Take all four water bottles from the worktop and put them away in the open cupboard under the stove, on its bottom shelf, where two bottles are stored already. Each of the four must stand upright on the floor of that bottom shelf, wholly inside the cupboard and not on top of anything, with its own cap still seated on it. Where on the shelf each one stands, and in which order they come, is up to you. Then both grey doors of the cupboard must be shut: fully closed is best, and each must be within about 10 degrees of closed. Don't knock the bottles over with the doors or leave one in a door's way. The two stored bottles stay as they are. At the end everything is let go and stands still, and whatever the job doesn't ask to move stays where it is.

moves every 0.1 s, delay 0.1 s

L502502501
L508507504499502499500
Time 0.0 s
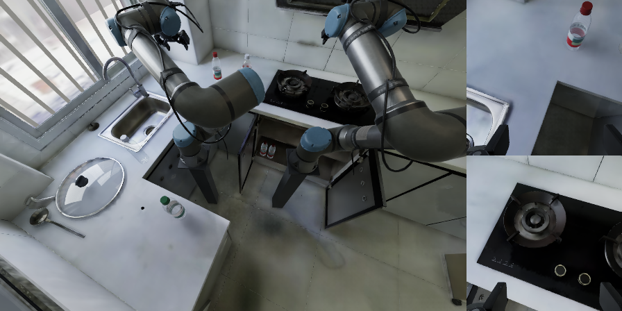C558 R615608467503586550600501493088 L433615478506589545600497492088

L517516508497504498500
L527525512495506496500
L537534514493508495500
L547541514491510495500
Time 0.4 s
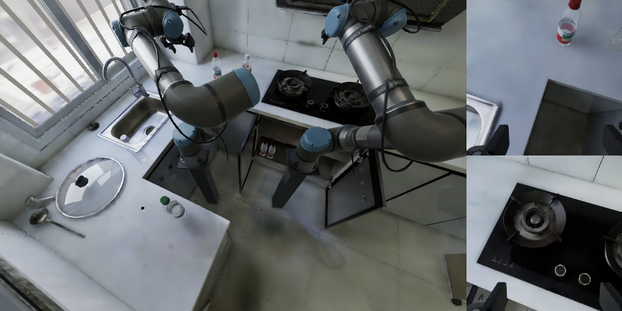C558 R615608467503586550600501493088 L440621481511590541599494487088

L557549511489511496500
L567555506488512497500
L576561499487513497500
L583565490486515498500
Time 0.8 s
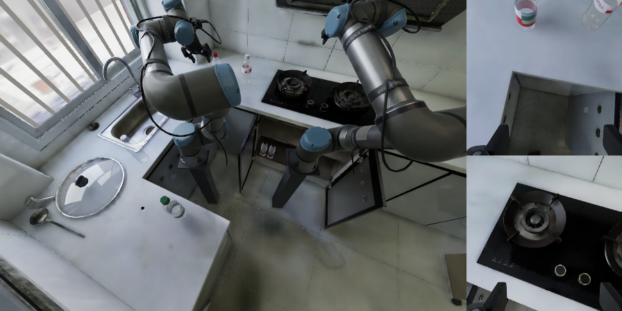C558 R615608467503586550600501493088 L462639484521594526596486474088

L587569478486515500500
L588571465486516503500
L586572452486515505500
L581572441486516506500
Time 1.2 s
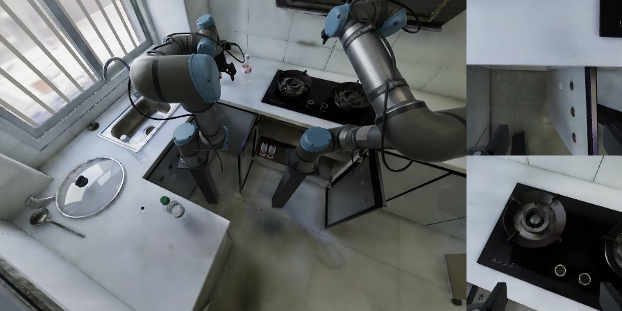C558 R615608467503586550600501493088 L494665476523597505589481459088

L573570431488515507500
L563567424489515508500
L551563420491515510500
L539558419492514510500
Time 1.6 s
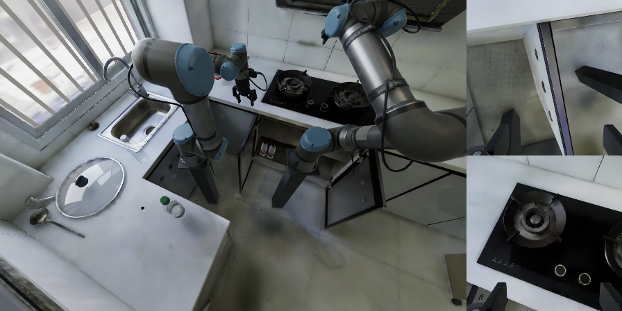C558 R615608467503586550600501493088 L520690450513598486582481445088

L528552422494513510500
L518545428495511509500
L510538437496510508500
L505531449498508507500
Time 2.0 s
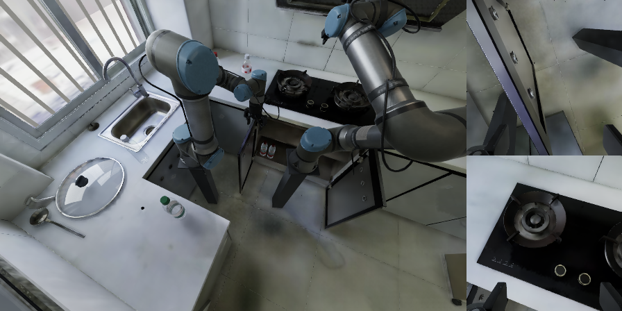C558 R615608467503586550600501493088 L531708422498597477574486434088

L502523462499506505500
L500514477499504503500
L499506490
L500502498
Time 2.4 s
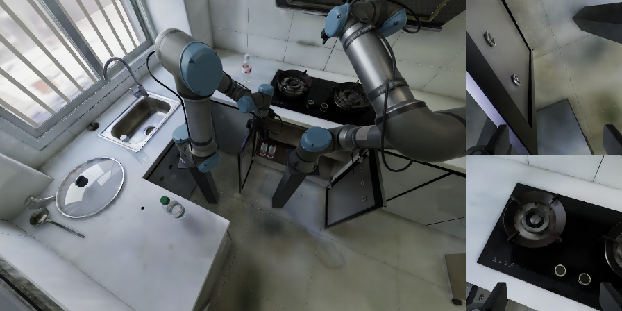C558 R615608467503586550600501493088 L531716410491597476569489429088

hold
hold
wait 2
L498506500500500500460
L495511501500500500460
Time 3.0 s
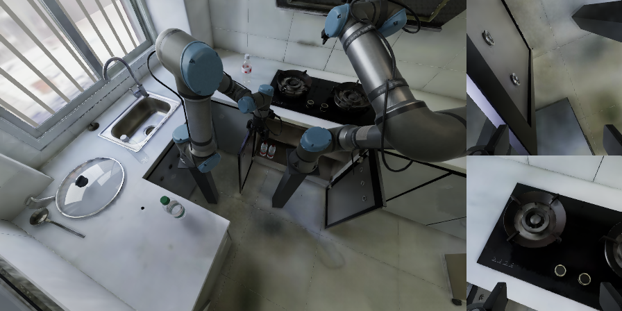C558 R615608467503586550600501493088 L531716409491597476569489429087

L493515502500500501460
L493515503500500501460
L493515503500500501460
L493515503500500500460
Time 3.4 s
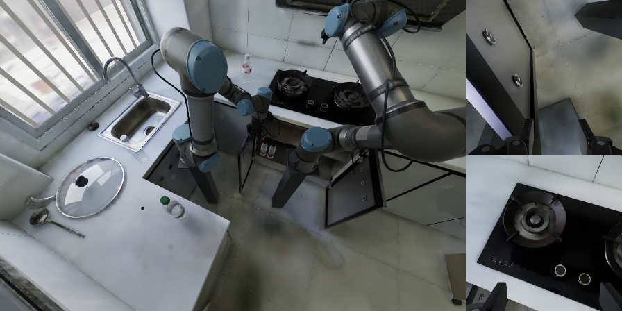C558 R615608467503586550600501493088 L529721410490596476569489429036

L495511502500500500472
L494511502500499500488
L493512503
L491514504
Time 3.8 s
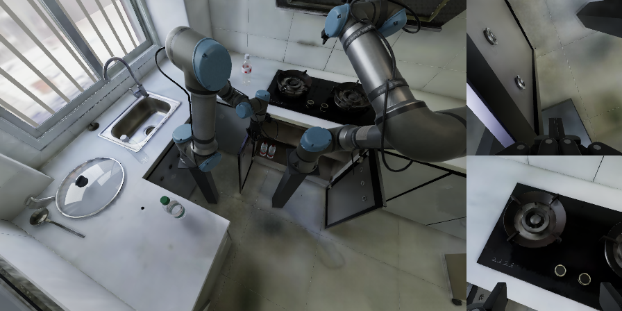C558 R615608467503586550600501493088 L527725411490596475569489429000

L491514504
L493510503
L490506504500502500500
L487501505501503500500
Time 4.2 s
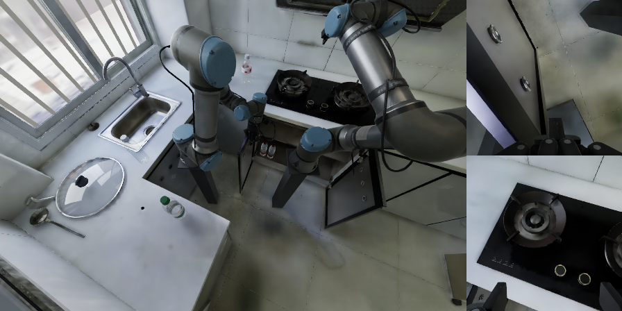C558 R615608467503586550600501493088 L524730412490596475569489429000

L484500506501504500500
L485499506501503500500
L488499506500503500500
L487499506500504500500
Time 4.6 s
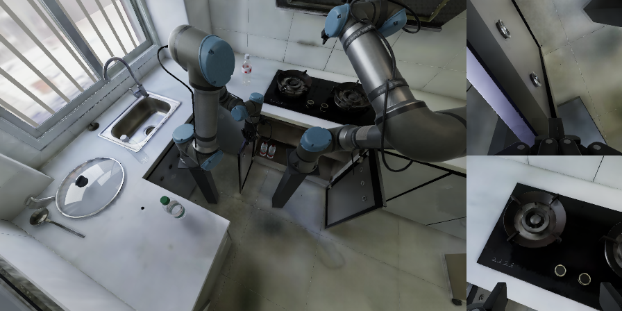C558 R615608467503586550600501493088 L519730413488596476566490426000

L487498506500505499500
L485499507500506499500
L485498508501506500500
L489499506501505500500
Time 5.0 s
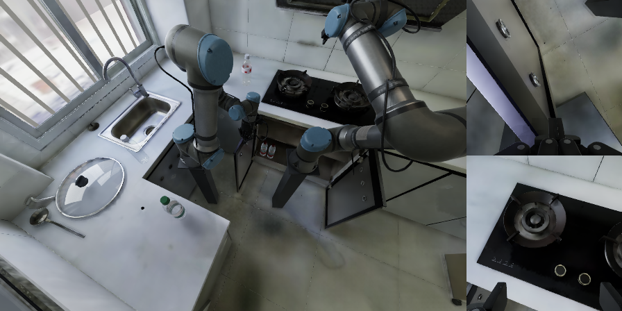C558 R615608467503586550600501493088 L514730415487596476561489422000

L490498506501505500500
L489499507500505499500
L486499508500506500500
L485499508500506500500
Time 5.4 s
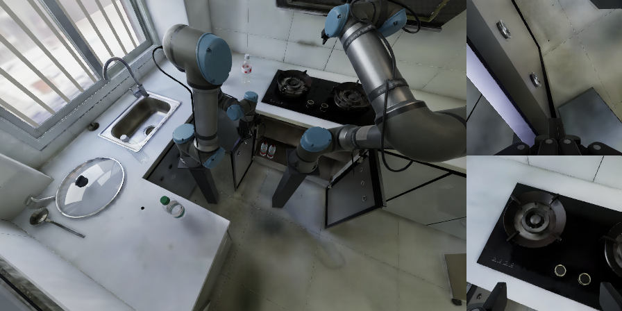C558 R615608467503586550600501493088 L510730417486596478555489417000

L490499506501504500500
L490499507501504500500
L489499508501505500500
L486498510500507500500
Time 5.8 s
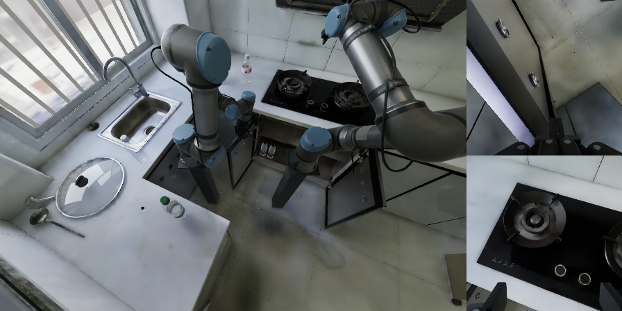C558 R615608467503586550600501493088 L505730419484596479550489414000

L486498510500507499500
L491499507500504499500
L493499505501503500500
L495499504
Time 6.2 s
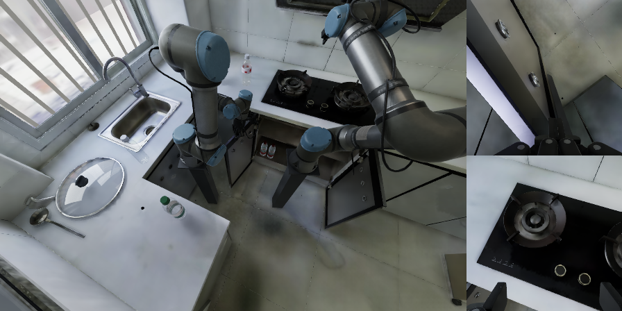C558 R615608467503586550600501493088 L501730422483596480543489411000

L504481504
L514463503
L522449503
L521450501
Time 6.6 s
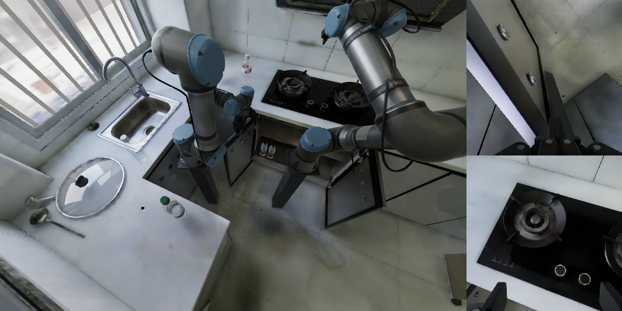C558 R615608467503586550600501493088 L503722423482596480543489410000

L513468501
L506486501
hold
hold
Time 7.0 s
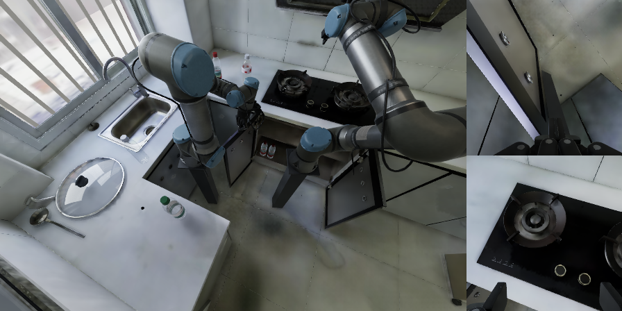C558 R615608467503586550600501493088 L507712423482596480542489410000

L504496505495494498540
L507492509490488496540
L510489512487484494540
L510489511487484494540
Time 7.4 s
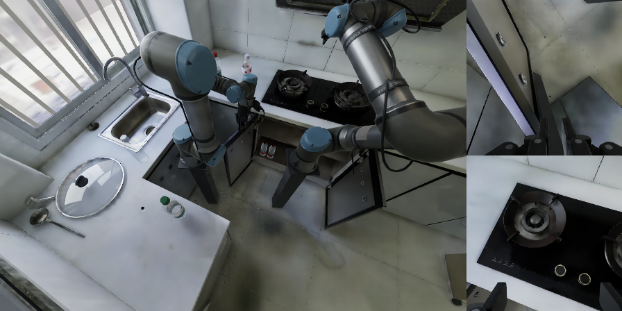C558 R615608467503586550600501493088 L509710425487595471550481415022

L510489511487484494537
L510490512487483494524
L510490512488483494511
L510490512488483494500
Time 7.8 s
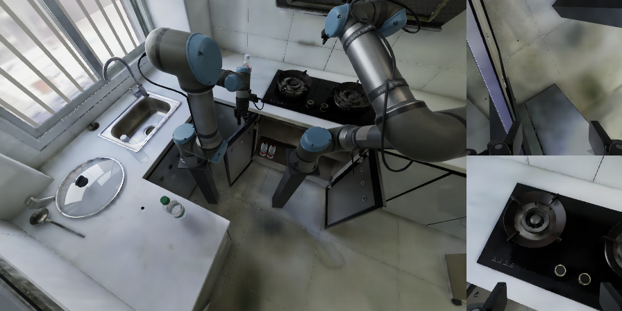C558 R615608467503586550600501493088 L513706429503589455564464432066

L510489512488484494500
L510489512488484493500
L510489512489483493500
L510489512488482492500
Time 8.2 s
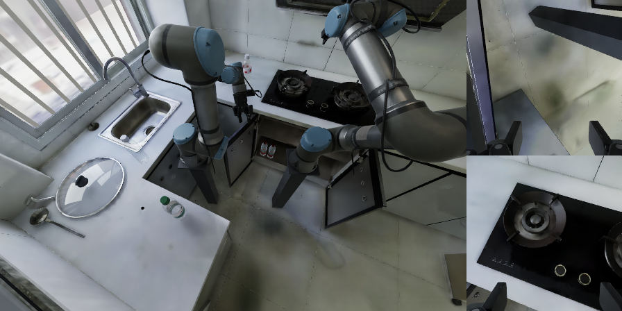C558 R615608467503586550600501493088 L517702433521581444572449453066

L511488513489483493500
L510489513489483493500
L510489513490484493500
L510489513489484492500
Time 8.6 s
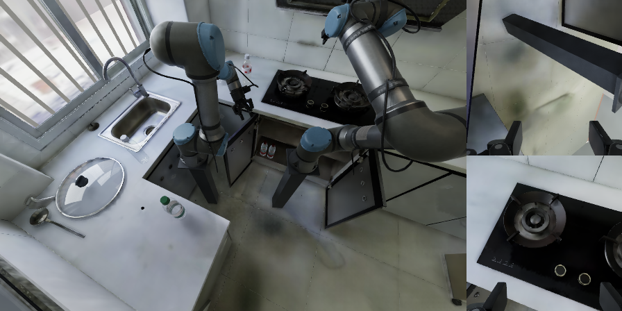C558 R615608467503586550600501493088 L521698438541569441574437477066

L511489513489484492500
L511488514489483492500
L510488514489483492500
L510488513489483492500
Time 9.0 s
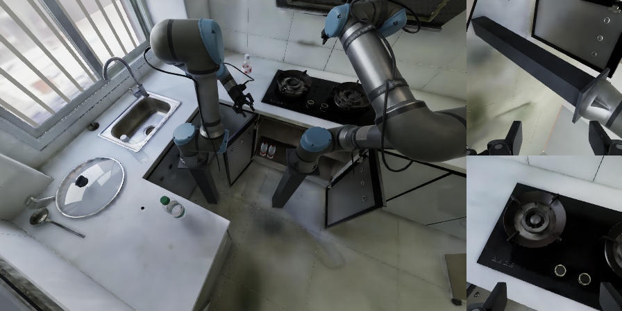C558 R615608467503586550600501493088 L525693443560556443569428502066

L510489513489483492500
L511488514489483492500
L511488514489483492500
L511487515489483492500
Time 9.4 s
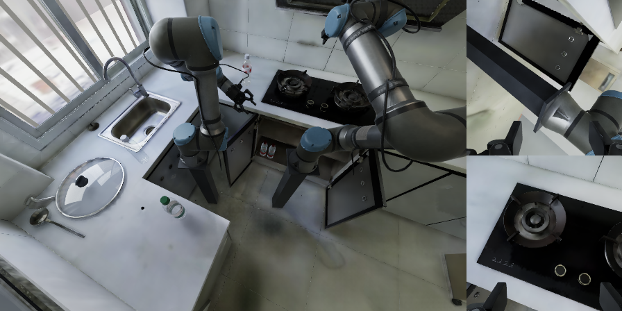C558 R615608467503586550600501493088 L529689448577541451558423526066

L511488515488483492500
L511487515488484492500
L512487515488484492500
L512486516488484492500
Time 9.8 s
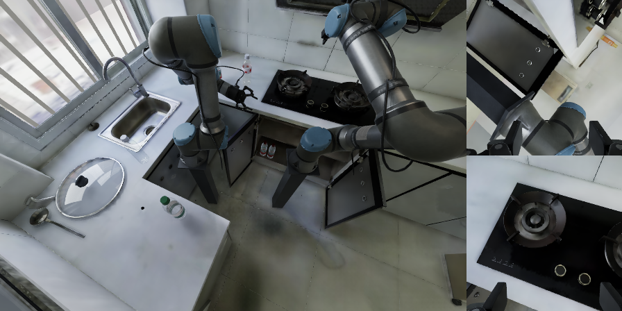C558 R615608467503586550600501493088 L533684453589526464542423548066

L512486517488484492500
L512486517488484493500
L512486517487484493500
L512486518486485493500
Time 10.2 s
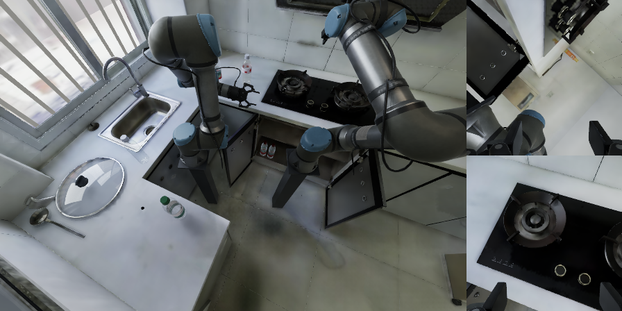C558 R615608467503586550600501493088 L537679459597513480523429567066

L513484519486485493500
L514484519486485494500
L514484519486485495500
L514483520486486496500
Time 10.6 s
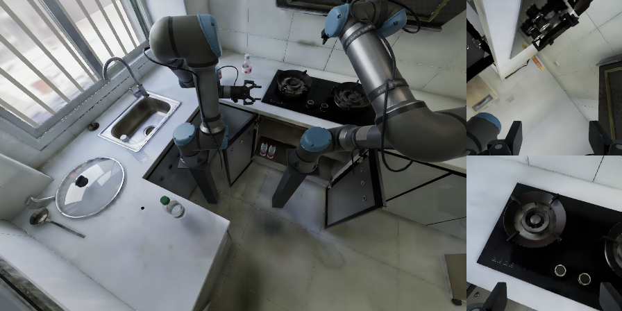C558 R615608467503586550600501493088 L542673466600502498503442581066

L514482520486486496500
L515481520485486496500
L515481521484486498500
L516481522484487499500
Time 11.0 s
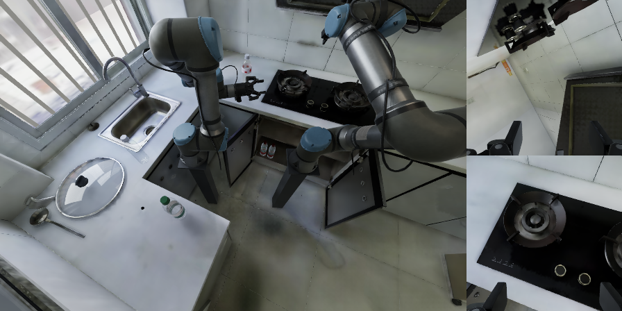C558 R615608467503586550600501493088 L547667474599499517484459590066

L516481522484487501500
L516481521484487502500
L516480522484487504500
L516480522485487504500
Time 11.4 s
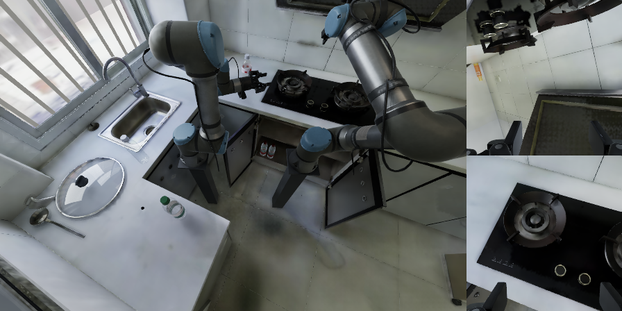C558 R615608467503586550600501493088 L553661482594506533469478593066

L516480523485487506500
L516480522485487507500
L516480522486488509500
L516480521486488510500
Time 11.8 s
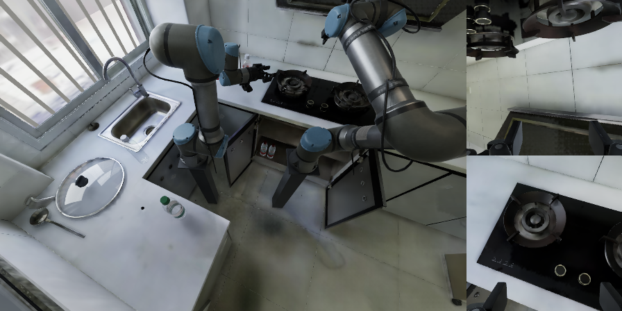C558 R615608467503586550600501493088 L559654491586521546455493589066

L515483522487488511500
L515484521488489512500
L510491513493493508500
L505496505497497503500
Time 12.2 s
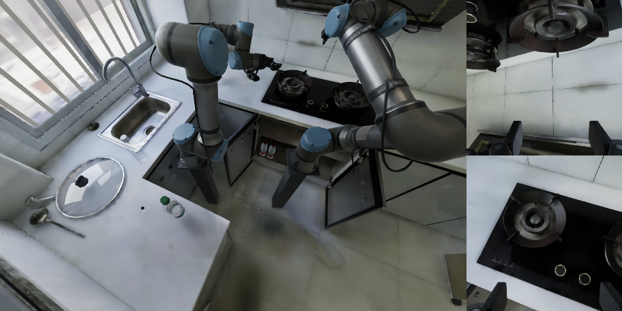C558 R615608467503586550600501493088 L564647498575540553442500582066

hold
hold
hold
L476504531500491501500
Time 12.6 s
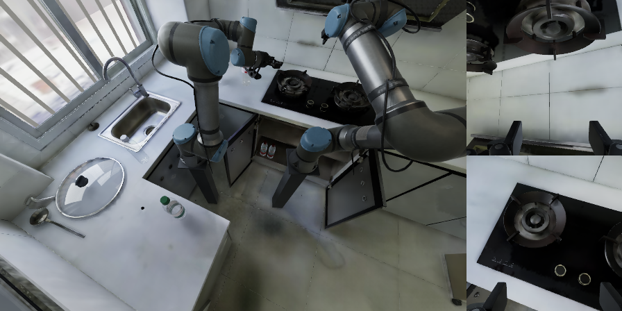C558 R615608467503586550600501493088 L565647499574542553441500581066

L418513595499470501500
L423512588500473501500
L390514602500465500500
L401510579500470500500
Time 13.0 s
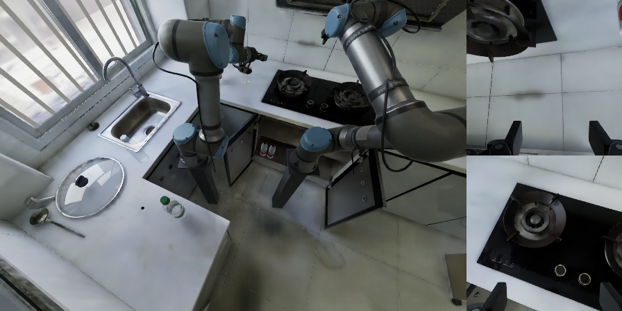C558 R615608467503586550600501493088 L542650525555543572421500561066

L417508564500475499500
L477502516500493500500
hold
hold
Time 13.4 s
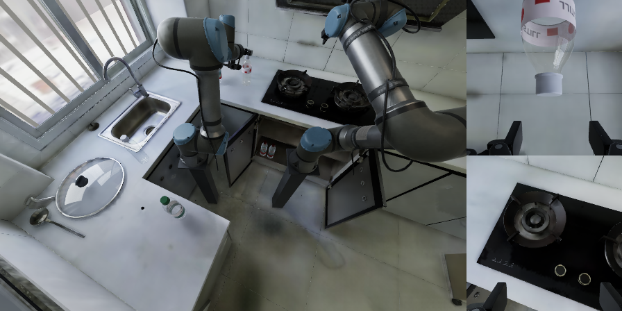C558 R615608467503586550600501493088 L519653542537542583409500541066

hold
hold
L502505502
L504511503
L505516503
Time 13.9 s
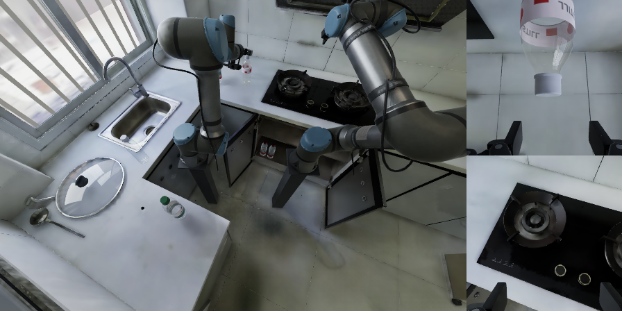C558 R615608467503586550600501493088 L519653543537542583409500541066

L505518502
L505518503
L505518503
L503512502
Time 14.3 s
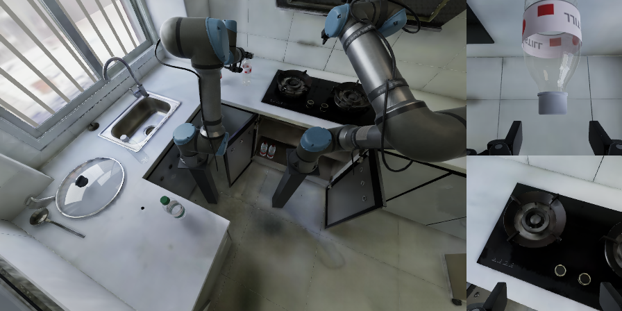C558 R615608467503586550600501493088 L521659544537542583409500541066

L503511504500501500490
L504510508500501500490
L505511510500500500491
L502507507500499500492
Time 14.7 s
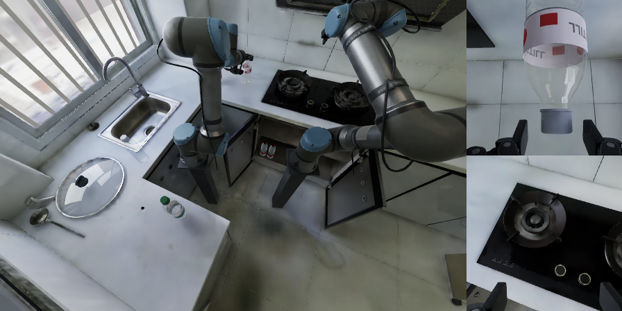C558 R615608467503586550600501493088 L523663546537542583409500541056

L501506502500500500492
L500503500500500500460
L499503499499500500460
L499502500499500500460
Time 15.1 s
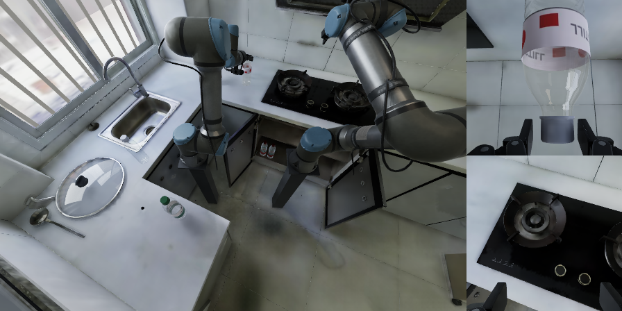C558 R615608467503586550600501493088 L523664547537542583409500541039

L500502499500500500468
L499502500500500500468
L499502500500500500468
hold
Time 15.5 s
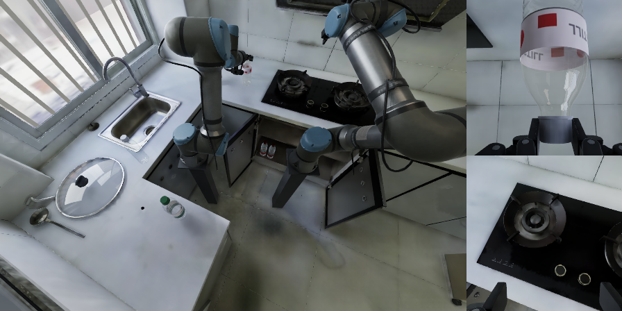C558 R615608467503586550600501493088 L523664547537542583409500541032

hold
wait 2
L499494499
L499486499
L499470499
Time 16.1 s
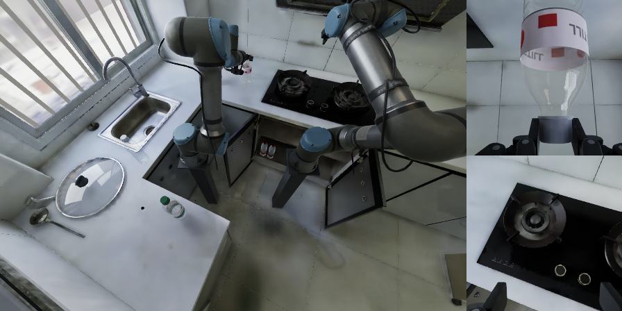C558 R615608467503586550600501493088 L523664547537542583409500541032

L500454501
L500464501
L500482501
L499496500
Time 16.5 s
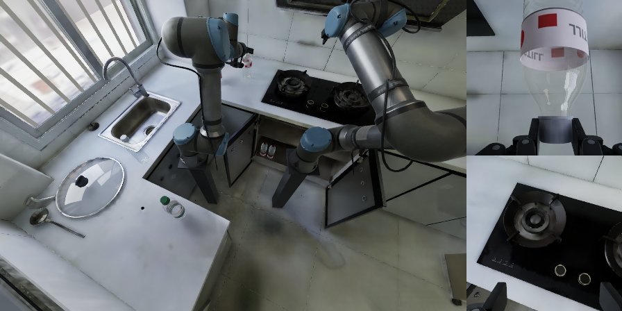C558 R615608467503586550600501493088 L523653547537543582409500541032

L499496501
L500497501
L500498500
hold
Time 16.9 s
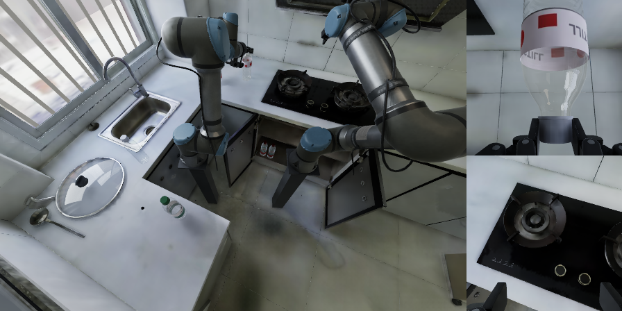C558 R615608467503586550600501493088 L523652547537542583409500541032

hold
hold
hold
L503499492499499500490
L509497469499497500490
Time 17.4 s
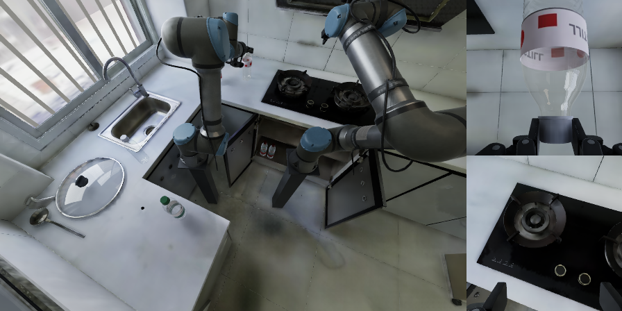C558 R615608467503586550600501493088 L523652547537542583409500541032

L515494436498493500490
L515492406498491500490
L507492387498489501490
L493495379499488501490
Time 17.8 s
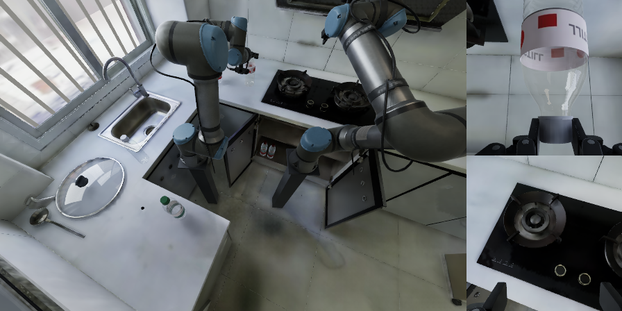C558 R615608467503586550600501493088 L527650522530544585406500533032

L480498382501488500490
L471500397502490499490
L470502419502492499490
L478502450502495500490
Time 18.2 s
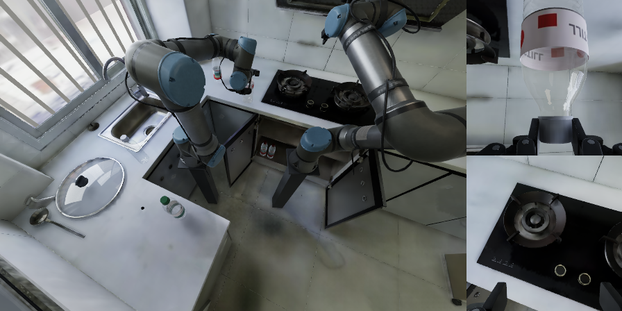C558 R615608467503586550600501493088 L521649481517543588402500519032

L489502478
L497501495
hold
hold
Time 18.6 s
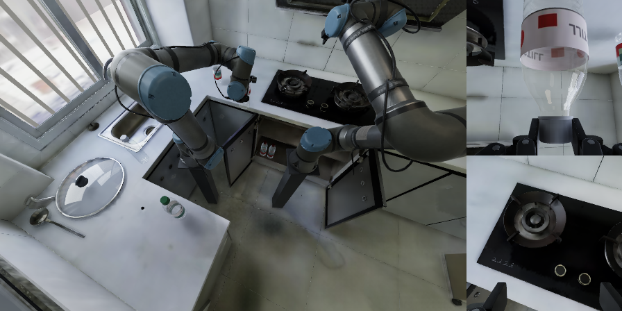C558 R615608467503586550600501493088 L517649472514542590401500516032

hold
L510502494500502500490
L534505477500509500490
L564510453499519500490
L582514431499526500490
L583515419500528500490
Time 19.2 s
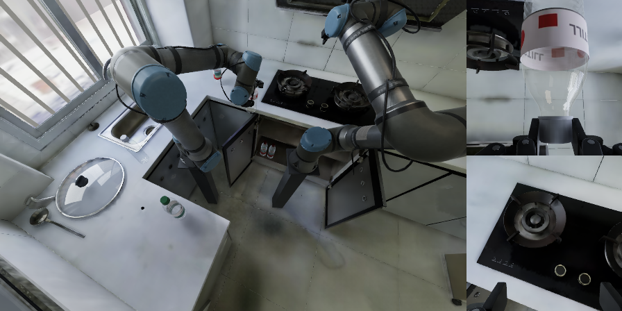C558 R615608467503586550600501493088 L531651461528542586405500531032

L568514421500524500490
L544510443500517501490
L519506473500507501490
L505502494
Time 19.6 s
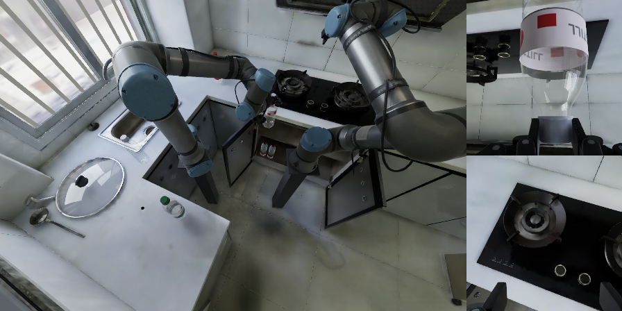C558 R615608467503586550600501493088 L553655436550542576417500555032

hold
hold
L501502500
L501502500
hold
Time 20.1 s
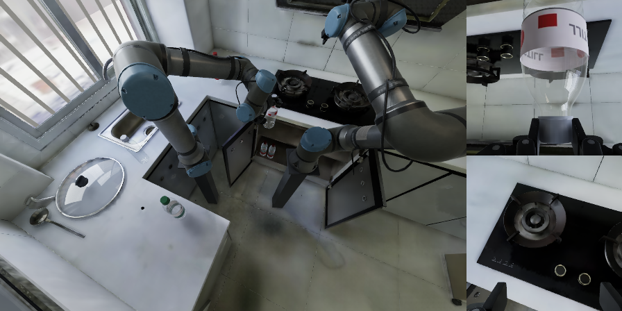C558 R615608467503586550600501493088 L554655435550542576417500556032

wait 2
L503503501
L509511502500501500490
L519523504500502500490
L528537505499503500490
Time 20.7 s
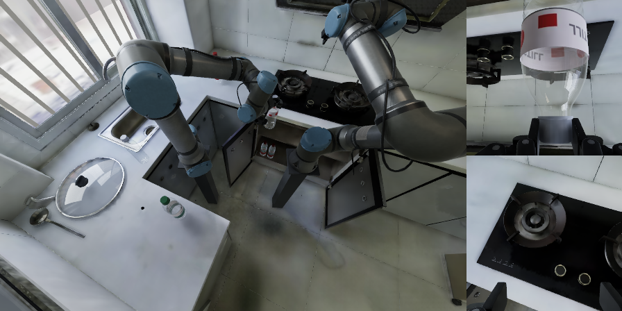C558 R615608467503586550600501493088 L556658436551542575417500556032

L534550505499504500490
L538561505500504500490
L540572503500505500490
L538584500500505501490
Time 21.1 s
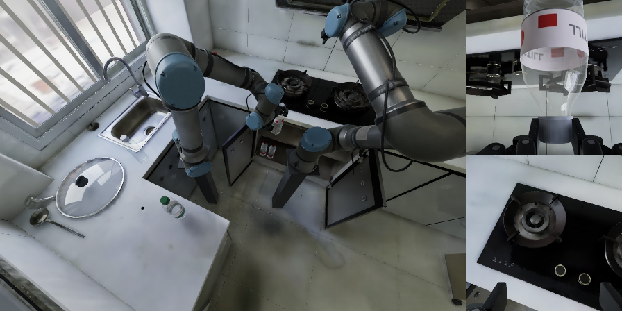C558 R615608467503586550600501493088 L569677438555542573420500560032

L534591496500506501490
L528598492500506501490
L521601488500506500490
L513603484500506500490
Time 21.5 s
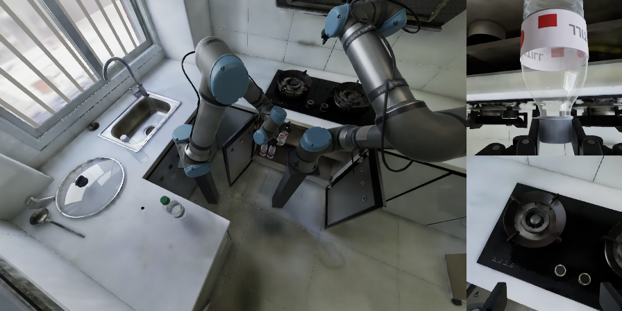C558 R615608467503586550600501493088 L582710437560542568425500566032

L504601480500506500490
L496597478500506501490
L488591476500506501490
L483582475500506501490
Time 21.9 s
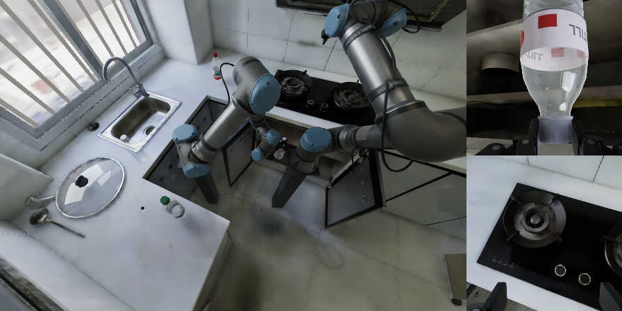C558 R615608467503586550600501493088 L583747430565542564430500571032

L480572476500505500490
L478560478500504500490
L479549481500503500490
L483535485
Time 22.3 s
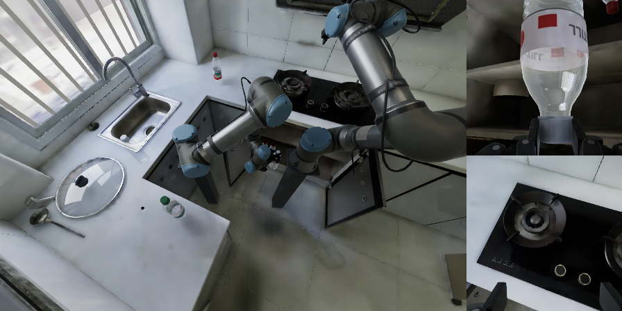C558 R615608467503586550600501493088 L577772421568542560434500575032

L489521490500502500490
L495508496
L498502499
hold
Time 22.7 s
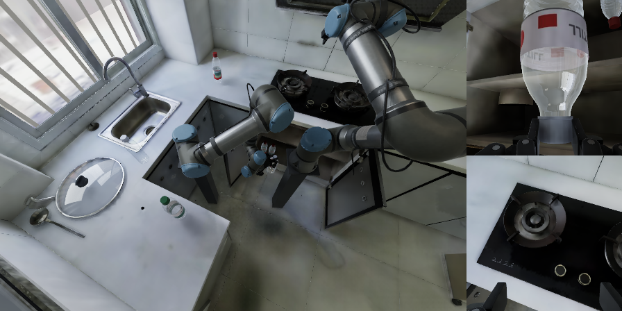C558 R615608467503586550600501493088 L573779418570542558436500577032

hold
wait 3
L502502501
L507506504
L514512509
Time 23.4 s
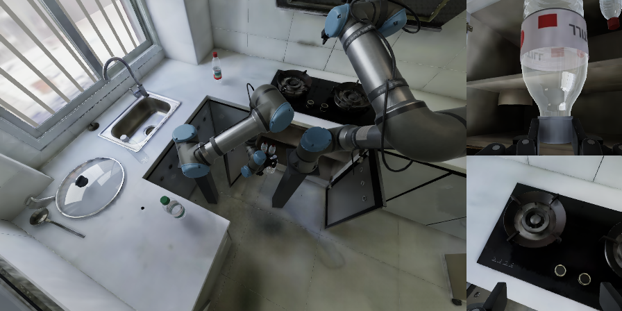C558 R615608467503586550600501493088 L573780418570542558436500577032

L522519514500499500490
L528525518500498500490
L534530521
L538534525501498499490
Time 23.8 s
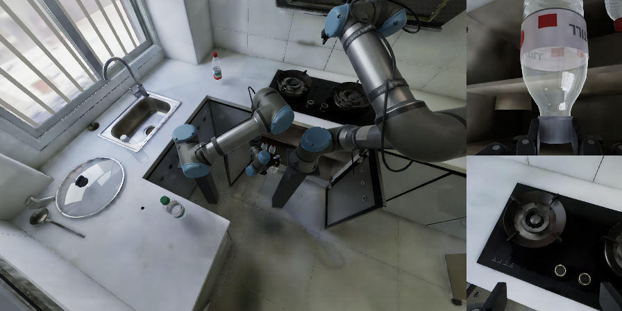C558 R615608467503586550600501493088 L582787424569542559435500576032

L542538528501497499490
L543541531501497499490
L544542533500497499490
L544542534501497499490
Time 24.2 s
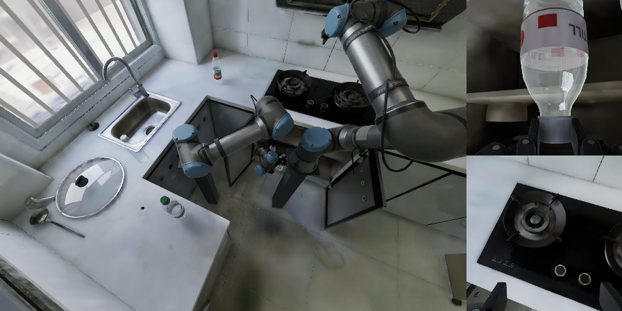C558 R615608467503586550600501493088 L597801434567540562432500574032

L544542534501497499490
L541542535501497500490
L538541536501497499490
L535538535501497499490
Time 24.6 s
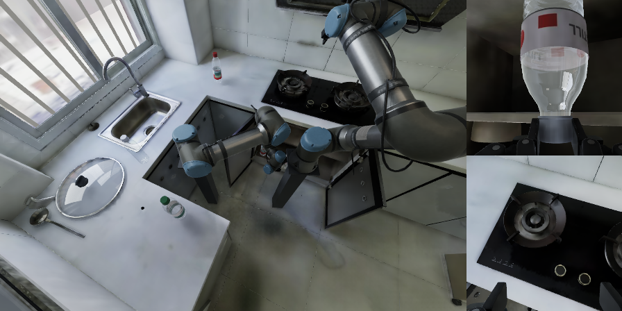C558 R615608467503586550600501493088 L613817447565539565430500571032

L531536534501497499490
L527533532501497500490
L523530530501497499490
L519526528
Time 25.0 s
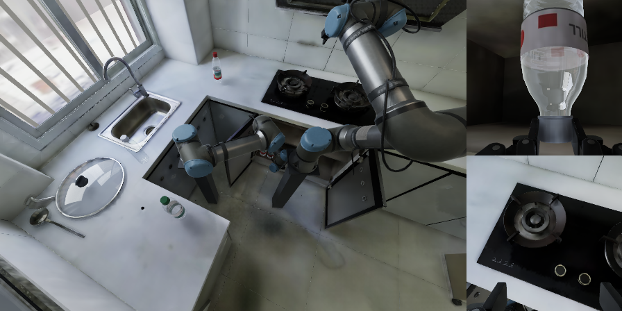C558 R615608467503586550600501493088 L624830460563537568427500569032

L515522526500497499490
L512519523
L509516519501497499490
L506513517
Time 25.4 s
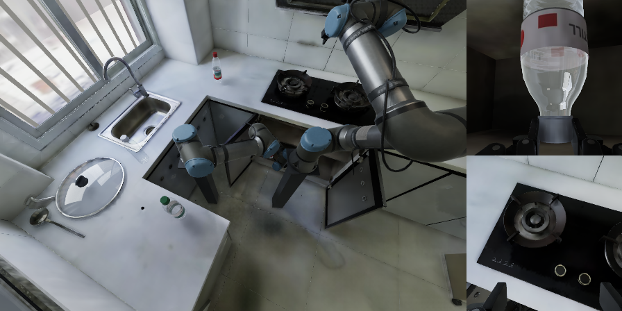C558 R615608467503586550600501493088 L630838469562537570425500566032

L505509514
L503507511500499500490
L502504507
L501503505
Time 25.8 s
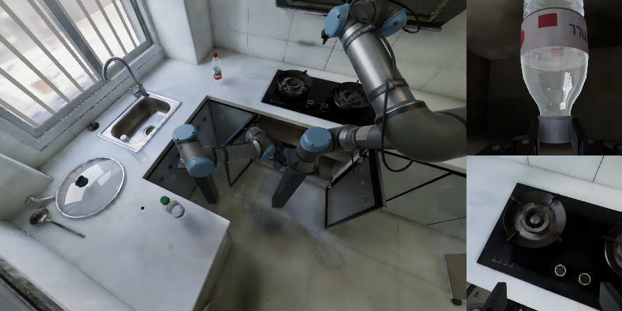C558 R615608467503586550600501493088 L631842474561536571424500565032

L501500503
hold
hold
L502498501
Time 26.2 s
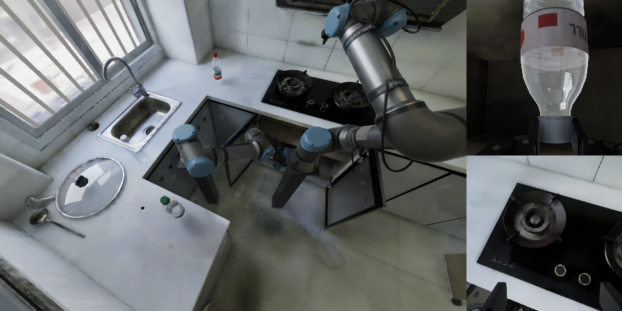C558 R615608467503586550600501493088 L631842474560536571424500565032

L502498501
L501498501
hold
hold
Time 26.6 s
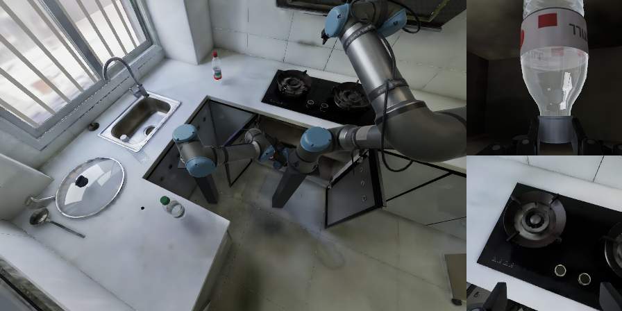C558 R615608467503586550600501493088 L631842474560536571424500565032

L503497501
L503497501
L502498500
hold
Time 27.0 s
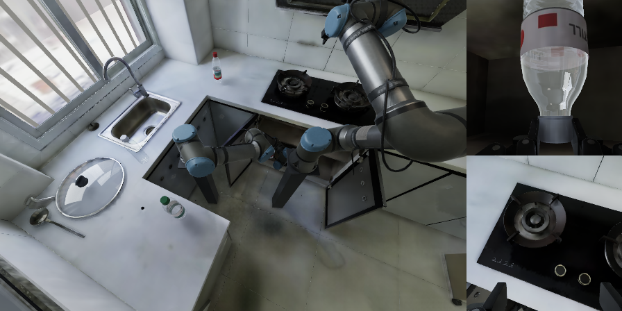C558 R615608467503586550600501493088 L632842475561536571424500565032

hold
hold
hold
L501504500501499500490
L500509500
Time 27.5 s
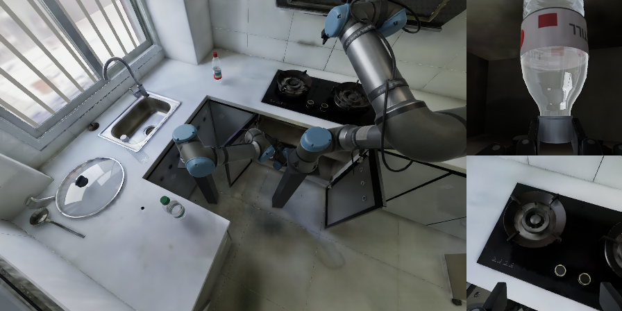C558 R615608467503586550600501493088 L632842475560536571424500565032

L498513499
L495515497
L496510498499500500514
L496508498499500500514
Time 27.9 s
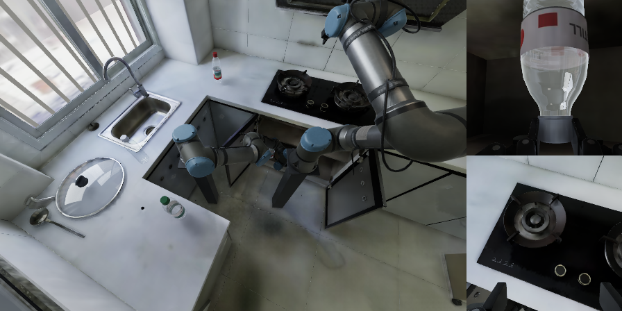C558 R615608467503586550600501493088 L632844475560534572423500564032

L496506498499500501514
L498503499500500501508
L495506498
L495506498
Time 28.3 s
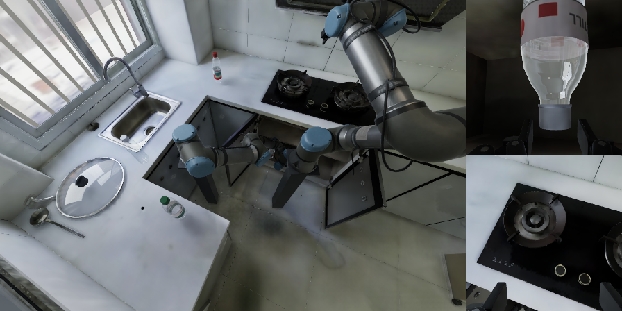C558 R615608467503586550600501493088 L633844475560535572423500564046

L496505498
L498503499
L498502500
L499501500
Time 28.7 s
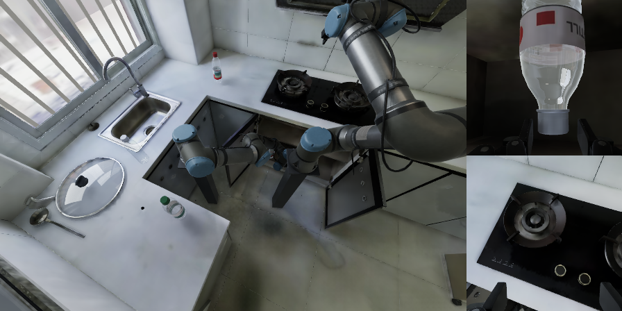C558 R615608467503586550600501493088 L632845474560535572423500564046

hold
L493487490
L489485486
L480471474
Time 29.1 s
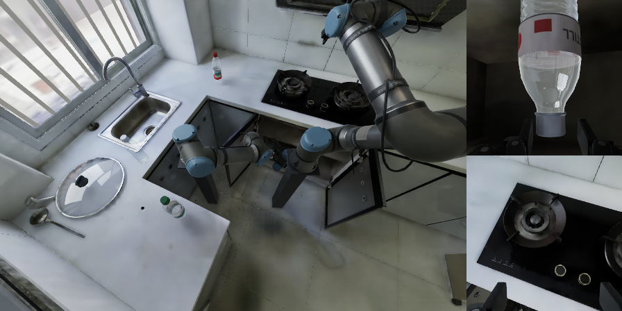C558 R615608467503586550600501493088 L629845472560536572423499564046

L477465471
L469457463499501500500
L470455468499501501500
L468455470498502502500
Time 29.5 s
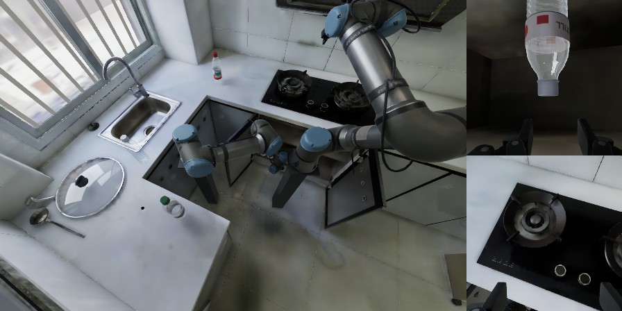C558 R615608467503586550600501493088 L619833461560536571423499564046

L468454472498503502520
L468454471497503501520
L469453471497503501518
L469453472498503501505
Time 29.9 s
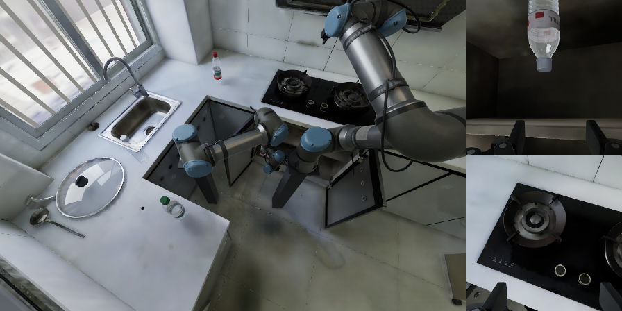C558 R615608467503586550600501493088 L606818450561540568426499567064

L472449474499505501500
L474447475500506500500
L476445475500506500500
L475446477500505499500
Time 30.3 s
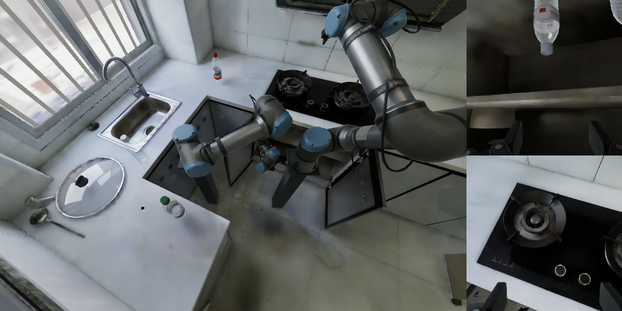C558 R615608467503586550600501493088 L595800440564542564430500571066

L476445476500505500500
L476445475500506499500
L477444480501506500500
L478443484500505499500
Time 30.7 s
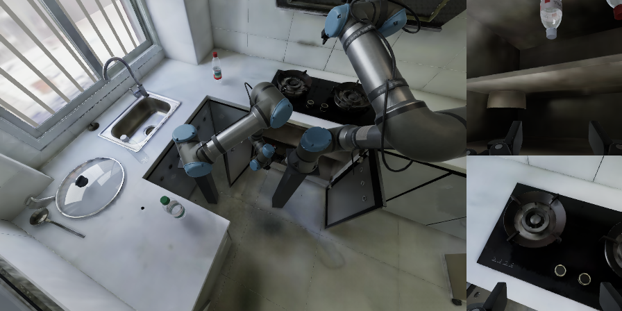C558 R615608467503586550600501493088 L585781431569543559435500576066

L479440491500503500500
L481439494500503499500
L481438497501503500500
L481439497500503500500
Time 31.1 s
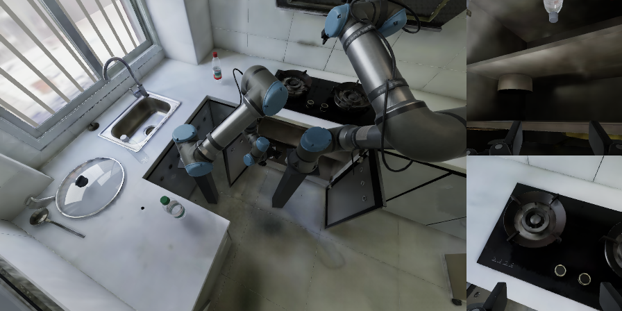C558 R615608467503586550600501493088 L577759427571542556439500579066

L481438496500503500500
L481438496
L481438496501503499500
L481438497500503499500
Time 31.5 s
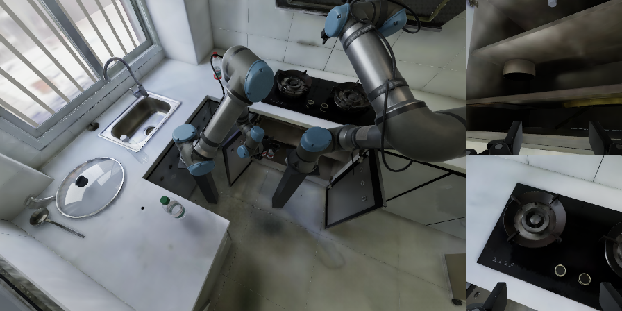C558 R615608467503586550600501493088 L570737425573543553442500581066

L480439503
L481440509
L480441514
L480441514501499500500
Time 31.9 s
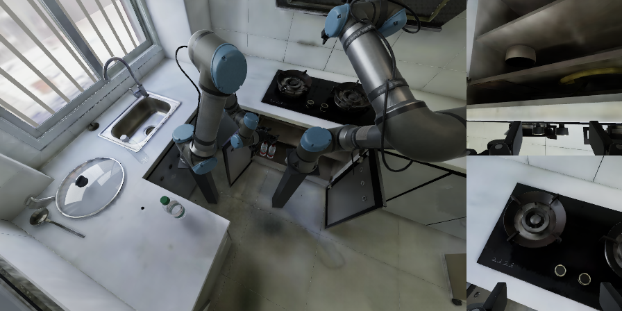C558 R615608467503586550600501493088 L563715427575542551444500583066

L480440515
L480440514
L480440515
L481441515500499499500
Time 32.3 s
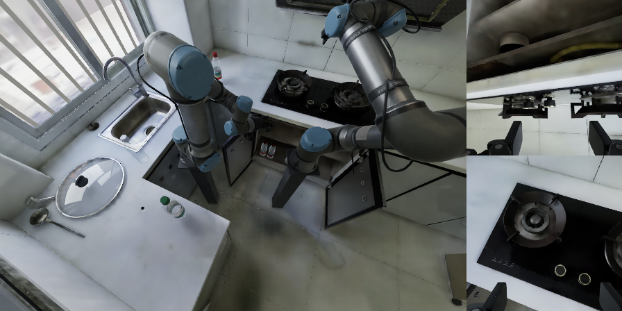C558 R615608467503586550600501493088 L555694432574543552443500582066

L481441516
L481441515
L480440515501499500500
L480440515
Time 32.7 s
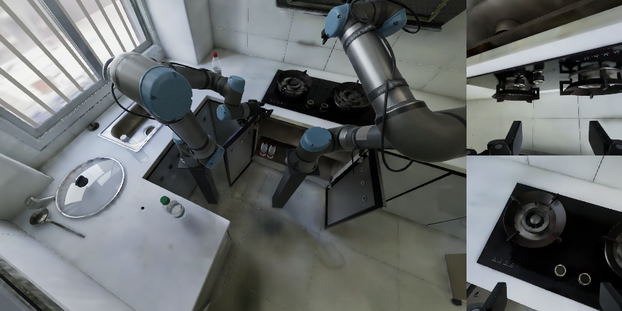C558 R615608467503586550600501493088 L548672437574542552442500581066

L480440515
L481441515500499500500
L488463509
L495484504
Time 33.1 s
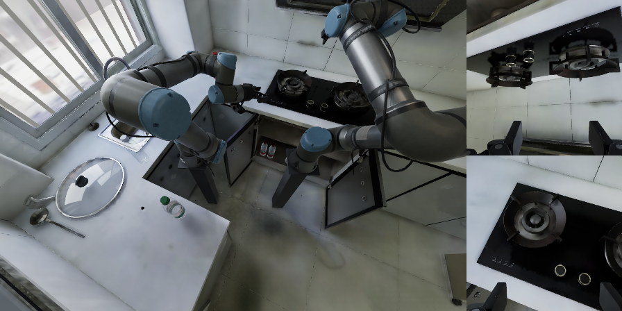C558 R615608467503586550600501493088 L541652443573543553441500581066

hold
hold
L496499516500497500500
L485496559500487500500
L463494618500475500500
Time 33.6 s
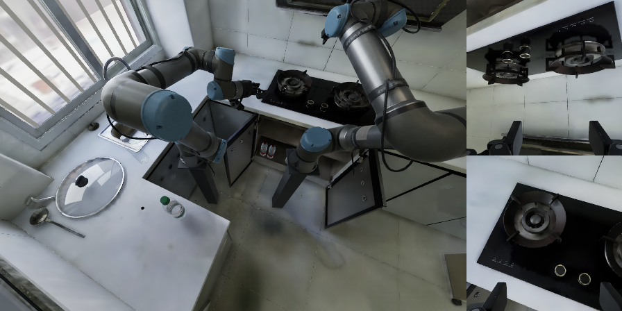C558 R615608467503586550600501493088 L539649447571542556439500579066

L432497665500464500500
L446501615500475500500
L425506620499473500500
L396511631499469500500
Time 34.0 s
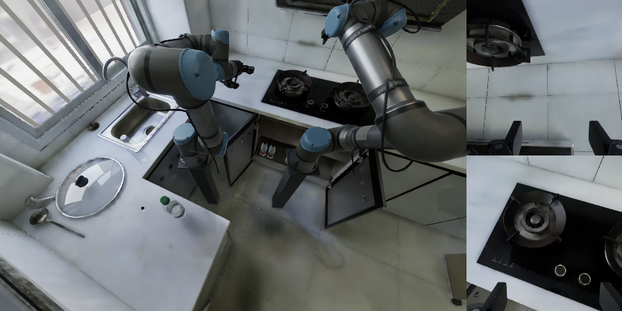C558 R615608467503586550600501493088 L520648494548542577415500553066

L407510614499472500500
L406514589500476500500
L407515575500478500500
L418514564500481500500
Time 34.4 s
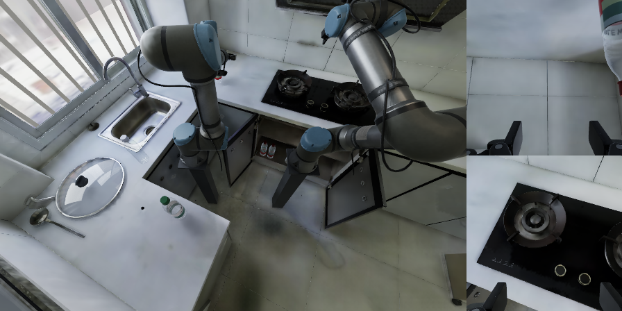C558 R615608467503586550600501493088 L485651533519542589402500521066

L456509530500490500500
L485504509500497500500
L489503507
hold
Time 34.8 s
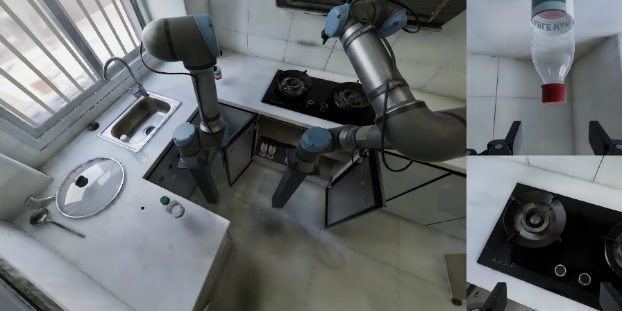C558 R615608467503586550600501493088 L467654545506542590400500507066

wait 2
L500504506
L500508511
L501510514
L501510514
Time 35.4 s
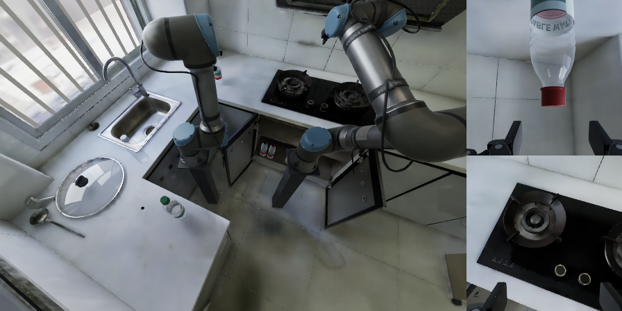C558 R615608467503586550600501493088 L467656548506542590400500507066

L501507510
L501507511
L501508511
L501510514
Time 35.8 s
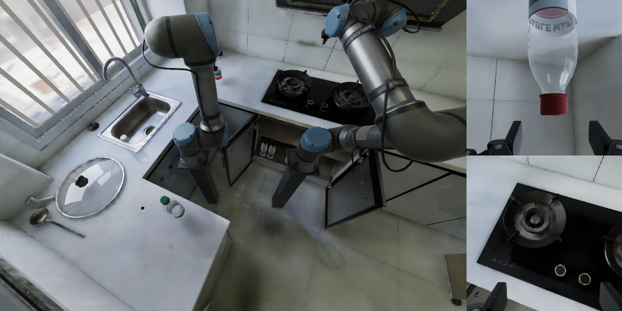C558 R615608467503586550600501493088 L467659552506542590400500507066

L501510514
L501507511
L501508510500500499490
L501510510500500499490
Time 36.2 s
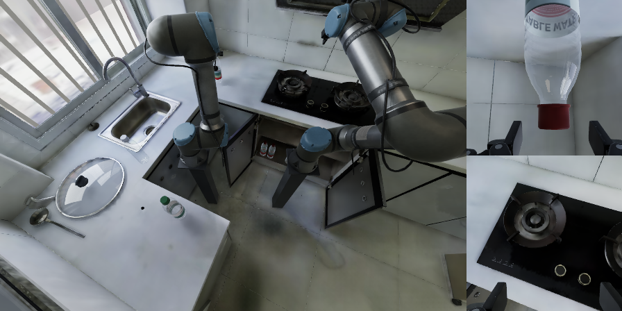C558 R615608467503586550600501493088 L467661556506542590400500507066

L502511511500500499491
L502508506500500500492
L501505502500500500492
L500503500500500500460
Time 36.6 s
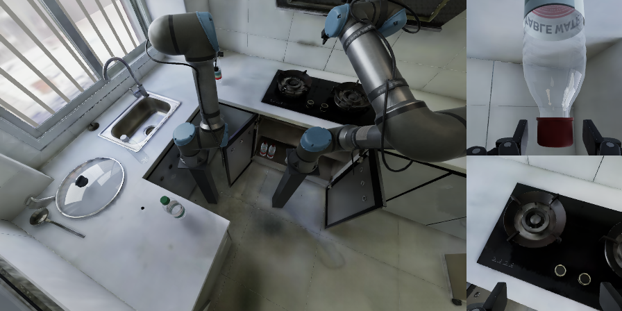C558 R615608467503586550600501493088 L468664559507542591400500507052

L500503500500500500460
L500502500499500500460
L500502499499500500468
L500502499499500500468
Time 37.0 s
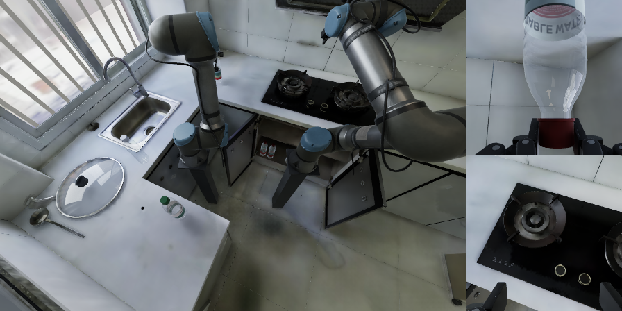C558 R615608467503586550600501493088 L468664560507542590400500507032

L500502500500500500468
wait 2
L500502499
L500502499
L500494499
L500487499
L500470499
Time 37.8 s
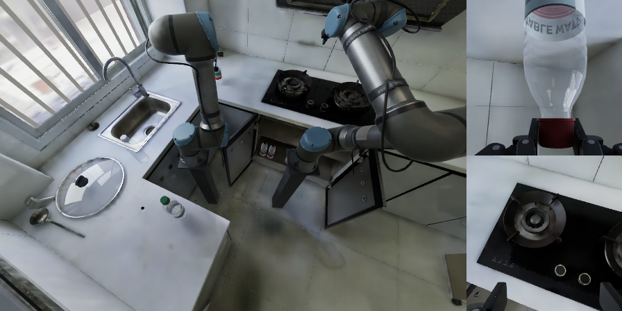C558 R615608467503586550600501493088 L468664559507543590400501507032

L500454501
L500463501
L500482501
L500495501
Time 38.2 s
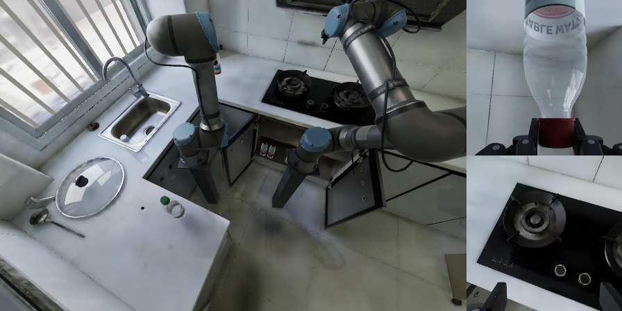C558 R615608467503586550600501493088 L468654559507543590400501507032

L500495501
L500496500
L500497500
hold
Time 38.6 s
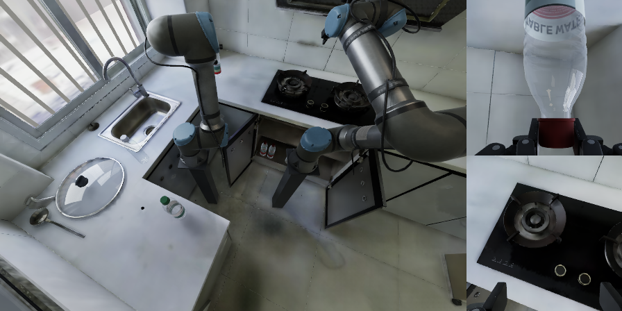C558 R615608467503586550600501493088 L468653559507543590400500507032

hold
hold
L504497492
L516490469
L531482436500502500490
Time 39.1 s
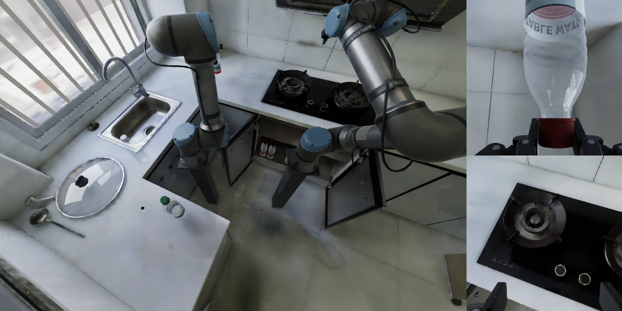C558 R615608467503586550600501493088 L468652558507542590400500507032

L542478405500503500490
L543482385500504500490
L539492374500504500490
L530503376500504500490
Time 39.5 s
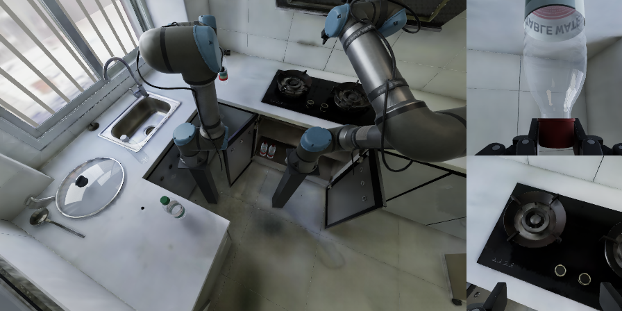C558 R615608467503586550600501493088 L483645523510542590401500511032

L521511389500504500490
L512515412500503500490
L506513445
L502507476
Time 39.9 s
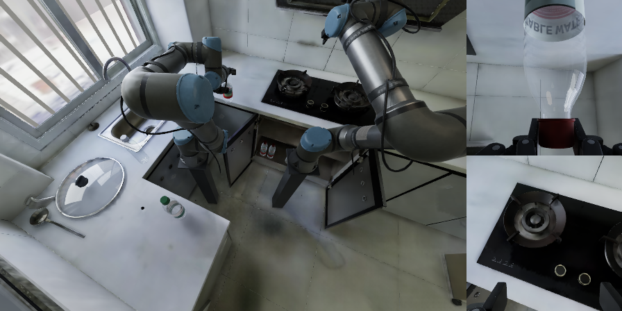C558 R615608467503586550600501493088 L491648485514542590401500515032

L501502495
hold
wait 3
L505502499500502500490
L518505495500505500490
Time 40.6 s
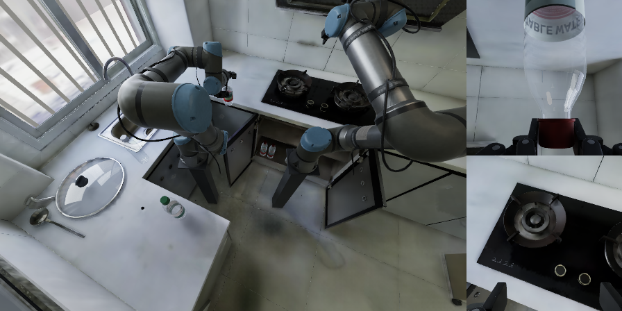C558 R615608467503586550600501493088 L491649481514542590401500516032

L537510489500509500490
L556516480499513500490
L569520471499517501490
L578522461499520501490
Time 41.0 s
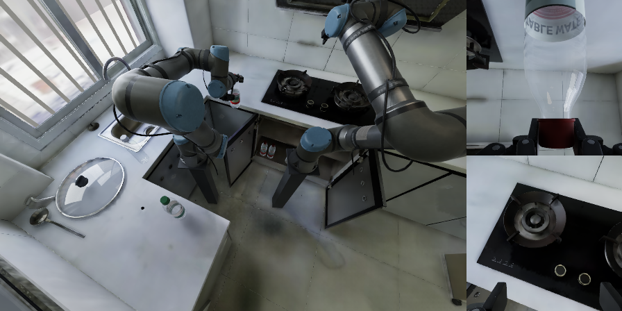C558 R615608467503586550600501493088 L506653476525542587404500528032

L581523451500521500490
L580524442500521500490
L573524436500521500490
L563524435500519500490
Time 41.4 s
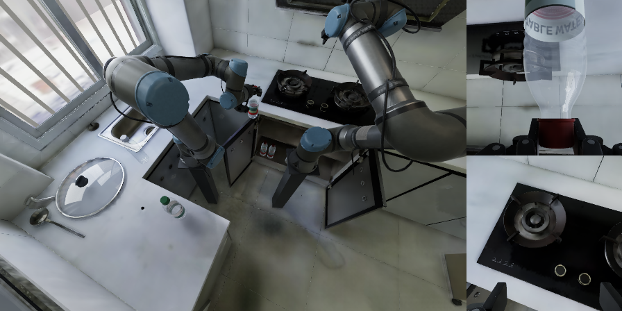C558 R615608467503586550600501493088 L535661458547542577415500552032

L551520440500517500490
L537517451500513500490
L522511469500508501490
L509506486
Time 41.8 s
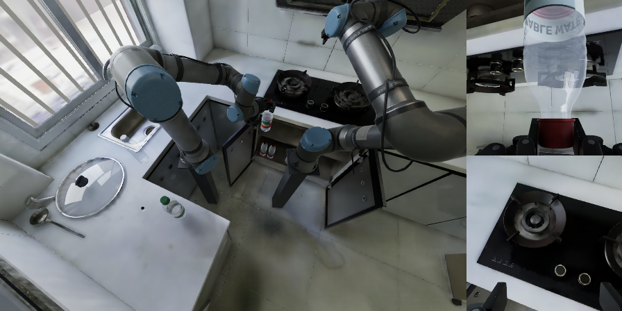C558 R615608467503586550600501493088 L553667437562542566427500568032

L502503496
hold
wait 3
L502503501
L507509503
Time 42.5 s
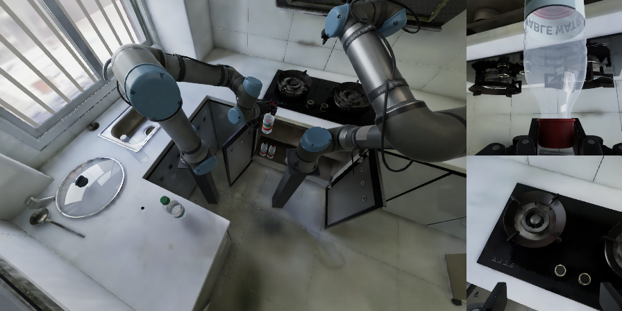C558 R615608467503586550600501493088 L554668435563542565428499570032

L515518505
L523528506500501500490
L529539507
L533549506500502500490
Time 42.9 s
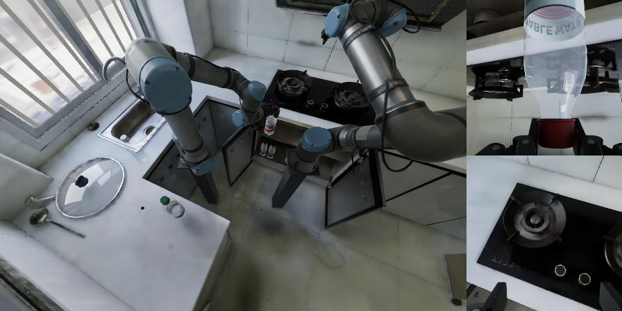C558 R615608467503586550600501493088 L560676437563542565429499570032

L534559504
L534568501499502500490
L533577498499502500490
L529584493500503500490
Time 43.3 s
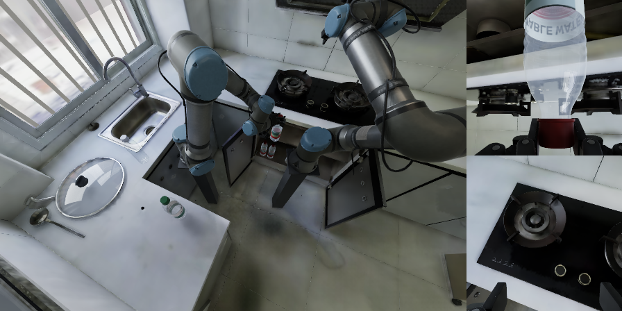C558 R615608467503586550600501493088 L573698438565542563430500572032

L523588488
L516591484500502500490
L509592480500502500490
L501591477500503500490
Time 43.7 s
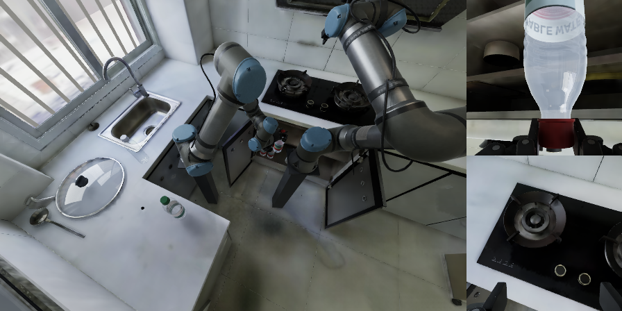C558 R615608467503586550600501493088 L581730434567542562432500574032

L494587475
L488580475499502500490
L484571476
L482561478500502501490
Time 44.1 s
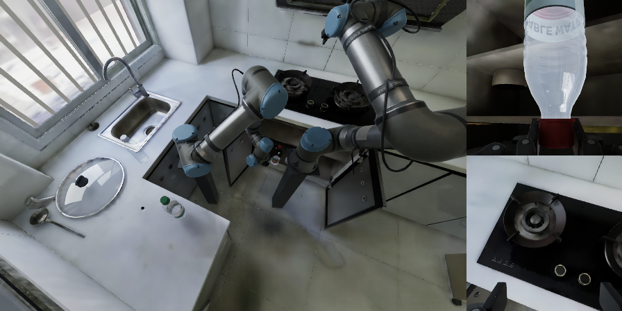C558 R615608467503586550600501493088 L579761425568542559434500575032

L483549481
L485536486
L490522491
L496509496
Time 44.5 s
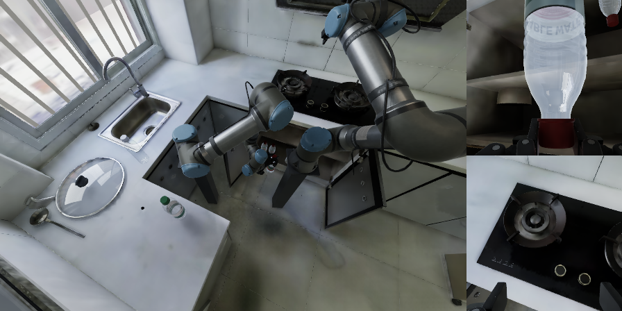C558 R615608467503586550600501493088 L574778419569542559435499576032

L499502499
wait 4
L501502502
L506507506
L513514513500498499490
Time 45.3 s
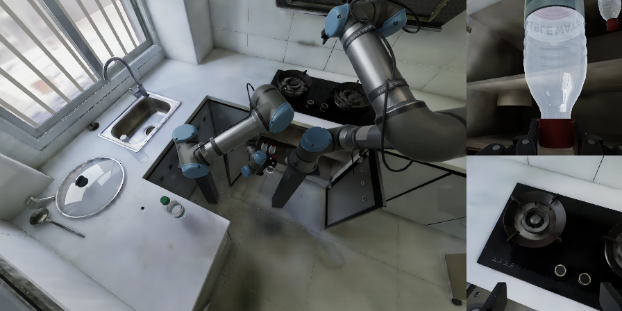C558 R615608467503586550600501493088 L573780419569542559435500576032

L519522520500496499490
L524529527501495499490
L528535533501494500490
L531540538501493500490
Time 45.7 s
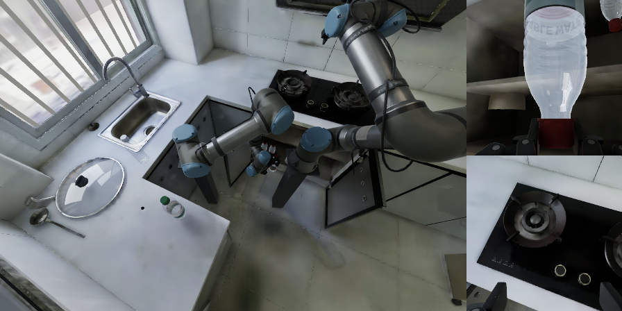C558 R615608467503586550600501493088 L581788426567541562432500573032

L532543541501492500490
L532545545501492499490
L531546547501491499490
L529547549501491499490
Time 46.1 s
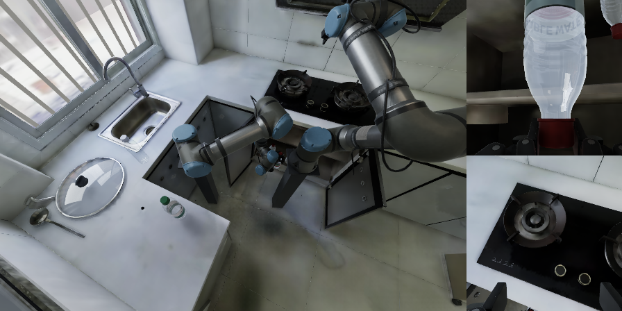C558 R615608467503586550600501493088 L593803442561540569425499566032

L526547549501491499490
L521546549501491499490
L518543548501490499490
L513541546502490500490
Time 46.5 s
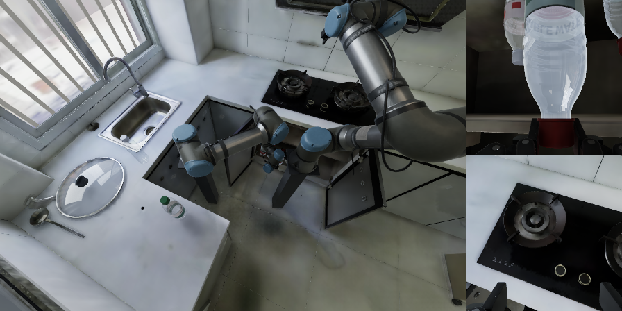C558 R615608467503586550600501493088 L603820460553538576418500557032

L510537543502491499490
L505534539501492499490
L502529536501492499490
L498526532501492500490
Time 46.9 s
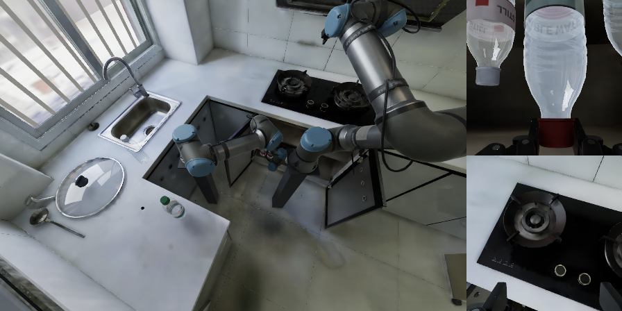C558 R615608467503586550600501493088 L607833476544535582412500547032

L497522527501493500490
L495518522501494499490
L495513517501496499490
L495510513501497500490
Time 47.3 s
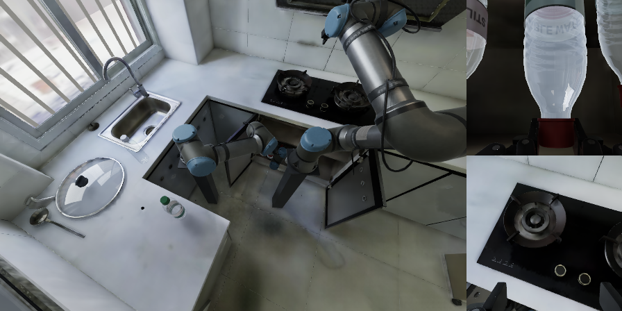C558 R615608467503586550600501493088 L606840486537534586408500540032

L497506508
L498503503
L499502500
hold
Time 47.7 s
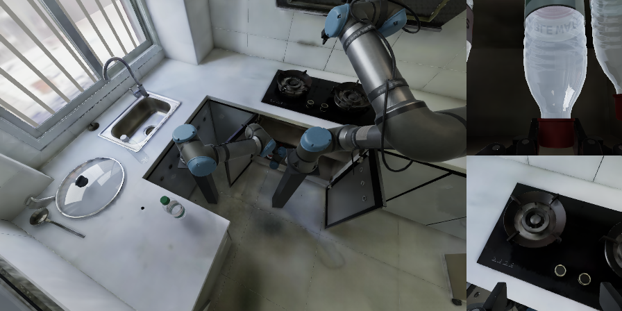C558 R615608467503586550600501493088 L605842489536533587407499538032

hold
hold
hold
L499506500499499500490
L499511500
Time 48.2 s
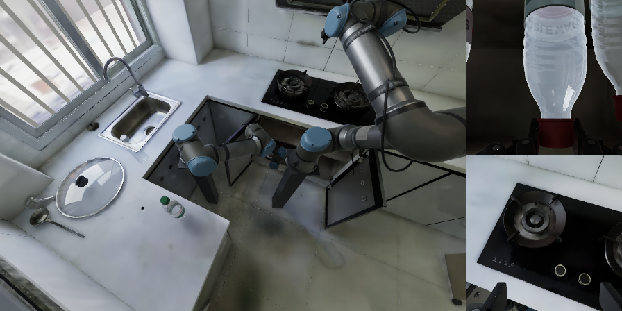C558 R615608467503586550600501493088 L605842489535533587407499538032

L500511500
L500509499
L501504499500500500514
L500502499500500500514
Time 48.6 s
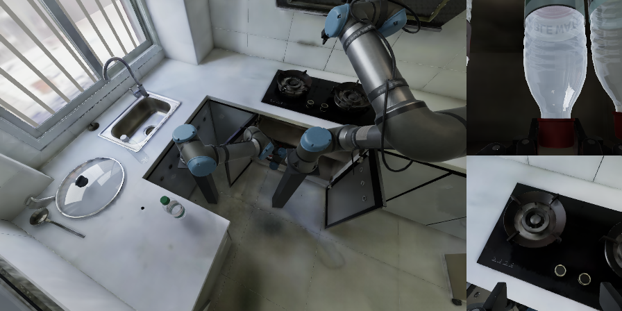C558 R615608467503586550600501493088 L605846489535534587407500537032

L501499500500500499514
L501500500500500499507
hold
hold
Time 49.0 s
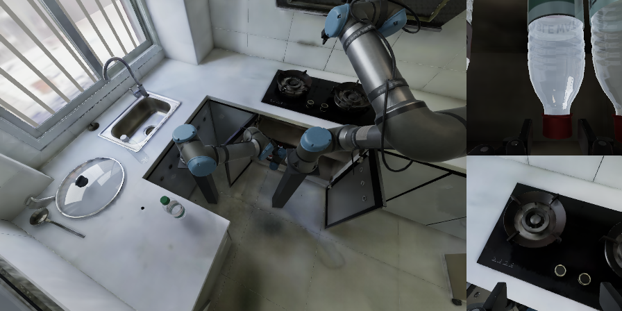C558 R615608467503586550600501493088 L605846489535534587407500537046

hold
hold
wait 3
L493486482500504500500
L486473464500507500500
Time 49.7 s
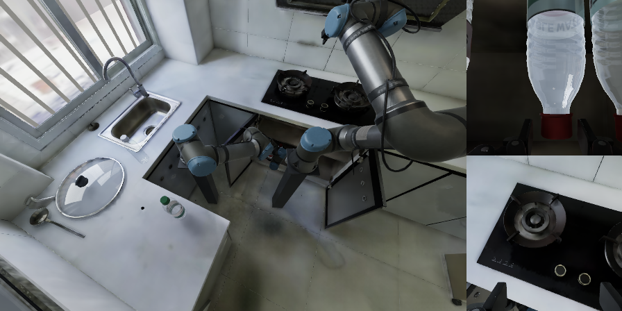C558 R615608467503586550600501493088 L604846488535534587407500537046

L485458454500510500500
L490455458499510500500
L491454459498510501500
L492453459497510502500
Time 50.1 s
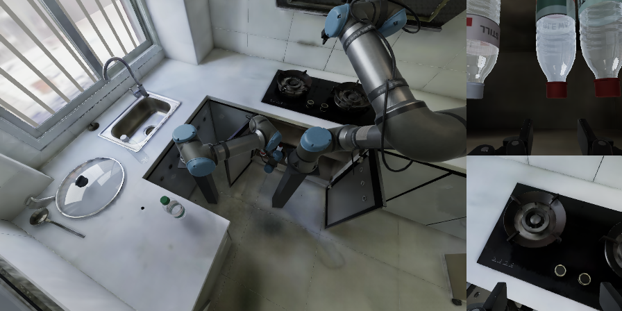C558 R615608467503586550600501493088 L598834472545536582412500548046

L493452459497509502520
L492452459496510502520
L493451460497509501518
L492451462497510501505
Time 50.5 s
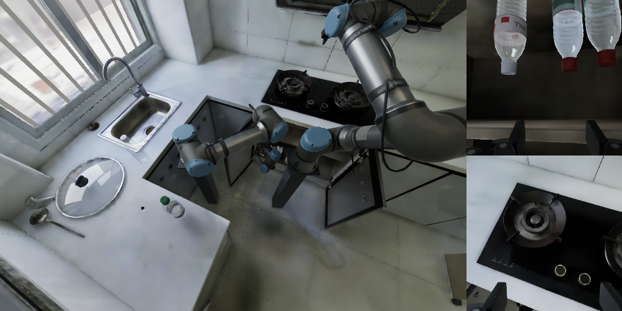C558 R615608467503586550600501493088 L594818456553541574419500558063

L491448466499509500500
L489445470500509500500
L488443472501508499500
L488443472500509499500
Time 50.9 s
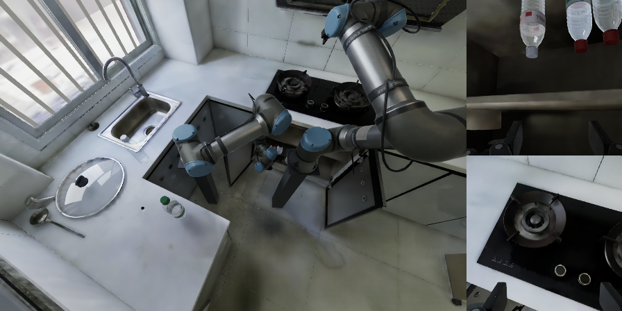C558 R615608467503586550600501493088 L589801443561543567426500567066

L488443472500509499500
L488443472500509500500
L487442478501507500500
L487441482501506499500
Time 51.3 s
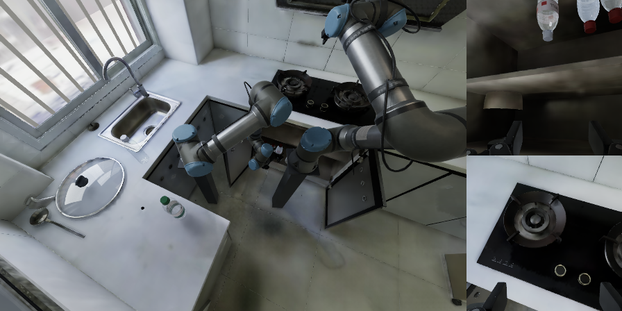C558 R615608467503586550600501493088 L583781432568543559434500575066

L485439490501504499500
L484438496500503499500
L483438499500503500500
L483438499500503499500
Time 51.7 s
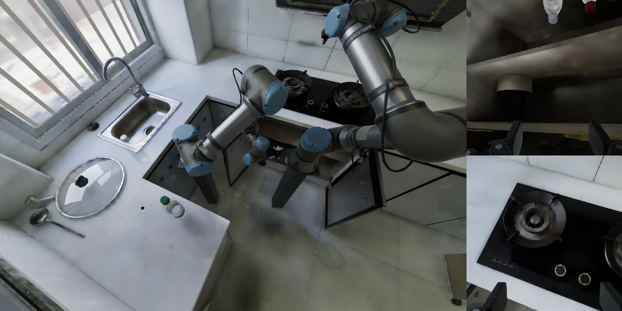C558 R615608467503586550600501493088 L577760427571543555439500579066

L482438498501503499500
L482438498501503499500
L482438498
L482438498500503500500
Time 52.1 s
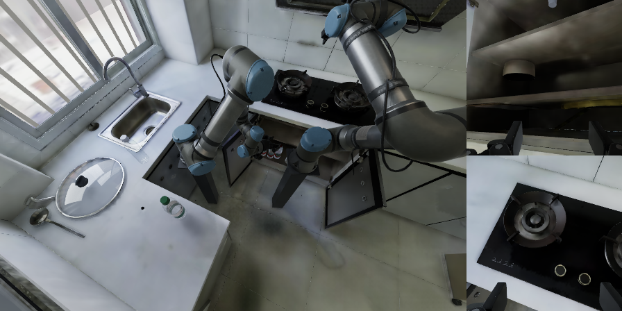C558 R615608467503586550600501493088 L570738426574543552442500581066

L473445505500497499500
L464452513500491499500
L456460519501485499500
L455462521501484500500
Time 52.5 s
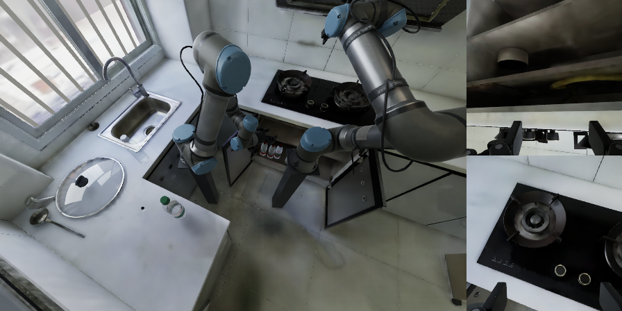C558 R615608467503586550600501493088 L559719428571543556437501578066

L453464522500483500500
L452463522500483500500
L452462522500483499500
L452462521501483500500
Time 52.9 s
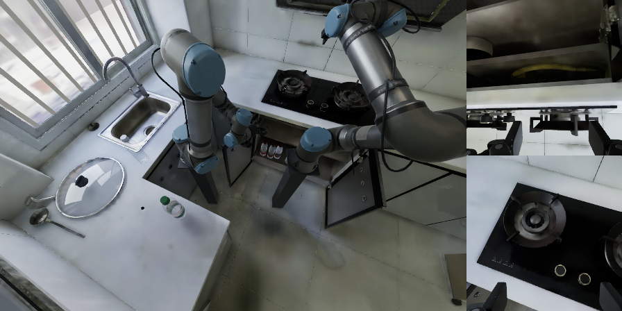C558 R615608467503586550600501493088 L541707435557543570422500563066

L452463522501483500500
L451463521501483500500
L451463521500483499500
L451463521500483499500
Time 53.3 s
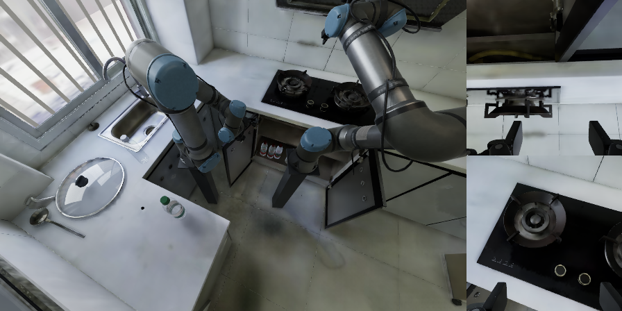C558 R615608467503586550600501493088 L523694443540543581410500545066

L451463521500483499500
L451463522501483500500
L452463521501483500500
L451463521501483500500
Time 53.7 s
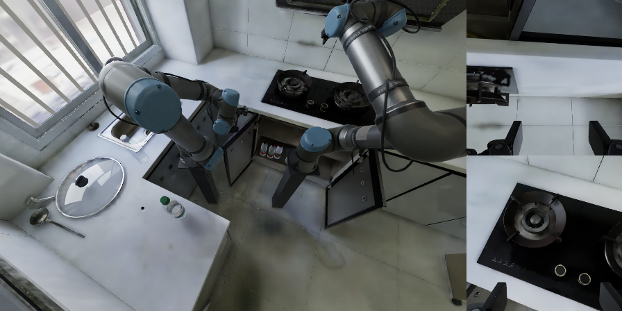C558 R615608467503586550600501493088 L505681450522543587403500524066

L452463520501483499500
L452463520501483500500
L452463520501483500500
L451463520500483500500
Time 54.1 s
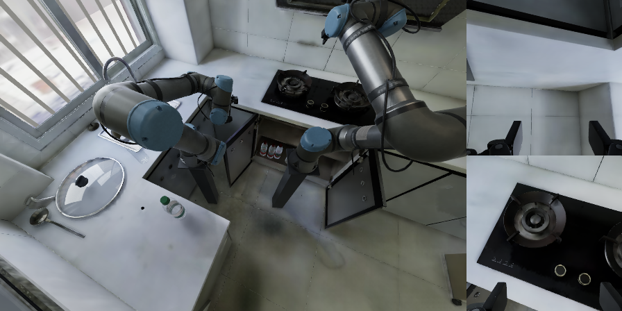C558 R615608467503586550600501493088 L487668457502543590400500503066

L450463520501483500500
L451463520501483500500
L451463520501483500500
L451463520500483500500
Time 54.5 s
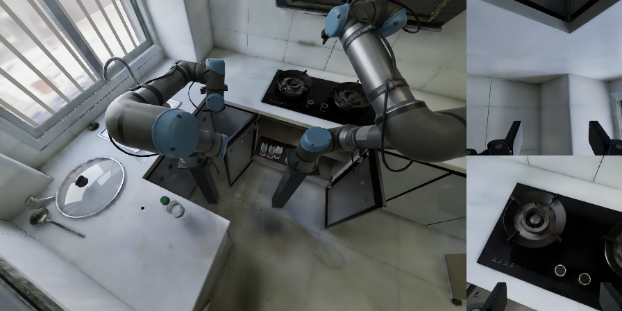C558 R615608467503586550600501493088 L469656465483543589402499481066

L451463519500483500500
L451463519501484500500
L450464519501483500500
L450465519500483500500
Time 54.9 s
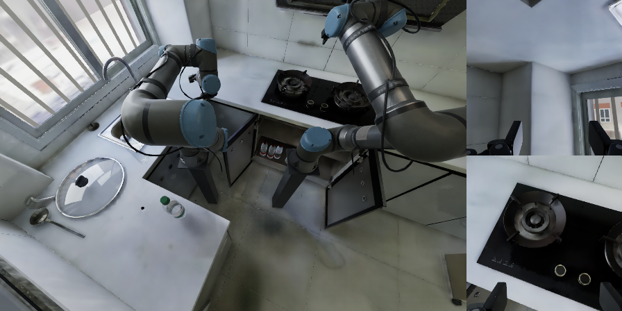C558 R615608467503586550600501493088 L451642472464543583408500461066

L451465519500483500500
L452466519500483500500
L470478511500490500500
L487491504500496500500
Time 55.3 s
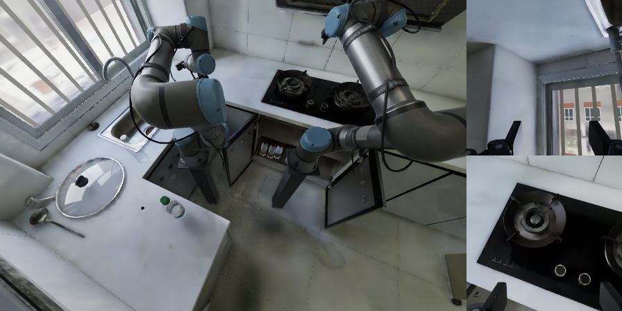C558 R615608467503586550600501493088 L434630479448543574418500442066

hold
hold
L500498499
L500498499
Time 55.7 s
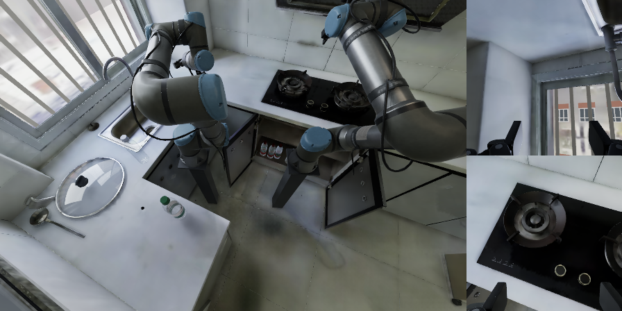C558 R615608467503586550600501493088 L432629479447543573419500441066

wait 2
L493502498500497499500
L475509493499490498500
L449519483498479497500
L426529469497468496500
L411535452497459495500
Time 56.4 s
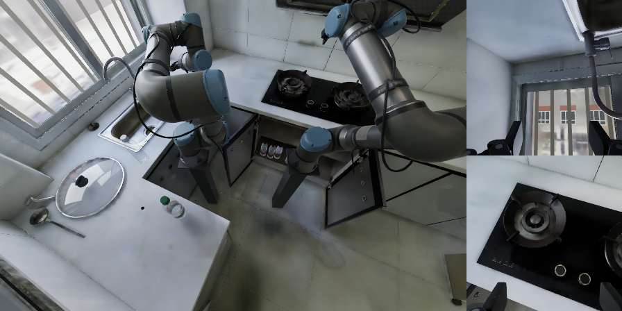C558 R615608467503586550600501493088 L421632475436545563430501428066

L406537433498453495500
L409537415499449496500
L419534399499447498500
L434529390498447500500
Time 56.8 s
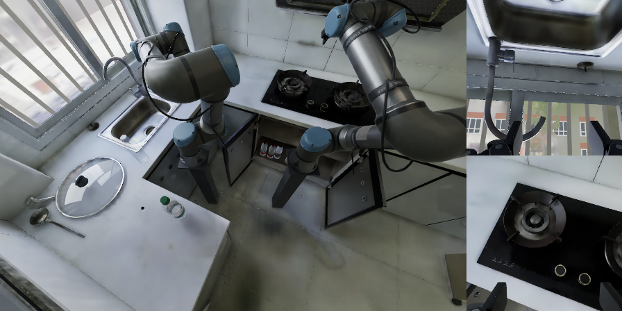C558 R615608467503586550600501493088 L387645449415550515484502401066

L453524387497448502500
L471518392497452503500
L487513403497458504500
L497508419497465504500
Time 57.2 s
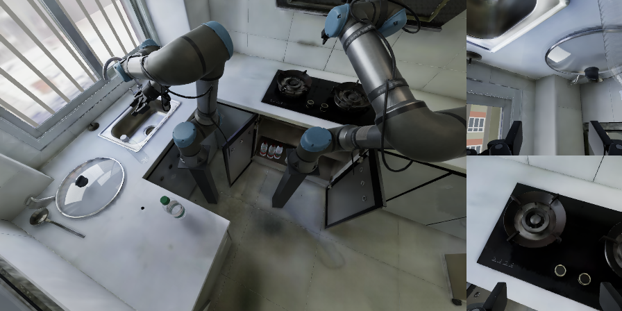C558 R615608467503586550600501493088 L371653408422547459547500412066

L503505439497474503500
L504503463497484502500
L502502484498493501500
L500501497
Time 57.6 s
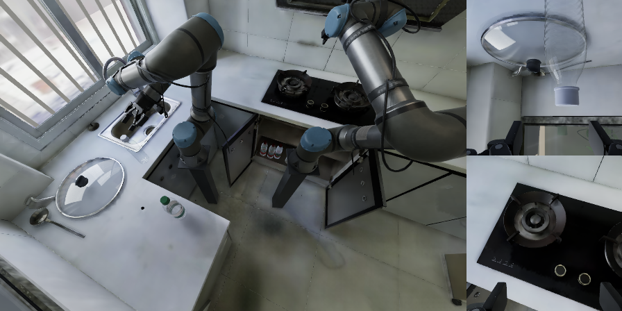C558 R615608467503586550600501493088 L372654388436542436571500430066

hold
hold
hold
hold
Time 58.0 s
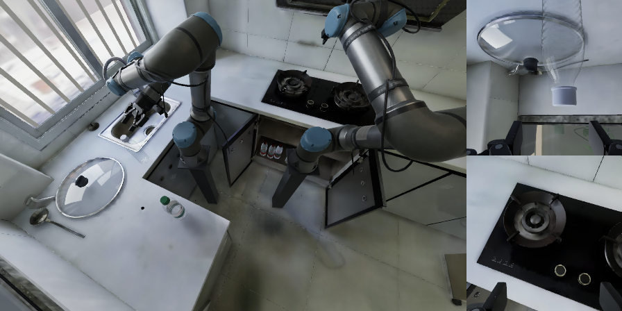C558 R615608467503586550600501493088 L372655387437542435572500431066

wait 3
L498504495
L496507491
L496509487
L496508487
L496509486500500499500
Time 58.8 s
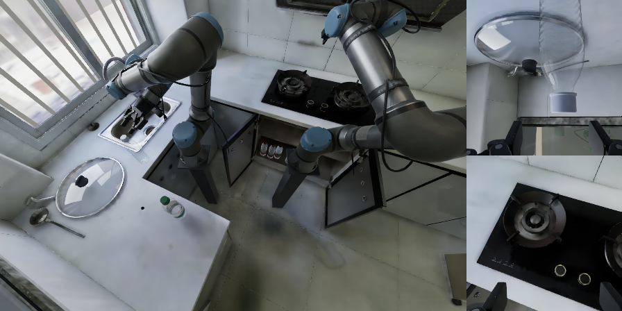C558 R615608467503586550600501493088 L370657384437542435572500431066

L495509487
L496509487
L496507489
L495508490501500500490
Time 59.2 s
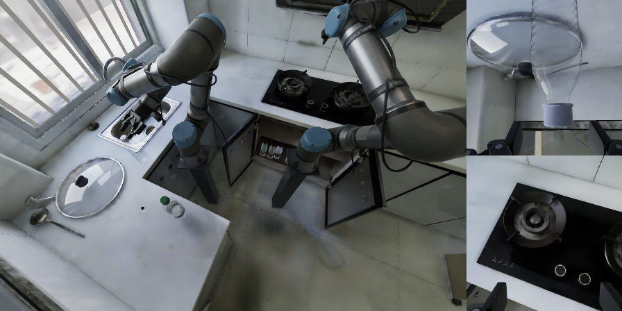C558 R615608467503586550600501493088 L368661380437542435572499430066

L493509491501500500490
L494510491500500500491
L497506495500500501492
L499504498500500501492
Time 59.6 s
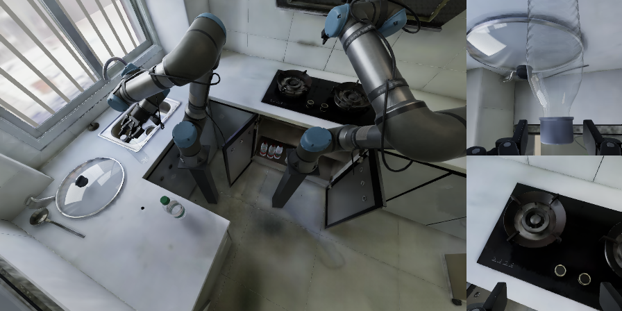C558 R615608467503586550600501493088 L366664377437543435572499430056

L500501500500500500460
L501501499500500500460
L501500499500500500460
L500500500500500500468
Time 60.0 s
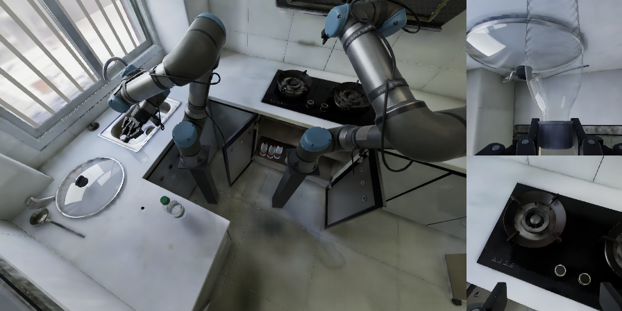C558 R615608467503586550600501493088 L366664376437543435572499430033

L500500500500500500468
L500500500500500500468
hold
hold
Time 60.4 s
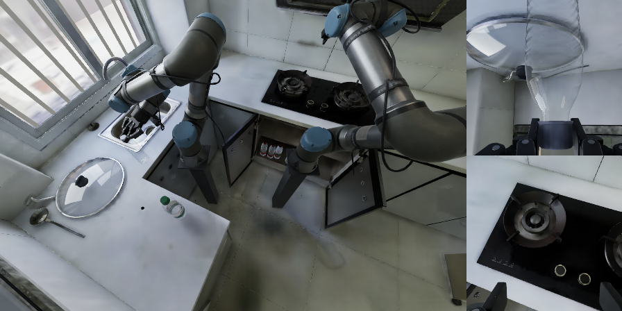C558 R615608467503586550600501493088 L366664376437543435572499430033

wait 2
L500493500
L500485500
L500468500
L499458500
L499468500
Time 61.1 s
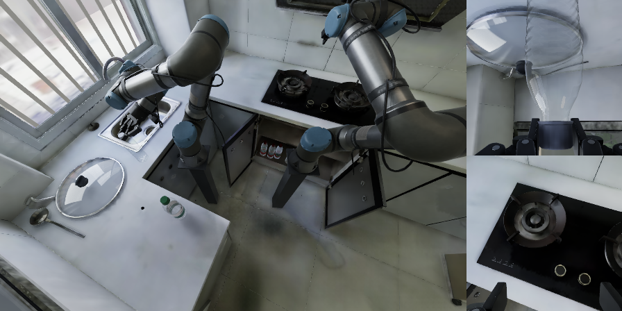C558 R615608467503586550600501493088 L366658376437543435572499430033

L499486500
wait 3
L499499502500501500490
L498500511500504500490
L496500524501510500490
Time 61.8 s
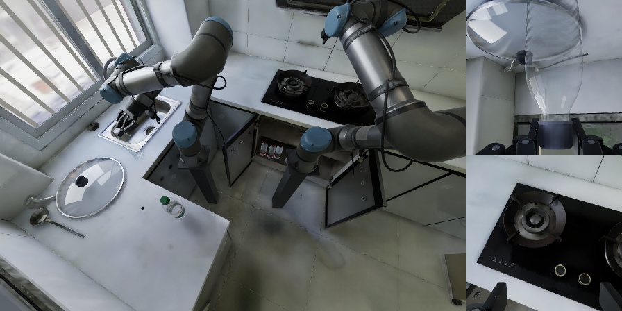C558 R615608467503586550600501493088 L366652377437543435571499430033

L495501538501515500490
L495501549501520499490
L499501561500524499490
L503501570500527499490
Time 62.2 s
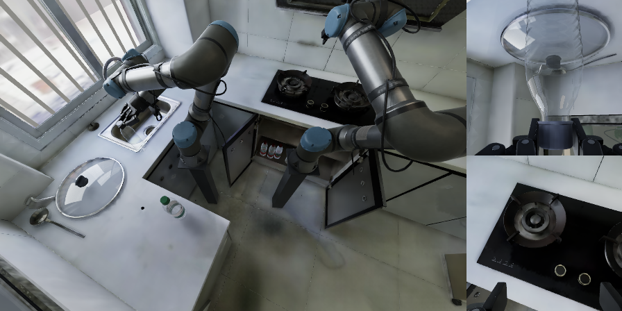C558 R615608467503586550600501493088 L364652391425544450556500417033

L511501579501530500490
L520501584501533500490
L531501589500536499490
L543499589500537499490
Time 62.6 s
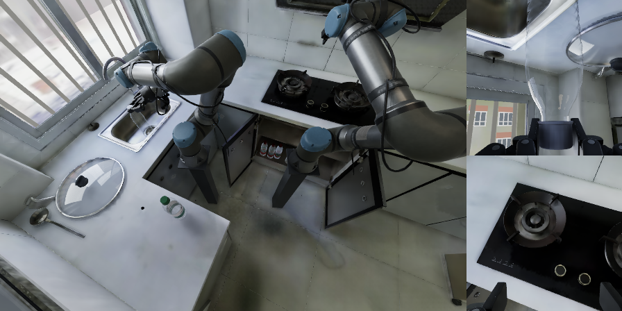C558 R615608467503586550600501493088 L369653420412544483519500402033

L555499587500538500490
L566499583501539500490
L575498576500539500490
L583497566500538500490
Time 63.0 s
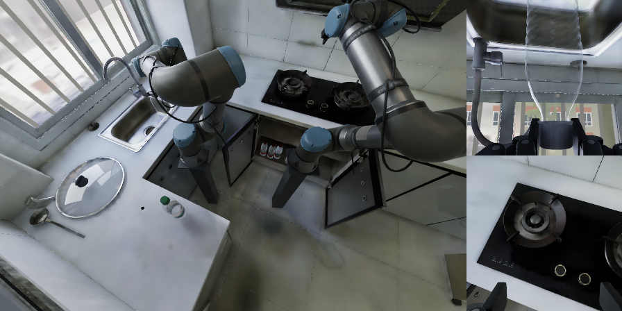C558 R615608467503586550600501493088 L390652452415545526471500404033

L588496556501537501490
L591497545501535501490
L589496534501533501490
L586496523500530501490
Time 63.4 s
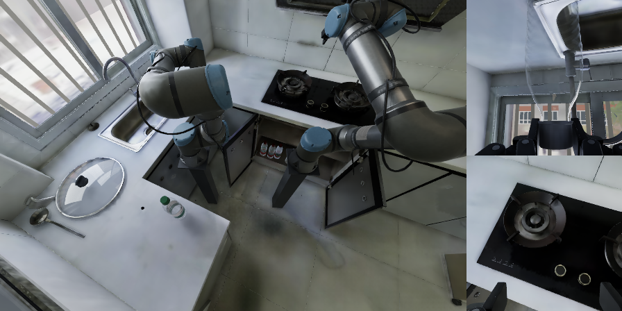C558 R615608467503586550600501493088 L422651472435544563431500428033

L578497515500527501490
L568496508501523501490
L555498504501519500490
L541498501501514500490
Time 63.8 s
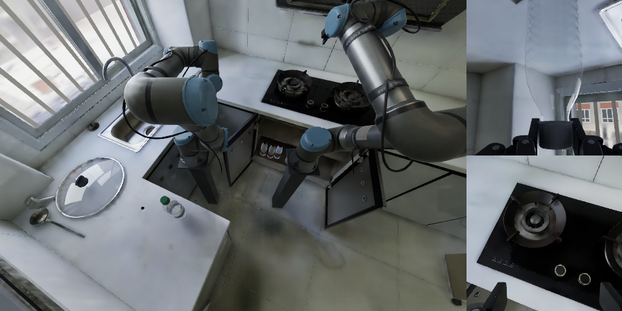C558 R615608467503586550600501493088 L449650478459543581411500455033

L526499499500508500490
L511499499500504500490
L503500500
hold
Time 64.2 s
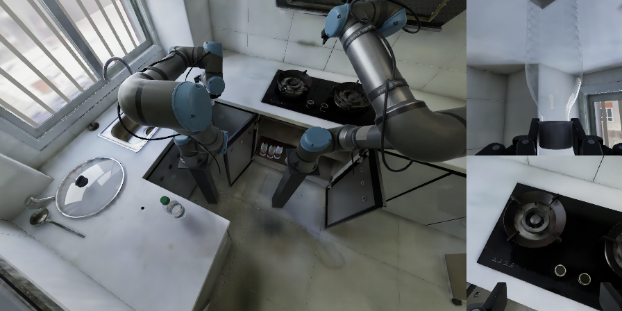C558 R615608467503586550600501493088 L458649478468542585407500464033

hold
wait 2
L506502501500502500490
L524505502500507500490
L549509501500514500490
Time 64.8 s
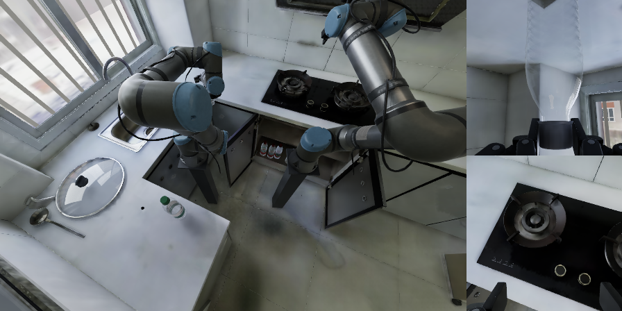C558 R615608467503586550600501493088 L460650478469542585406500466033

L575514497500521501490
L594517490500527501490
L608520478500531500490
L614522464499533500490
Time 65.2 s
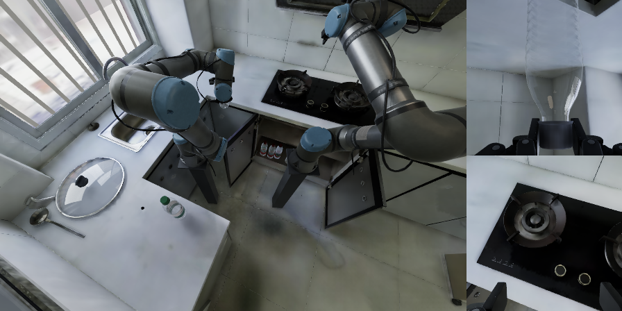C558 R615608467503586550600501493088 L488655476494542591400500493033

L613523449500534500490
L606523438500533500490
L593522432500530500490
L575520433499525501490
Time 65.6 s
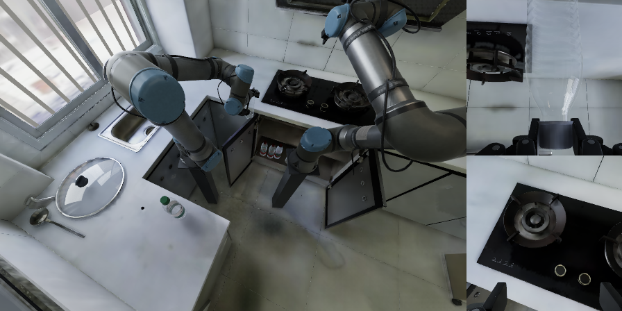C558 R615608467503586550600501493088 L528663457532542585406500535033

L555515445500520500490
L533509464500513500490
L514505484500506500490
L503502496
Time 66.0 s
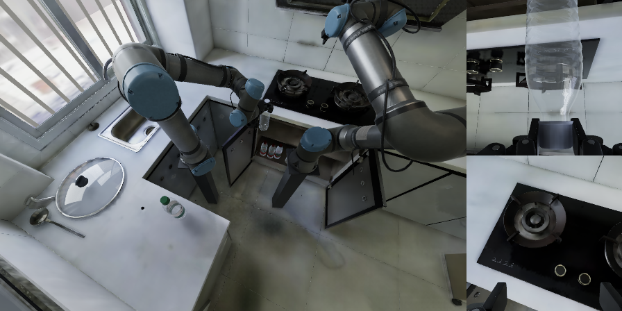C558 R615608467503586550600501493088 L547668439551542575417500556033

hold
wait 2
L503503501
L510510502
L521521504500502500490
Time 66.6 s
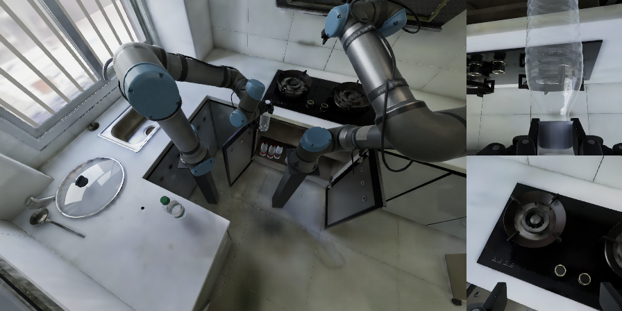C558 R615608467503586550600501493088 L548669439551543575417500556033

L531535505500503500490
L539548504500505500490
L543560502500505500490
L544571499500506500490
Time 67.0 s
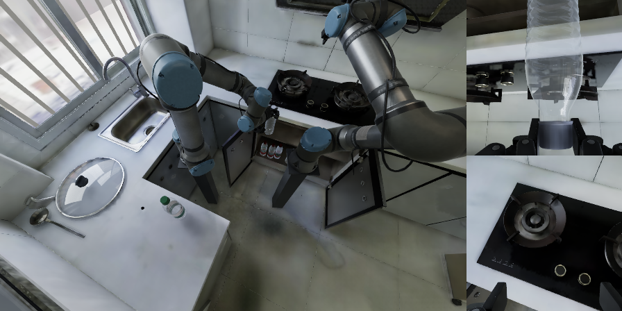C558 R615608467503586550600501493088 L559683440554543573420500560033

L543583495500506500490
L538591490500507500490
L532597485500507500490
L523600480500507500490
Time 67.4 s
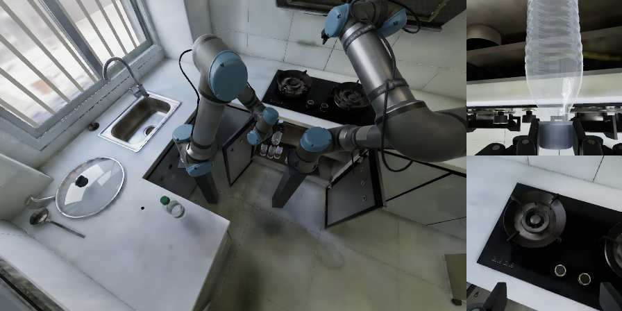C558 R615608467503586550600501493088 L574713439560542568425500566032

L515601475500507500490
L505599472500506501490
L497593470500506501490
L490583470500505500490
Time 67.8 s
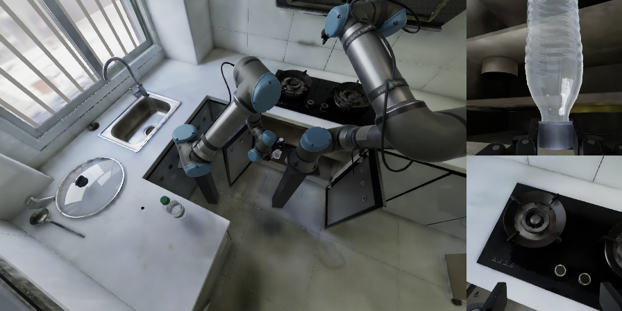C558 R615608467503586550600501493088 L579750430565542563430500572032

L485571472500505500490
L484558476500504500490
L486543482500503500490
L491526488
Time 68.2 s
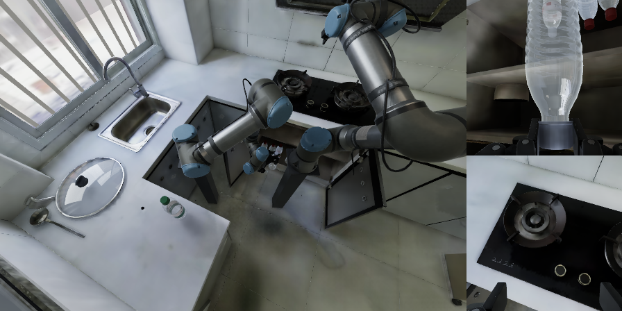C558 R615608467503586550600501493088 L575775420569542559435500576032

L496511495
L499503498
hold
hold
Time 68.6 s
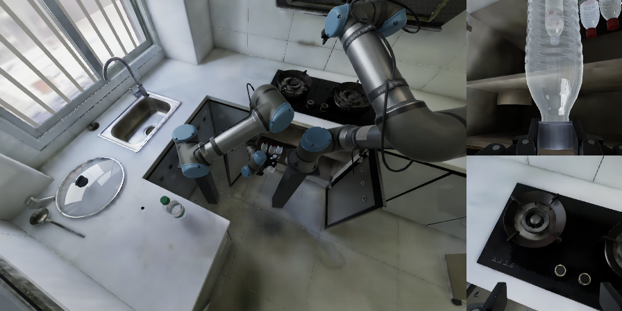C558 R615608467503586550600501493088 L573779418569542559435500576032

hold
L501502501
L506507505
L514514511500499500490
L521522518500498501490
L526529523500496500490
L530535528500495500490
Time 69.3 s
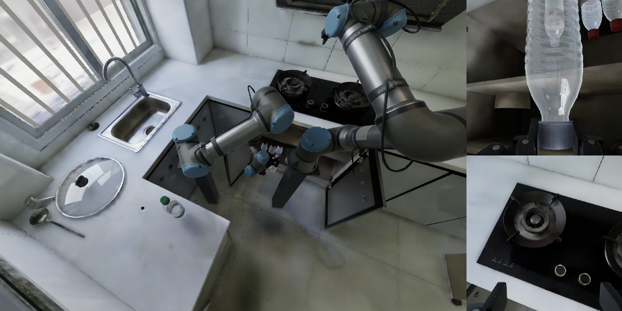C558 R615608467503586550600501493088 L579785423568542560434500575032

L534540531500495500490
L536543535501495500490
L536545538501494500490
L536546540500493500490
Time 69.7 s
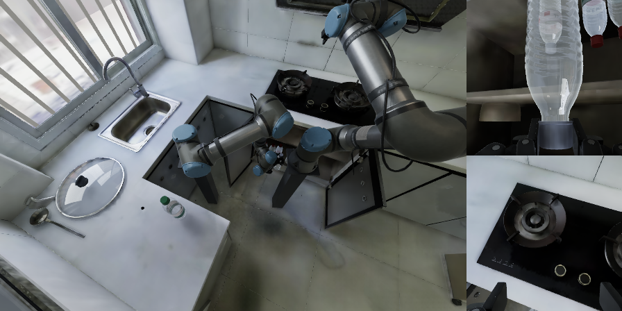C558 R615608467503586550600501493088 L592800434565542564430500571032

L535547541500493500490
L532547541500493500490
L529546541501493500490
L525543540500493500490
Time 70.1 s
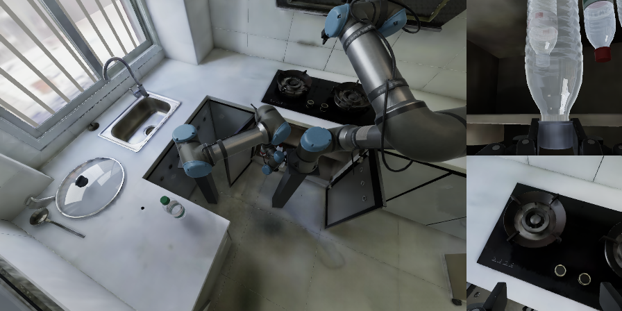C558 R615608467503586550600501493088 L605817449559541570424500565032

L521540538500494500490
L517536536500494500490
L514533533501494500490
L510529531501494499490
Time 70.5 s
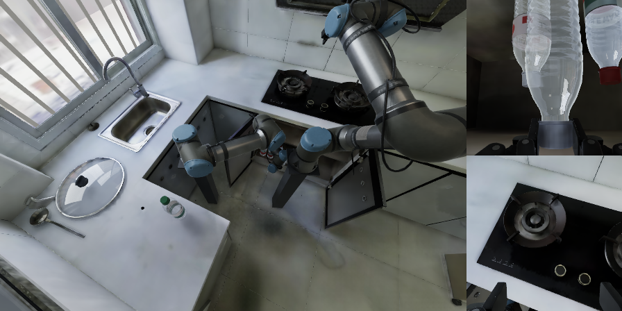C558 R615608467503586550600501493088 L613831463553541574419500558032

L506525527500494499490
L503521524500495500490
L502517519500496500490
L500514516501497500490
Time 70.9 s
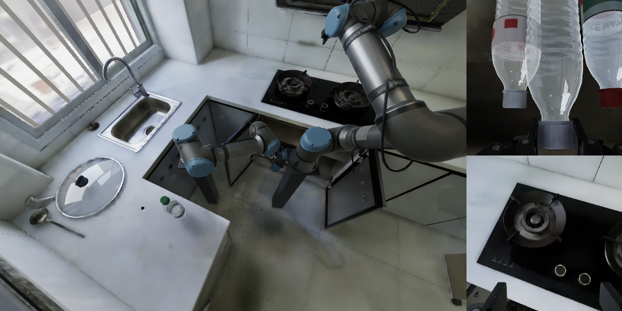C558 R615608467503586550600501493088 L616840473548540578415500553032

L499509511
L499506507500498500490
L499502503
L499501502
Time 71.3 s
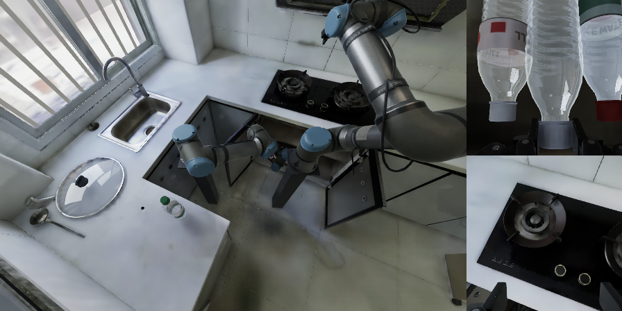C558 R615608467503586550600501493088 L616843476546539579414500550032

hold
hold
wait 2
L501504501
L501508501
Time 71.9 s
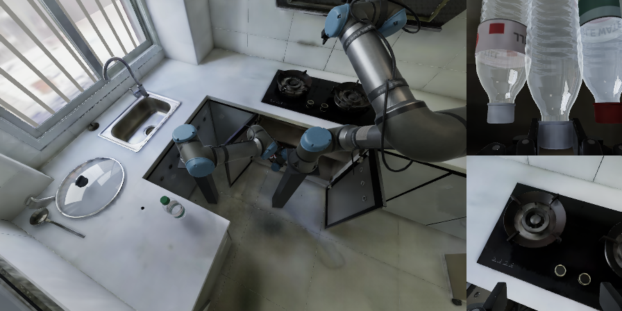C558 R615608467503586550600501493088 L615843476546540580413500550032

L501510501
L499510500
L499506500500500501514
L499503500500500501514
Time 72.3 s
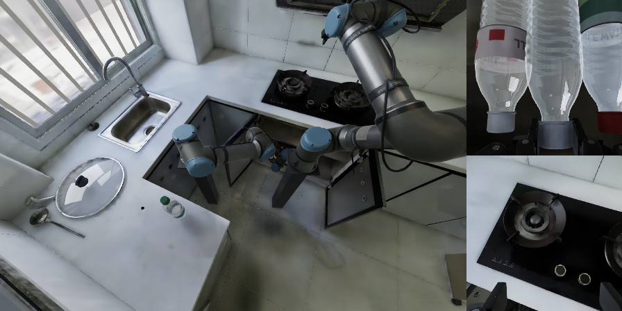C558 R615608467503586550600501493088 L616846477546539580413500550032

L499501500500500501514
L499501500500500500508
hold
hold
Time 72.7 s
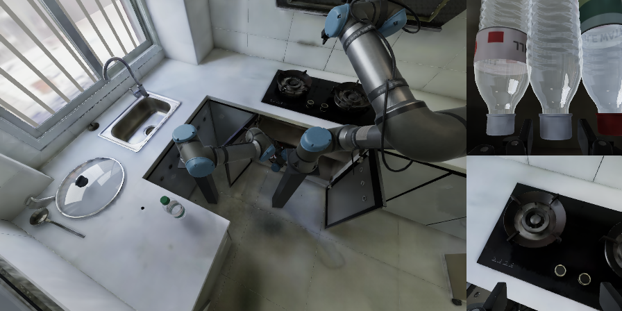C558 R615608467503586550600501493088 L616846477546539580413500550046

hold
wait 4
L490487483500501500500
L481474467500503500500
L478457457500504500500
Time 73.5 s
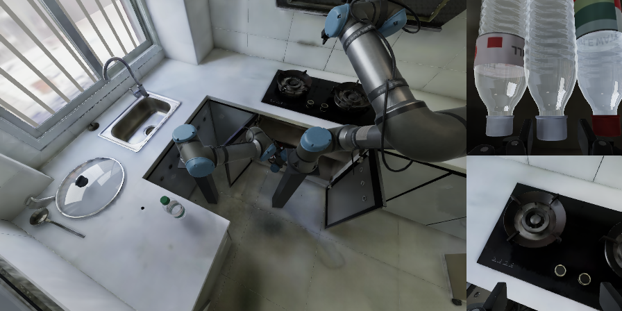C558 R615608467503586550600501493088 L613845473546540579414499551046

L482452462500505499500
L482450465500506500500
L483447469499507500500
L484445471499507501520
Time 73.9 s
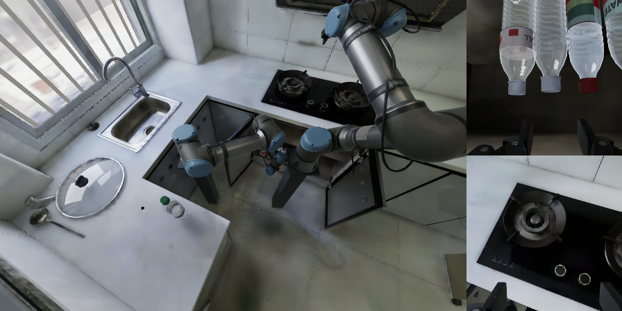C558 R615608467503586550600501493088 L603830459551541576417499556046

L484444471499507500520
L484444471500507500518
L484444472500508499505
L484444473500508500500
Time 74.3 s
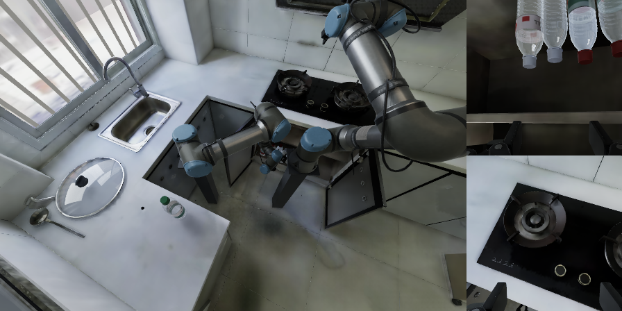C558 R615608467503586550600501493088 L596811448557543570423499563066

L483444474500509499500
L483444475500509499500
L483444474500509499500
L483444474501508500500
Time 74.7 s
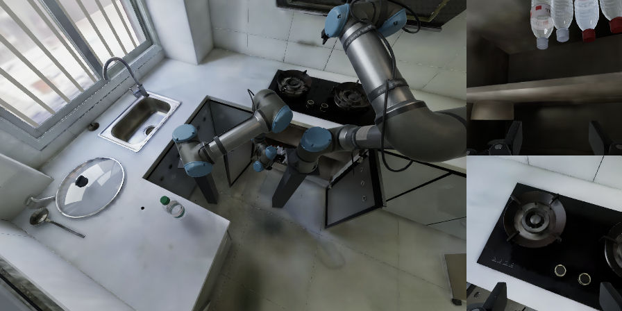C558 R615608467503586550600501493088 L588792437565543563430500572066

L483443474501508499500
L483442482501507499500
L484439489500505499500
L483438496500503500500
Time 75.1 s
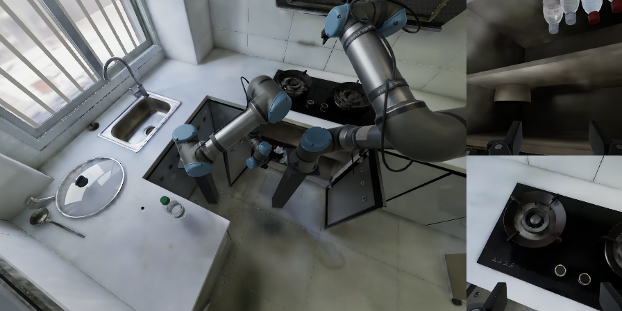C558 R615608467503586550600501493088 L581772429570543557437499578066

L483438496500503499500
L483437497501503499500
L483437497501503499500
L483437497501503500500
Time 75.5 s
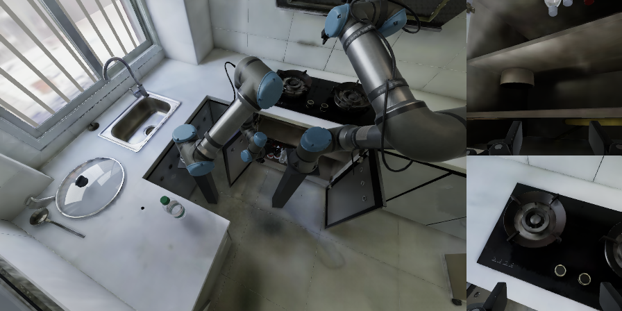C558 R615608467503586550600501493088 L574750427572543554440500580066

L482438497500503500500
L482439500
L480440502
L474447515501498499500
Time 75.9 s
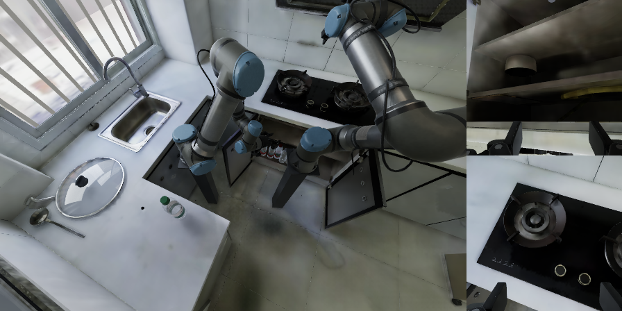C558 R615608467503586550600501493088 L567729426574544552443500582066

L469453525501495499500
L465458533501492499500
L465458533500491499500
L464458533500491499500
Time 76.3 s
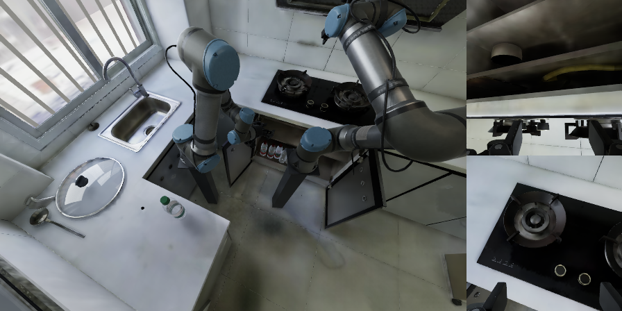C558 R615608467503586550600501493088 L555712434570543557437500578066

L464458533501492500500
L464458532501492500500
L464458533501492500500
L464458533501491499500
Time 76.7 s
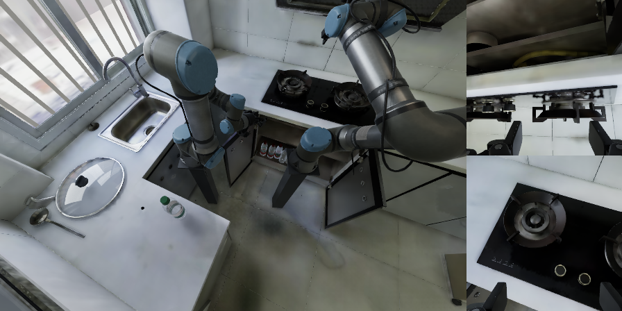C558 R615608467503586550600501493088 L542698446564543564429500571066

L464458533501491500500
L464457533501491500500
L464457533501492500500
L464458533501492499500
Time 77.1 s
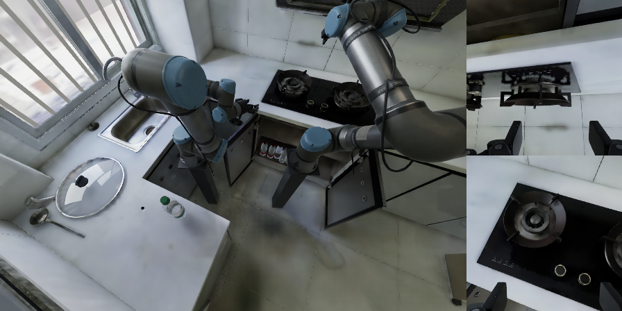C558 R615608467503586550600501493088 L528683458556543571422500562066

L464458533501492499500
L464458533501491500500
L464458532501491500500
L464458532501492500500
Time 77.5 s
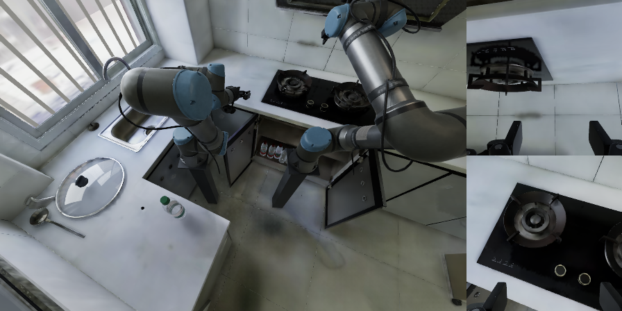C558 R615608467503586550600501493088 L514668470548543577415500553066

L464458532501492500500
L463458533501492500500
L463458532501491500500
L477472520501495500500
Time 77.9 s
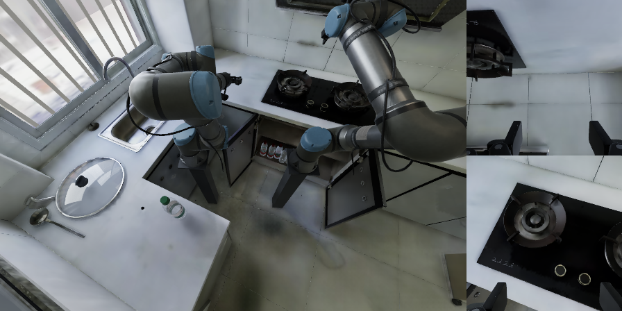C558 R615608467503586550600501493088 L501654482540543581410500544066

L491487508
L501498499
hold
hold
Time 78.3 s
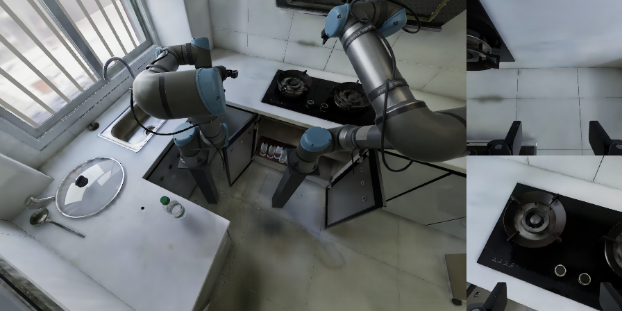C558 R615608467503586550600501493088 L497649485537542583409500541066

hold
hold
L492499504500497500500
L470498513499489500500
L437497525498478500500
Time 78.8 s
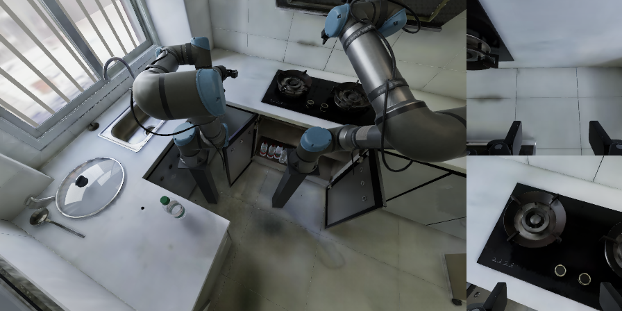C558 R615608467503586550600501493088 L495649486535542584408500539066

L402494531497468501500
L372491527497459501500
L347488512497451500500
L398491502499466500500
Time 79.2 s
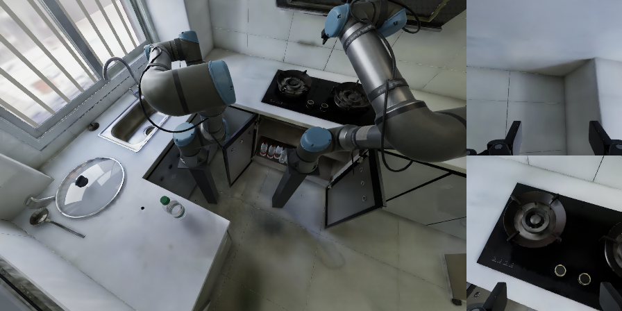C558 R615608467503586550600501493088 L457647495497546589400500497066

L391489486499464500500
L373486466499456500500
L388487469500462500500
L397486452500462500500
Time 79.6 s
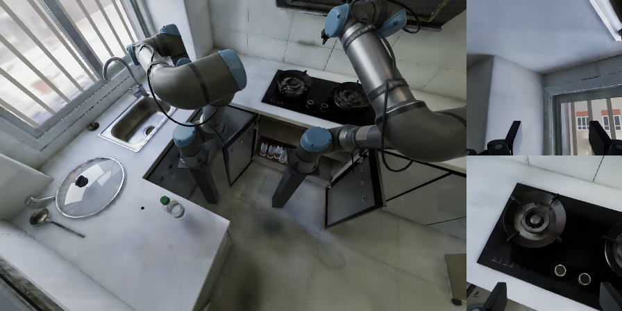C558 R615608467503586550600501493088 L412643488453547574415499447066

L392482429501456501500
L407484436500462501500
L426483429501465502500
L432481415501462502500
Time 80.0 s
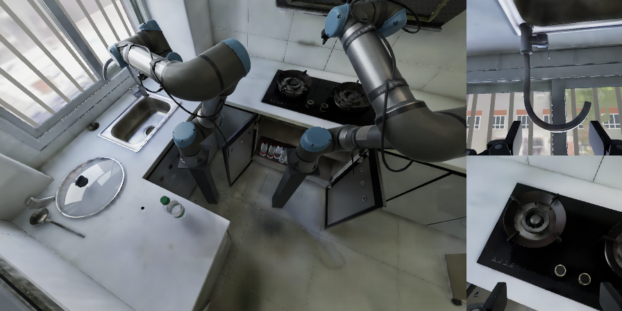C558 R615608467503586550600501493088 L379638467423546544449499414066

L422475387502451503500
L448479401501460503500
L468483423501470503500
L483489452500482502500
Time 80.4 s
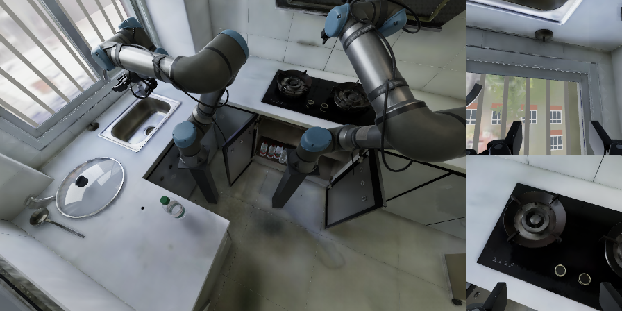C558 R615608467503586550600501493088 L356630431410543501499499400066

L493494479500492501500
L498498495
hold
hold
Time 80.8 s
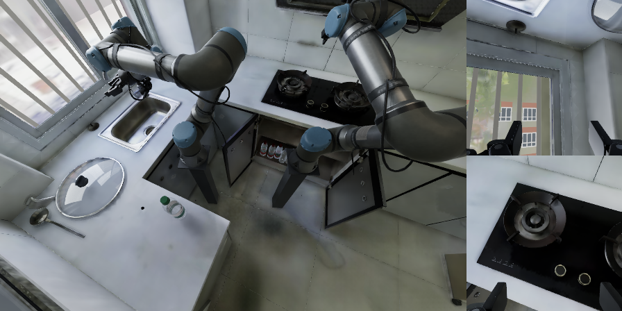C558 R615608467503586550600501493088 L353628423410542490511500401066

hold
L498501496501498500500
L494505483501493499500
L490512463502486497500
L487520443502478495500
L489525425503471495500
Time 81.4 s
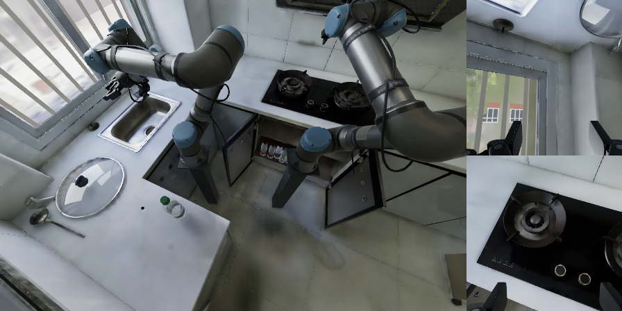C558 R615608467503586550600501493088 L351630414412544481522501402066

L494529410504464495500
L504531398504459495500
L516531391504455495500
L532530387503452496500
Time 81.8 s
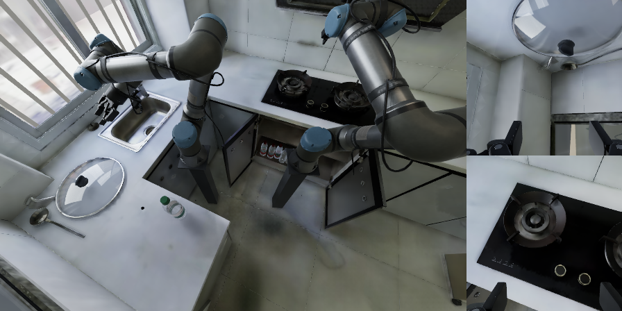C558 R615608467503586550600501493088 L350640381433551446564503423066

L547528389502450497500
L562525396501449498500
L573521406499450498500
L583517418498451498500
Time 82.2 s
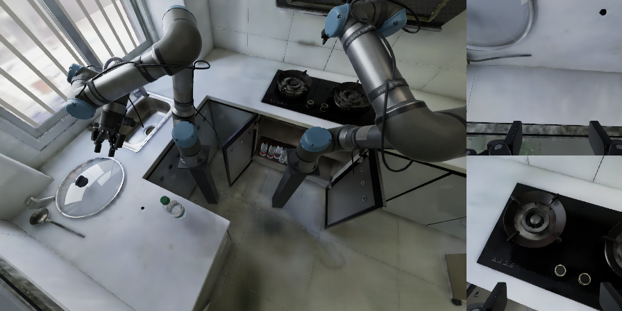C558 R615608467503586550600501493088 L368650341479554418597502477066

L587513433497453498500
L588510448496455498500
L584507462495460497500
L577504474495465496500
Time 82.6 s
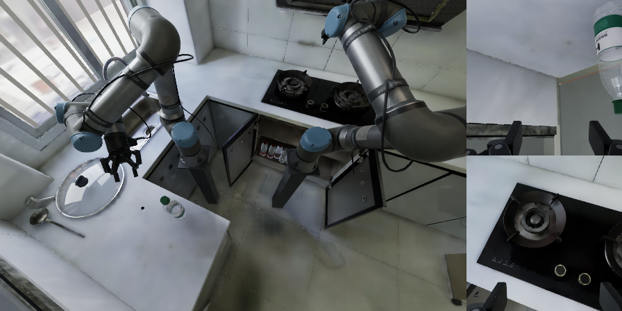C558 R615608467503586550600501493088 L400654317531550419593500536066

L568502483496470497500
L555501490496475497500
L541500495497482497500
L524500498499489498500
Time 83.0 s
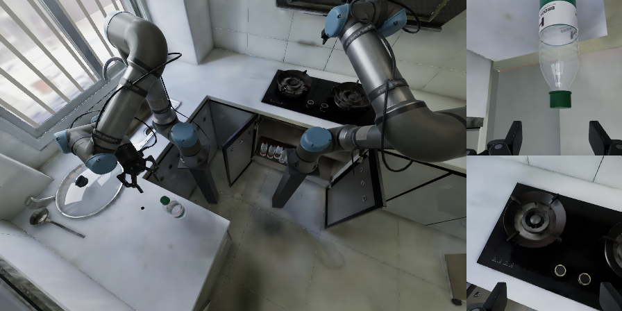C558 R615608467503586550600501493088 L424655311560543433574500567066

L511501499500495499500
L503501499
hold
hold
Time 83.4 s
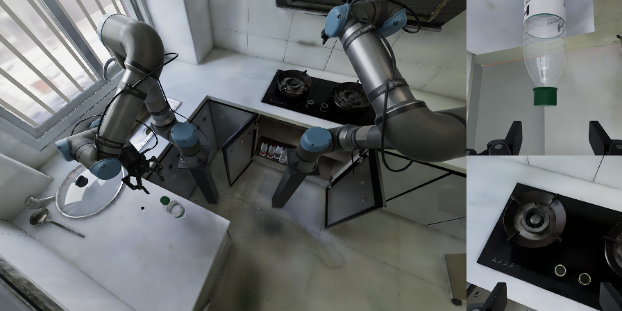C558 R615608467503586550600501493088 L428654311565542437569500572066

hold
L503504496
L505507492
L507510489
L507508489
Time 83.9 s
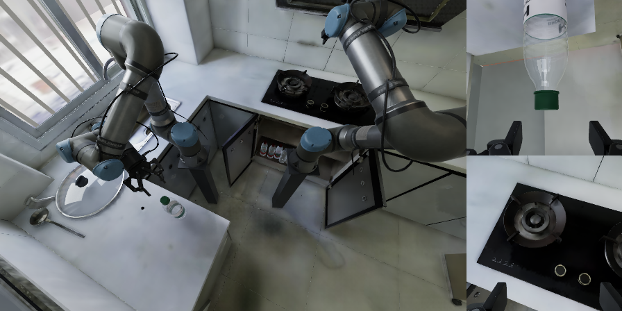C558 R615608467503586550600501493088 L429656309566542437569499572066

L507508489
L507508489
L508509489
L508508489
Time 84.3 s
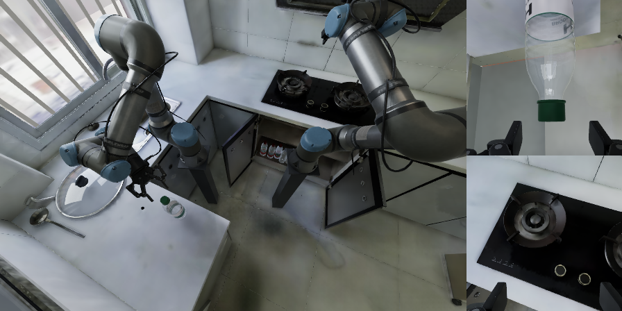C558 R615608467503586550600501493088 L432660304566542437569499572066

L508509491500501501490
L508509492500501501490
L508509493500500500490
L505506496500500500492
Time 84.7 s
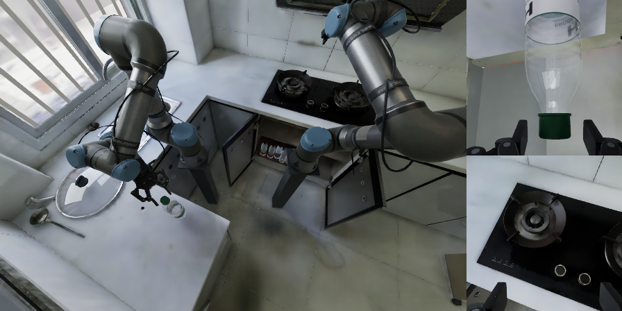C558 R615608467503586550600501493088 L435663301565543437570500572056

L502504499500500500492
L500502501500500500460
L500501500500500500460
L499501500500500500460
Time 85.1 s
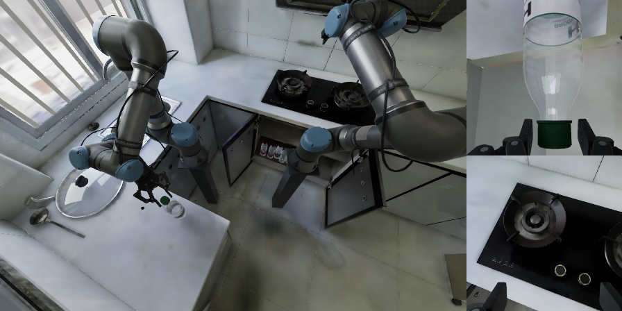C558 R615608467503586550600501493088 L436664300565542437570500572039

L500501500500500500468
L500500500500500500468
L500500500500500500468
hold
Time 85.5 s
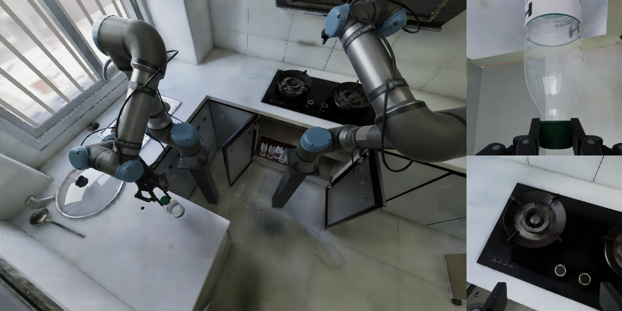C558 R615608467503586550600501493088 L436664300565542437570500572032

hold
hold
hold
L500493500
L500485500
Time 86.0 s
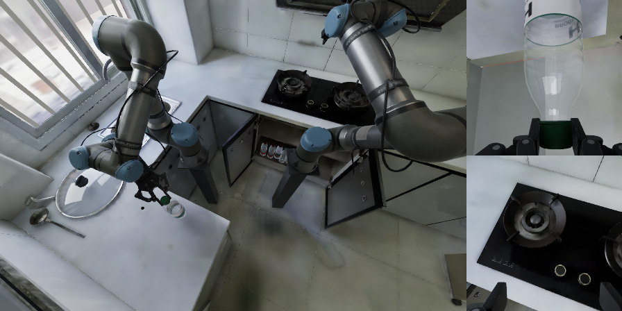C558 R615608467503586550600501493088 L436664300565542437570500572032

L500469500
L500458500
L500468500
L500486500
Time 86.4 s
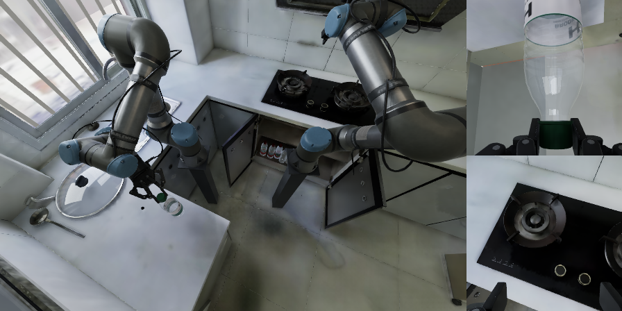C558 R615608467503586550600501493088 L435654300565543437570499572032

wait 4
L499499501500501500490
L496499502502503501490
L491500505504507502490
L487500509506510503490
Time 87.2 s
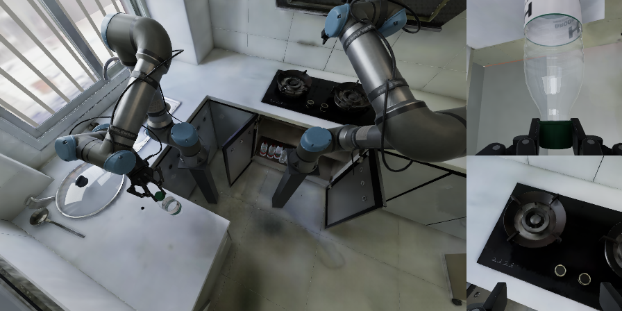C558 R615608467503586550600501493088 L435652301563544436571499570032

L482500514507514504490
L477500518509518505490
L471501523510522505490
L466501529510524505490
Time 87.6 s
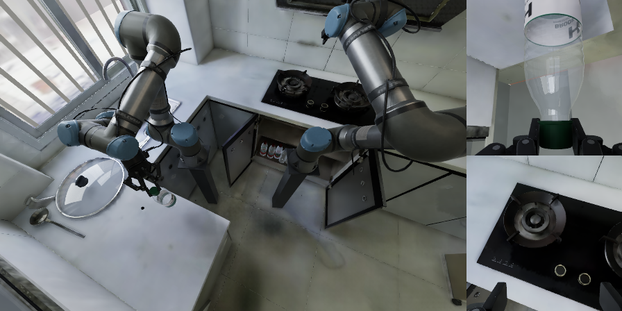C558 R615608467503586550600501493088 L427652306548553430584497555032

L462501536509527505490
L458500543508530505490
L455499549507533505490
L453499556506534505490
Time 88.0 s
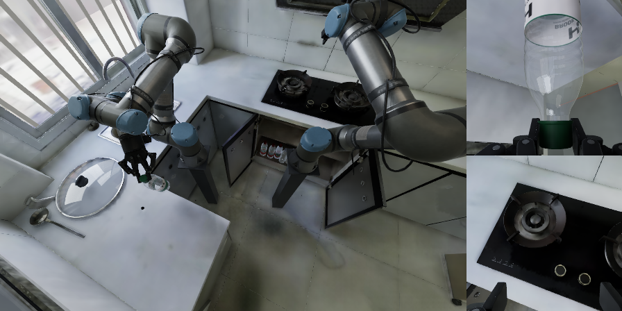C558 R615608467503586550600501493088 L413653320518564425598498522032

L452498563504535505490
L451498569501536505490
L452497575499537505490
L454497579498538505490
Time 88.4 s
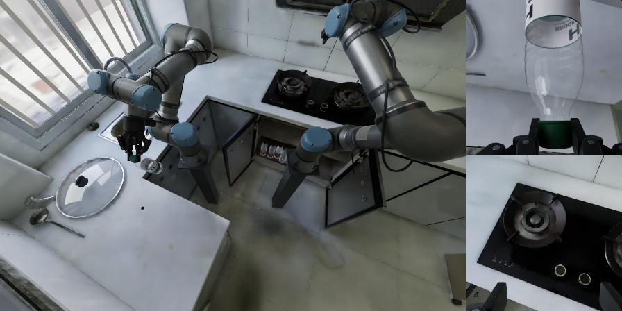C558 R615608467503586550600501493088 L395652343479567429597505476032

L458496582496537505490
L461496582494535506490
L466495581492532507490
L472497580492531507490
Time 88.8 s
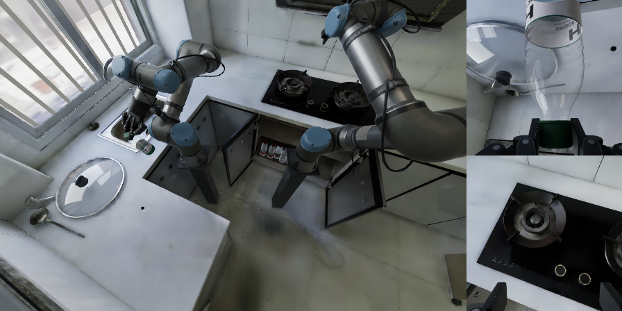C558 R615608467503586550600501493088 L379651373444561444575508435032

L477497575491528507490
L481498569491526507490
L486497561492523506490
L490498554493520505490
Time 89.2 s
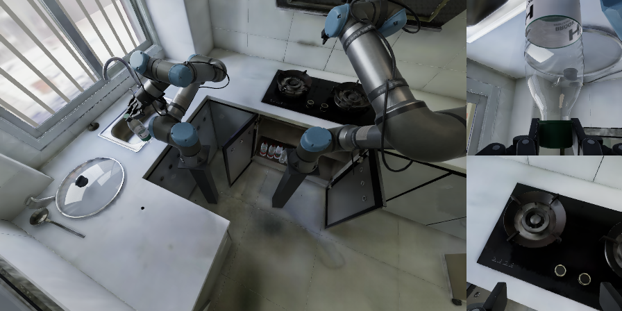C558 R615608467503586550600501493088 L371650400422550462546505412032

L493499543494515505490
L495500532495511504490
L497499519497507503490
L499499509499503501490
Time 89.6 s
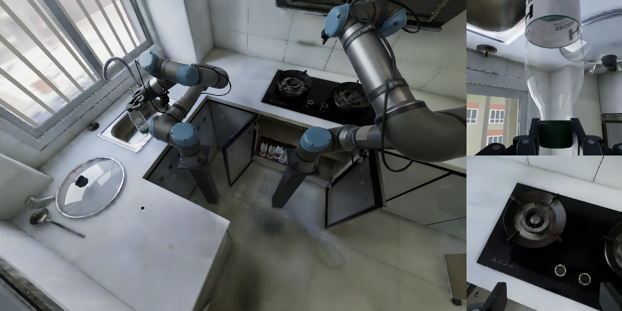C558 R615608467503586550600501493088 L368649415414543474529500404032

L500500502
hold
hold
hold
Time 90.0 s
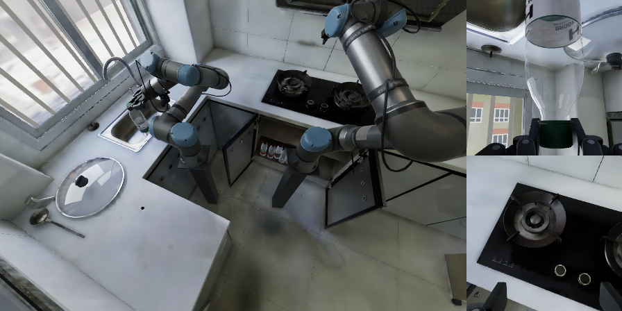C558 R615608467503586550600501493088 L368649417413542475528500404032

hold
L500499502
L503498507500503500490
L508497515500507500490
L514496522500511500490
L520495528500514500490
L525494532500517500490
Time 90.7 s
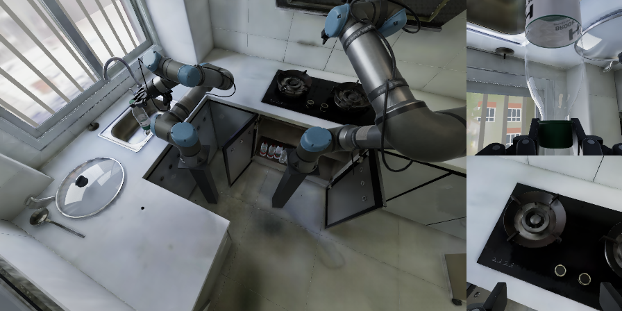C558 R615608467503586550600501493088 L372649423411542483518500402032

L530493536500520500490
L535493538500521499490
L540492539500523499490
L545492538500524499490
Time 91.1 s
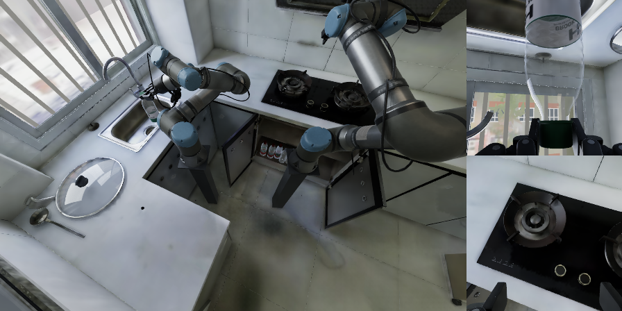C558 R615608467503586550600501493088 L383646436410542506493500400032

L548492536500526500490
L552492533500527500490
L554492530500527500490
L556492527500527499490
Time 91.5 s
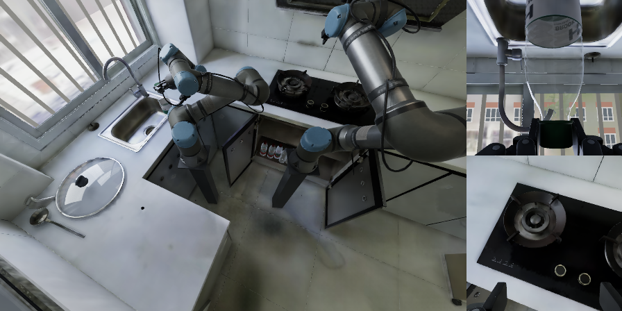C558 R615608467503586550600501493088 L402644449417542536461499408032

L555492522500526500490
L555492518500525500490
L553493514500524500490
L550493511500523499490
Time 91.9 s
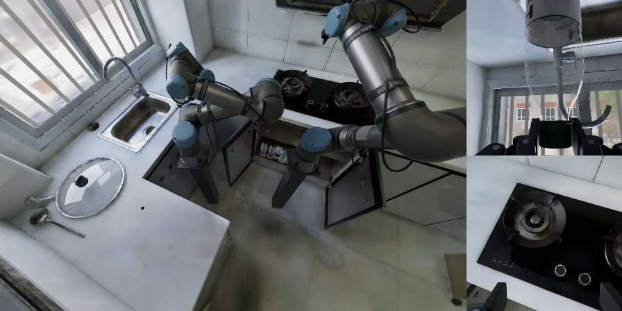C558 R615608467503586550600501493088 L422641458433542561433499426032

L546494507500521499490
L542495505500518500490
L536496503500516500490
L529496501500513500490
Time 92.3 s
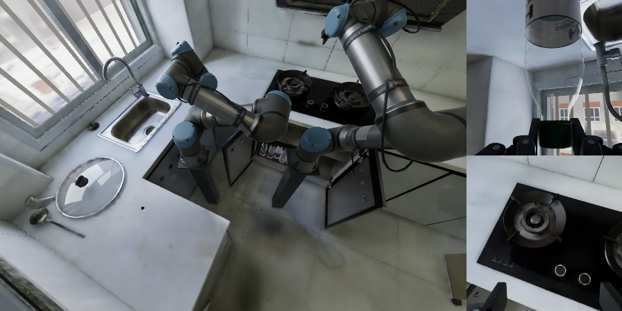C558 R615608467503586550600501493088 L439639460451542576416500446032

L521497500500510499490
L512498500500505500490
L505499501
hold
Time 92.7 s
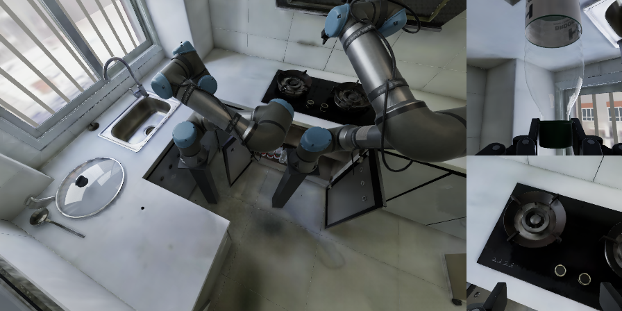C558 R615608467503586550600501493088 L447638460460542581410500456032

hold
hold
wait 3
L502500502500503500490
L508499508500510500490
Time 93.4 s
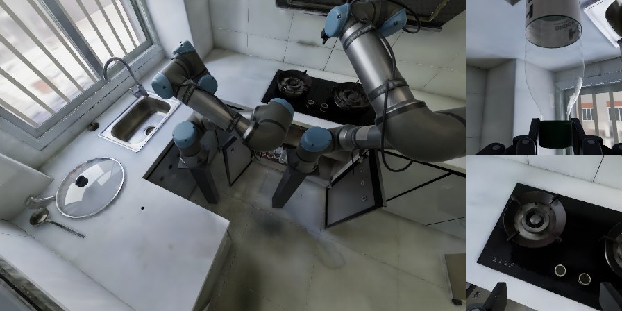C558 R615608467503586550600501493088 L447638461460542581410500456032

L517501518500519499490
L528504527500527499490
L540510532499533499490
L551516532499535500490
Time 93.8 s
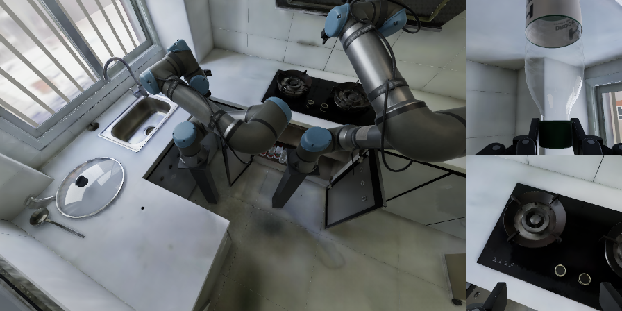C558 R615608467503586550600501493088 L454638468482542589402500480032

L559522528499535499490
L563524522500532499490
L552522514500525499490
L537516507499516500490
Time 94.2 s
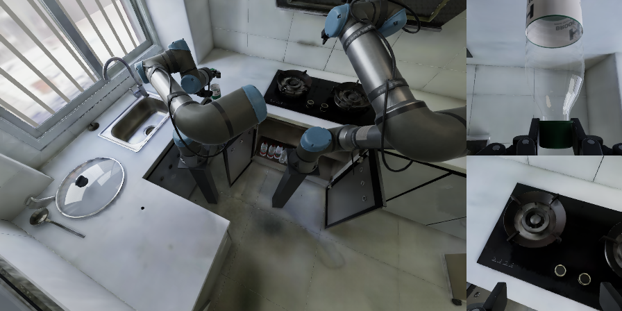C558 R615608467503586550600501493088 L474645478520542589403500523032

L517509502499507500490
L504503501
hold
hold
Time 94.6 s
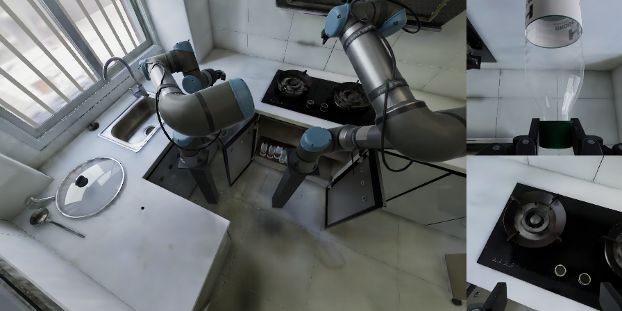C558 R615608467503586550600501493088 L481648479529542586405500532032

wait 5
L506502499500502500490
L521505495500507500490
L542509489500515500490
L562514481500522500490
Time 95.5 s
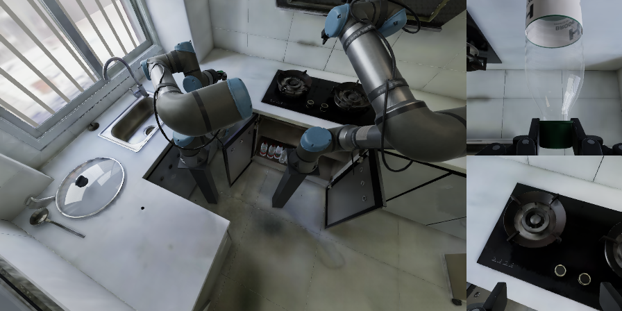C558 R615608467503586550600501493088 L486649478534542584407500538032

L578517471500527500490
L589521458500531500490
L592523445499533500490
L590525434499534500490
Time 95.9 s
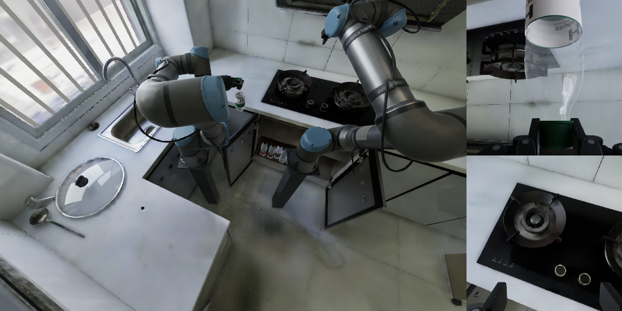C558 R615608467503586550600501493088 L514655466561542567426500567032

L582525426500532500490
L571524424500530500490
L556521428500526500490
L541517441500520500490
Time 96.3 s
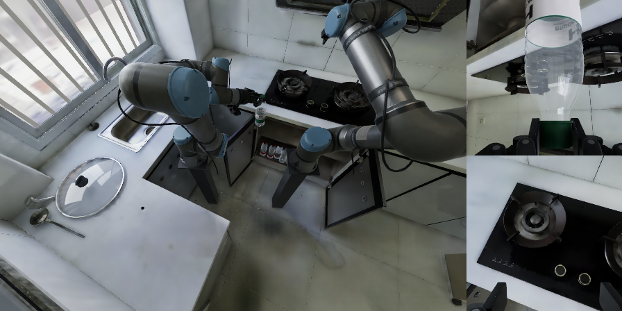C558 R615608467503586550600501493088 L543665440582542538458500591032

L524510462501512500490
L510505483500505500490
L502501496
hold
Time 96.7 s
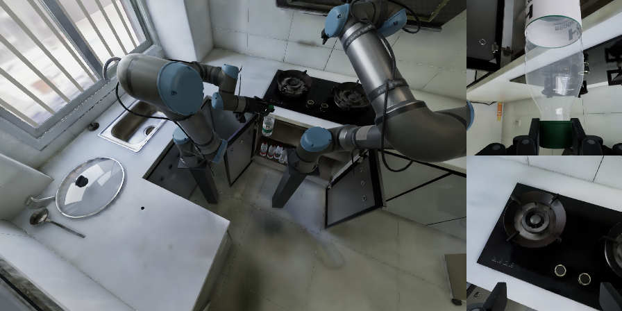C558 R615608467503586550600501493088 L552668427587542525472500596032

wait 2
L501502502
L504509506500499501490
L510520512499498502490
L516531518499497503490
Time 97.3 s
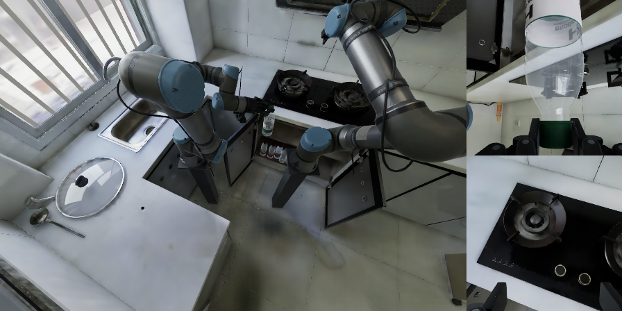C558 R615608467503586550600501493088 L553670429587543526471500596032

L522541522499496504490
L527551523499495504490
L531561521499493504490
L534571518500492503490
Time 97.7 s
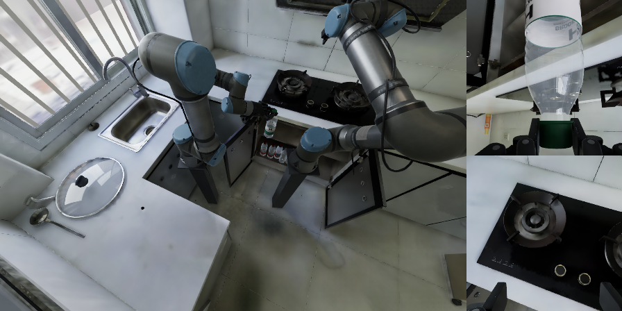C558 R615608467503586550600501493088 L561686437583547530466500594032

L536578512500492503490
L535584505501492502490
L532588496501491501490
L527591487501490500490
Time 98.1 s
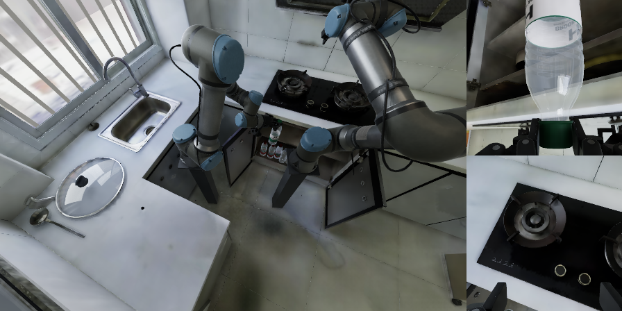C558 R615608467503586550600501493088 L574716441578550539456498590032

L520590479501490499490
L511587473501491498490
L502582469501492497490
L495576468501492497490
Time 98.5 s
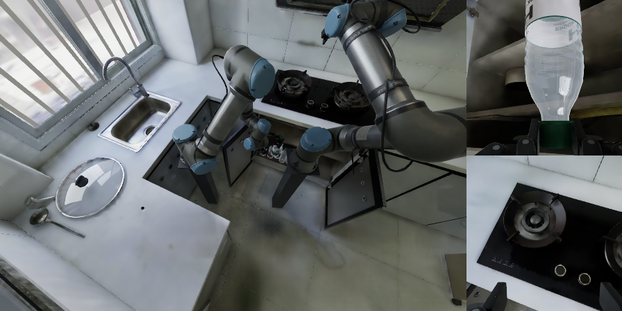C558 R615608467503586550600501493088 L580748433573548549445498584032

L489567469501493497490
L485557472501493496490
L484545476501495496490
L486534481501496497490
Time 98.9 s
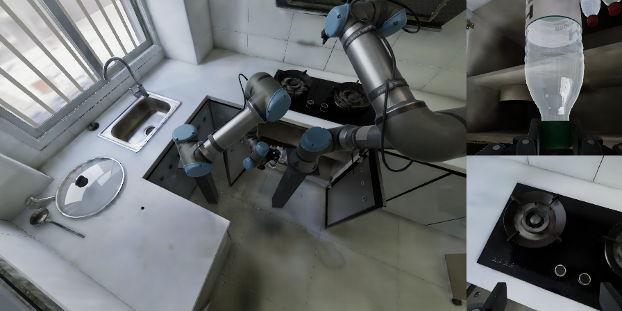C558 R615608467503586550600501493088 L576772422570544556438499578032

L491520489
L496508496
hold
hold
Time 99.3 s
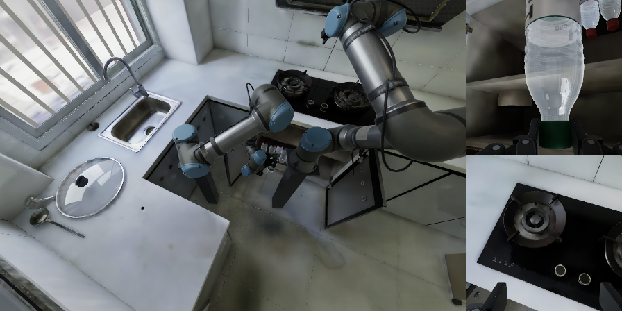C558 R615608467503586550600501493088 L573779418569543558436500577032

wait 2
L502501501
L508506503
L516513506
L524520510
L531526514500501499490
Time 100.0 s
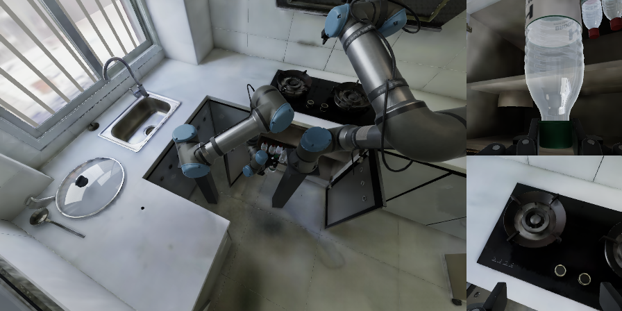C558 R615608467503586550600501493088 L577782420570542558436500577032

L537531517
L542536520
L546539521501501500490
L548541524
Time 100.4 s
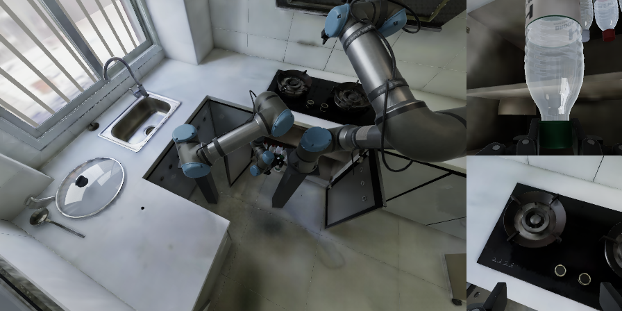C558 R615608467503586550600501493088 L591794426571541557437500577032

L549543526501502499490
L550544527
L548544527500502499490
L547543527
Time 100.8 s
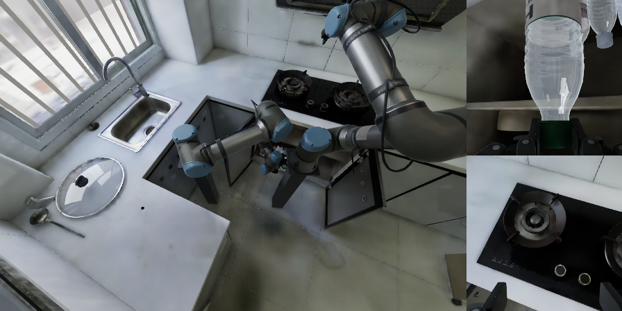C558 R615608467503586550600501493088 L609809436572540556438500579032

L544542528500502499490
L542540527501502499490
L537537526
L534534525501502500490
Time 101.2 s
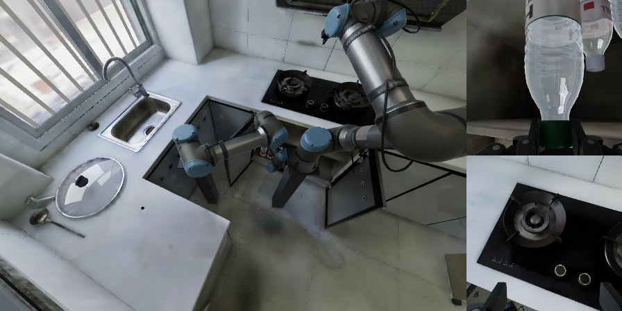C558 R615608467503586550600501493088 L626824446574539555440501580032

L529530523
L525527521501502499490
L521524519
L517521517501502499490
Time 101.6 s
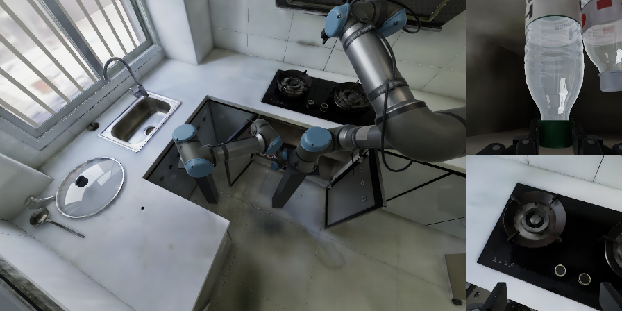C558 R615608467503586550600501493088 L637835454575538554442500581032

L513517514
L510513512
L508510510500501499490
L506508508
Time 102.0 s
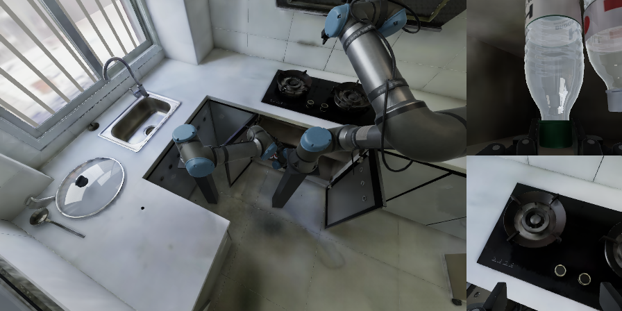C558 R615608467503586550600501493088 L642841460577537553443500582032

L503506506
L502504503
L500502502
hold
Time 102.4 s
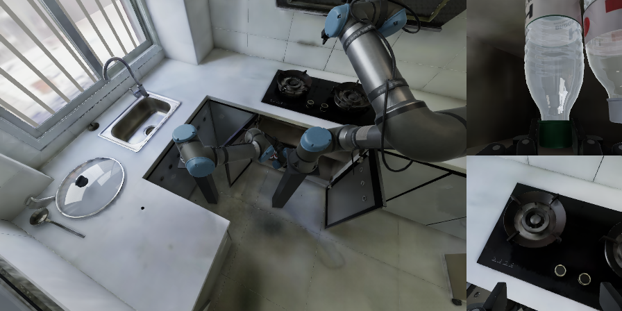C558 R615608467503586550600501493088 L643843461577536552444501583032

hold
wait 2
L501504501501500500490
L501508501
L500511500
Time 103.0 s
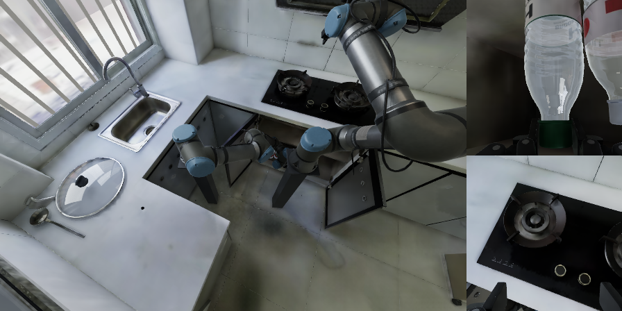C558 R615608467503586550600501493088 L643843462577536552444500583032

L499510499
L500505499501500500514
L500502499501500500514
L500501499500500501514
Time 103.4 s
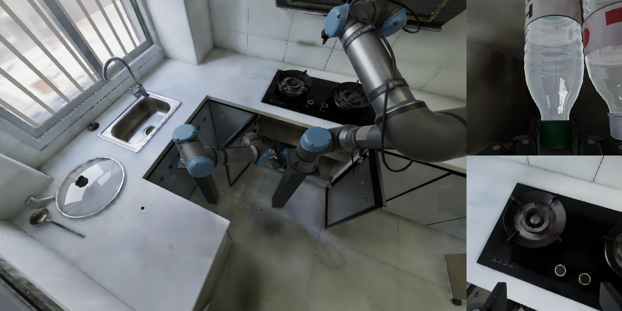C558 R615608467503586550600501493088 L643846462577535553444499583035

L499501498499501501508
L499501498
hold
L503496502
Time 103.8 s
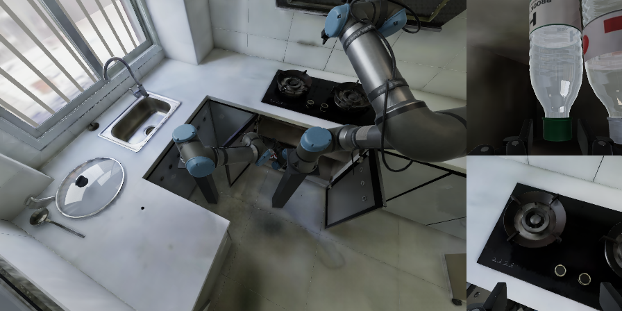C558 R615608467503586550600501493088 L643847461577536552445499583046

hold
hold
hold
hold
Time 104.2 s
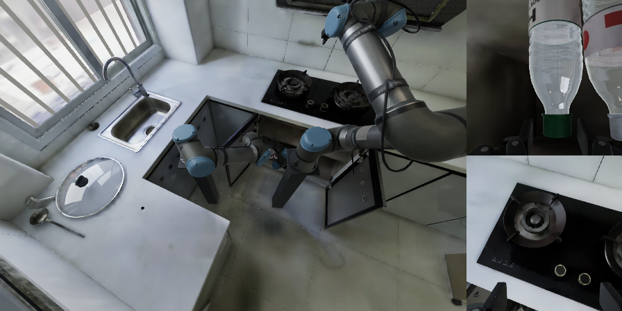C558 R615608467503586550600501493088 L643846461577536552444499583046

L490490493
L485486490
L473473482
L468468479
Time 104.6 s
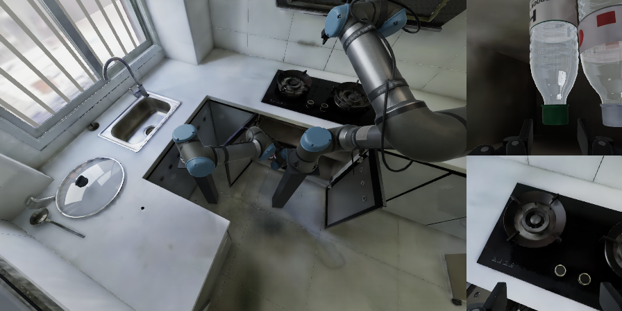C558 R615608467503586550600501493088 L639843459577536552444499583046

L459461474500499500500
L460458479499497501500
L458458482499496502500
L458456484498495503460
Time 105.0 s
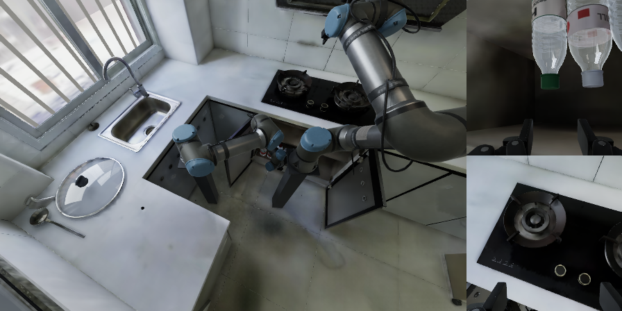C558 R615608467503586550600501493088 L624830451576537553443499582046

L459457484498496503460
L460456483498496502460
L461456484499497502473
L464454482499498501489
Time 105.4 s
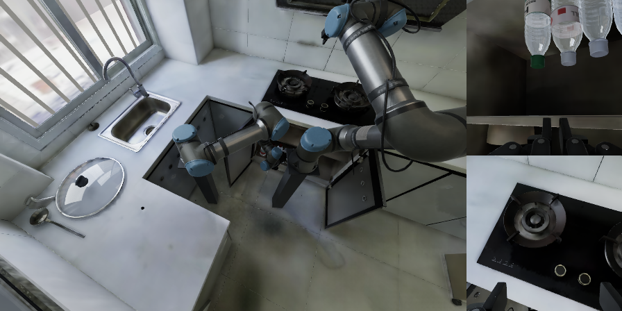C558 R615608467503586550600501493088 L608814445571541557438499579007

L468452480
L469451479
L470450479
L469450479
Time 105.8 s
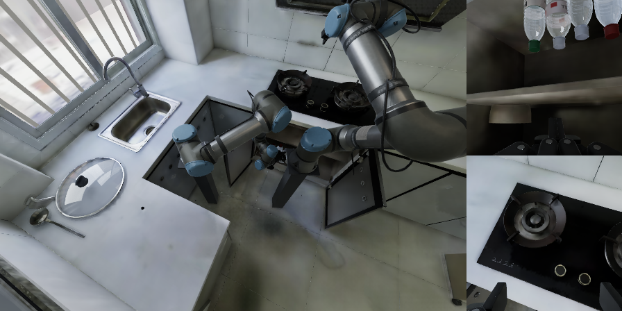C558 R615608467503586550600501493088 L596796438570542557437499578000

L470450479
L470450480
L472449482
L476446487500501500500
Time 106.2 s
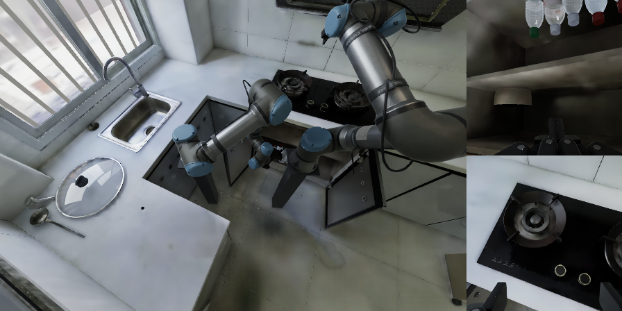C558 R615608467503586550600501493088 L585777430570542557437499578000

L479443492500502500500
L481441496500503500500
L480441496500503500500
L481442496500503500500
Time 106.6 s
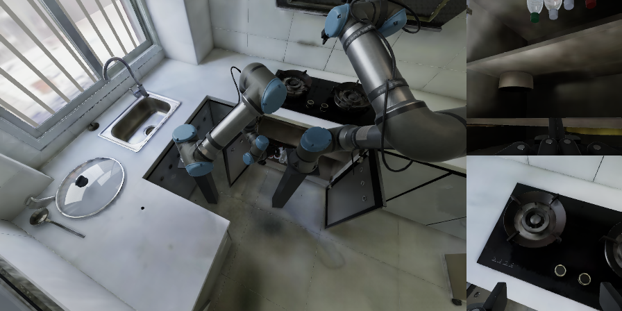C558 R615608467503586550600501493088 L577756427572542555439499580000

L481442496500503500500
L481442496500503500500
L480441496500503500500
L476445501500506502500
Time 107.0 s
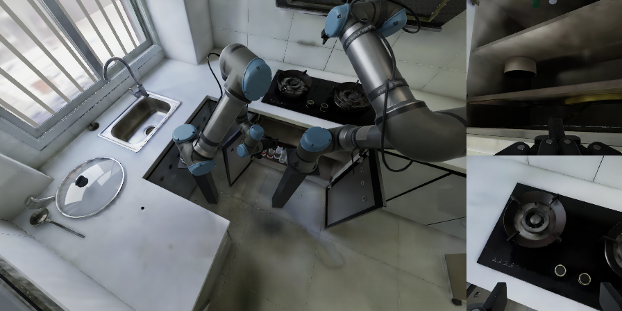C558 R615608467503586550600501493088 L570735425574542552443499582000

L473448506499509504500
L466455514498513508500
L463458518497515509500
L459460522496517511500
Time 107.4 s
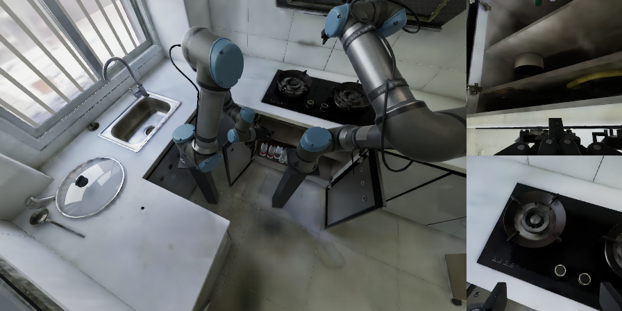C558 R615608467503586550600501493088 L559716428577548542454498589000

L460460521496518510500
L460459522497518511500
L460460522497517510500
L460460523497517511500
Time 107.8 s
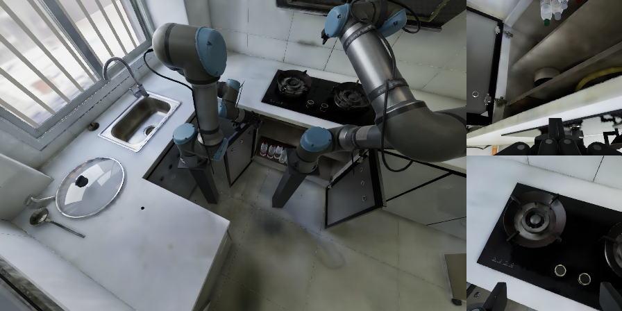C558 R615608467503586550600501493088 L544702435577561521475497597000

L460460522496517510500
L475476514497511507500
L490491506499505503500
L500502500
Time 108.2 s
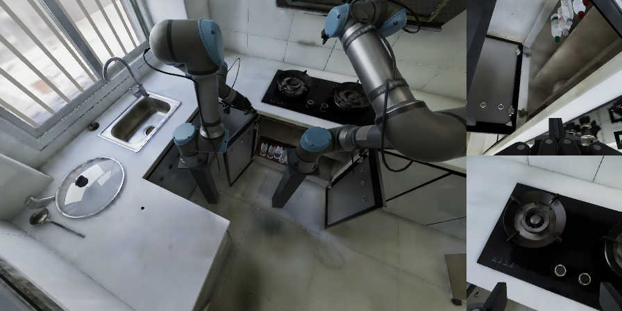C558 R615608467503586550600501493088 L532689442572569506493499600000

hold
hold
hold
hold
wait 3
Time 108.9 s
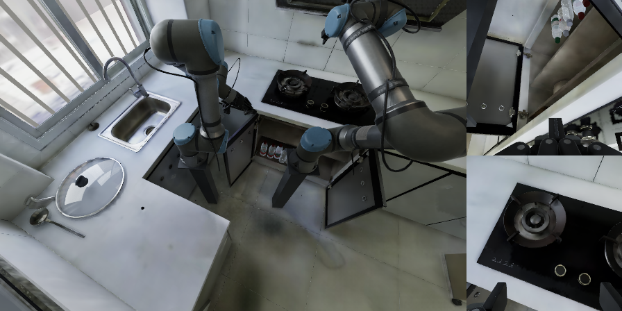C558 R615608467503586550600501493088 L532690442572570505493499600000

L498503502
L492510508501502503500
L484519516502506507500
L476528523503510510500
L469535526503513512500
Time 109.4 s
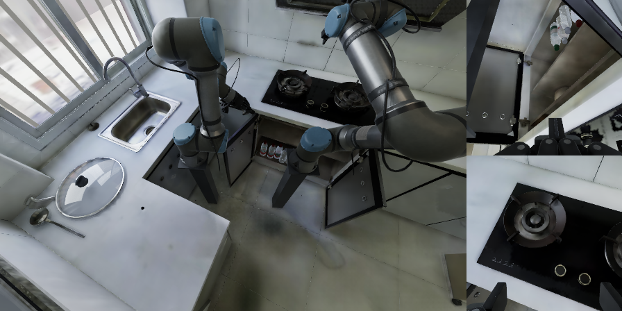C558 R615608467503586550600501493088 L528694446568573503498497600000

L463540526503515512500
L460542523502518512500
L459542519500519510500
L461539514499519508500
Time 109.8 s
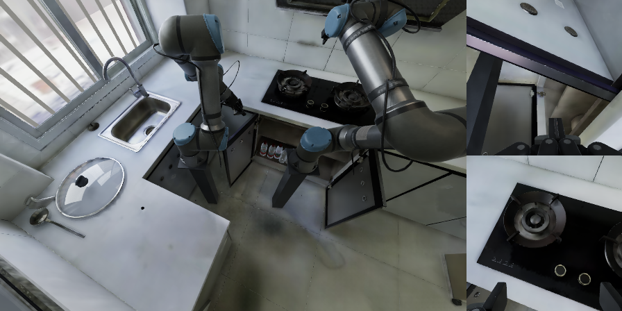C558 R615608467503586550600501493088 L514709455556583493519495598000

L465533509498517506500
L472525506498514504500
L483516503499509502500
L492507501499504501500
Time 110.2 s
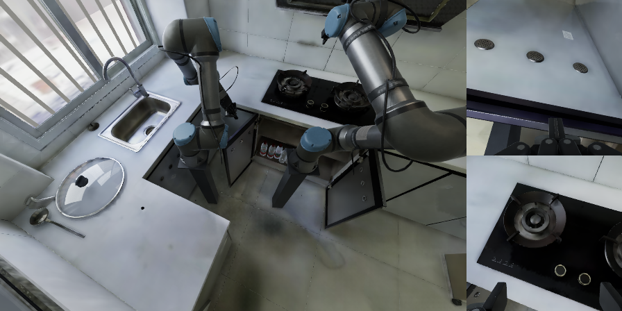C558 R615608467503586550600501493088 L502720458547586481539500592000

L498502500
hold
hold
hold
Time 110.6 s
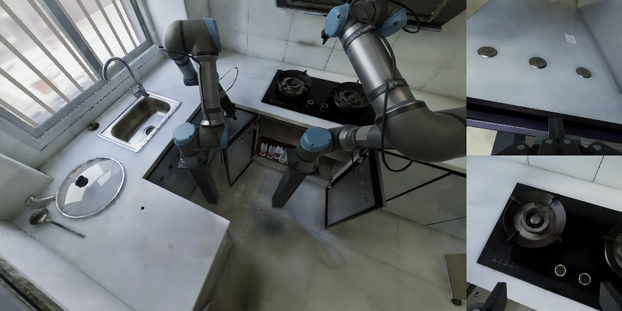C558 R615608467503586550600501493088 L501721458546587479541501591000

hold
R502501501
R508505502498503500500
R517511505496507501500
R527517506493511501500
R538522507492513502500
R548527506490516503500
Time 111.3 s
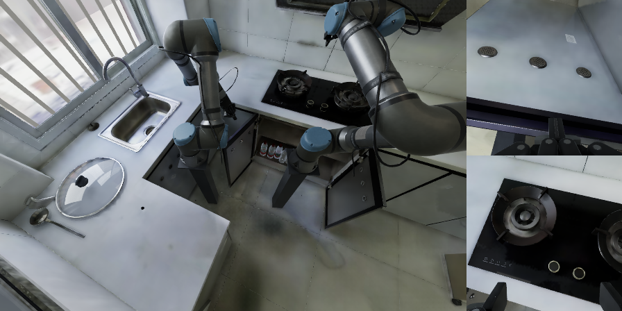C558 R622613468507589544599501484088 L501721458546586479541501591000

R558534504489519504500
R566539499488522505500
R575546492487525507500
R582550483487527509500
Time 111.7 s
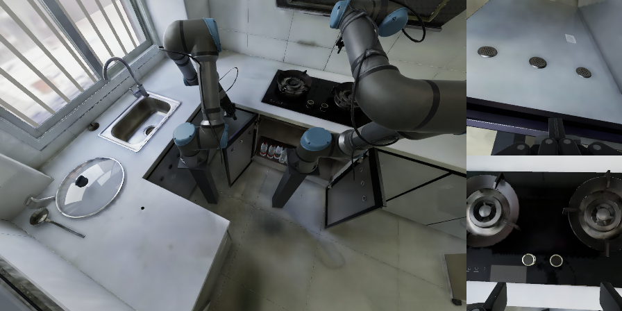C558 R644626469511595529591502459088 L501721458546586479541501591000

R588556473487528510500
R590560461488529511500
R590565449488530513500
R586567436489531514500
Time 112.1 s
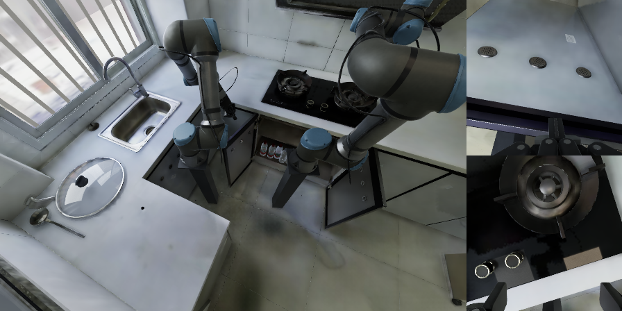C558 R677647458505599509570503429088 L501721458546586479541501591000

R581570424490532516500
R572571414492532516500
R562572407494532516500
R550571403495531516500
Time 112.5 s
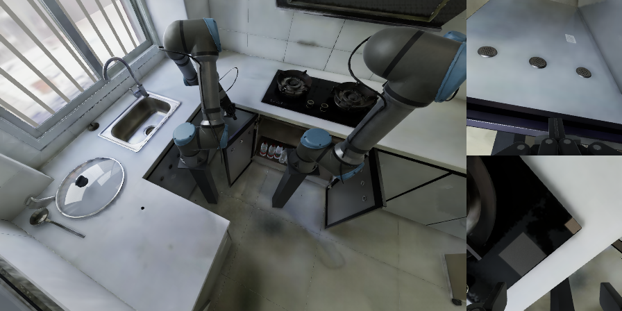C558 R706673430486599498536504407088 L501721458546586479541501591000

R539569401496530516500
R527566402498528516500
R515562406499527514500
R506556414500525513500
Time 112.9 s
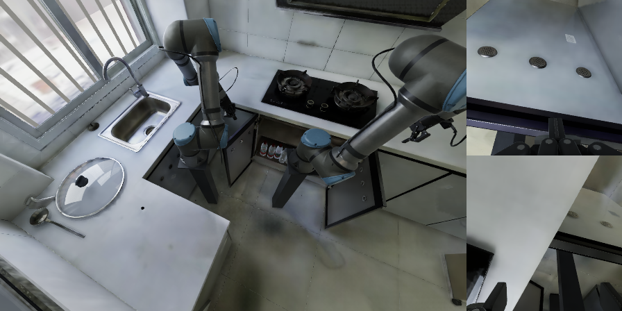C558 R719698394466594503498502400088 L501721458546586479541501591000

R500550424500522511500
R496542436501518510500
R493534449501515508500
R493525463501511506500
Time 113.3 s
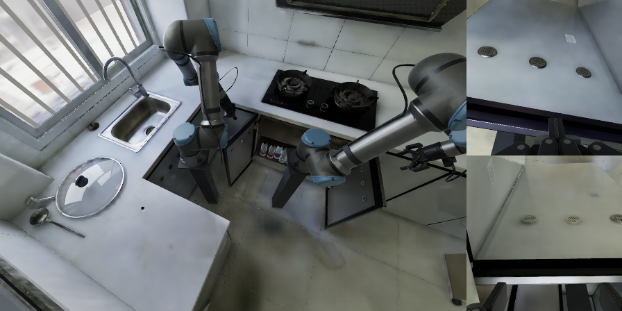C558 R719716367456589514471500404088 L501721458546586479541501591000

R495516478501507503500
R498507490
R500502498
hold
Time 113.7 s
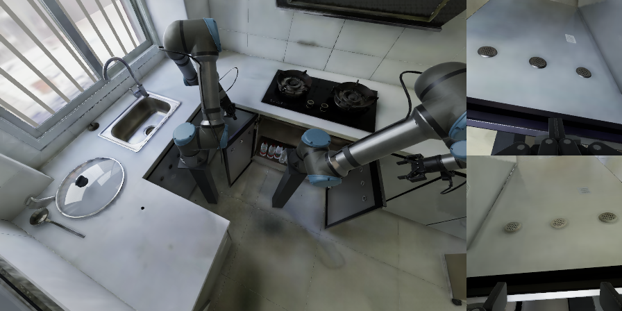C558 R718721359454587519463500407088 L501721458546586479541501591000

hold
hold
R498506500500500500460 L502505499
R496511500500500500460 L503511497
R495515501500500500460 L504515496
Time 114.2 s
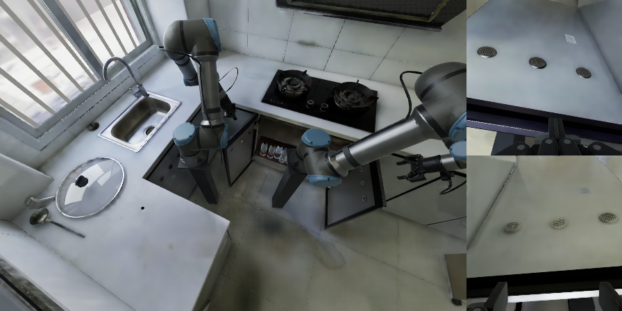C558 R718722359454587519463500407078 L501722458546587479541500591000

R496513501500500501460 L503513496
R496513501500499501460 L503513497
R496514501500499500460 L503514497
R496515501500500500473 L504516496501500500500
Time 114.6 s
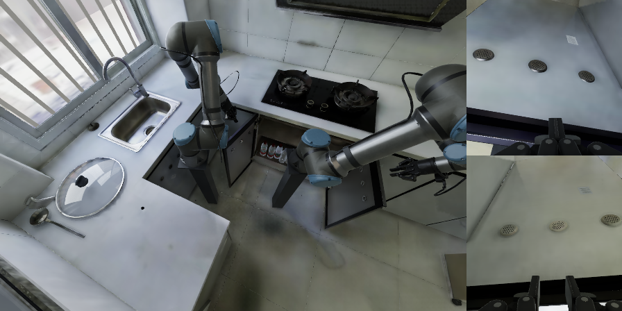C558 R716727359453586519463500407020 L503727457546587479541500591000

R496512501500500500488 L503512497
R496512501 L504512496
R495513501 L504513496
R494515501 L505515495
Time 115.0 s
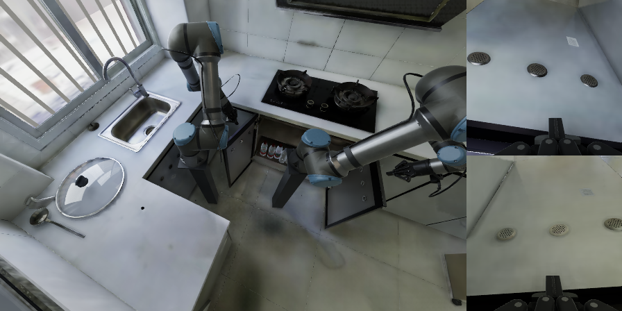C558 R715732359453586519463500407001 L504732456546587480541499591000

R495513501 L504512496
R495512502 L505512495
R494513502 L505513495
R492514502 L506514494
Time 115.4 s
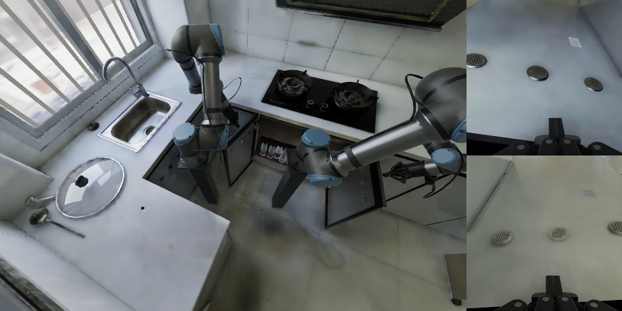C558 R713737360453586518464500407001 L506737455546587480541499591000

R493511502 L505511495
R492510502 L506510494500499499500
R491510503500501500500 L508509492500497499500
R489511503500502501500 L509510490500497500500
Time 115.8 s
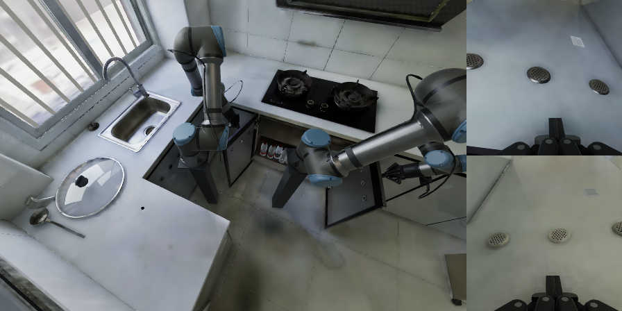C558 R710741360453587518463500407001 L508741453546587481540499592000

R492508502 L507507492
R491506502500503501500 L508504492499497500500
R489505503500504501500 L510502491499494499500
R486505503500505501500 L512502489499493499500
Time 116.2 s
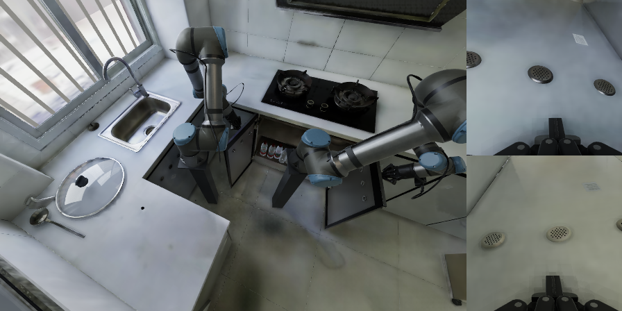C558 R706744361453586520461500408001 L511744450547586482536500593000

R489503502500504501500 L510501492500494499500
R489501503501505501500 L510500493500494499500
R488499504501506501500 L512499493500493499500
R486498504501507501500 L513498492500493499500
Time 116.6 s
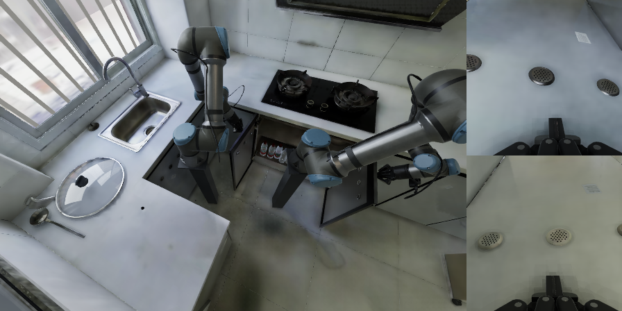C558 R702745363453585523455499411001 L515745446550586485528500596000

R488498503501506501500 L511498494501494499500
R489499504501506501500 L511498494501494498500
R488499505501506501500 L513498494500493498500
R486499506501507502500 L515498493500492498500
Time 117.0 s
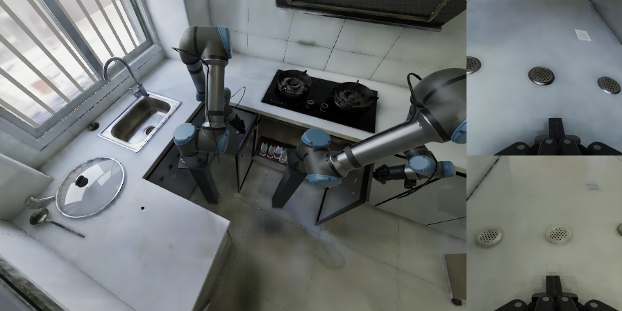C558 R697745364453584528448500414001 L519745443552585490520500598000

R489499505501506501500 L512498495500493498500
R490499506501506501500 L512498496500494498500
R490499507501506501500 L513498496500493498500
R487499508501507502500 L515498495500492498500
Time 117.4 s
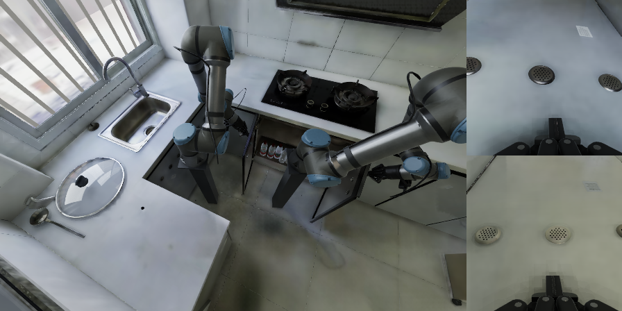C558 R692745366454583533442500419001 L524745441555583494511500599000

R489499506501506501500 L512498496500493498500
R490499507501506501500 L512498497501494498500
R490499508501506501500 L514498497501494498500
R489499509501507501500 L516498496501492498500
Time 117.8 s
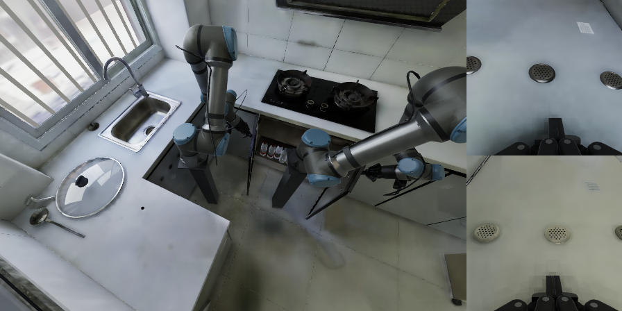C558 R688745369455581537435500424001 L529745439557582499502500600000

R491499508501506501500 L513498497500494498500
R491499508501506501500 L513498498500493498500
R491499509501506501500 L514498500500493498500
R490499511501507501500 L517498499501492498500
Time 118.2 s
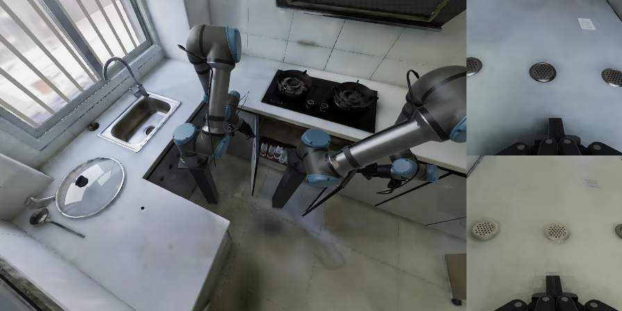C558 R684745372457580542429499429001 L534745438559581504493500600000

R492499510501506501500 L514498499501494498500
R491499510502506501500 L514498500501494498500
R491499510502506501500 L514498501501493498500
R491499512502507501500 L516498501501492498500
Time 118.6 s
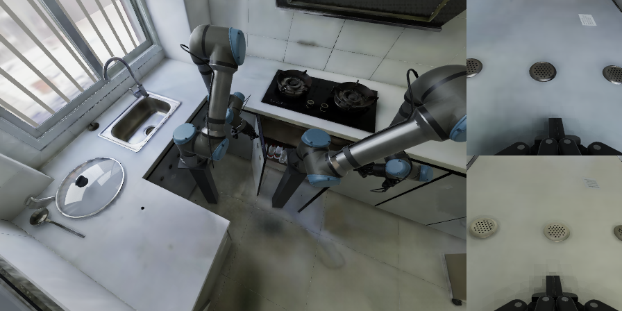C558 R680745376460579547424499435001 L540745438560579509485500599000

R493499510501506501500 L514498501501493498500
R493499511501506501500 L514498502500493498500
R493499511501506501500 L514498503501493498500
R492499513502507501500 L516498503501492498500
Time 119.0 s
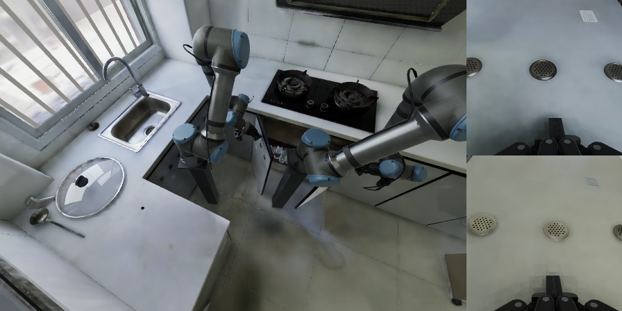C558 R677745380462577551419499442001 L545745438561578515476500597000

R494499511501506500500 L514497503501494498500
R494500512501506501500 L514497504501494498500
R494500512501506501500 L514497505501493498500
R493500514502507501500 L516498506502492498500
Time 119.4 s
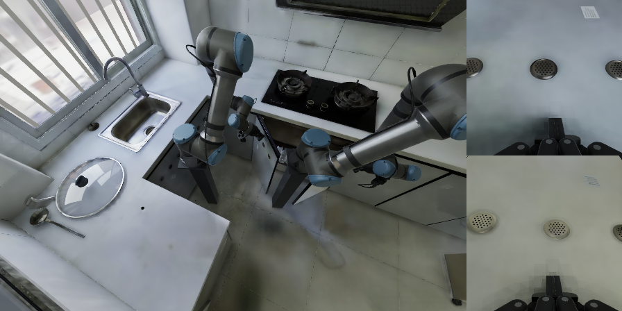C558 R675745384466576555414499448001 L550745438561576521467500595000

R494500512502506501500 L514497505501494498500
R495500512502506501500 L514497506501494498500
R495500513502506501500 L514498506501493498500
R494500515502507501500 L516498507502492498500
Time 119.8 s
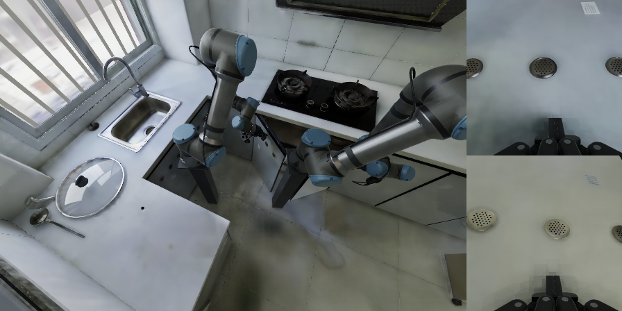C558 R673745388470574560410500455001 L555745440561575527459500591000

R495500513501506501500 L513499505501494498500
R496500512501506501500 L512499505501494499500
R496500513501506500500 L512500506501493499500
R496500515502507501500 L515500508501492498500
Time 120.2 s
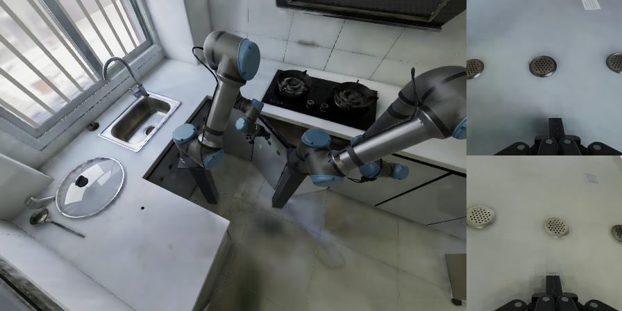C558 R671744393474573563407500463001 L560744442560573533451500587000

R497500513502505501500 L512500507501493498500
R498500513502506501500 L512499508501493498500
R498500514502506500500 L512499508501493499500
R497500515502507501500 L514500509501492498500
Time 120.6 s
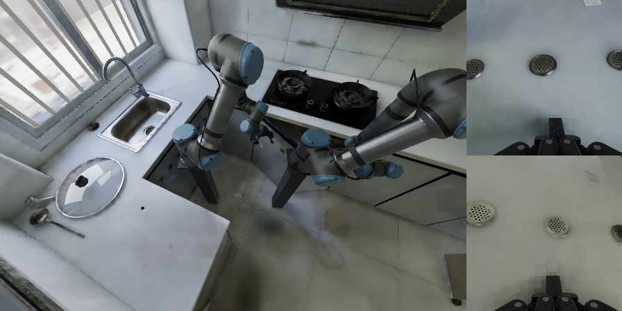C558 R670744398479571567405500470001 L565744445558571540443500582000

R498500513501505501500 L511500507501493499500
R498500513501506501500 L510500508501493498500
R499500514502506500500 L511500510501493499500
R499500515502507500500 L512500511501492498500
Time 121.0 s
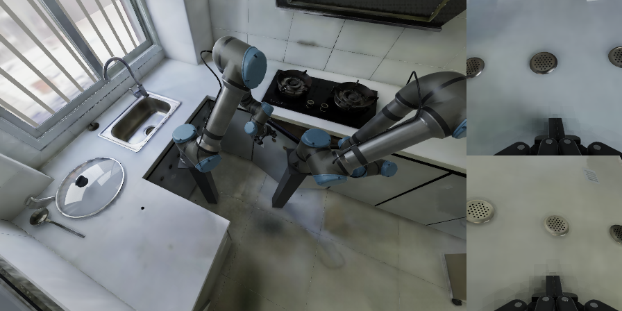C558 R670744403484570570402500478001 L569744448555570546436500577000

R500500513502506500500 L511499510502493499500
R500500513502506501500 L509500509501493499500
R501500514502506501500 L510500511502493499500
R501500516502507501500 L511500512501492498500
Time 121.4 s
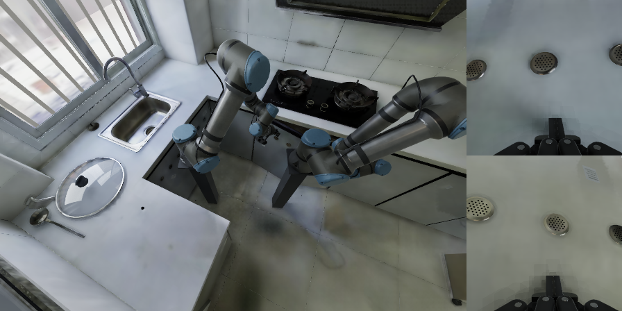C558 R670744408490568573401500486001 L573744452552568552429500571000

R501500513501506500500 L509500510501494499500
R501501512501506500500 L508499511501494499500
R502500513501506500500 L507500511502493499500
R503501515502507501500 L509500513502492498500
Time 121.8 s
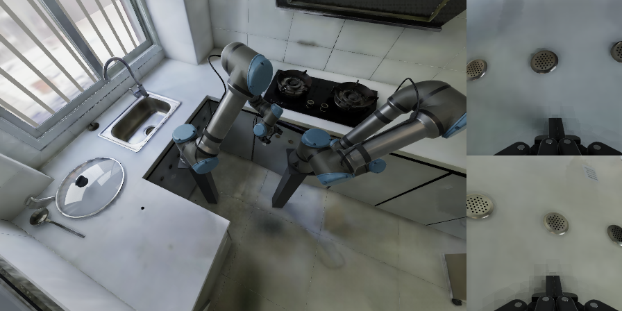C558 R670744413496567574400500494001 L576744456548566558423500564000

R503500513502505500500 L508500511501493499500
R503501509501504500500 L506500509501495499500
R502500507501503500500 L504500506501497500500
R497491493 L497491492
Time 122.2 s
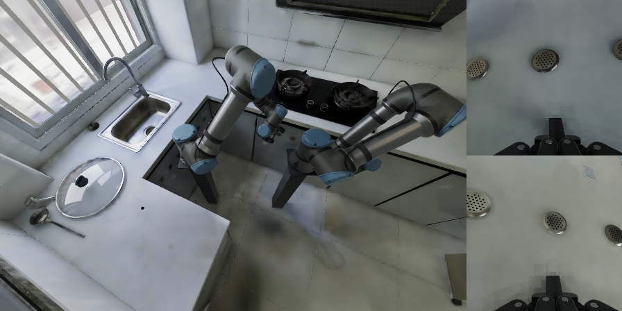C558 R671744418500565576400500501001 L579744459544564562418500558000

R491481480 L490481479
R488473471500500499540 L486472470500500500540
R490473473500500499540 L488469473500499499540
R497468480500500500540 L491465478500499499540
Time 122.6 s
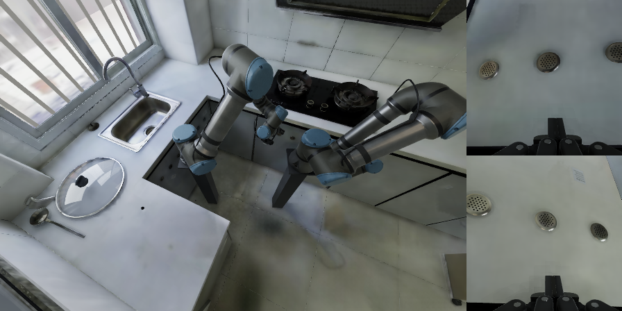C558 R668738411501565576400500502009 L576738452544565563418499557009

R504463487500500500540 L492461483500500499540
R509460492500500500540 L494459486500500500540
R509461492500500499528 L494460486500500500528
R506472494500500500515 L497474492501500500515
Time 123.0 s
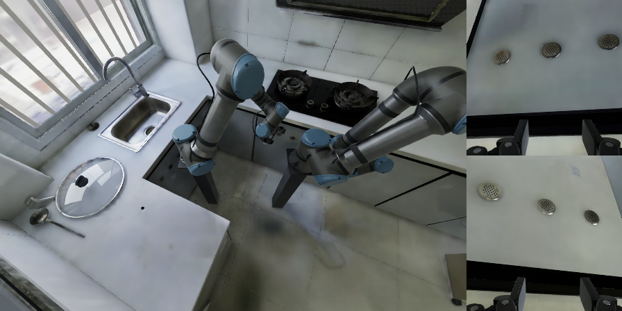C558 R669725406501565576400499502062 L573725445543565563418500557061

R504483496 L499487498
R502493498 L500498501
R503493499 L499498500
R502494499 L499498500
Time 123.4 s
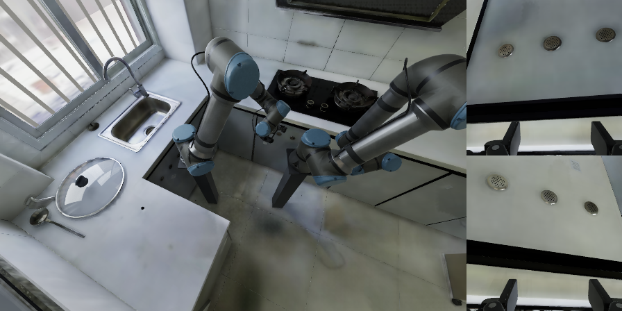C558 R670719405501565576400499502070 L572721444544564563418499557069

R502494499 L500498500
R502495499
R502495499
R502496499
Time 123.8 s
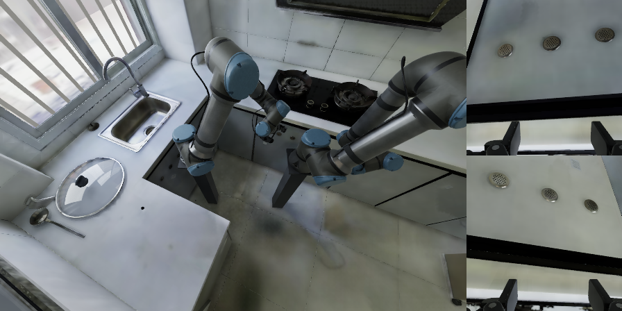C558 R671717404501565576400499502070 L572720444544564563418499557069

R502496499
R502496500
R502496500
R502496499
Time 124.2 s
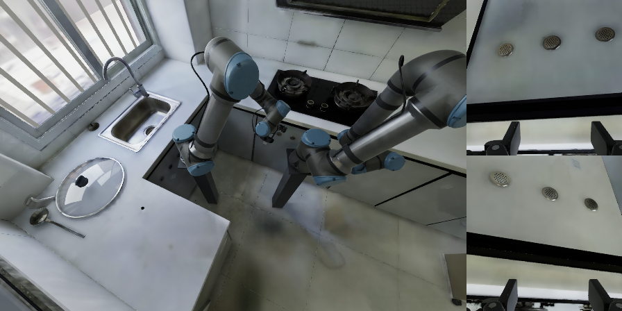C558 R671716404501565576400499502070 L572720444544564563418499557069

R502497499
R502497499
R502497500
R502496500
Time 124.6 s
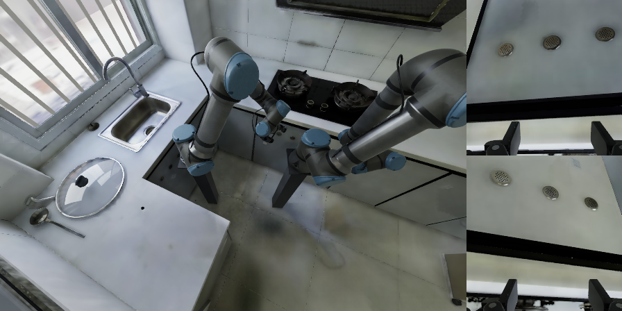C558 R671715404501565576400499502070 L572720444544564563418499557069

R502496500
R501497499
R501497499
R501497499
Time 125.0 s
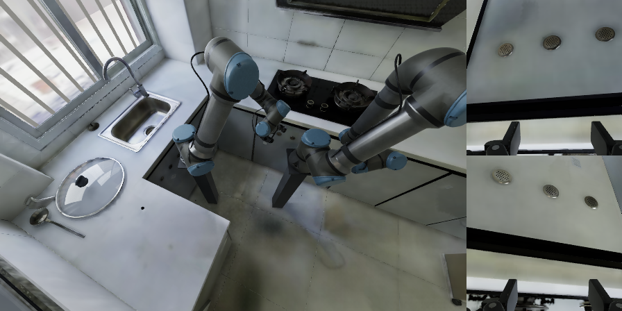C558 R671714404501565576400499502070 L572720444544564563418499557069

R501498500
hold
hold
hold
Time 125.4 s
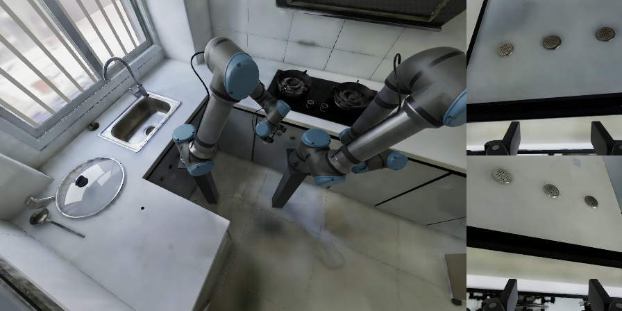C558 R671713403501565576400499502070 L572720444544564563418499557069

hold
hold
hold
hold
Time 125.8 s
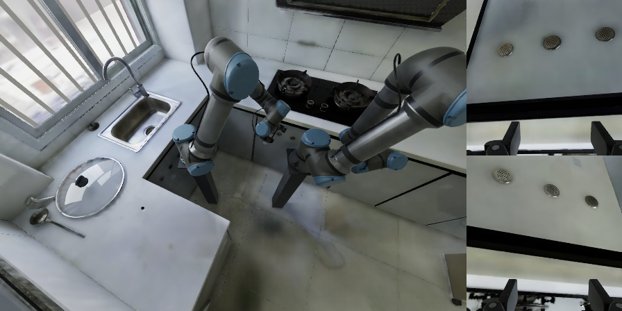C558 R671713403501565576400499502070 L572720444544564563418499557069

hold
hold
hold
hold
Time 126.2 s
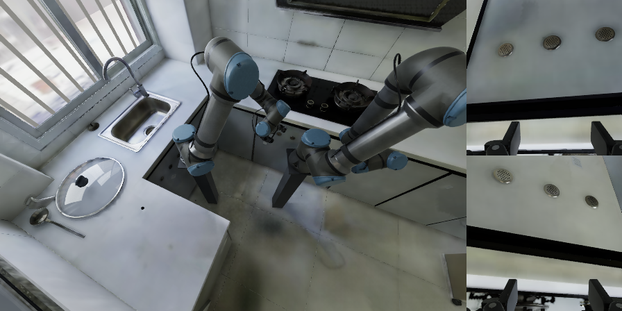C558 R672713403501565576400499502070 L572720444544564563418499557069

hold
hold
hold
hold
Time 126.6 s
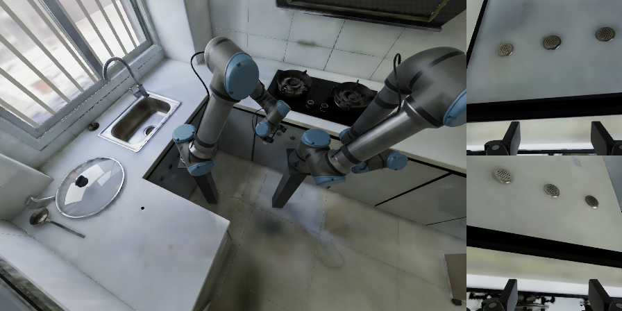C558 R672713403501565576400499502070 L572720444544564563418499557069

done
